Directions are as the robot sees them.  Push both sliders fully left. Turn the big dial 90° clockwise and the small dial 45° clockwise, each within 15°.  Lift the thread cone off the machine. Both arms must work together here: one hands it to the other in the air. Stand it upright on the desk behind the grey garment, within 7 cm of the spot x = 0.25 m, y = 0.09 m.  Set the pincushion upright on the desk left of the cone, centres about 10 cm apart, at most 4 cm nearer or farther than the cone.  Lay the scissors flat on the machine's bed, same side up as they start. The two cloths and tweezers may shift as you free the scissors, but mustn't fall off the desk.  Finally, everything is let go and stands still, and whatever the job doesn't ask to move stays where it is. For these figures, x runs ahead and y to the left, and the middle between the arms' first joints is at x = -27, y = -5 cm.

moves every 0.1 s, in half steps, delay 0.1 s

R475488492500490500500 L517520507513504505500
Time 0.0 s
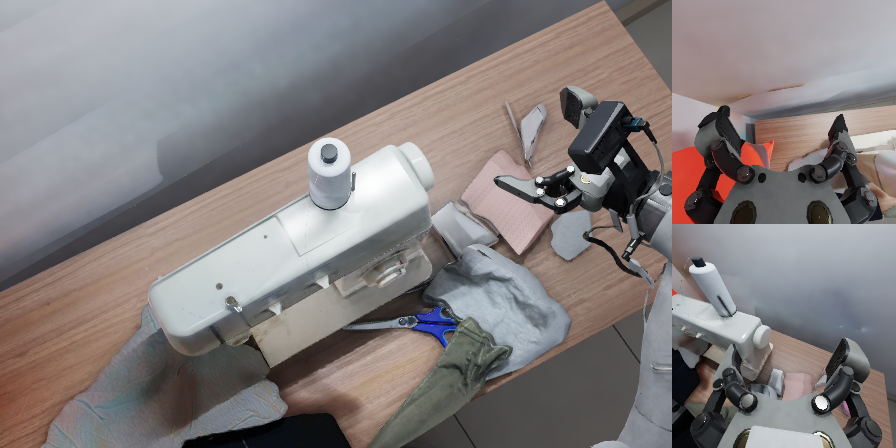C575 R551702327421524557558497582121e582725224 L375698288471563572593501537121e408713182

R452474485500480500500 L533538515528508511500
R441470481499474497500e566464513 L550556509525512508500
R442470479500474496500e571458516 L553556506519516506500
R441480476499474493494 L558542501511520504492
R438480477500474496494 L564536497502522501492
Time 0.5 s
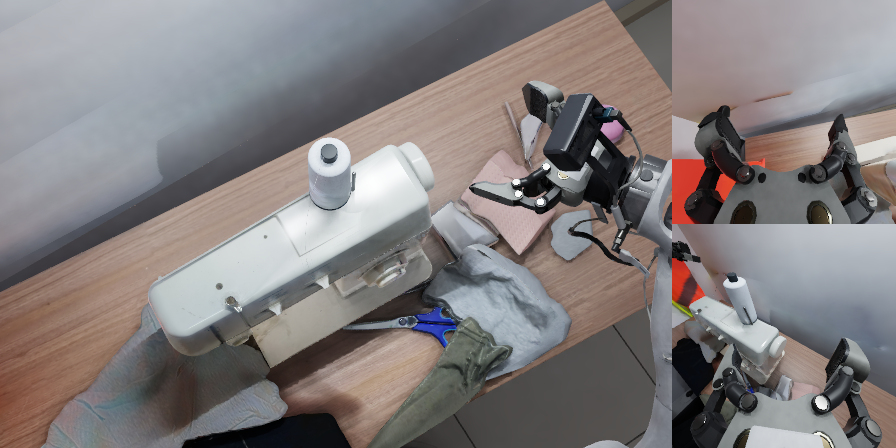C575 R541696324413523544545498589121e592720227 L383705291473545585595502530121e417720170

R437482479499474497488 L567522494497524501487
R436482481499474497491e536466540 L568518493491526501492
R436486481499472497484e534464544 L568516491489526500488
R435492478500472496488 L568512493491526501491
R441492481501474498481 L563512493491524501487
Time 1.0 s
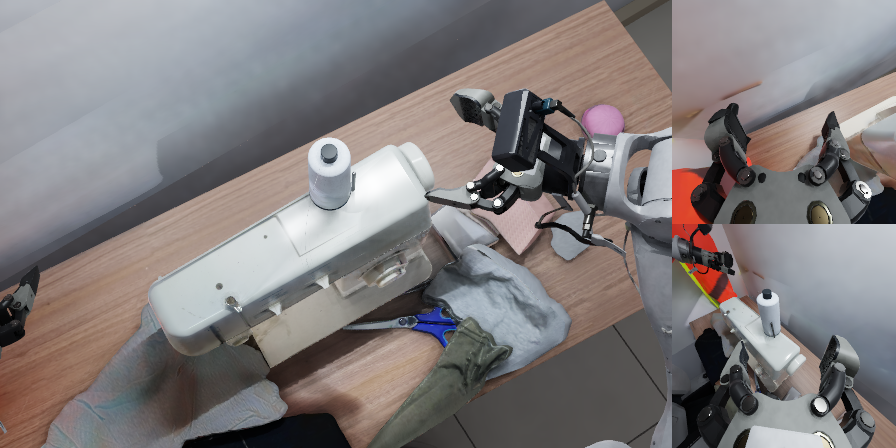C575 R525692319406525523523498597104e600713236 L400711290492549587600502508105e418721165

R448490484501478498487 L552510493492520499492
R460494488501482498492 L543506496494518500495
R477496493501490498500 L524502499497510501500
R492498499 L518502499497508501492
L520504497498508499492
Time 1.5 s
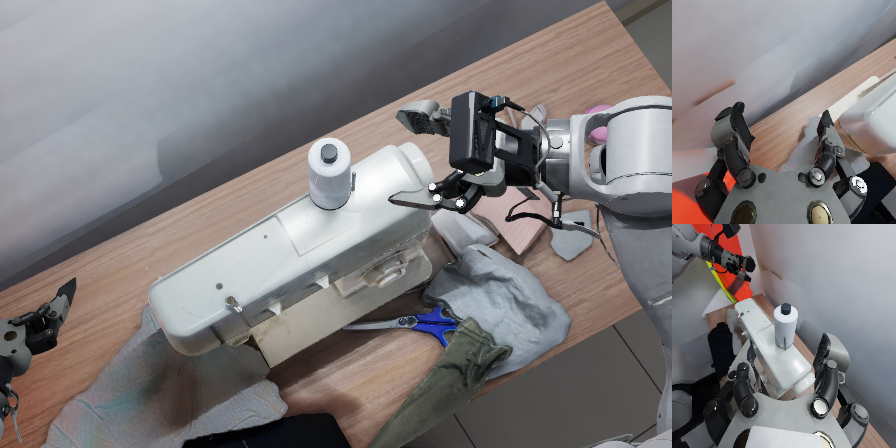C575 R514691315404527506506498600085e601708245 L412714288506554584600502492092e417720165

L522504498498508499495
L520504499497508501500
L516502498497506501500
L513502499498506499500
L513502499498506499500
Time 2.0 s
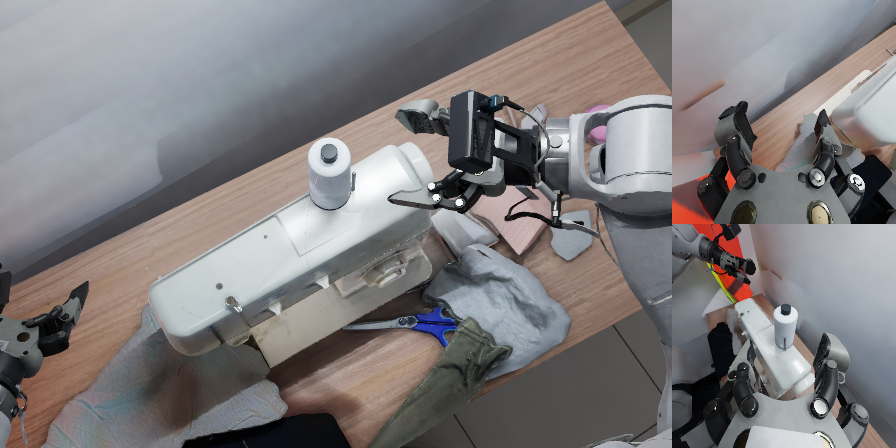C575 R514690315404527506506497600085e601708246 L416714288511555582599502485085e416720165

L512504498497506501500
L510504497
L504502500
hold
hold
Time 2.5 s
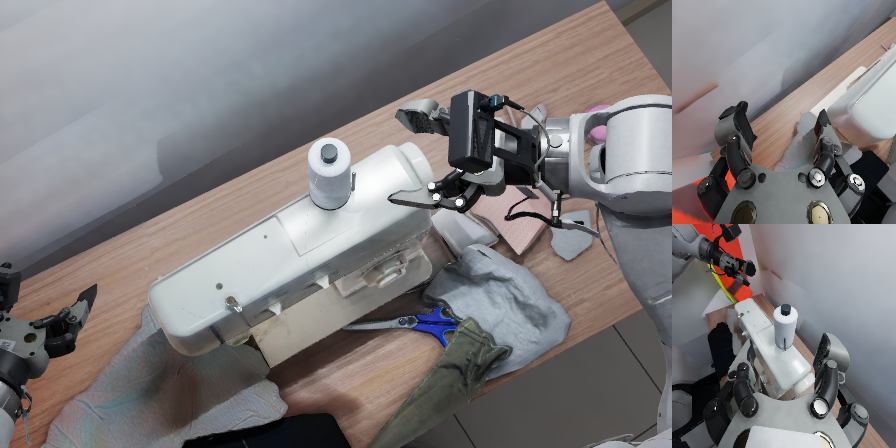C575 R514690315404527506506498600085e601708246 L418715288514556581598502482085e416720166

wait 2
R473508502500500500494
R447516504500500500494
R431518500499498502489
R429514500499498502492
R435514500502498501489
R442512500502498501493
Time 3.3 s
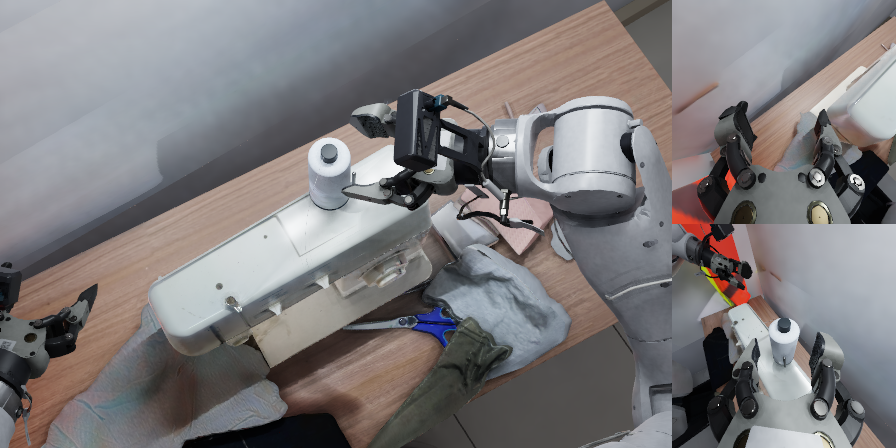C575 R501695317404528507506498600071e596711250 L419715288514556581598502482085e416720166

R466506499499500502460
R489500500499500502460
R500498500500500500460
R500500500500500500460
R500500500502500501460
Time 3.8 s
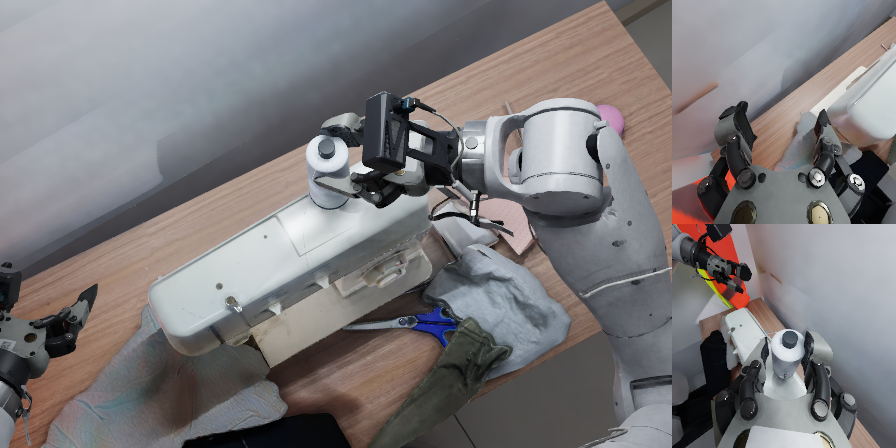C575 R495696317404527506506498600047e592713252 L419715288514556581598502482085e416720166

R500500500502500501460
R484470498
R465442495
R446452489503496499490
R436480487503494499490
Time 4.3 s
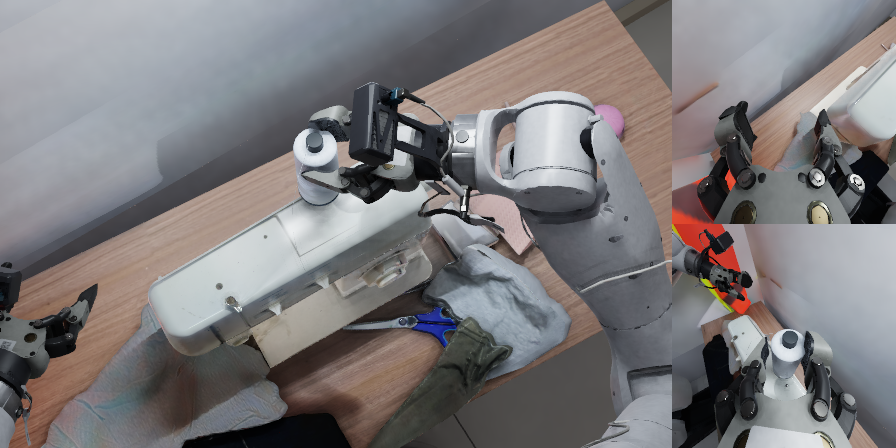C575 R490690316404527507507499600047e590712256 L419715288514556581598502482085e416720166

R432498486
R431498485502496501490
R429498484
R430496487501494503490
R430496487501494503490
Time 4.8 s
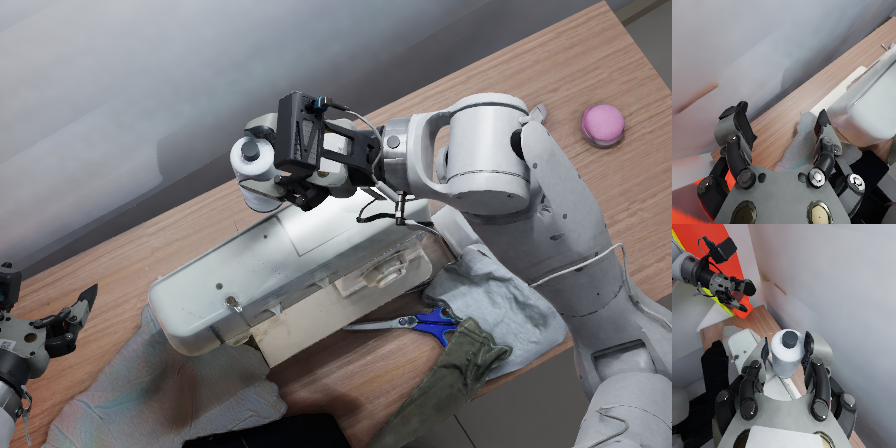C575 R474689313404528504503498600047e581713264 L419715288514556581598502482085e416720166

R430496487
R429496484499496502490
R429496484
R430498487499496502490
R431500485501494503490
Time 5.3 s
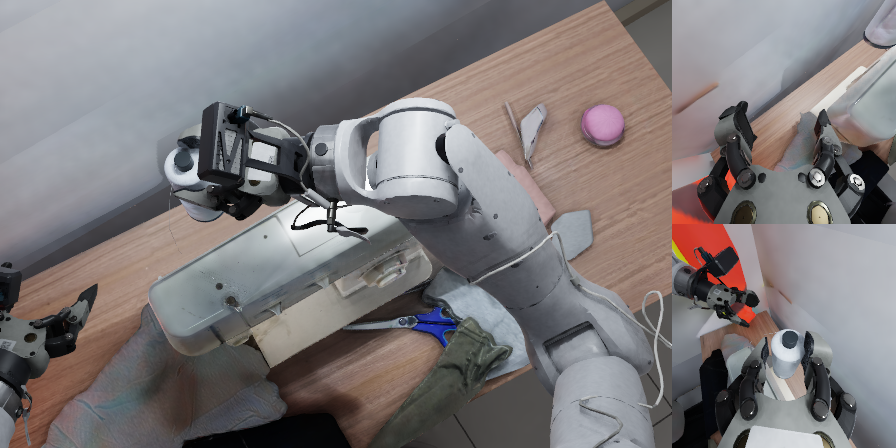C575 R459690311404528502501498600047e569715268 L419715288514556581598502482085e416720166

R432506486
R433508484500496500490
R436514483500494500490
R438518484
R442528483499496502490
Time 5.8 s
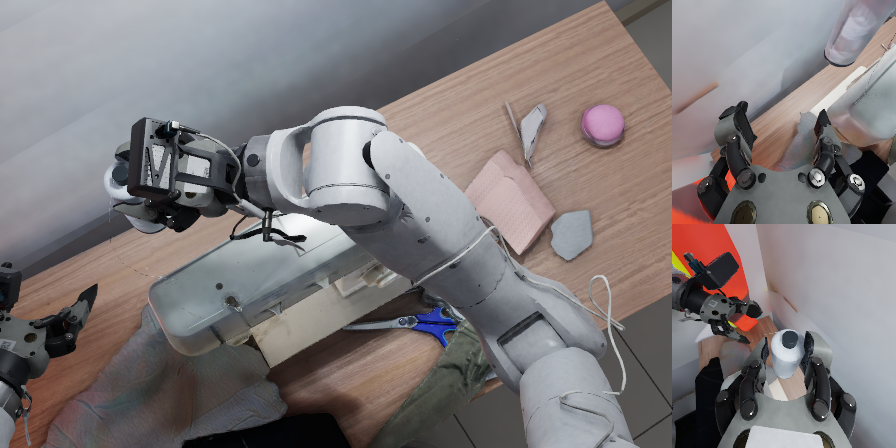C575 R441693308404527498497497600047e556716270 L419715288514556581598502482085e416720166

R444532480499494502490
R447538481500494500490
R449542482
R454542481500496500490
R460536482498494499490
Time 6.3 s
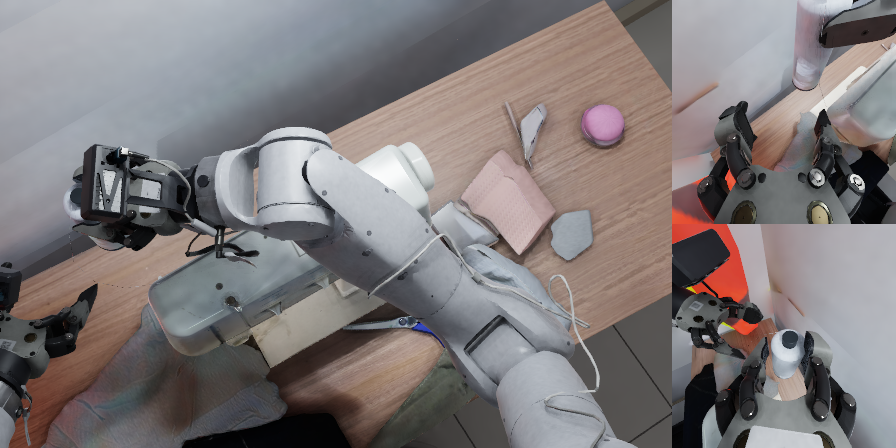C575 R428702304404527495494497600047e548718268 L419715288514556581598502482085e416720166

R469530486
R481514493
R484512491
R483514493502498501490
R484514491
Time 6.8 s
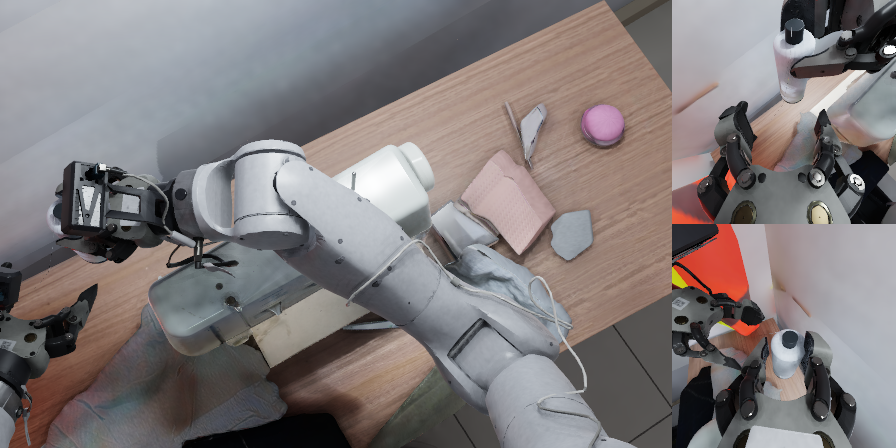C575 R423707302404527493493498600047e545718266 L419715288514556581598502482085e416720166

R487512495
R487508495
R489508496500498500490
R490506494
R489506496
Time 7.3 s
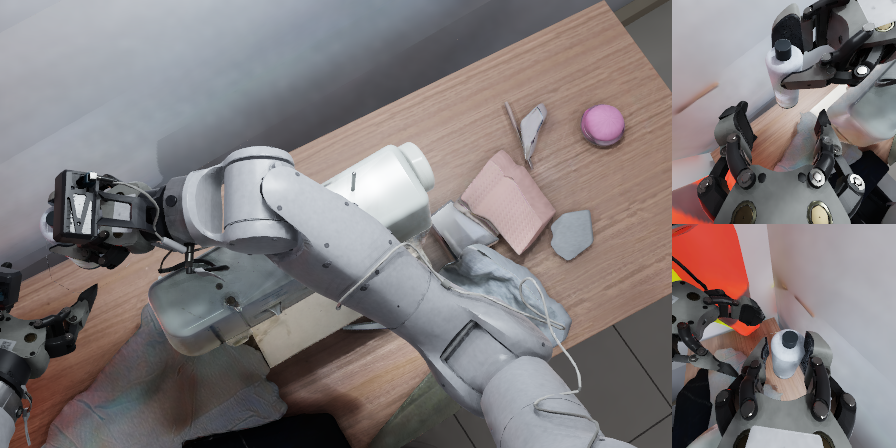C575 R420711301404527492491498600047e543718266 L419715288514556581598502482085e416720166

R491504494
R495502496
hold
hold
hold
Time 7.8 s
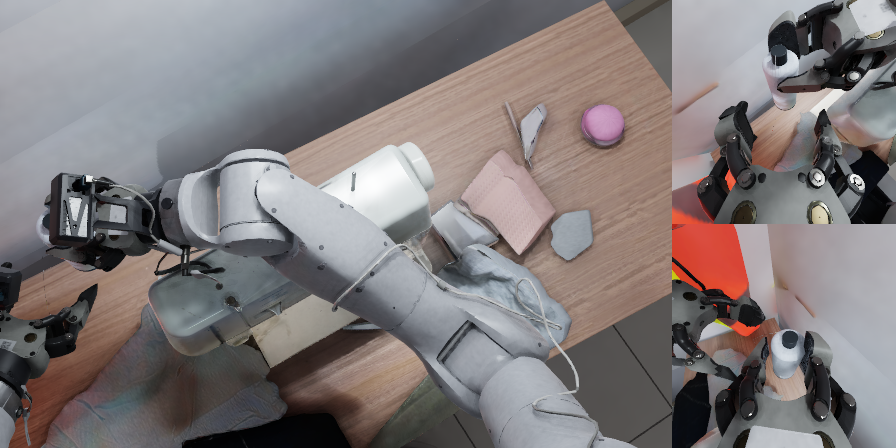C575 R419711300404527492491498600047e542718265 L419715288514556581598502482085e416720166

hold
hold
hold
hold
hold
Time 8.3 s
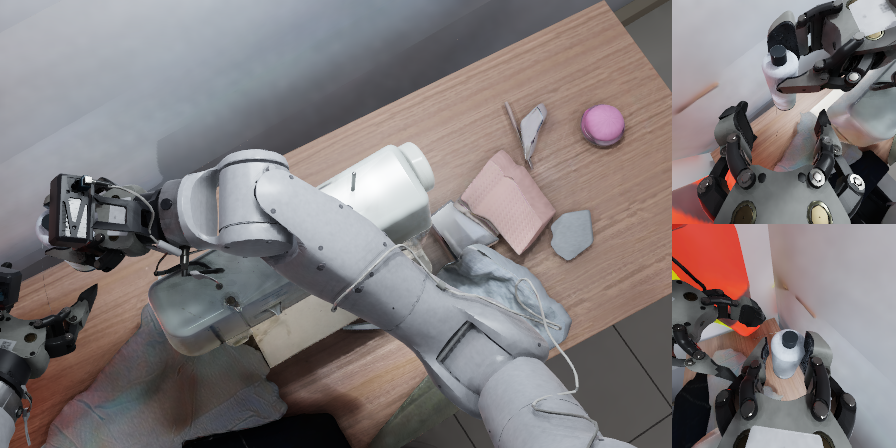C575 R418711300404527492491498600047e542719265 L419715288514556581598502482085e416720166

hold
hold
hold
hold
hold
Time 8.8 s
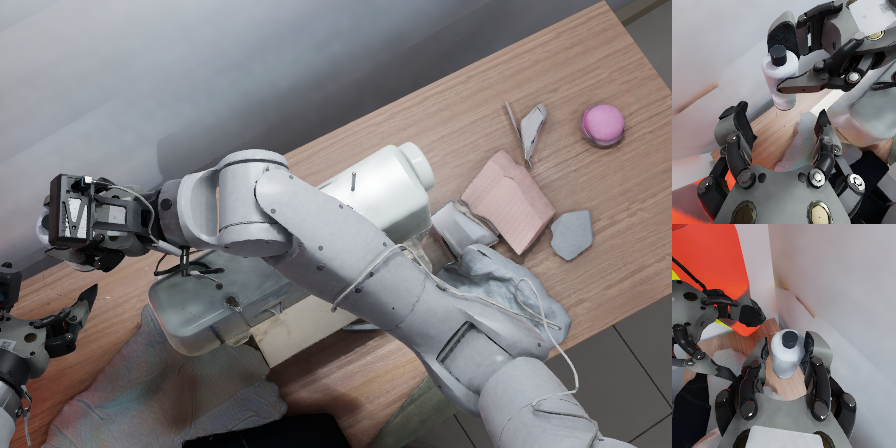C575 R418711300404527492491498600047e542719265 L419715288514556581598502482085e416720166

hold
hold
hold
hold
hold
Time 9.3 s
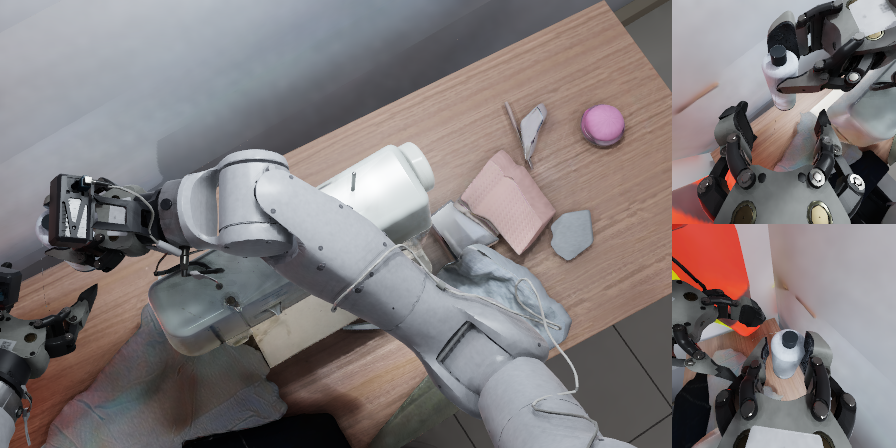C575 R418711300404527492491498600047e542719265 L419715288514556581598502482085e416720166

hold
hold
hold
hold
hold
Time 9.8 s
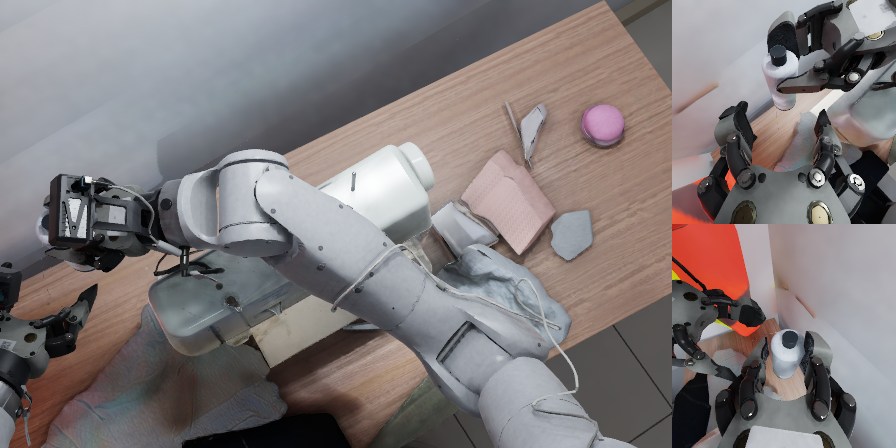C575 R418711300404527492491498600047e542719265 L419715288514556581598502482085e416720166

hold
hold
hold
hold
hold
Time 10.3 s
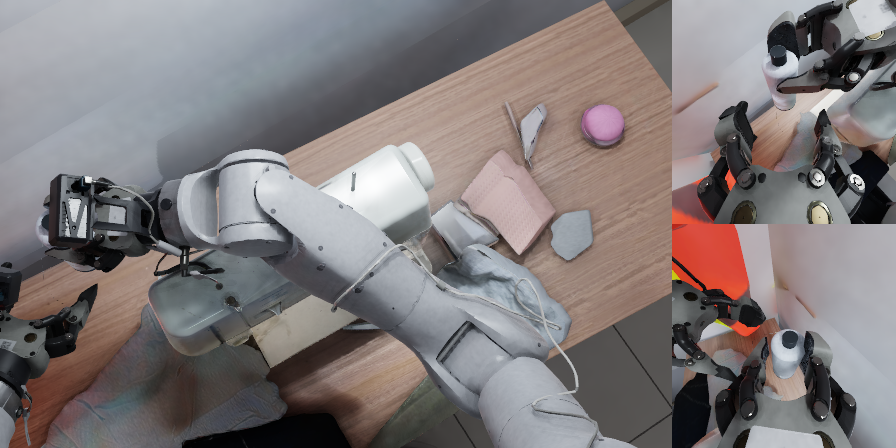C575 R418711300404527492491498600047e542719265 L419715288514556581598502482085e416720166

hold
hold
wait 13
L504516521500500500493
L508530544500500500493
L512538556501502498488
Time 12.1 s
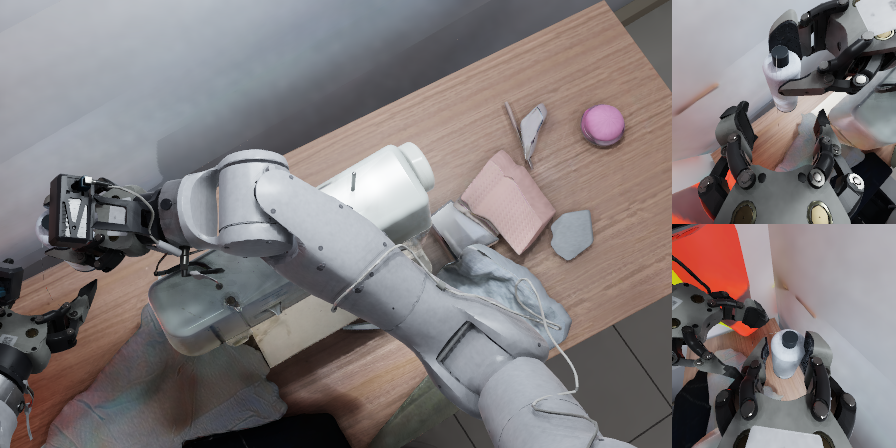C575 R418711300404527492491498600047e542719265 L419717290513556581598502482082e416720167

L512536556501502498492
L510532551498500499489
L511528548500500500493
L509514527500500500460
L505506509500500500460
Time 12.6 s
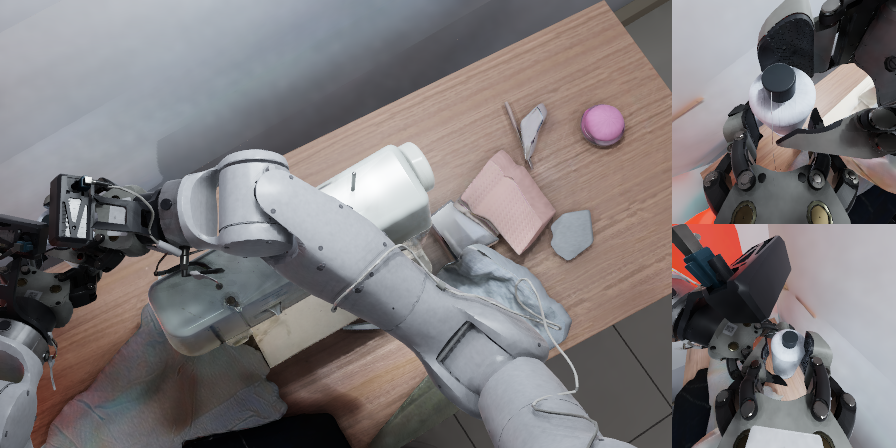C575 R418711300404527492491498600047e542719265 L420724302514556581598502482067e418720176

L501498503501500498460
L506498502501502498460
L506498502501502498460
L504496501500500500460
R500500500500498500532 L504498500
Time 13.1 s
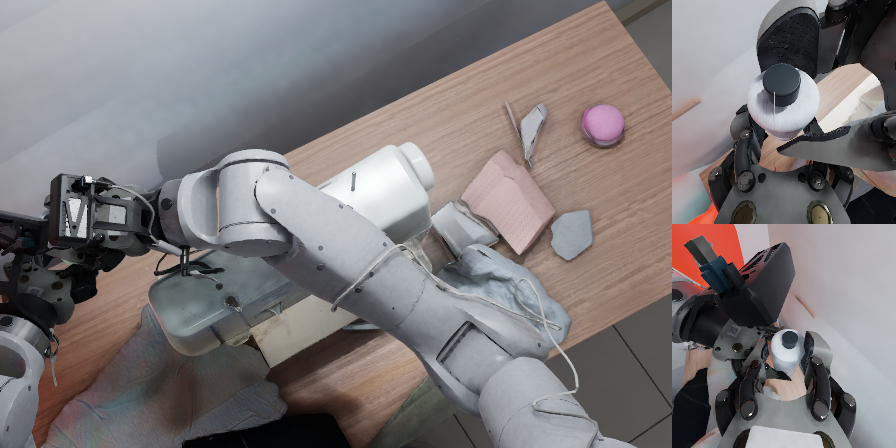C575 R418712300404527492491498600047e542719265 L420726303514557581598502482050e418720177

R500500500500498500532 L504498500
R500500500500500500527 L504498501503502499460
R499500502500500500508 L497498501502500501460
L496498500500498500460
L496498500
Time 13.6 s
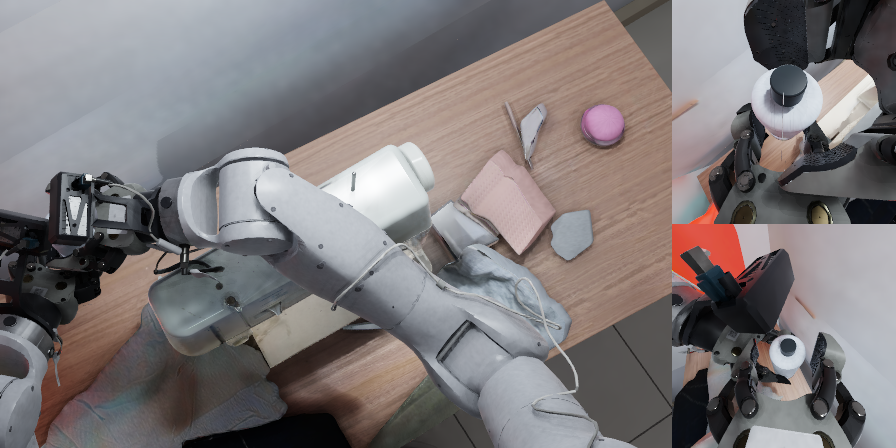C575 R418711300404527492491498600076e542718266 L421726303515557581598501481049e419720177

L497496501
R528490500499502497505 L497496501
R555478503500502496505
R569472506502504494507
R570470513502506494500
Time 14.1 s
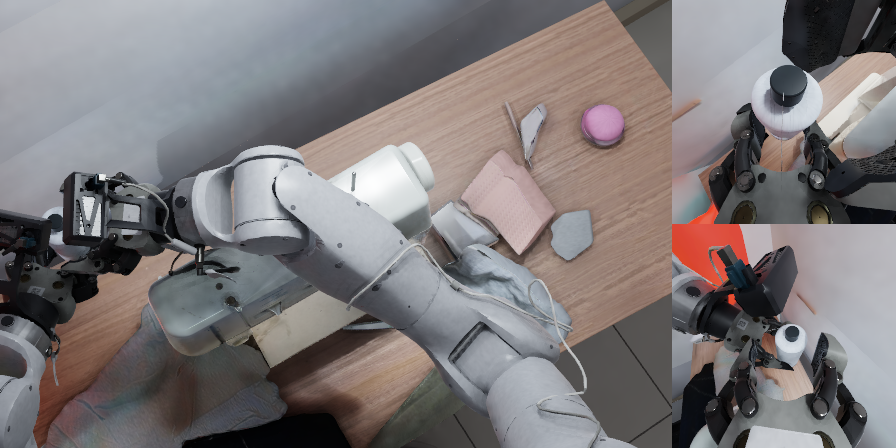C575 R425709300405529492491498600081e546719266 L421725303514556581598502482049e419720176

R569470515501506496505 L494530500500496500490
R571472517501508496500 L486558499500492500490
R571478522500510496500 L483580495496490499490
R570480524500512496500 L484578496496490499490
R571484528501514496500 L486576499498490499490
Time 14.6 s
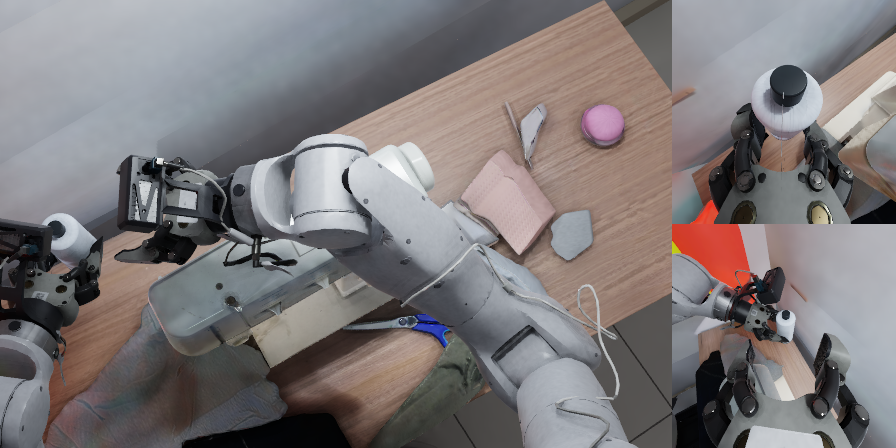C575 R442703303406534497496499600087e557719266 L417734304509555583599502488049e420721174

R571486526501514496500 L486578499498490499490
R573488527500512496500 L484578496496490499490
R573486527500512496500 L484578496496490499490
R572486529501514496500 L486576499498490499490
R573486527501514496500 L486576497498490499490
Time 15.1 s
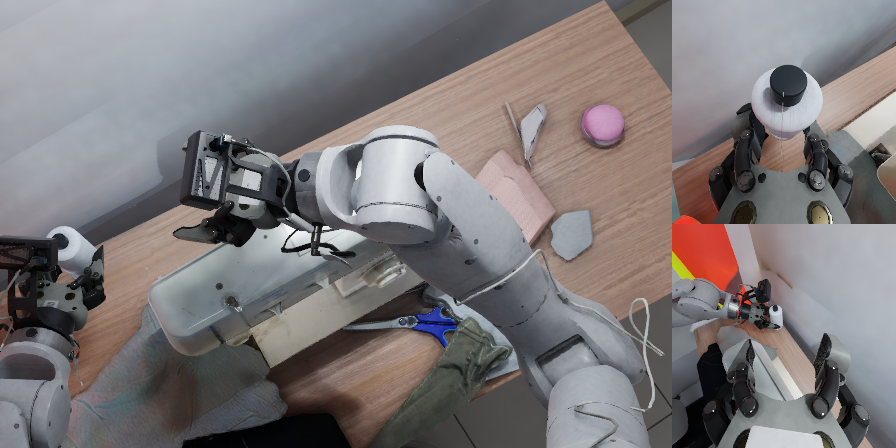C575 R459700308408538506506499600087e569718264 L412752304501555583600502497049e424723172

R573488527500514496500 L486574497498490499490
R572488529500514496500 L489574496498492499490
R571490528500514496500 L495566496
R571490526500514496500 L499560497496498500490
R573492527500514496500 L500550500
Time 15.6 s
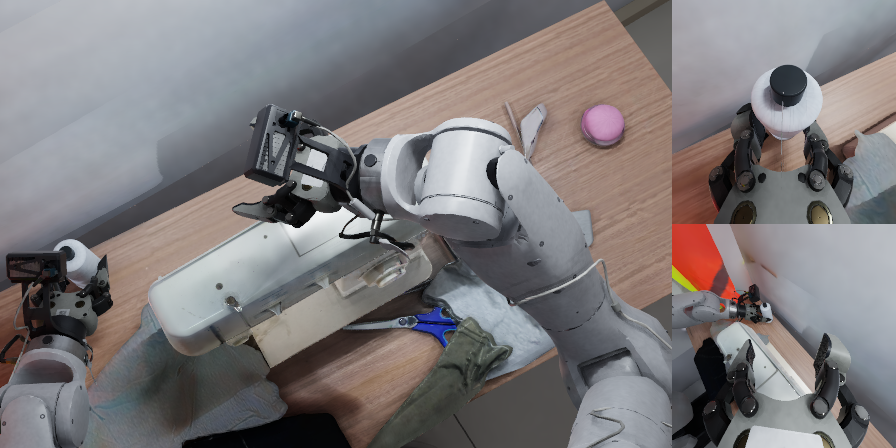C575 R476697314410541516517500599087e580716261 L409768304496556583600502504049e426724173

R572496529500514494500 L503548499
R571500528500514494500 L503530499
R571498528500514496500 L505514498
R571502528498514495500e549476481 L504500501500500500536
R571504528498514495500e551474481 L504502500500500500536
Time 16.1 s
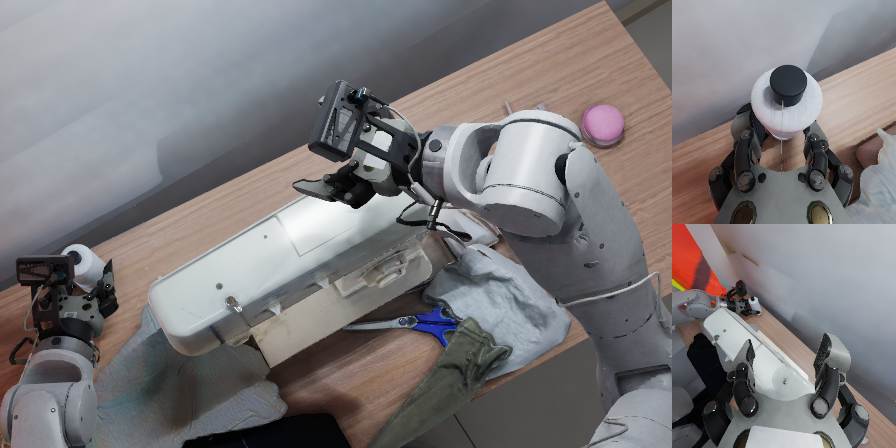C575 R493697321414545525528500596087e589713257 L409775304495557582600502505051e427724175

R572508529499514493500 L504502500500500500531
R572510531499514493500 L503504497500500500512
R564510528498514495500 L504474491
R559508526498512495500e531482482 L502444484
R546506520499510497500e532478485 L497436486
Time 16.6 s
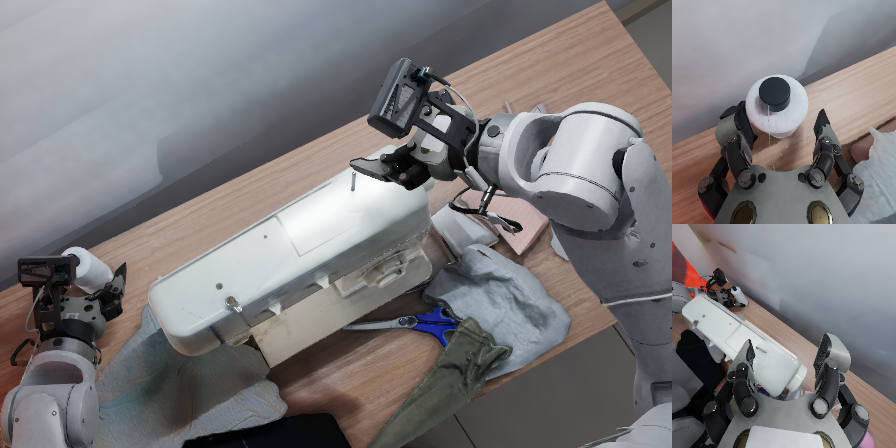C575 R509699327420550533538500593087e597709252 L410772303495557582600502505084e427724173

R548506521500510496500 L497436486504498500500
R552508521498512495500 L499432487506494500500
R548506521499510497500 L497436490506494500500
R546506520499510497500 L499438491508494501500
R548510519497510497500e523482486 L497432492510492502500
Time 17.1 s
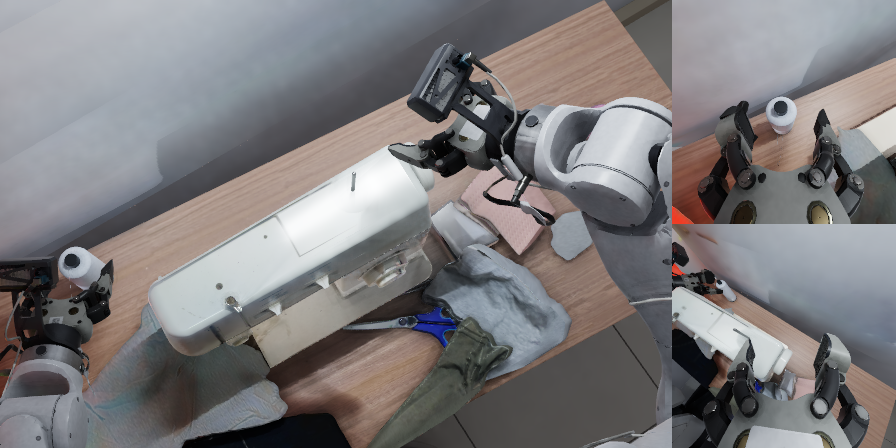C575 R521701331425554538545499589087e601707249 L410755300492553584600502508084e427724167

R545508518499510497500e525478486 L499438493510492502500
R546512519498510495500 L499436493510492502500
R549514517498510495500 L499432491510490502500
R545512518499510497500 L500434494511492500500
R548518519499512497500 L501466496504496500500
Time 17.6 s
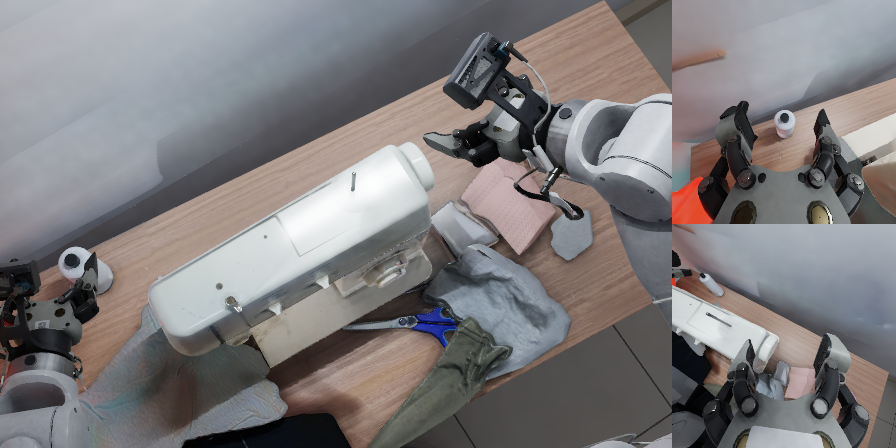C575 R532704335430557543552500586087e605704245 L409738298485545588599502516084e429725164

R558526521497512497500e513492479 L499492497
R563532521497514497500e516490476
R562536518495514496500
R560540517495512496500
R560542517497512497500
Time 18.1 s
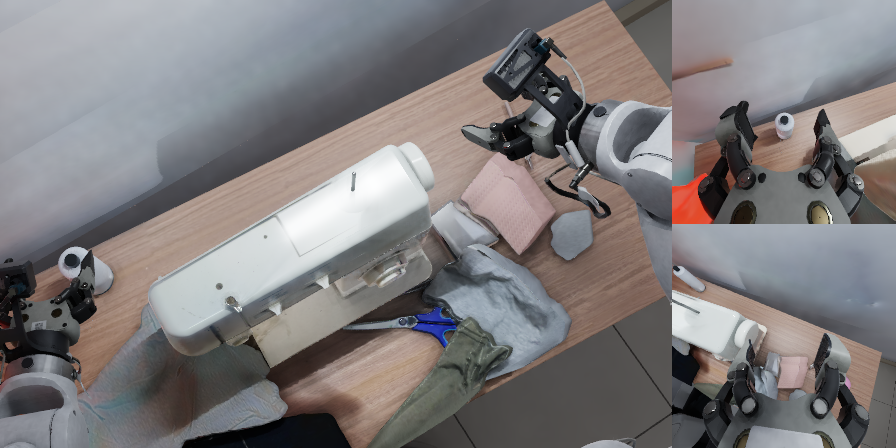C575 R545712339436560548560500580087e607704241 L409736298484544588599502517084e430725164

R556546516497514497500
R555548513496514499500
R555548513496512499500
R557548514496514499500
R555548513496514499500
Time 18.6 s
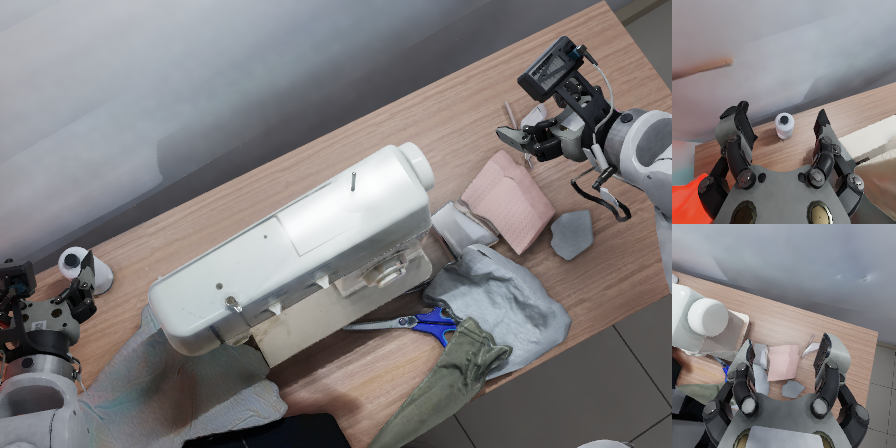C575 R558724343443564552568500574087e606706236 L409736298484544588599502517084e430725164

R555550513496512499500
R557550514496512499500
R555548513497514497500
R556550511497514497500
R554550511496512499500
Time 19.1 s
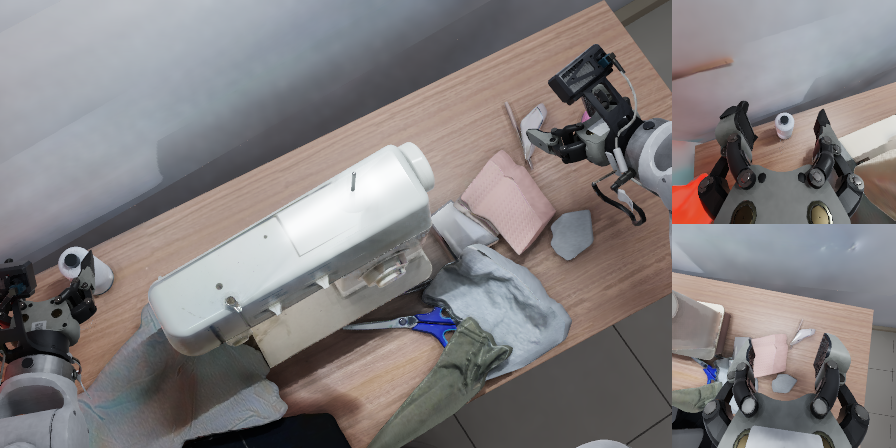C575 R572736346450567556575500566087e605708234 L409736298484545588599502517084e430725164

R555550513494512498500
R555548513496512499500
R552546514497512497500
R554548515497512497500
R552546516496512499500
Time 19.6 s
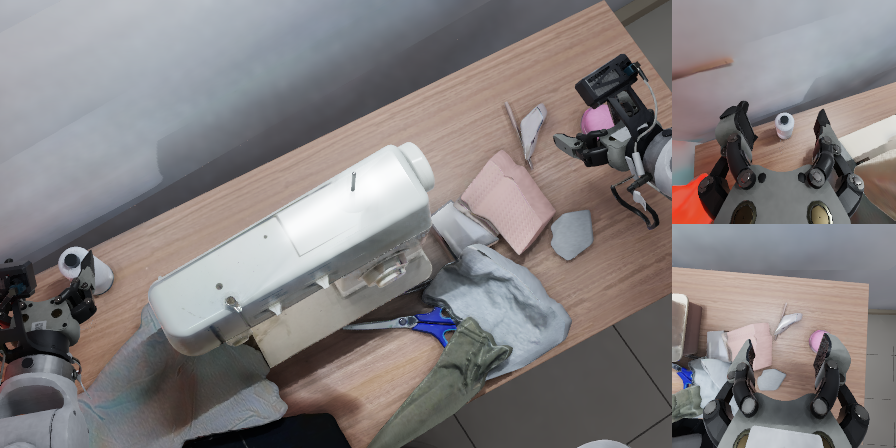C575 R585749348458570557581501559087e604709234 L409736298484545588599502517084e430725164

R553544517496512499500
R553544517499512497500
R554546515499512497500
R551542514497512497500
R542532513497510497500
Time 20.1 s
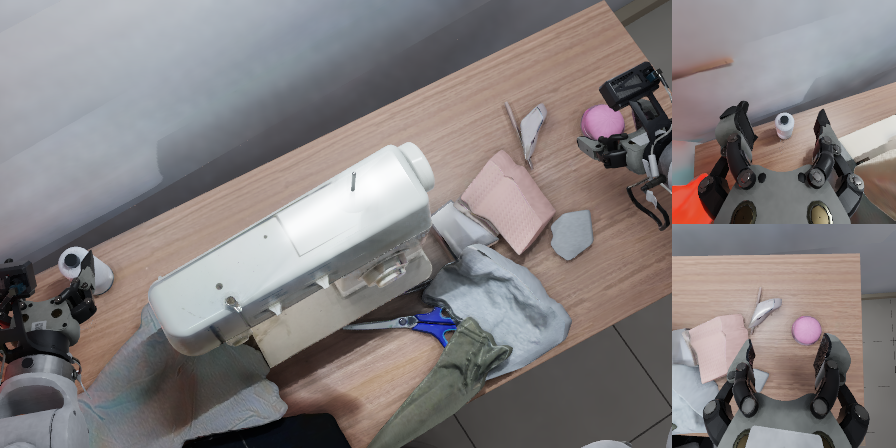C575 R598762351465573559586501550087e603709237 L409736298484545588599502517084e430725164

R533524513498508499500
R520512510
R518508509501504498500
R518508509
R518510509500504500500
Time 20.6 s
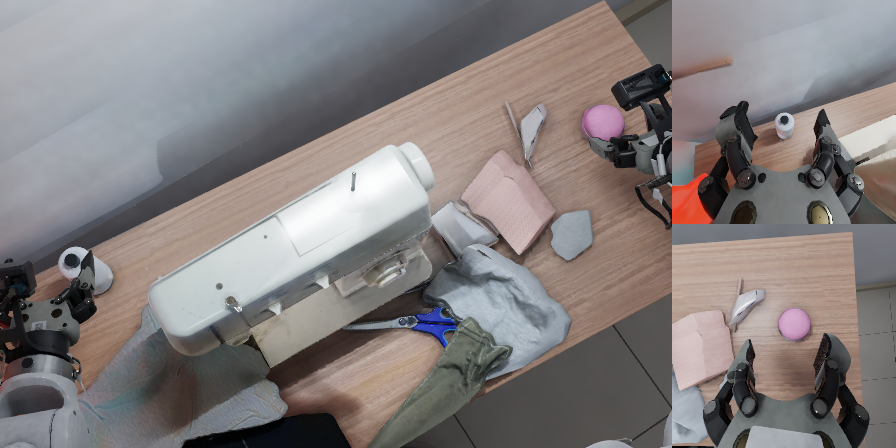C575 R604768353469575559589500546087e603708241 L409736298484545588599502517084e430725164

R516508509
R512504509503504499500
R512504507
R510504506
R511504504500504500500
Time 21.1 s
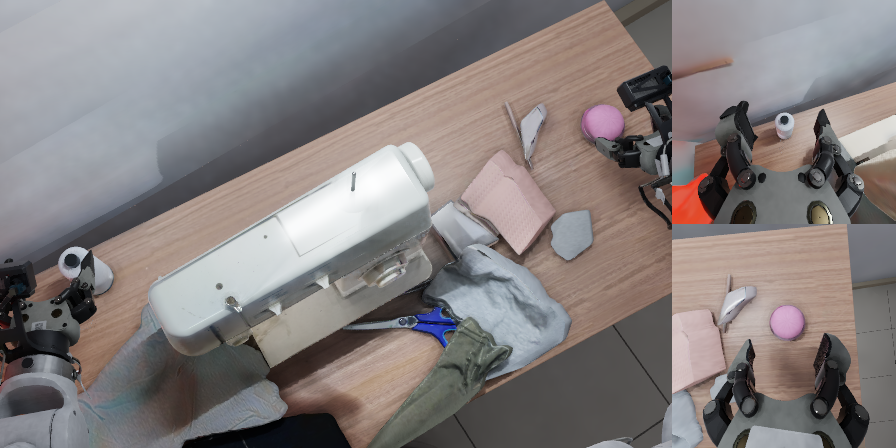C575 R607771353471575559590500544087e603708242 L409736298484545588599502517084e430725164

R510502506
R506500507
R504496506
R502494505
R502494505
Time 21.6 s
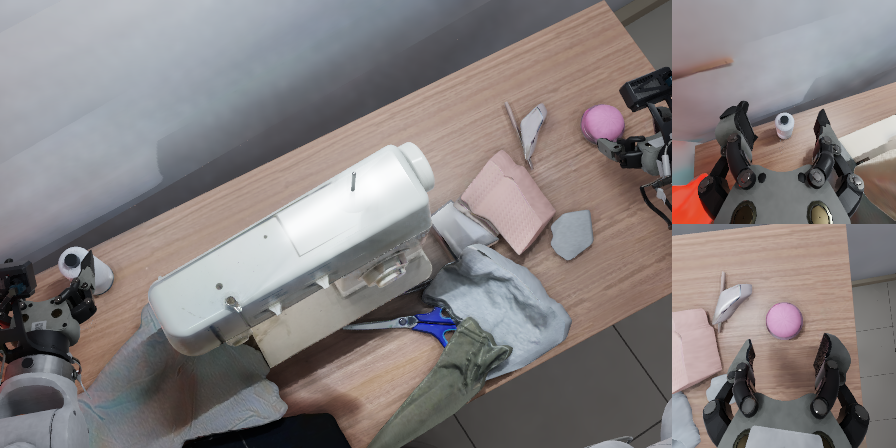C575 R608772354471575559590500543087e602708243 L409736298484545588599502517084e430725164

R502494505
R502494505
R503496503
R501498503
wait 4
R493516512500498500500
R484532524500496500500
R477540530498494499500
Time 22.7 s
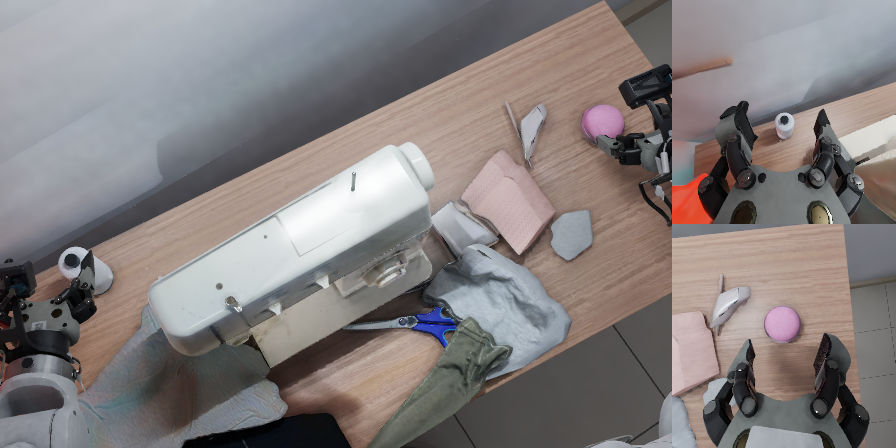C575 R608773356471575560590500543087e601708245 L409736298484545588599502517084e430725164

R477540530
R482534529499498502493
R485532526499498502493
R491516518500500500460
R495504507500500500460
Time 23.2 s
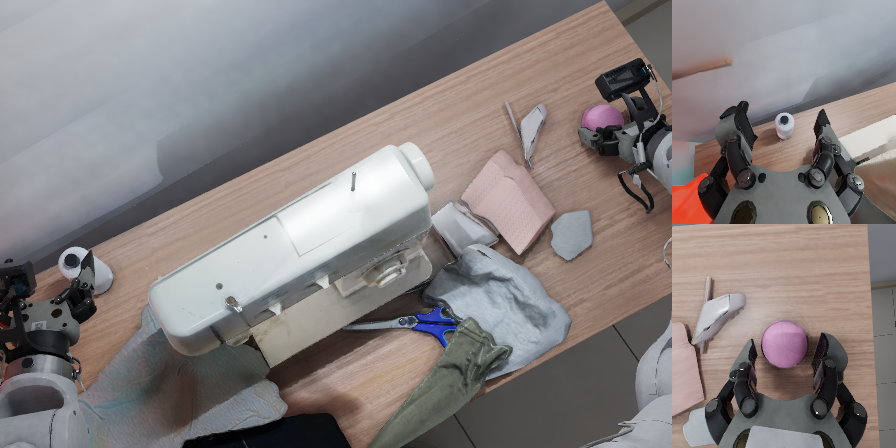C575 R604782362470575559589500546075e596708255 L409736298484545588599502517084e430725164

R498500499500500500460
R498502499500498500460
R498502499500498500460
R498502499500500500460
R489472496500498500490
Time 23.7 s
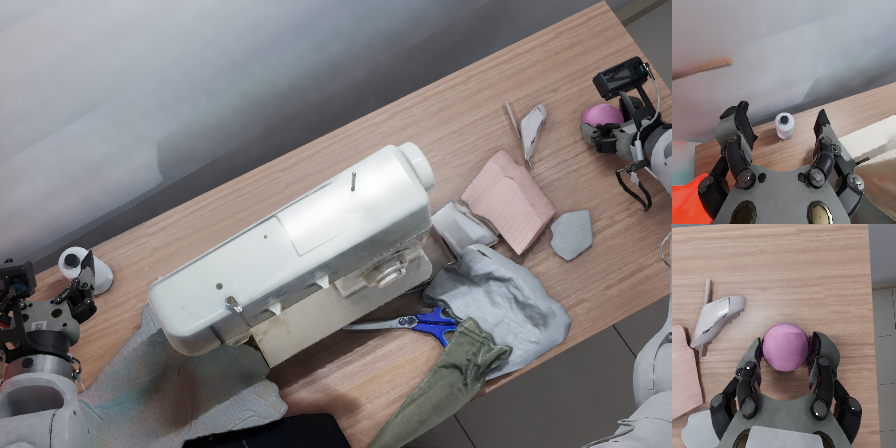C575 R604783363470575559589500546064e596708256 L409736298484545588599502517084e430725164

R480444490501496503490
R478428491504494501490
R488458491
R477464488502494501490
R462458481501492503490e520494471
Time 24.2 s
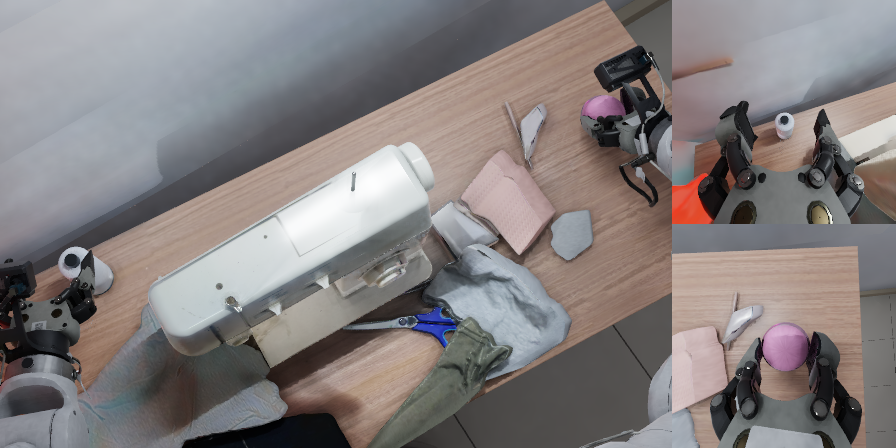C575 R600771362468574559588500548064e599708250 L409736298484545588599502517084e430725164

R452444481504488501490e522494468
R472464484503490499490
R470464488504492501490
R460458482503490503490
R452444481503488503490
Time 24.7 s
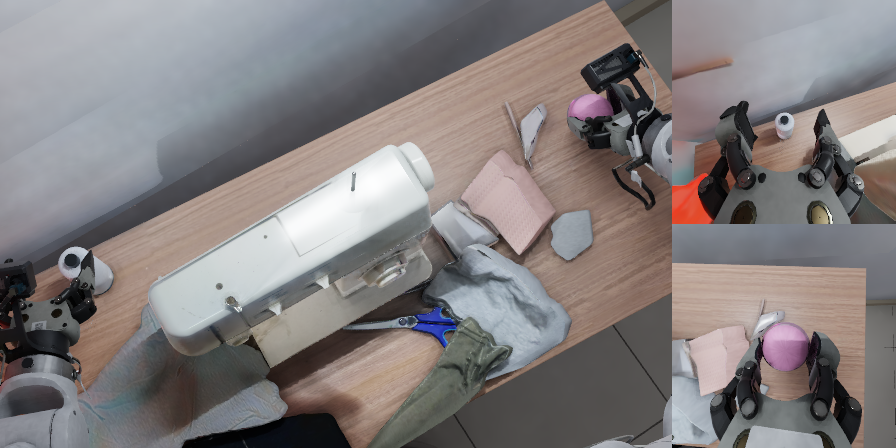C575 R590760357461573557583501555064e603707244 L409736298484545588599502517084e430725164

R469462486502492501490
R469462486504492501490
R460456482503490503490
R452446481503488503490
R468464487502492501490
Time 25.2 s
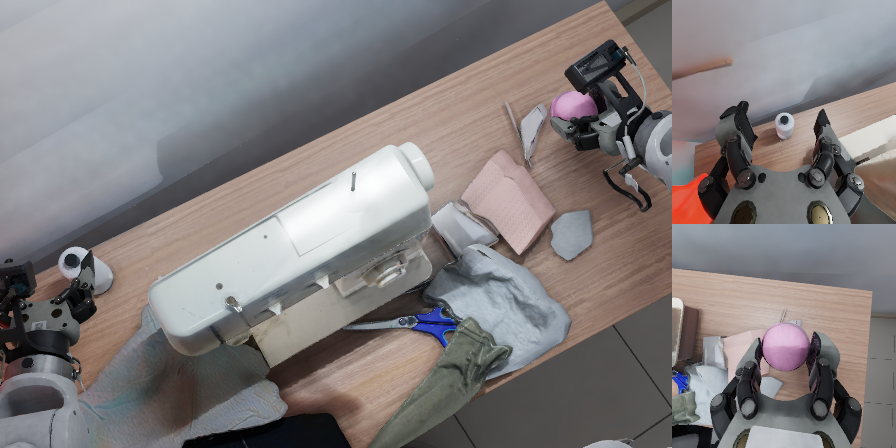C575 R582750354456571555579501562064e604707240 L409736298484545588599502517084e430725164

R468462487504492501490
R462454483504490501490
R454444481506488502490
R468462487504492501490
R468462487502492501490
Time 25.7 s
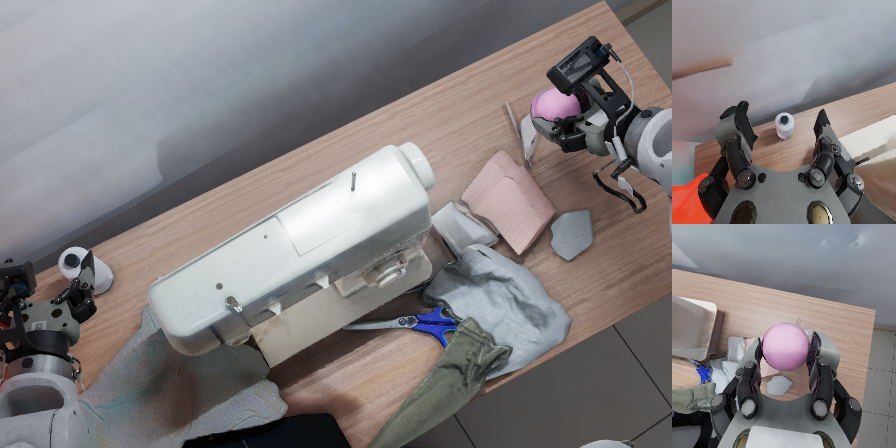C575 R571738349449568553573501569064e606706238 L409736298484545588599502517084e430725164

R462454483501490503490
R454442481506488502490
R468462487504492501490
R467462487504492501490
R461454484502490501490
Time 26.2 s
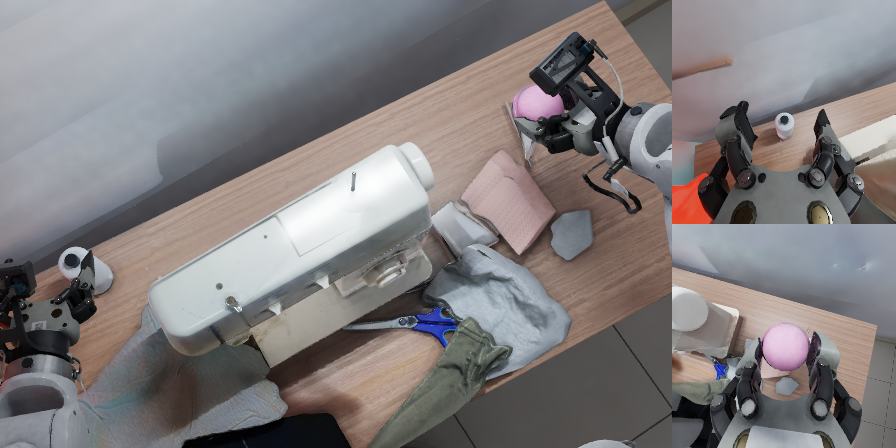C575 R562727345444566550567501574064e607705239 L409736298484545588599502517084e430725164

R453442483504488501490
R470458490504492501490
R468458489506492502490
R459452484503490503490
R449440482505488504490
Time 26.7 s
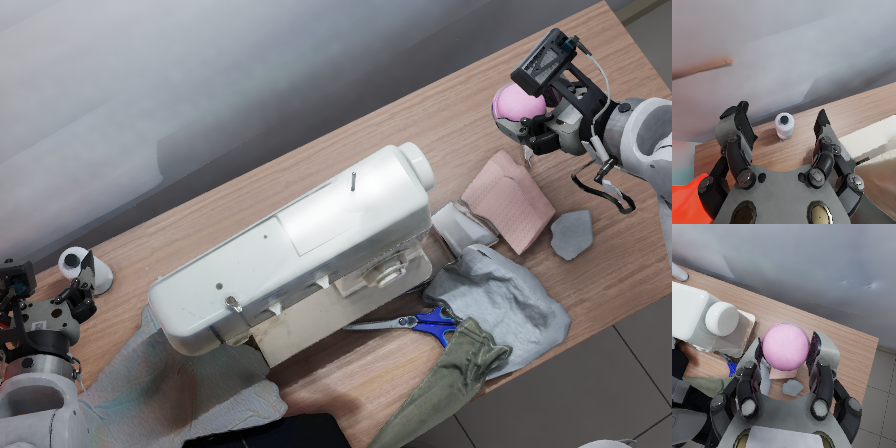C575 R553717341439565546561501579064e608702240 L409736298484545588599502517084e430725164

R470458490504492501490
R467464487504492501490e515474510
R456460480504488501490e519468512
R455462478503486499490
R454468475503488499490
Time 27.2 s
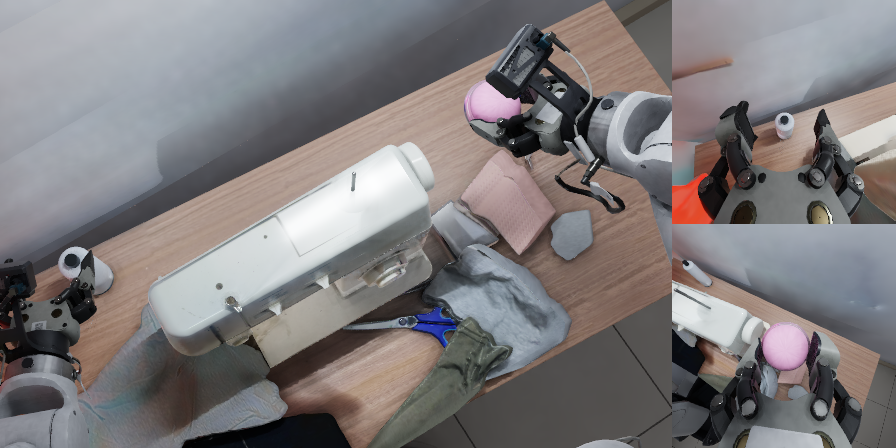C575 R543706337434562542554500584064e611698243 L409736298484545588599502517084e430725164

R445468471504486501490
R458476477502488501490
R458478477502488501490
R447478470502486501490
R460484477502490501490e509476510
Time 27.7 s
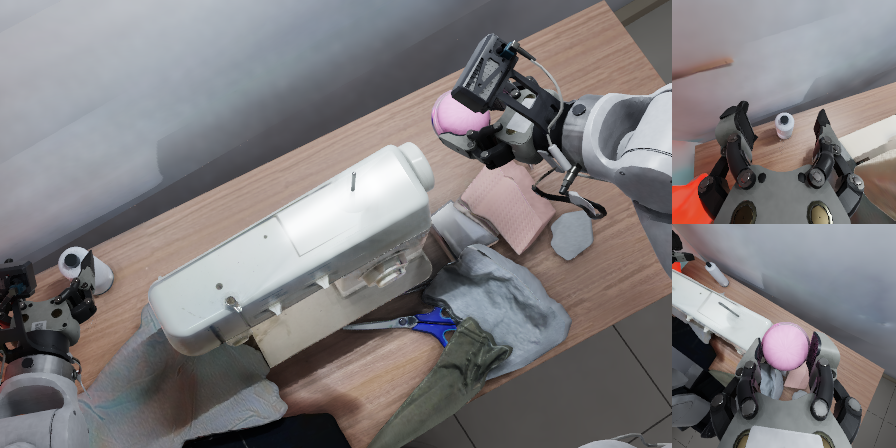C575 R533701331430562536546500589064e611695247 L409736298484545588599502517084e430725164

R462488476502490501490e510476508
R452492468500486500490
R439490458500482500490
R438488460502482501490
R438488460502482501490
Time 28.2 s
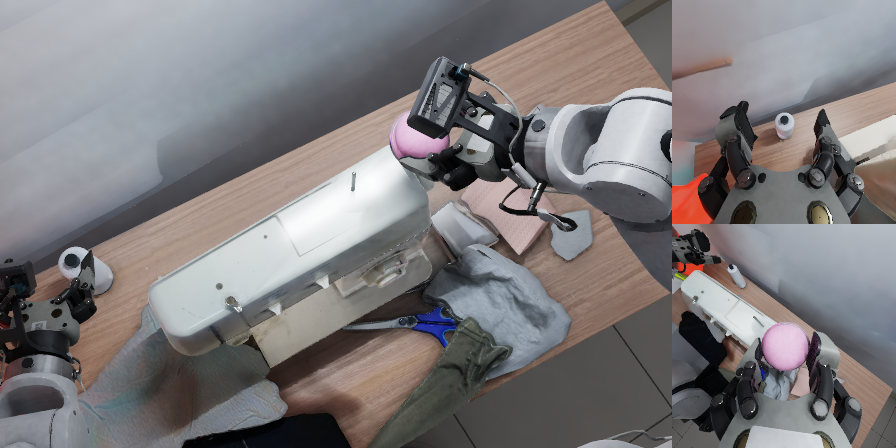C575 R519697323425560527534500594064e613688251 L409736298484545588599502517084e430725164

R440490461500484500490
R440492461501484498490
R440496461501484498490
R442504462501486496490
R444510463500488494490
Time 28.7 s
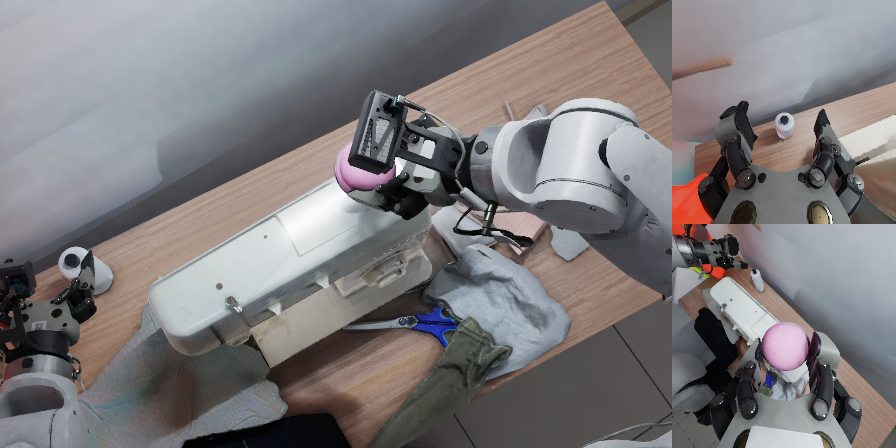C575 R504695313422560517522500598064e613677258 L409736298484545588599502517084e430725164

R444518463499488491490
R447524466501488487490
R449534467500490485490
R451540465499490482490
R452546464499490482490
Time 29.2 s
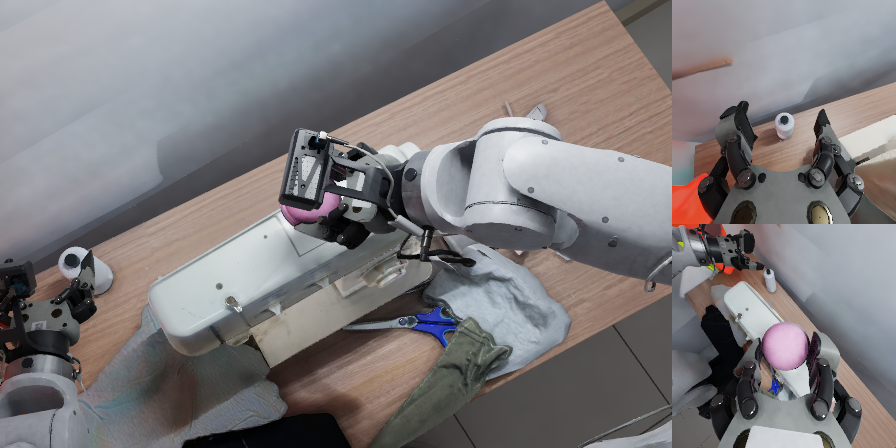C575 R490699305425565510514500599064e608651269 L409736298484545588599502517084e430725164

R449542465500490483490
R449542465500490485490
R449540467499492487490
R458540475497494490490
R467538480499494493490
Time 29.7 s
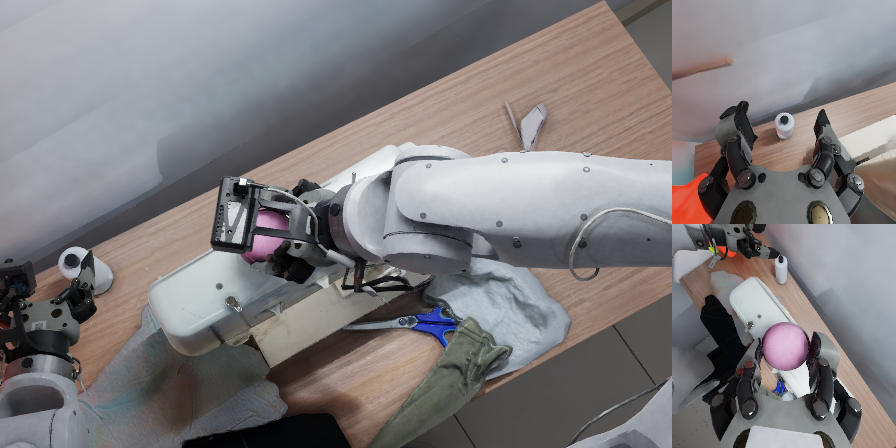C575 R479708298432573505508500600064e592632279 L409736298484545588599502517084e430725164

R478538489
R482538491
R491524496500500500523
R496510499500500500523
R499500502502500501519
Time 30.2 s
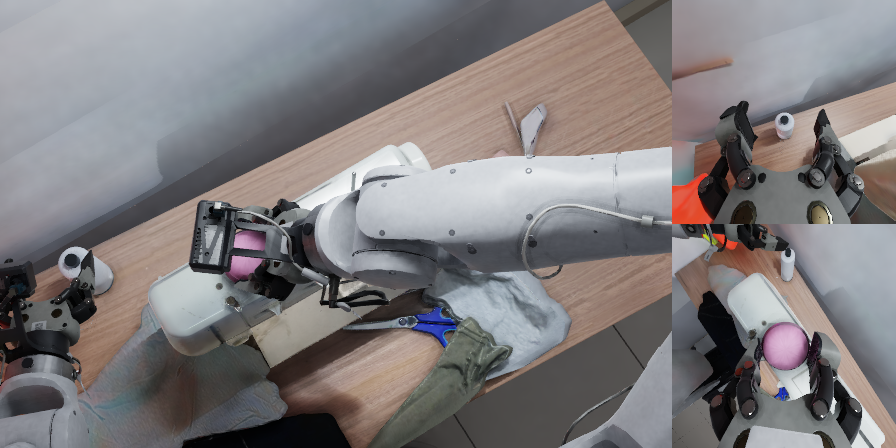C575 R473716294434575503505501600066e582631284 L409736298484545588599502517084e430725164

hold
hold
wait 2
R531474493500496515500 L522472504503516499500
R564448487501492529500 L542444508507532499500
R569458483500498532491 L541428510508534501500
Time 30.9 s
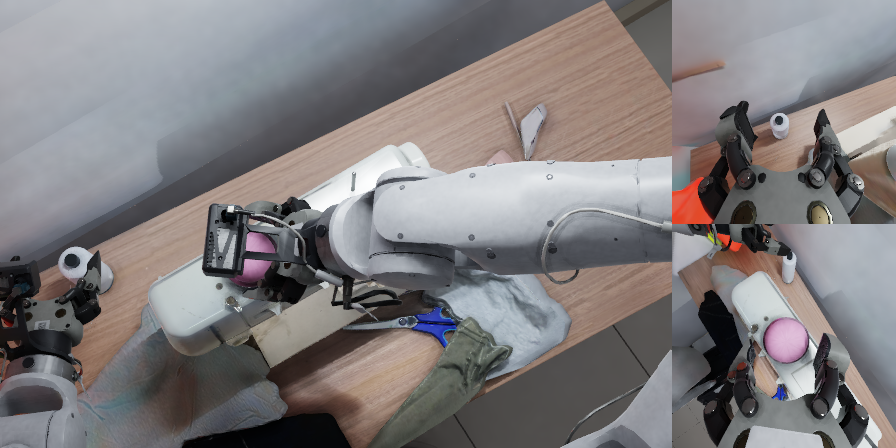C575 R475715293432573502503499600085e587632282 L412735298489545589599501512084e429725164

R558476480500502532491 L538434509506532502500
R535490482497502523494 L525452508506522502500
R530494480496504526488 L524454505506522500500
R542506476500504528489e527728341 L540450503504530500500
R533506483497508525493e513656365 L525460503504520501500
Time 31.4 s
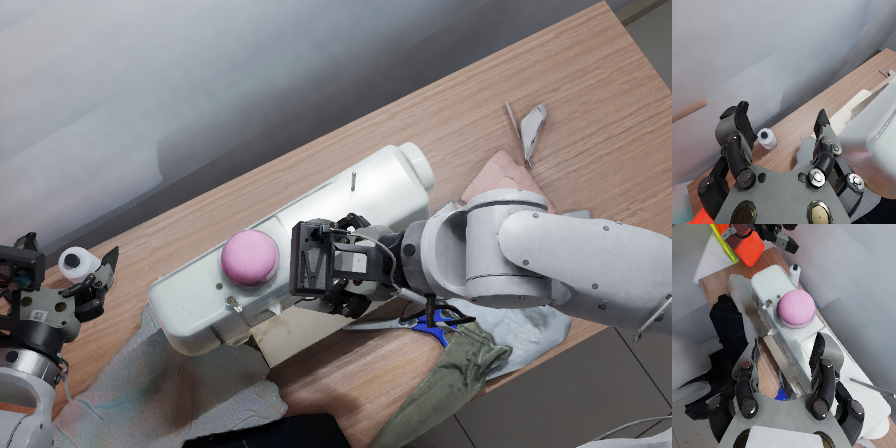C575 R490711288417556501499497600070e614672258 L423719300516539591598500482084e421722167

R542518482495512524488 L526460500504518501500
R545524475500508526489 L543458494502526501500
R542536471498514527481 L552450488501528503500
R532540474498518527487 L553454485499526502500
R514542471499520530481 L557460482499524502500
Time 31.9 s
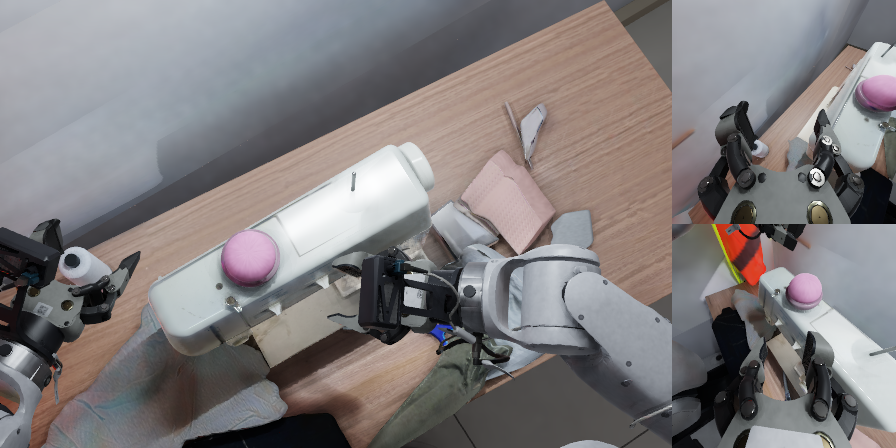C575 R498715283408539507505496600051e614697225 L432710298533538586593501464084e416720171

R502548473499524530487 L556464479499522504500
R493550474500528528481 L561470477496522505500
R490548477500530528487e445500400 L561474477493520506500
R486538481500532526482e452494421 L564484480487518510500
R485534483501532520488 L565492483484514513500
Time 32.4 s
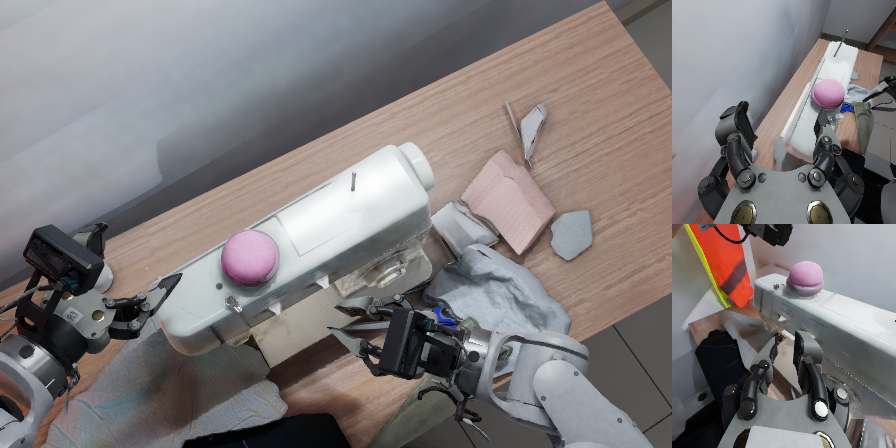C575 R498726277405512530530494595020e599702193 L449702292549545575584501445084e413718176

R485522490501530518483 L564496485486512514500
R486518492501526513488 L556500488487510512500
R490514494501522509500 L547502491487508510500
R493508495500512506500 L528500494493506506500e471476519
R499506497 L521500496494504504500e464472514
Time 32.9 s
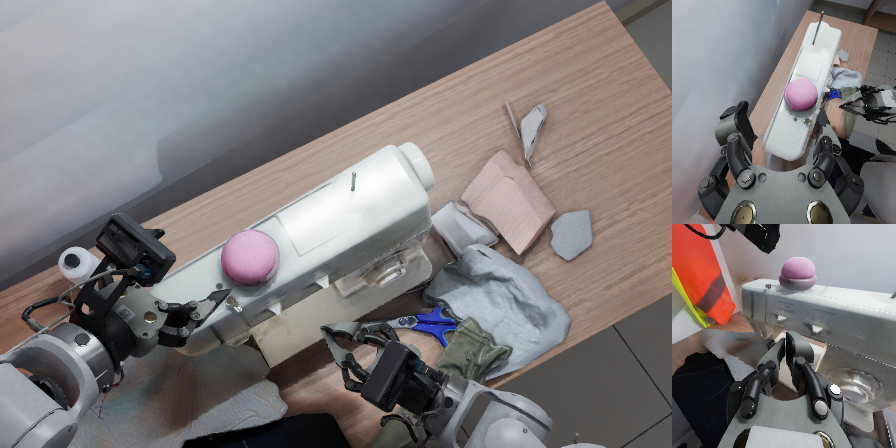C575 R495730275414499551551496586000e590702181 L462703289550558564579501438084e412715186

R500504500 L515506495493502508500
L521504496493504508500
L519502497495504507500e478478517
L514502497497502503500e471472512
L508504497496502505500
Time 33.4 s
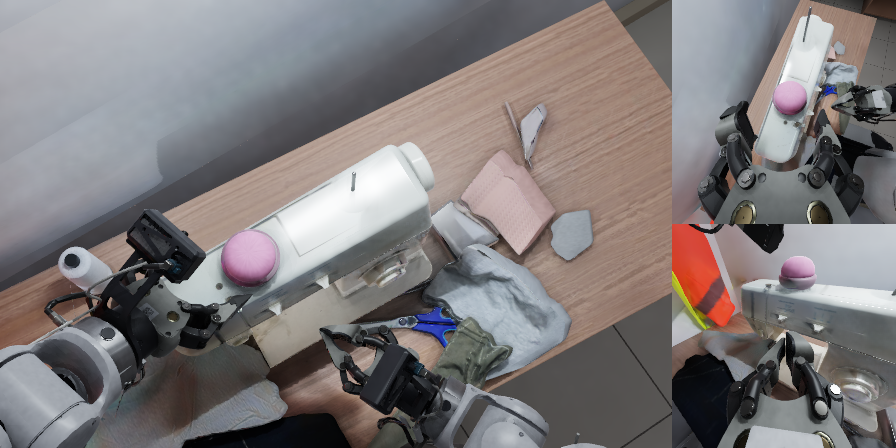C575 R495731275414499551551497586000e589702180 L467703288548564560577501436084e407710190

L510504497496502505500
L512502498497502503500
L512502498497502503500e476472512
L506500500e473474509
L496502500
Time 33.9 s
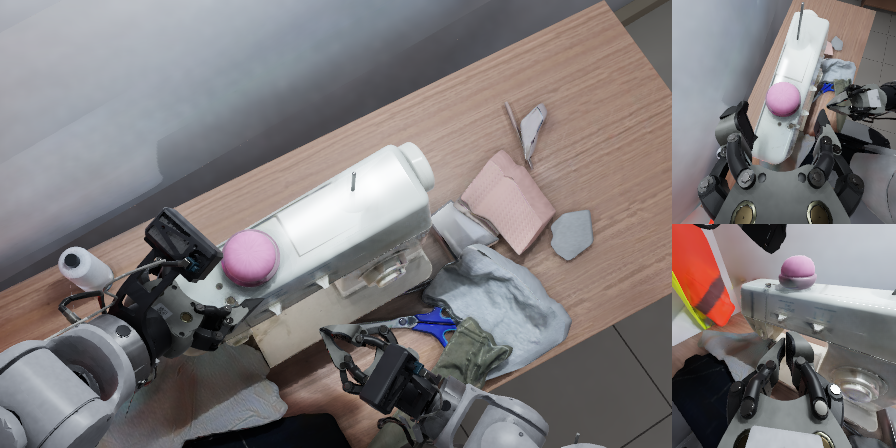C575 R495731275414499551551497586000e588702180 L470703288548567557576501435084e404706192

hold
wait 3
R487500512500516500500 L510516513
R473500524500532500500 L520532525
R461496527497528503500 L527538528
R458496530497518503500 L528538526e510498517
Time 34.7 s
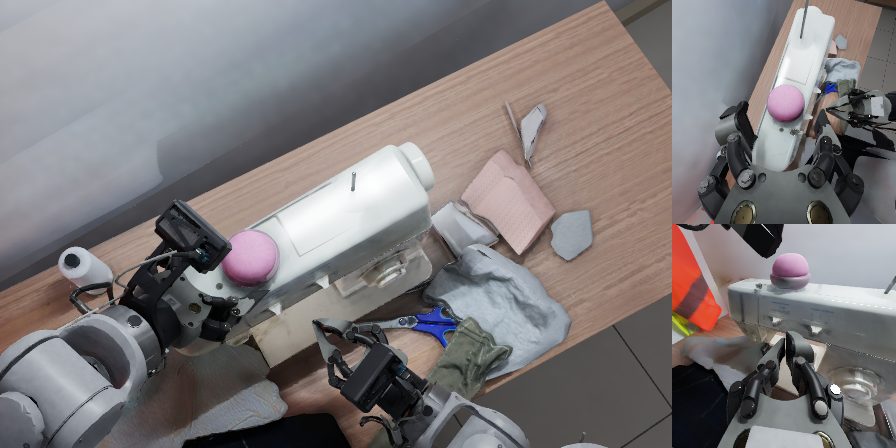C575 R491732278422500562562496578000e582703177 L472707291547567557576502435084e404705194

R460494520501510503500 L525532523498500499496e509496516
R459494505 L521530523
R462498491 L514516514500500500460
R465498484 L505506504500500500460
R470498484 L502498501500500500460
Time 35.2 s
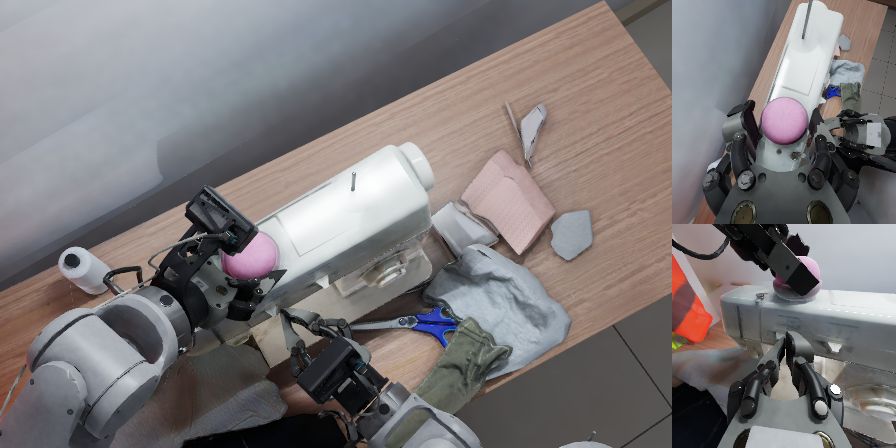C575 R482731280426499568568496574000e573708177 L476714296547567557576501435067e406705197

R474498485 L500500500500500500460
R486498492 L500500500500500500460
R493498495 L500500500500500500460
R518498488 L479478504503494499460
R544498481 L458458509504486500490
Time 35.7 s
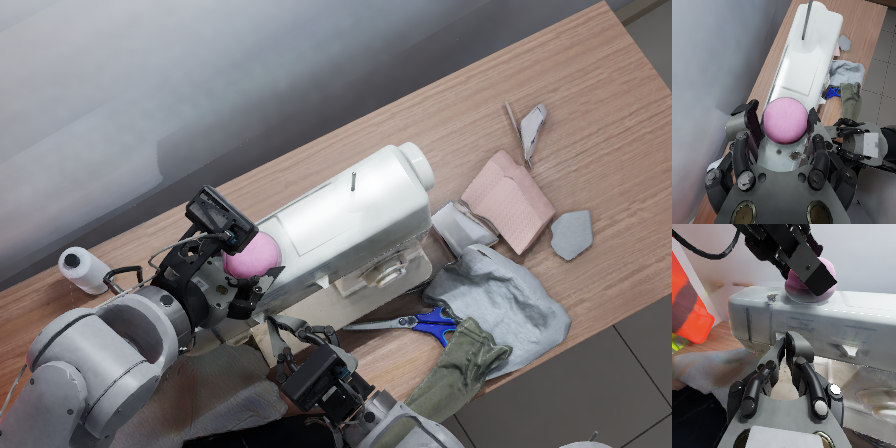C575 R479731278427499568568497573000e572708176 L476713296547567557577501436061e406705197

R539502488 L467464508504488500490
R542504508 L461482510508482497490
R553498523 L443496514510470496490
R565498532 L428500514510464496490
R565500532 L433500512510464496490
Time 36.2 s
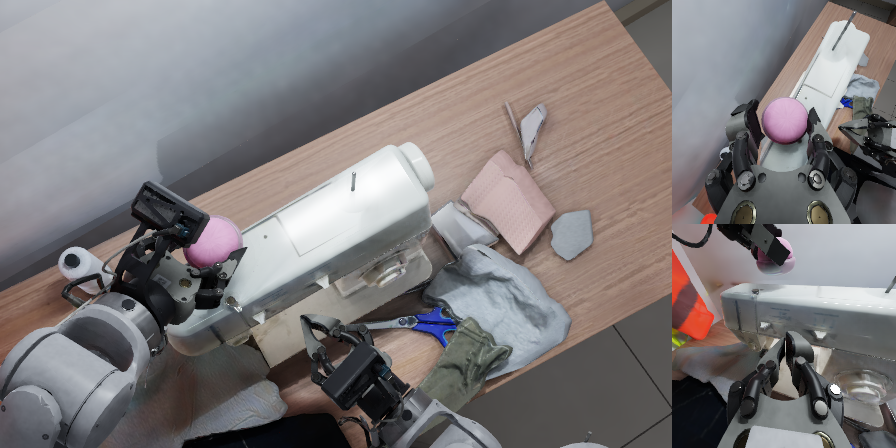C575 R490731280426499567567498574000e578704175 L464708299536562570588503452061e404706192

R564500534 L433500512510464496490
R562498533 L435504511508466497490
R530498533 L434508508508468497490
R498498532 L436510504508468497490
R474496516 L436518498505468498490
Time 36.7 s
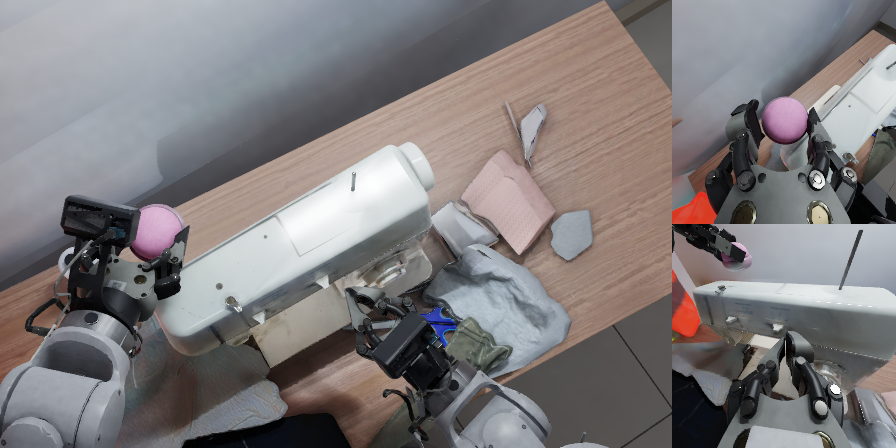C575 R502731287426500568567497574000e583704178 L448709302516556582598503479061e404709185

R465496501 L439520497505470498490
R464498488 L440526493503472499490
R465498484 L442530490501472498490
R470498484 L441534487500474500490
R475498486 L441538485498474499490
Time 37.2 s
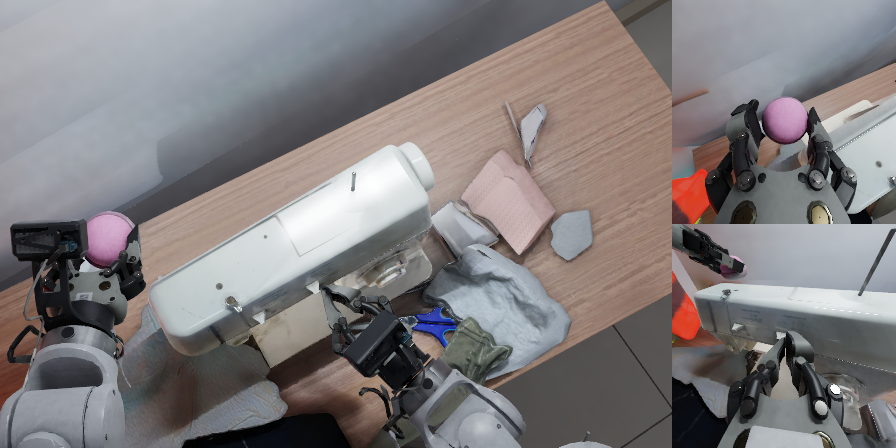C575 R494731287426499567567496574000e580707179 L431715301492552585600501509061e405712178

R500500478503498499514 L440540483498474499490
R520500467506498496505 L442540483498474499490
R514506465514496486500 L440540483497474501490
R500510472523498479500 L442538483498474499490
R487510478526498478507 L442538483500474500490
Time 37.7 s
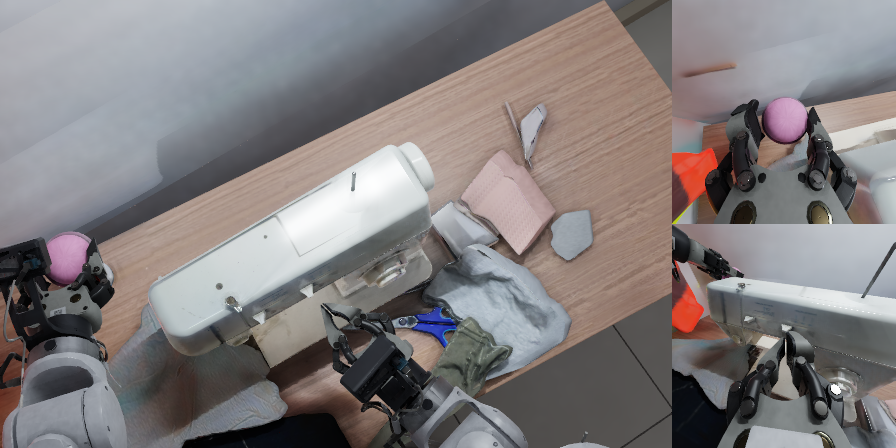C575 R495731282426498567566486573001e582704177 L416724297472554580595501532061e407715173

R485514479526498478508 L441540485500472500490e533522487
R485512479529496477507 L444542484498474499490e540526492
R482512480529496477500 L447544483497474497490
R481510482528498479505 L448544486496478499490
R481510482528498479500 L453546488496482499490
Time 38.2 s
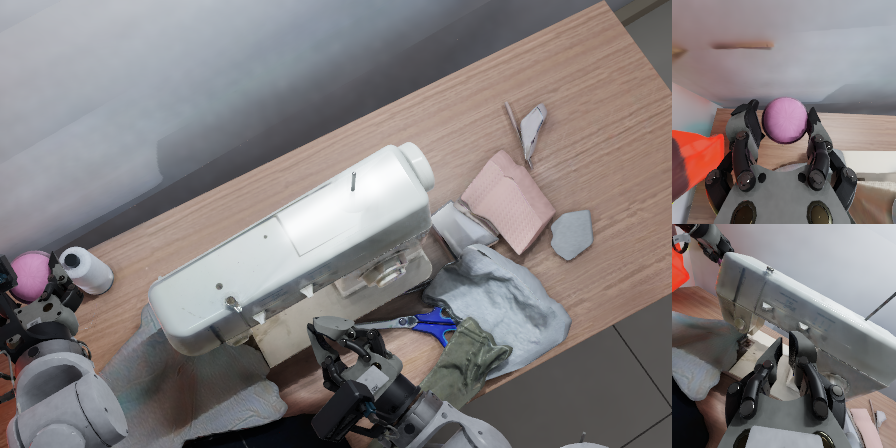C575 R492734278424497565559454566008e583704178 L401734293455555571585501553061e414719170

R481510482527496476505 L460550488497486497490e543520496
R483510483527496476500 L463554490495488496490e549522496
R483510484527498476505 L468562489494490493490
R483512484527498476500 L471562493493494495490
R482510486527496476500e508508512 L477566493491500494490
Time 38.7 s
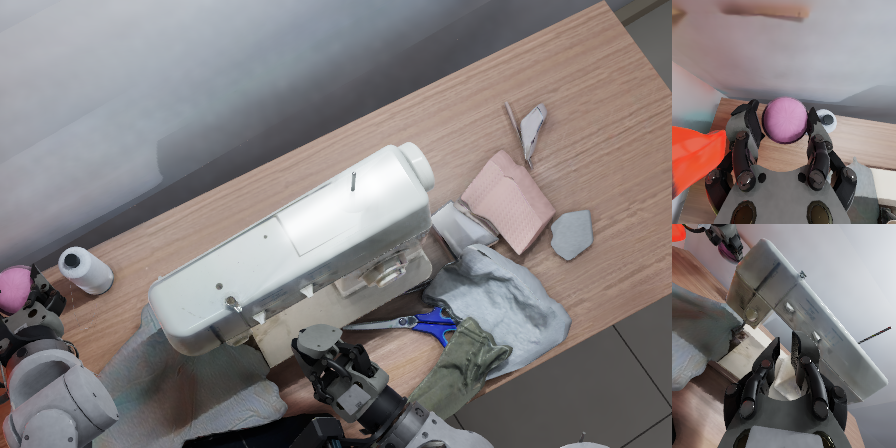C575 R487736274423498563544427552016e583705179 L392748291450559564579502561061e421722170

R484510487527496474500e510508513 L481568494491502494490
R484510487526496474505 L481568494491502494490e516506504
R483510489525496475505 L484570496492502493490e515504506
R482510491525496475505 L484568496492502493490
R482510491526496474500 L483566495491504494490
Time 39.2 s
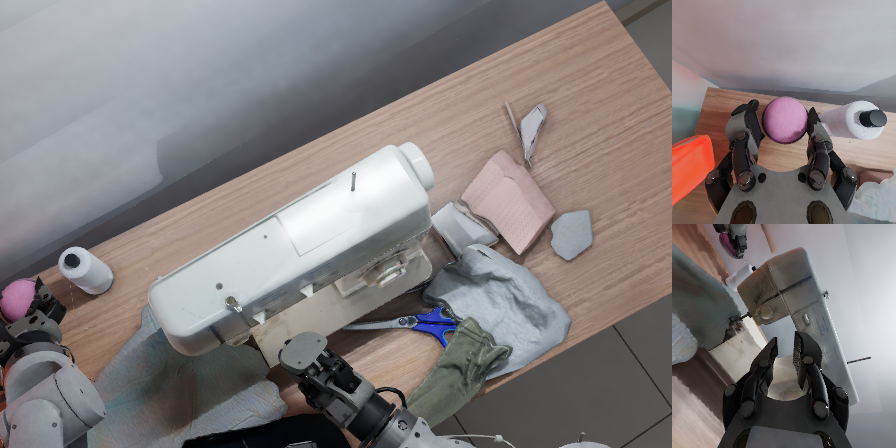C575 R483739271421501561524408532021e585707182 L388765290455566560581502559061e423723171

R484508491524496473500e525510529 L487552499
R484508491524496473500e561518574 L492546499
R481504488526494474505 L500540500
R477504487526492472505 L500538500
R475506481527486470505e562516734 L499522502499500497522
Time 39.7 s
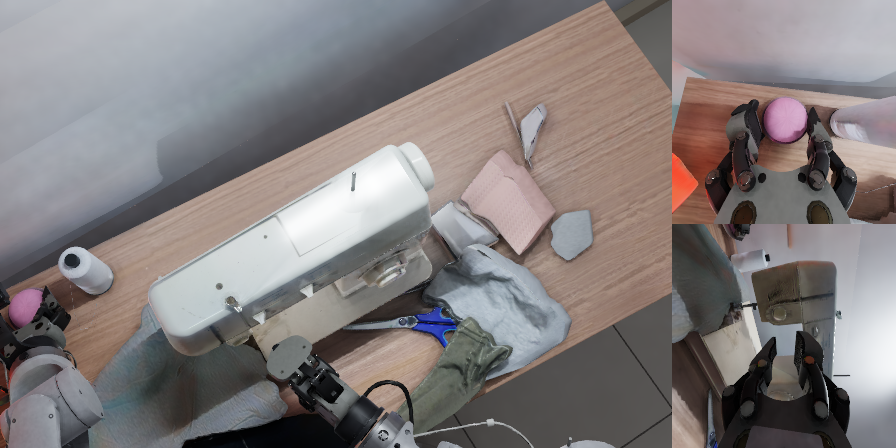C575 R480742270422509562500401513026e594711200 L385778289456568559582502558061e424723173

R474504483527486470500 L499508502499500497522
R477504488527490470500 L499500502500500500519
R478500491528492473500e476500626
R479500494525492475500 L507470494
R483500495520494478500 L512448487
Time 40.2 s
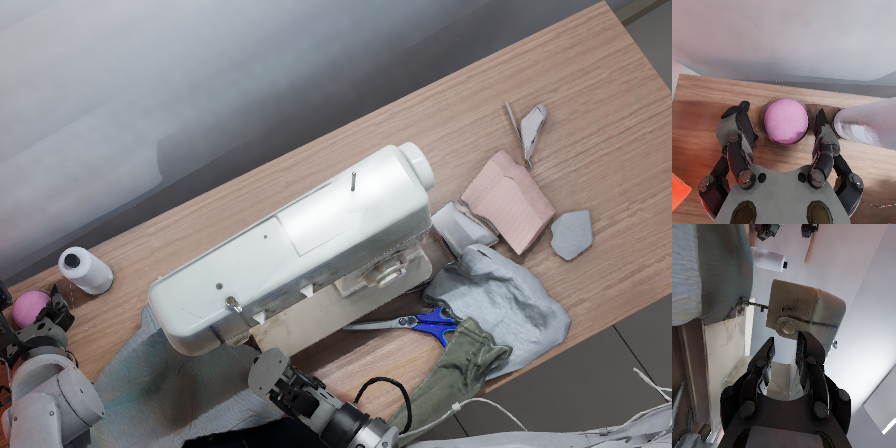C575 R476744267422516560475404493029e599713239 L385780289457569559582502558081e425723173

R488500497516496483500e479500548 L509442488
R493496497509496493500e484496541 L505468493
R496496500 L505476493
L506474491
L505472493
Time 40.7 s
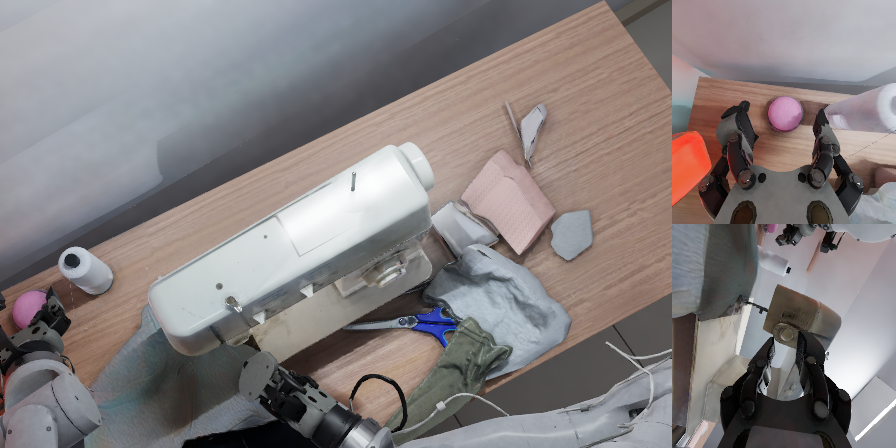C575 R473743267422518560464409481029e594713250 L388769287457569558581502558081e423723169

Re487494532 L502476494
Re484492541 L502482494
L501484496
L501486496
L501486496
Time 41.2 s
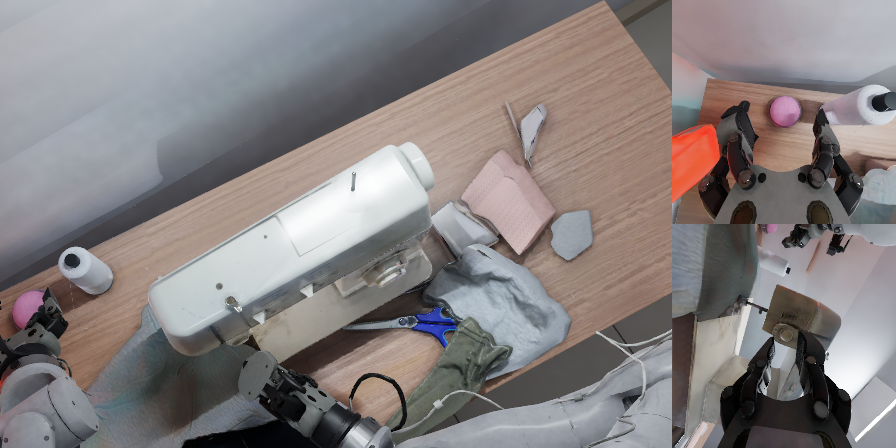C575 R473743267422518559464409480029e592712254 L388764285457569559582502558081e421722167

R503502499e483492536 L501488496
Re479490541 L501488496
R497496501 L501494498
hold
hold
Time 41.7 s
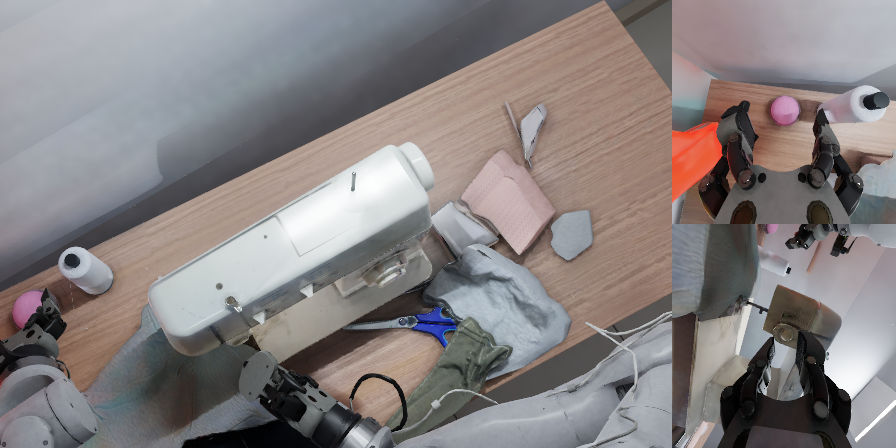C575 R473744267422518559464409481029e591711258 L389762285457569559582502558081e421722166

hold
hold
hold
hold
hold
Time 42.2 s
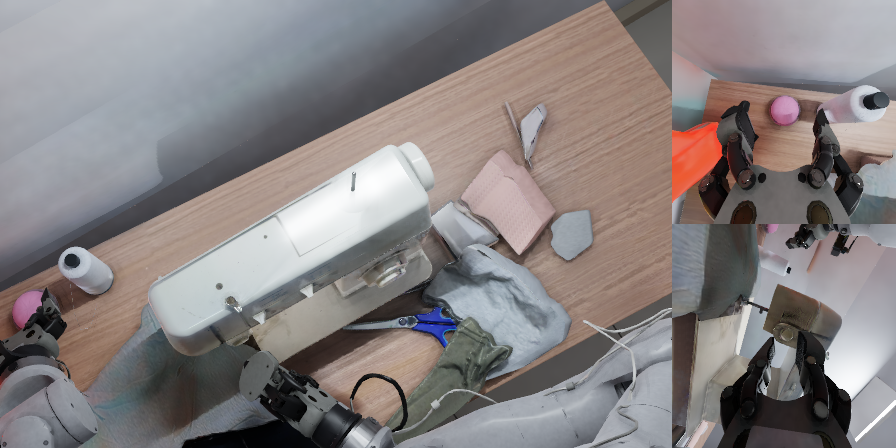C575 R473744267422518560464409481029e590711259 L389762285457569559582502558081e421722166

hold
R494502510502506501500
R489500517504512501500
R486500518504512501500
R488502514504508501500e469512513
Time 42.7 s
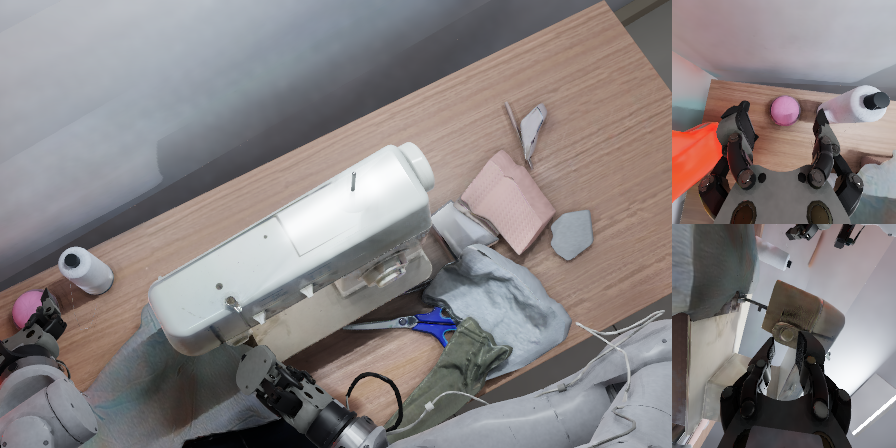C575 R472743269425517564464409481029e588712259 L389762285457569559582502558081e421722166

R492504510502506501500e470506520
R490500509
R490500509
R491500512502502501500
R491500512
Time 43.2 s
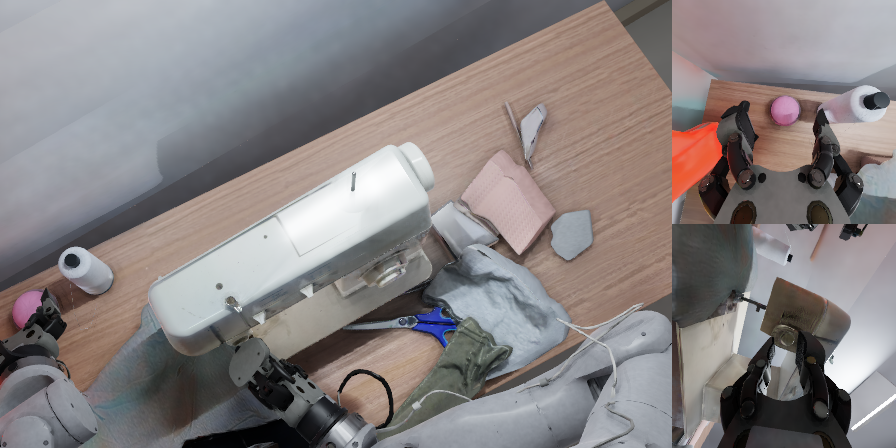C575 R470744272427515567464409481029e583714261 L389762285457569559582502558081e421722166

R494500509e486498514
R498500506500500500470e490496515
R497498503502500501470
R499500502500502500480
R499500504500500500479
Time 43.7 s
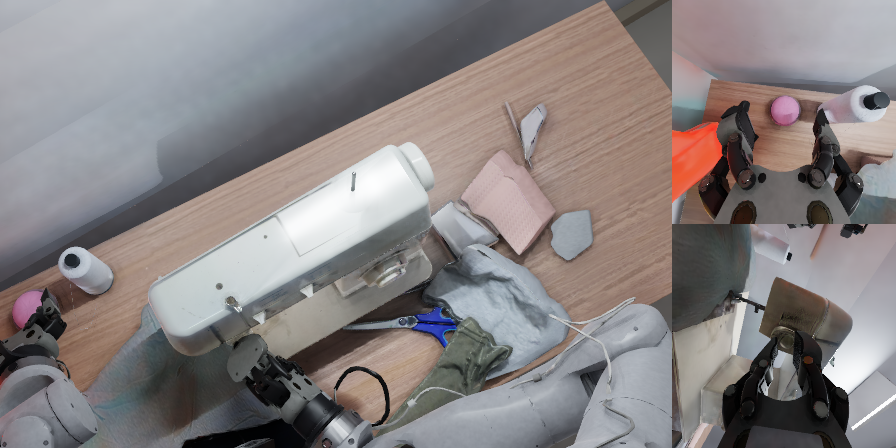C575 R469744272427515567464409482021e582714263 L389762285457569559582502558081e421722166

R499500504501500498479
R499500502493500512490
R499500502485500526490
R499500504484500530490
R499500504484502530490
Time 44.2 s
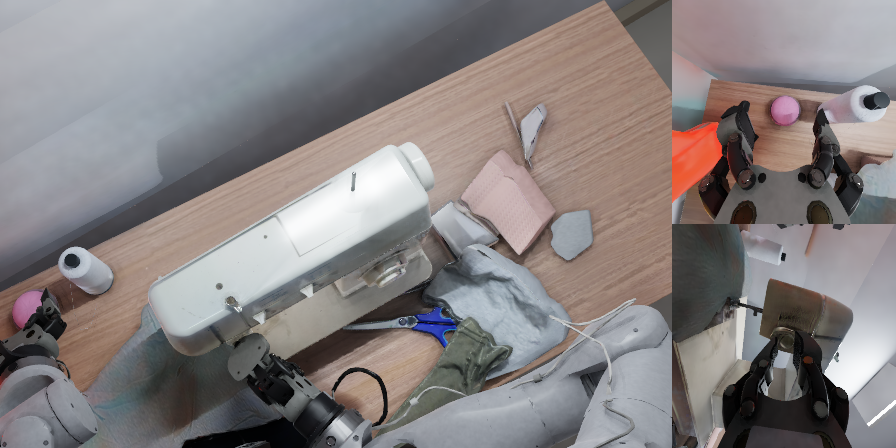C575 R469744272426512566473405487021e582714262 L389762285457569559582502558081e421722166

R499500502484502530490
R499500502484500530490
R499500504484500530490
R499500504484502530490
R499500504483502532490
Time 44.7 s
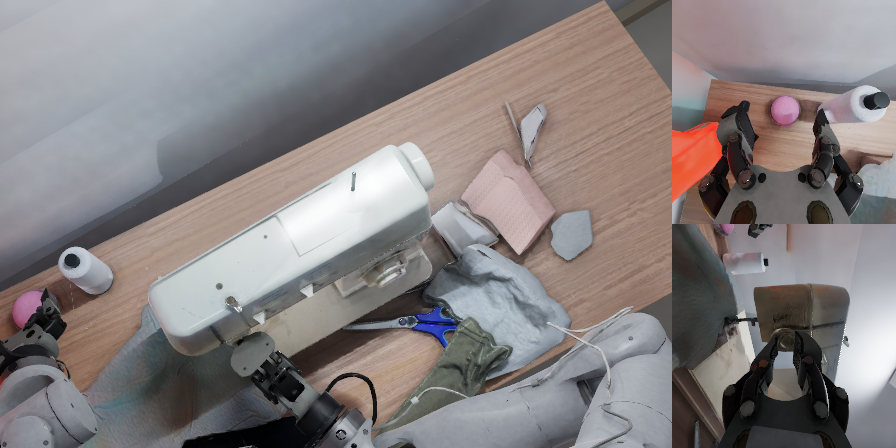C575 R469744272424500565503400504021e582715260 L389762285457569559582502558081e421722166

R499500502483500532490
R499500502484500530490
R499500504484502530490
R499502504491502518490
hold
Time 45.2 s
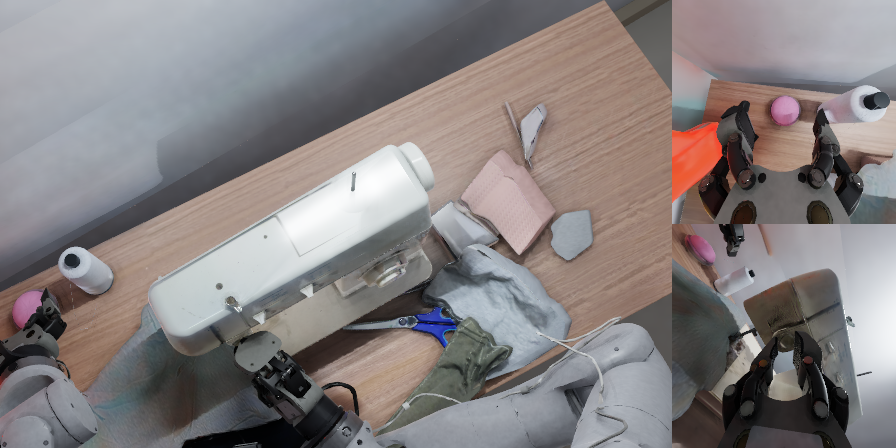C575 R470744272426490566530407519021e579718258 L389762285457569559582502558081e421722166

hold
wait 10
R499502502501500498514
R499502502501500498511
R499502502500500500509
R500500500
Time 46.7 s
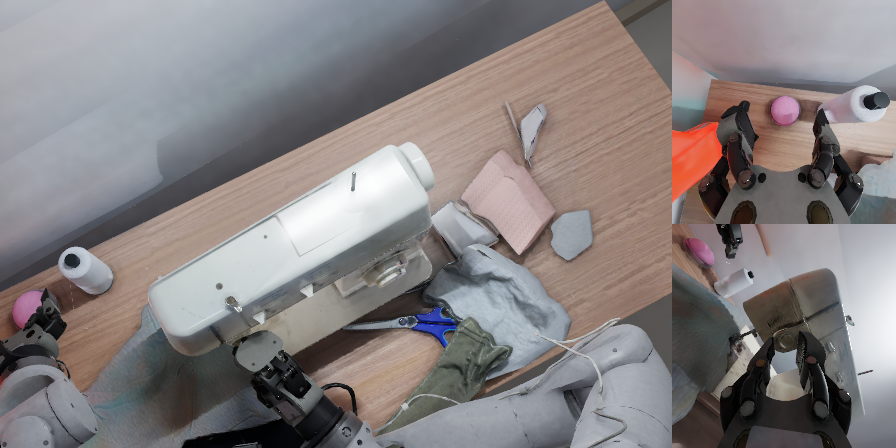C575 R469744272426489566531407519031e579718258 L389762285457569559582502558081e421722166

hold
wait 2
R510502485500498500500
R522502472499494502500
R537510478487494506506
R543514494475496507506e543480494
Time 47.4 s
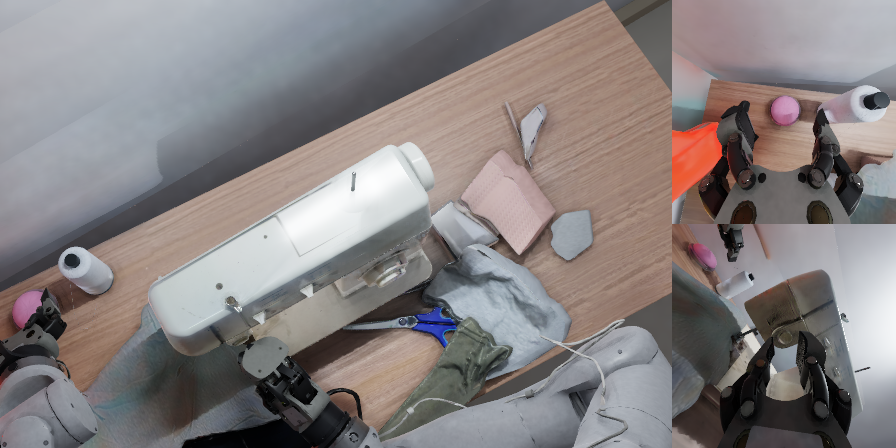C575 R472744270425489565533408521032e582717257 L389762285457569559582502558081e421722166

R546514508468496509509e548472500
R551512514465496512506
R552510516465496512509
R556512516465500512506
R558514517465502512510e565466451
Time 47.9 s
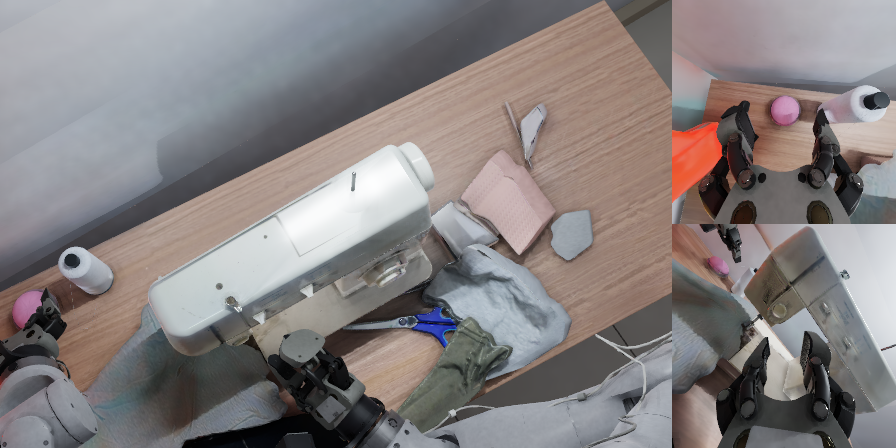C575 R483746272422499563540422548045e595710253 L389762285457569559582502558081e421722166

R556514516467502513507
R555512518470502516510
R553510519472504517506
R553510519474508517510
R551510518477508521507e529478464
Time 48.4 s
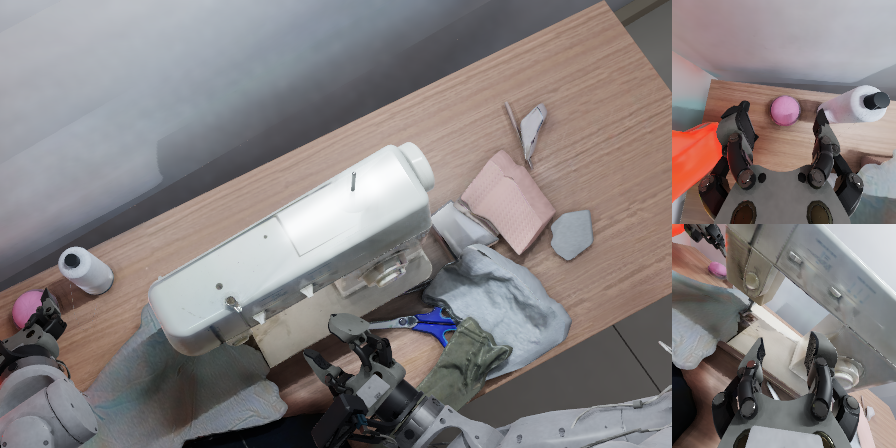C575 R495749277424506564552446566059e606702247 L389762285457569559582502558081e421722166

R551510518478512522511e524488449
R556516520478518522507
R553514519482520523510
R550512520484522524507
R548512519484522524511e504510431
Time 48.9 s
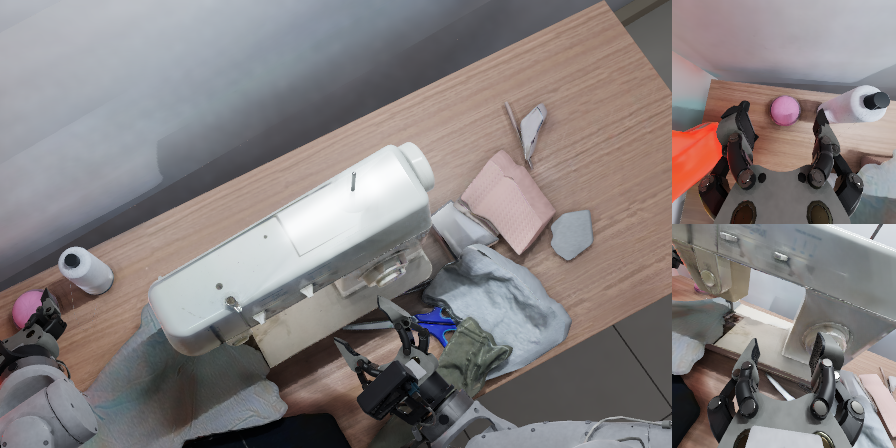C575 R507751282432502573570471566075e610700238 L389762285457569559582502558081e421722166

R543512517486520520507e502508430
R538512513490516515500
R528508511493512512505
R523508513494510509505
R517508511495508507500
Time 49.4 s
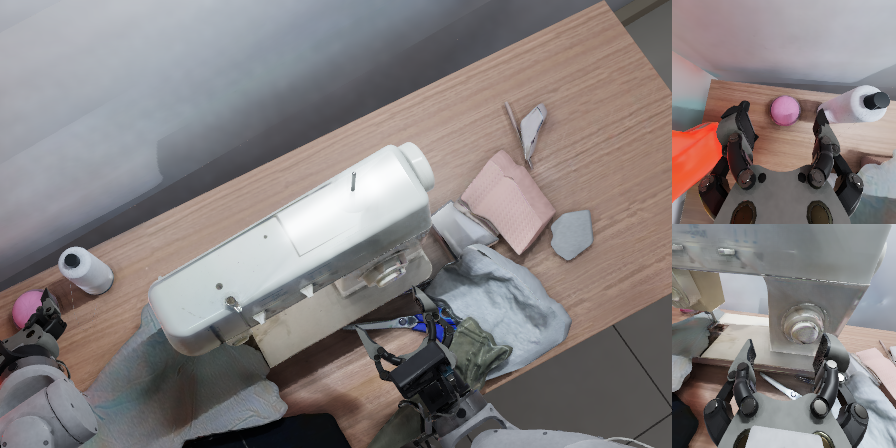C575 R515752286442499582581489557086e611702227 L389762285457569559582502558081e421722166

R513506510496506505500e498504473
R512506507496506505500e496504473
R514506508497508503500
R512506507497506503500
R512504507496506505500
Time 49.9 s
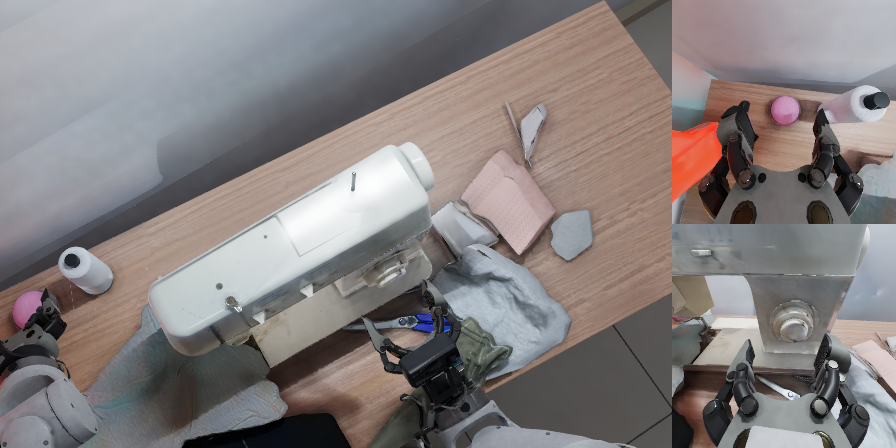C575 R518753289446499584584494553088e610703223 L389762285457569559582502558081e421722166

R509504504
R504504500
R503502499
R503502499
R503502499
R501502498
hold
R496502511
R489502522
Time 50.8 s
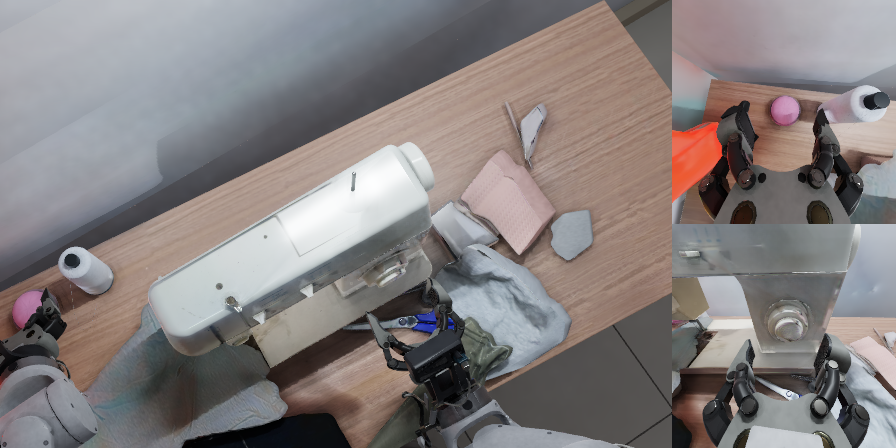C575 R519753290449500586586497551088e610703222 L389762285457569559582502558081e421722166

R488500525
R491498516
R495498513500500500492
R495500513500500500492
R492498514502500501494
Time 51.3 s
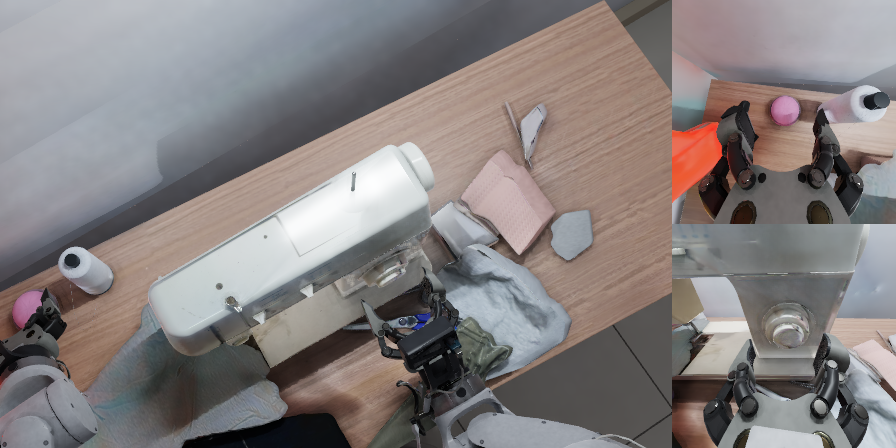C575 R517754294449500586586497551083e609704223 L389762285457569559582502558081e421722166

R494500515
R492500514
R492500514
R494498510
R496500505500500500460
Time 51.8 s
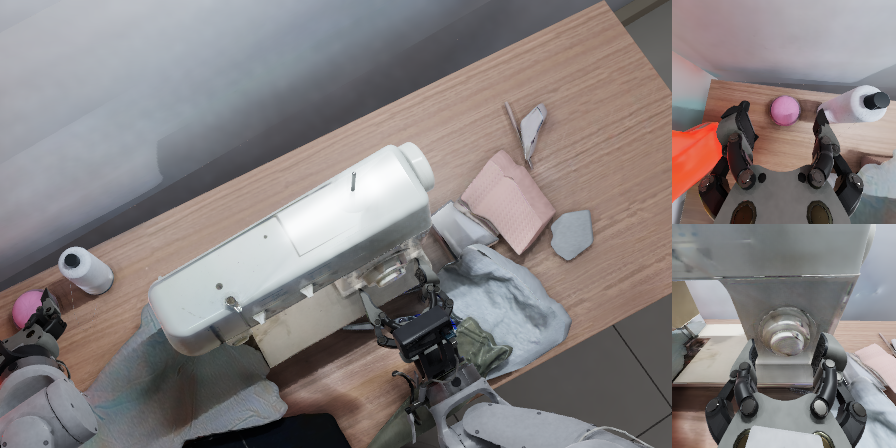C575 R516754297449499586586497551080e608706224 L389762285457569559582502558081e421722166

R497500501500500500460e499502491
R500500500500500500460e499502491
R498500499500500500460
R498500499500500500460
R498500499500500500460
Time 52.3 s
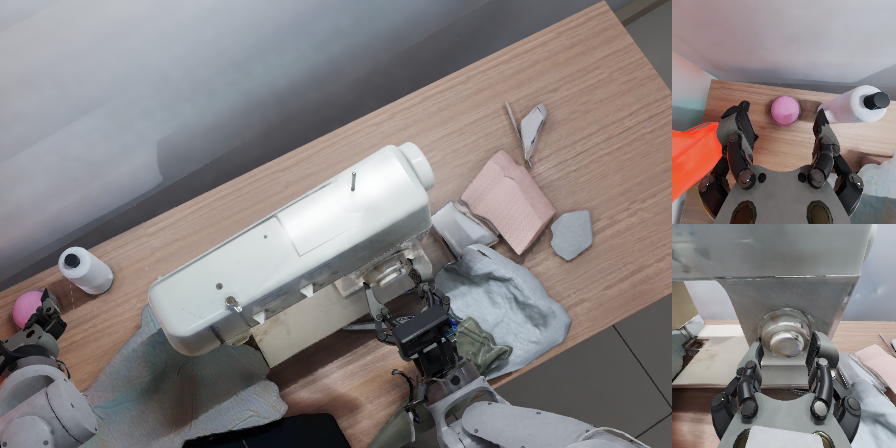C575 R516754297449499586586497551062e607706223 L389762285457569559582502558081e421722166

R498500499481500531490
R498500499464498563490
R500500500458500574490
R500500500458500574490
R500500500458500574490e489506463
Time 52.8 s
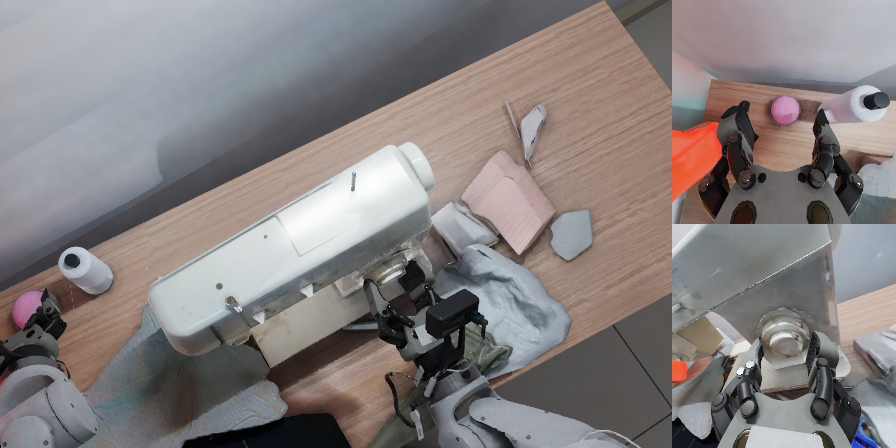C575 R515754297449498586576545546062e606706220 L389762285457569559582502558081e421722166

R500500500458500574490e489506463
R500500500458502572490
R499500502458502572490
R499500502458500572490
R499502502460500572490
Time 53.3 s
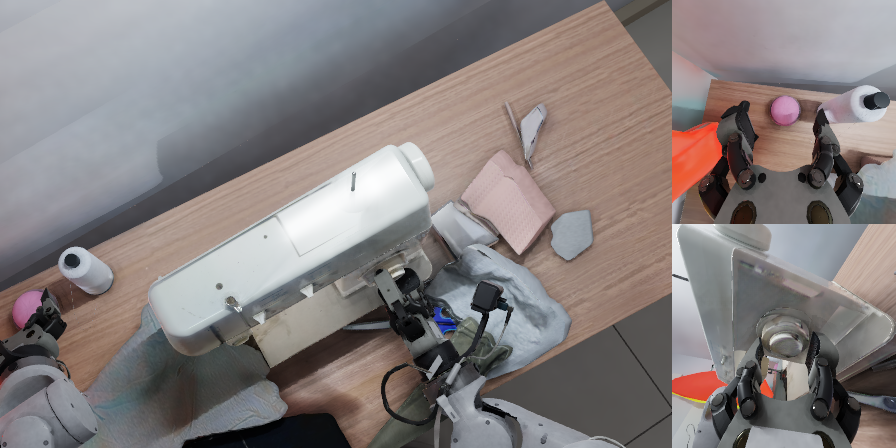C575 R515753296451497587525595517062e605707214 L389762285457569559582502558081e421722166

R499502502477500540490e497502492
R499502502494498509490e497502490
hold
hold
hold
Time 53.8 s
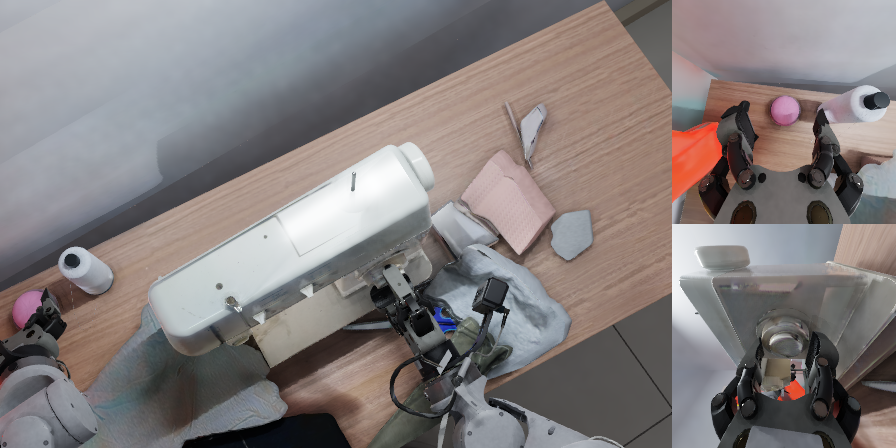C575 R515753296451497587501600504062e605707213 L389762285457569559582502558081e421722166

hold
R499502502501500498521
R499502502501500498521
R501502503501500498518
hold
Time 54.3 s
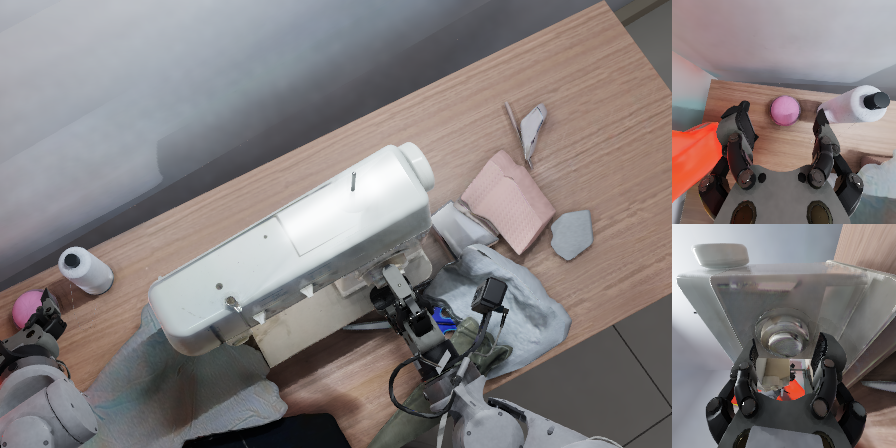C575 R514753296451497587501600504080e605707213 L389762285457569559582502558081e421722166

hold
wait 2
R512502481496500500500
R522504461492500499500
R520510461480502496500
R513512473471502497500
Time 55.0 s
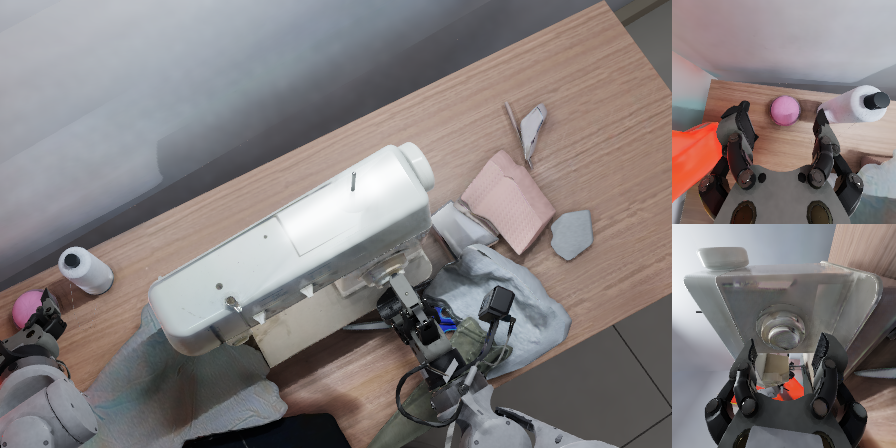C575 R517753293451500587502600501081e606705212 L389762285457569559582502558081e421722166

R506510481467500497493
R503510482465500495493
R501510486465500495492e520470504
R503510488463502496495
R504510489465504497494
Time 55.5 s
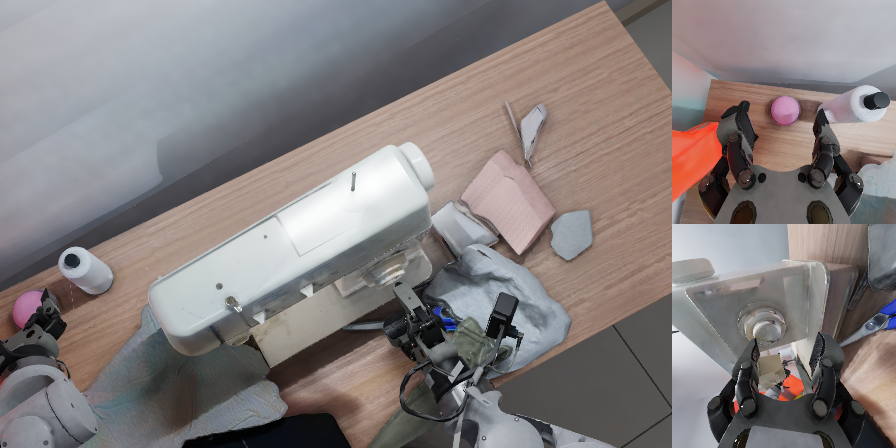C575 R519758288454532583507594468072e612697213 L389762285457569559582502558081e421722166

R504508491465504497500
R506510491465506497495
R504508495467508497500
R507510494467510497495
R505508498467510497500
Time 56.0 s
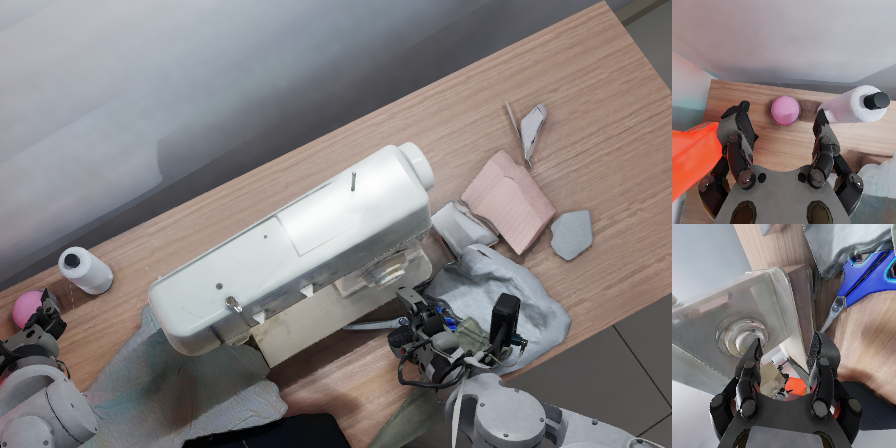C575 R521763285461560570508578438065e614695215 L389762285457569559582502558081e421722166

R504508500467512497500e482526491
R503508503469514496500e477534488
R505508504468516498495
R505508504468514498495
R506508507471514497495
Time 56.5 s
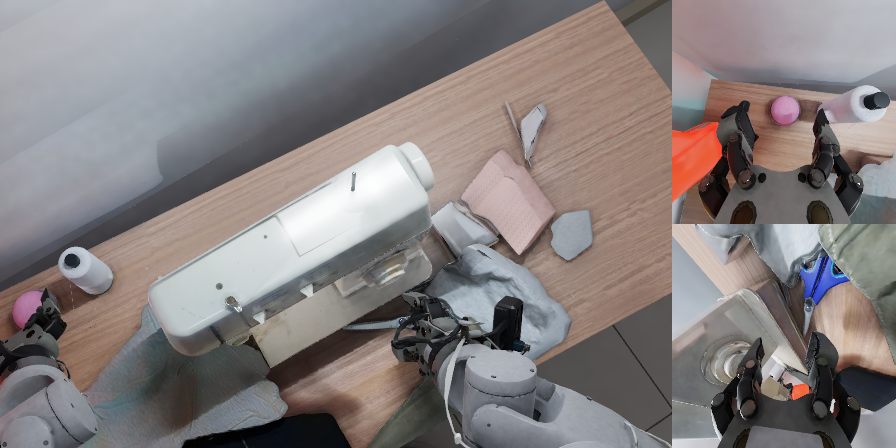C575 R523767284470579553503556417061e610700214 L389762285457569559582502558081e421722166

R504510506469516496500
R507512505467516497500
R506510507468516498500
R506512507474514496500
R502510505477512497500
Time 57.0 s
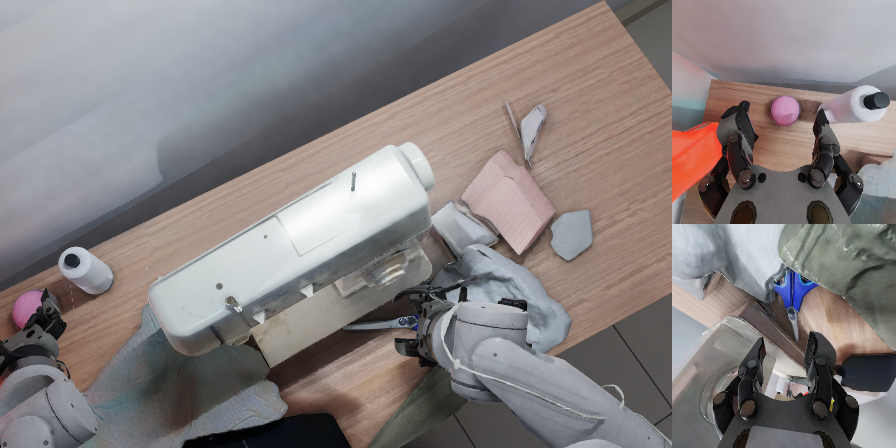C575 R526771283479594527492526404056e602711218 L389762285457569559582502558081e421722166

R503508503479510498500
R505508504479510498494e502500548
R505508504480510496494e513490559
R511510504481506494500
R505506504488504497500
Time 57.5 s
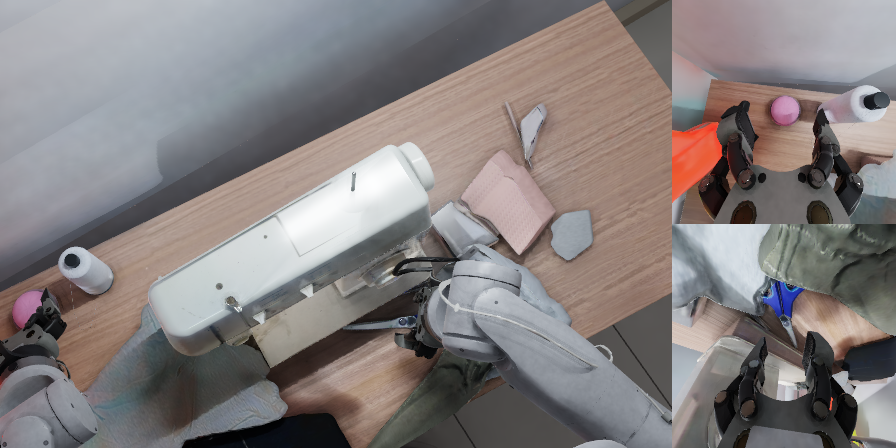C575 R526773283483598511484508402051e600714227 L389762285457569559582502558081e421722166

R502502505e513486527
Re515484521
R504500500
hold
hold
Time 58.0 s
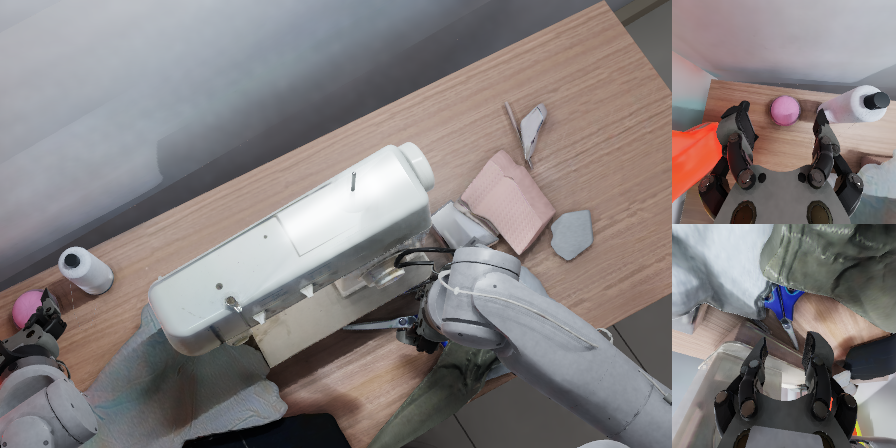C575 R527774284484599506482503402050e601712233 L389762285457569559582502558081e421722166

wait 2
R490524498
R479548498
R482550497e498498527
R492538499e509488532
R505524504
R505516504
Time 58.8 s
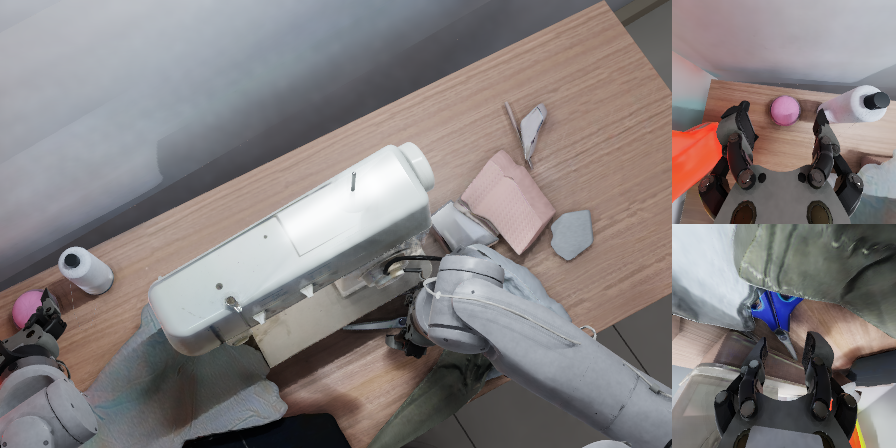C575 R524783283484598506482503402050e601712236 L389762285457569559582502558081e421722166

R500510504
R501510503e507488520
R499506502500498500460e507488520
R503502503501498498460
R503502499500498500462
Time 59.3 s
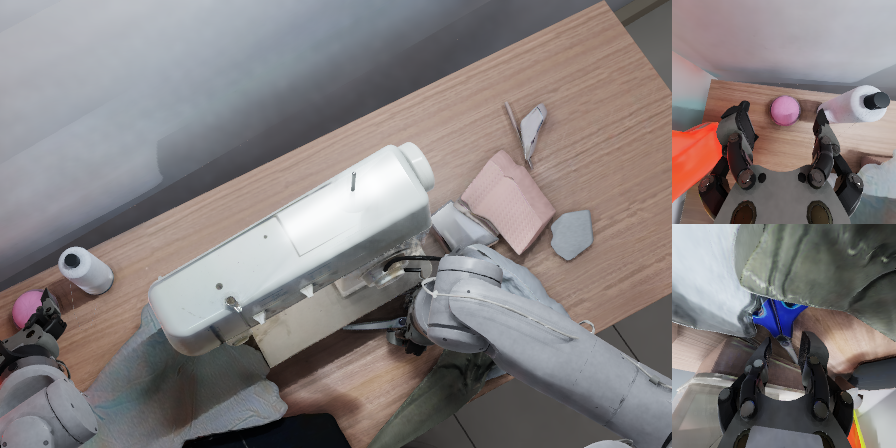C575 R524785284484598506483503402032e601710238 L389762285457569559582502558081e421722166

R500500500500500500474
R500500500500500500474
R500500500501500498474
R501498496503484499490
R500494494507470499490
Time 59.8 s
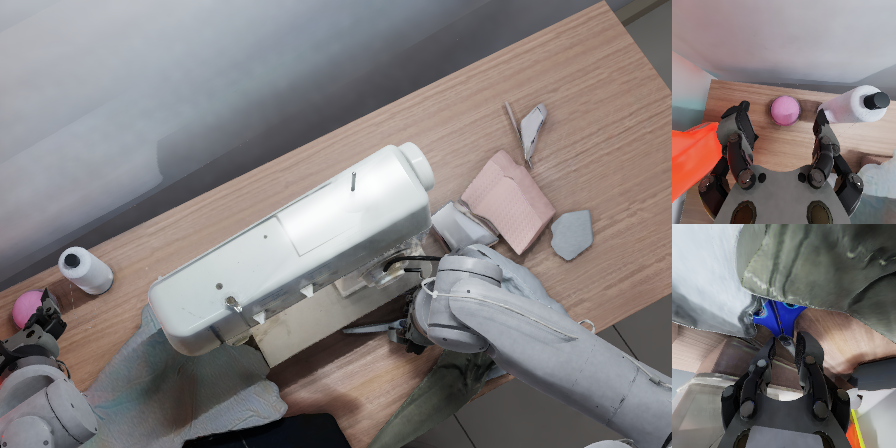C575 R525785284484599506483503402026e602710239 L389762285457569559582502558081e421722166

R500492496509464499490
R497492492509464499490
R494494493507464499490
R490494494506464500490e509480527
R479494494506466502490e500490526
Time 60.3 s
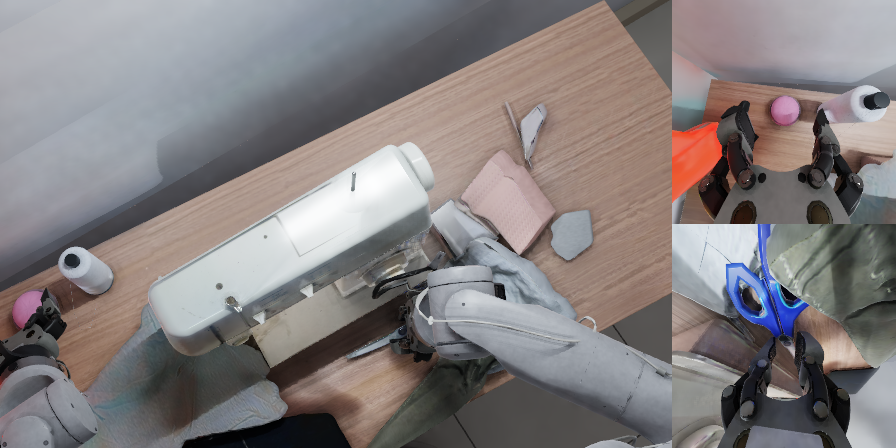C575 R523784280482598506516509402026e604707243 L389762285457569559582502558081e421722166

R474494490504468500490
R462492487504478501490
R454490486503486503490
R451490478501494503490
R449492476
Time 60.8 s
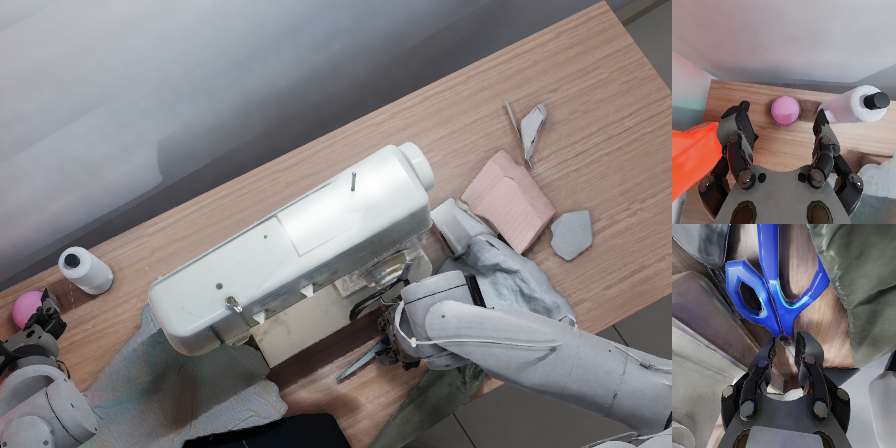C575 R516783277481598505535512407026e601708246 L389762285457569559582502558081e421722166

R452482474499504502490e473520509
R458474477497506501490e476514516
R472450484496510500490
R485432490492516499490
R489424496491520501490
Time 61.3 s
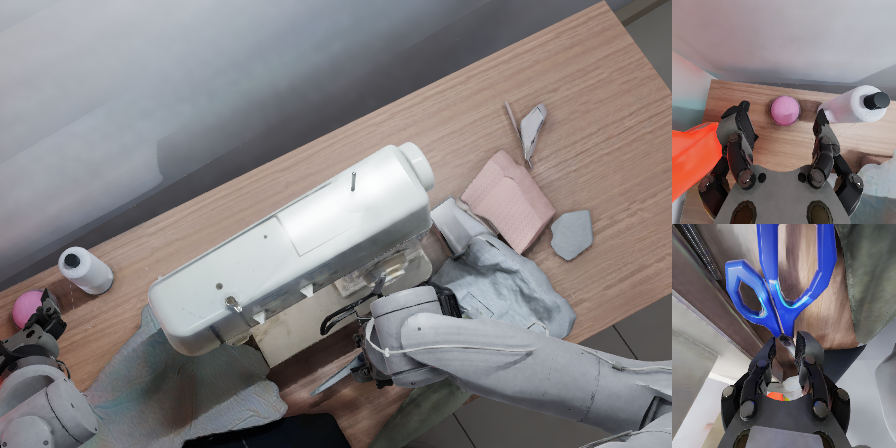C575 R509776270483598503529508405026e596712248 L389762285457569559582502558081e421722166

R490424498491520501490e503468557
R494452500496510500490e507468552
R501482513
R500498504
hold
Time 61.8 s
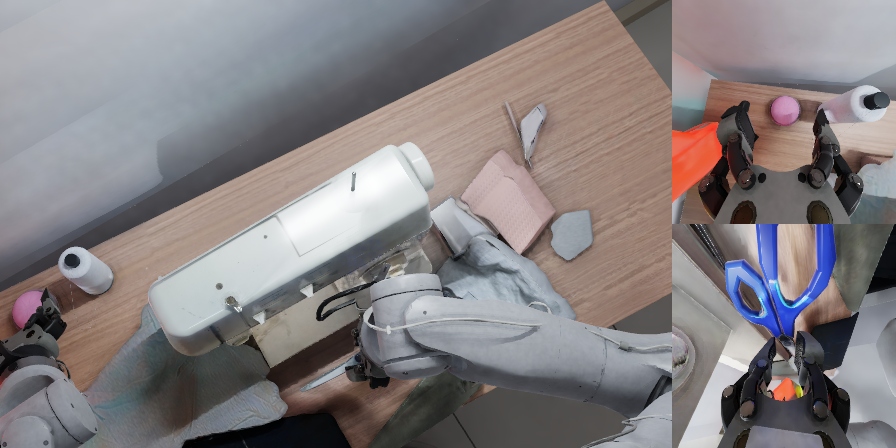C575 R507765270483599499519502402026e595709255 L389762285457569559582502558081e421722166

hold
R486498507512514498490
R475496514519526497490
R463494511520526499490
R463494517522526498490e460470579
R462494519521528502490e457472575
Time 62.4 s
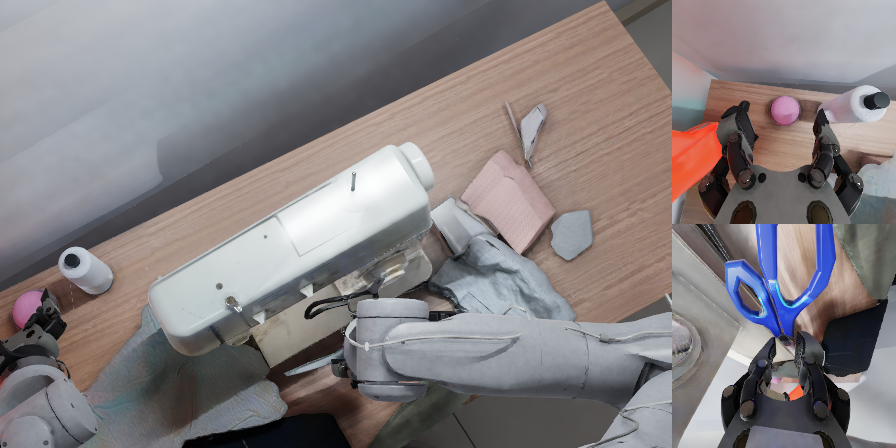C575 R502764272486598513501513401026e591708261 L389762285457569559582502558081e421722166

R461494527520526504490
R455496525515528510490
R452498524514528514490
R452500524512528518490e470510510
R454502525513526520490e472506510
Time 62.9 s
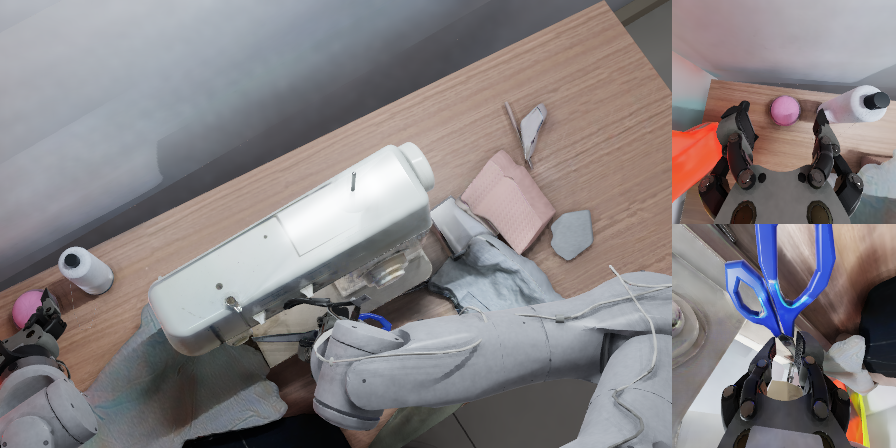C575 R492764278485594531473526407026e582707271 L389762285457569559582502558081e421722166

R460500531512522518490
R465502527507518514490
R468502526505512509490
R473504524502508505490
R483502515501504503519
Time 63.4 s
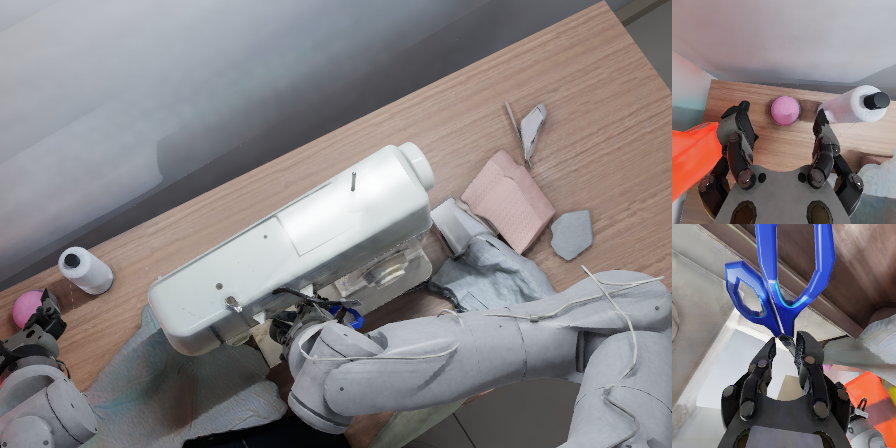C575 R484764284480589541456529415026e577709272 L389762285457569559582502558081e421722166

R493500508501502503519
R497500501500500500516
hold
hold
hold
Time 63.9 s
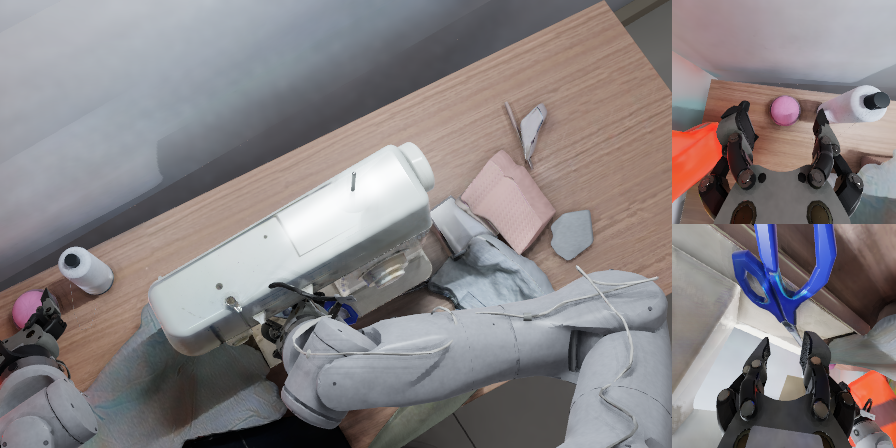C575 R482764286480589541454529416043e576709272 L389762285457569559582502558081e421722166

hold
R518494488488490502500
R534488475478482502500
R550484477476480501500
R551486475478480502500e566444507
R555490477480484496500e557444508
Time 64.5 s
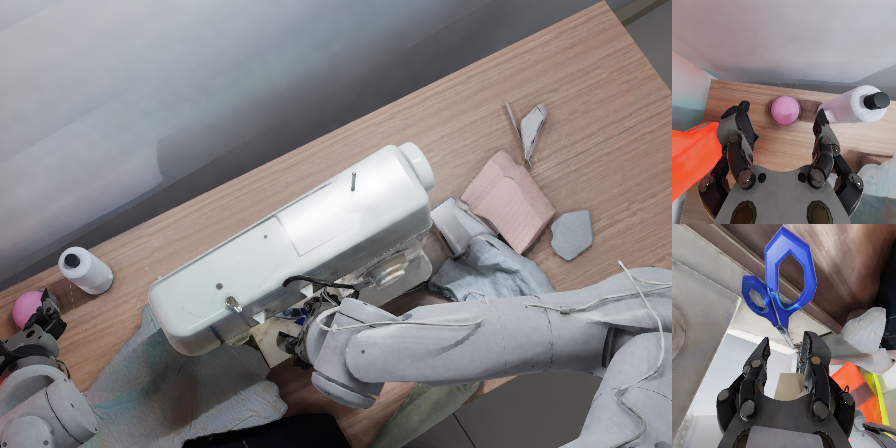C575 R487763281475593526464516408043e584705271 L389762285457569559582502558081e421722166

R557490482483484493500
R556494484487488490493
R561500483491492486493
R559504481494494483489
R550504483495496485493
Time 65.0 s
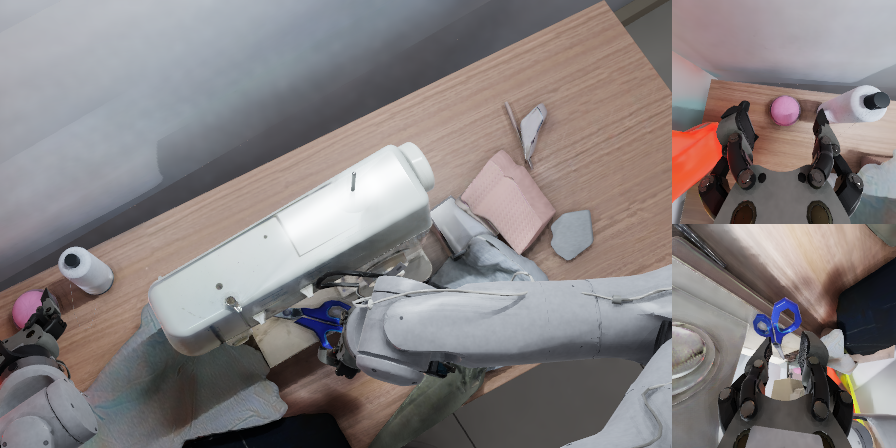C575 R501761275480598508477504403036e595694272 L389762285457569559582502558081e421722166

R541506484496496488500
R525504491497498492500
R521504491499498493493e503482510
R521504491499498493493e502480512
R519500495499498493500
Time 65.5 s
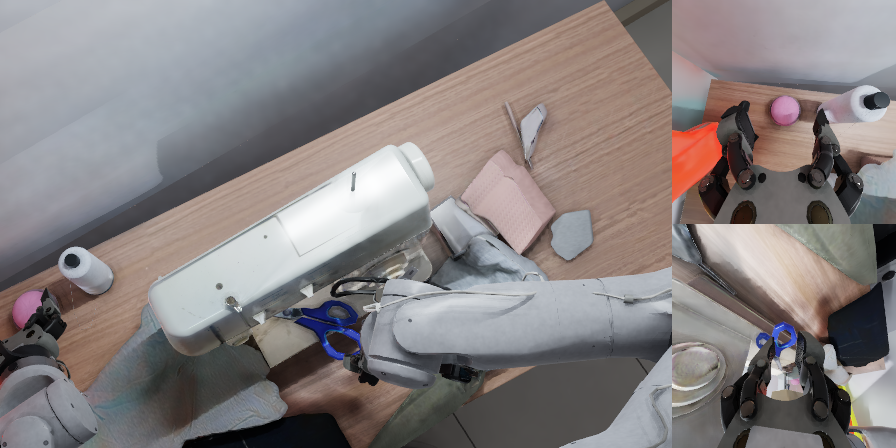C575 R509763272488599505480503402028e597691272 L389762285457569559582502558081e421722166

R517500496
R515500495500500496500
R516502493498498495500
R514502493498498495500
R513502494e498484510
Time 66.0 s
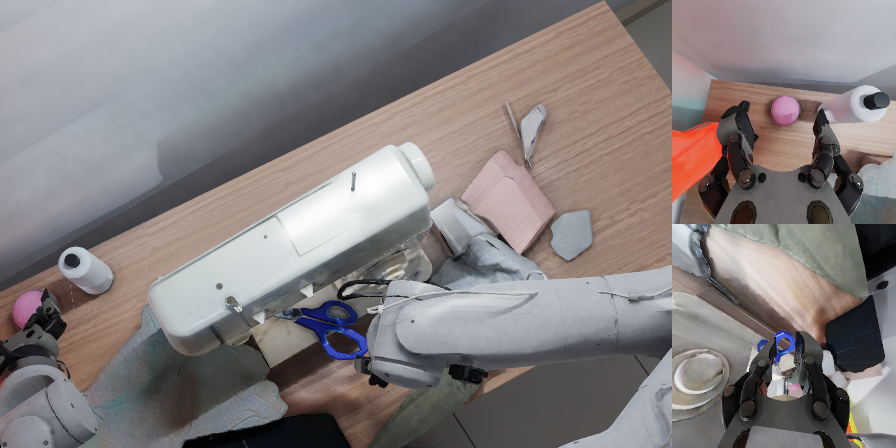C575 R512763271492600504481503402024e597689273 L389762285457569559582502558081e421722166

R508500497e497484512
R506498502
hold
hold
hold
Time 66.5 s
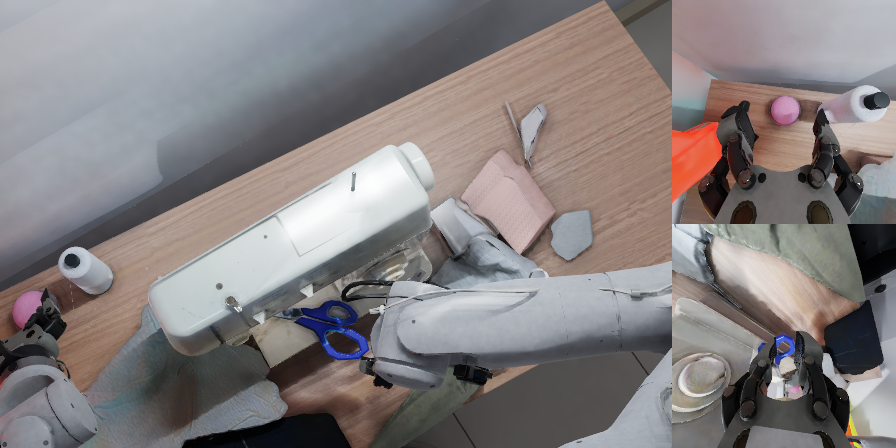C575 R514763270494600504481503402024e598687274 L389762285457569559582502558081e421722166

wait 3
R504526500
R511552500501498498500
R507554499499500497500
R494540500
R475522507501502503500
R466510510500504504500
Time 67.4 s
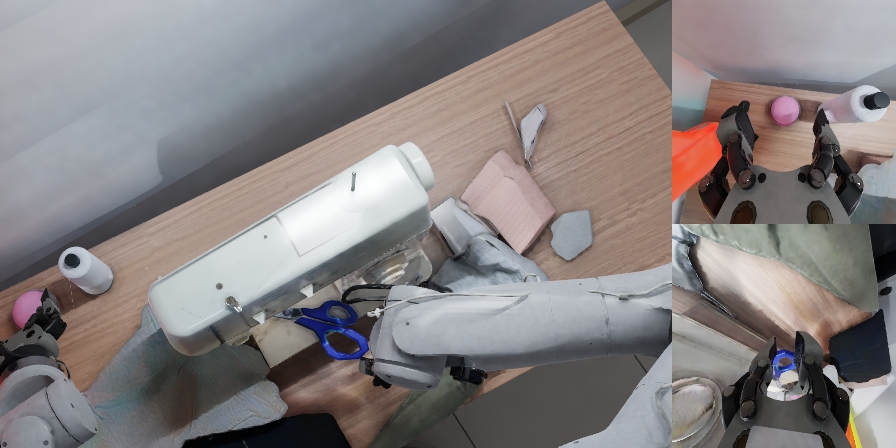C575 R514772271493600504481503402024e596690274 L389762285457569559582502558081e421722166

R459502512501504507500
R457500515501504507500
R459500516502504505500
R459500516502506505500
R492492503e499490508
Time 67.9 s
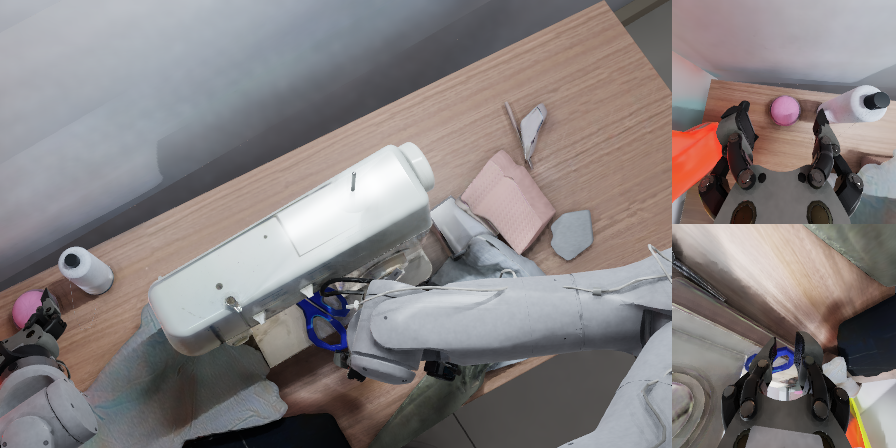C575 R505773274489599505477503403024e592693275 L389762285457569559582502558081e421722166

R526484493e526468500
R545460490501498498516
R540440492501500498516
R530424495502500501530
R527416496502500501522
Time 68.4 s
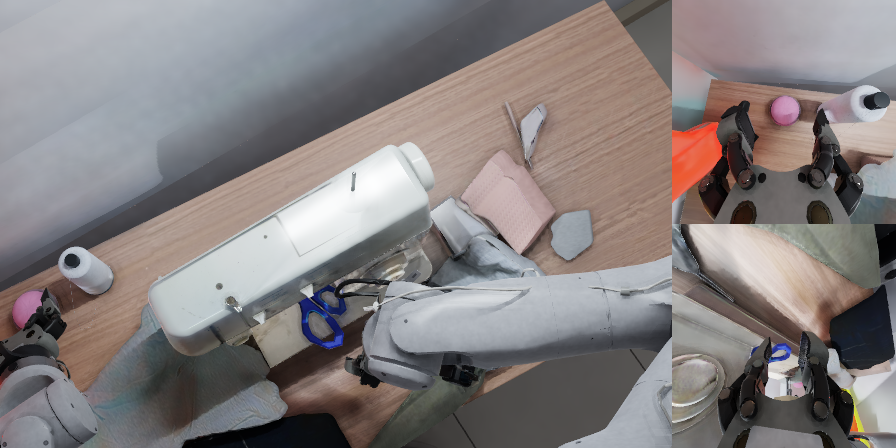C575 R510764271488599505477502403042e596687275 L389762285457569559582502558081e421722166

R516448502502500501513
R504480506
hold
hold
hold
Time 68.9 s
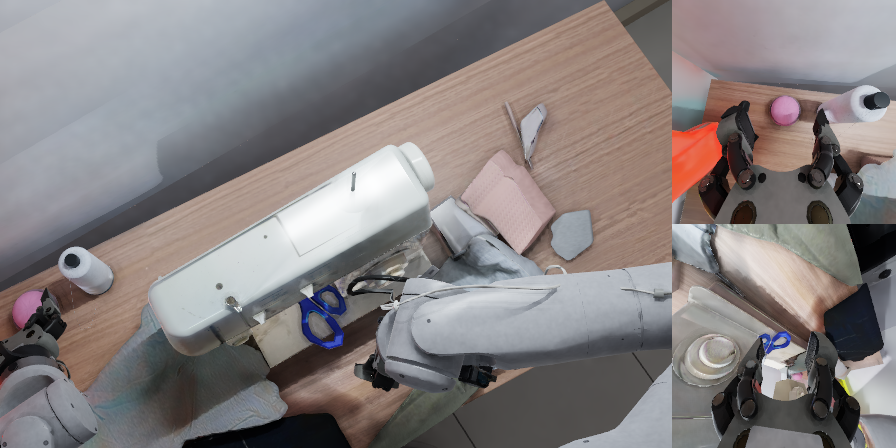C575 R513755271488599506477503403059e600681274 L389762285457569559582502558081e421722166

hold
hold
hold
hold
hold
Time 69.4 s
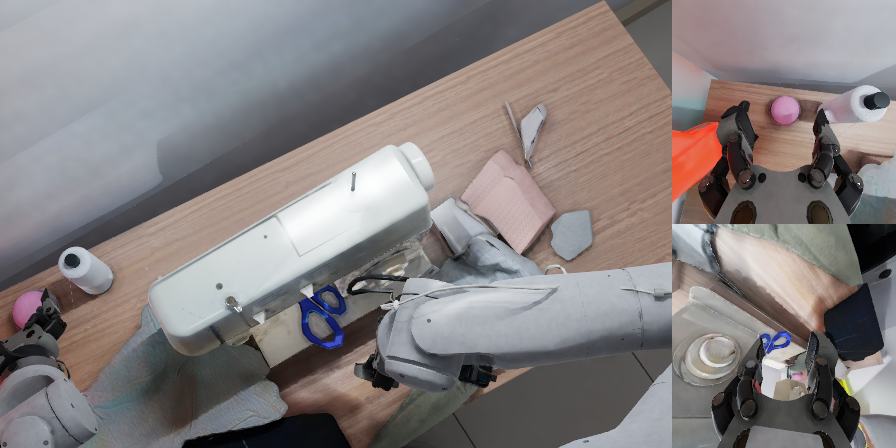C575 R513755271488599506477503403059e600681274 L389762285457569559582502558081e421722166

hold
hold
hold
hold
hold
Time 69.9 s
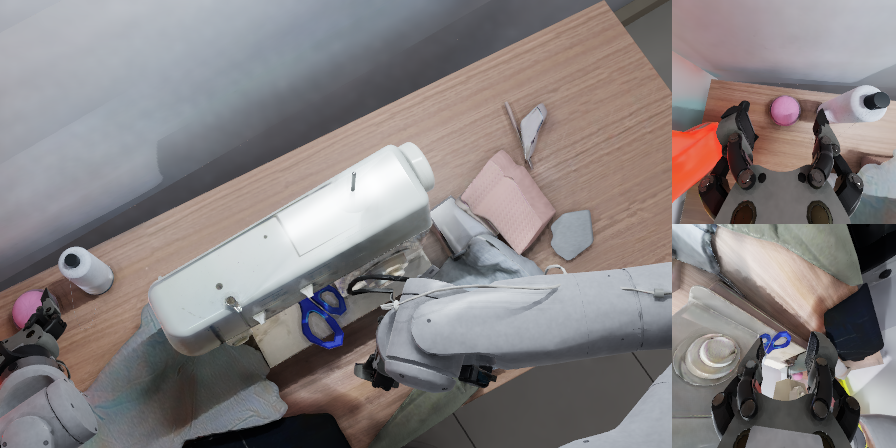C575 R513755271488599506477503403059e600681274 L389762285457569559582502558081e421722166

done
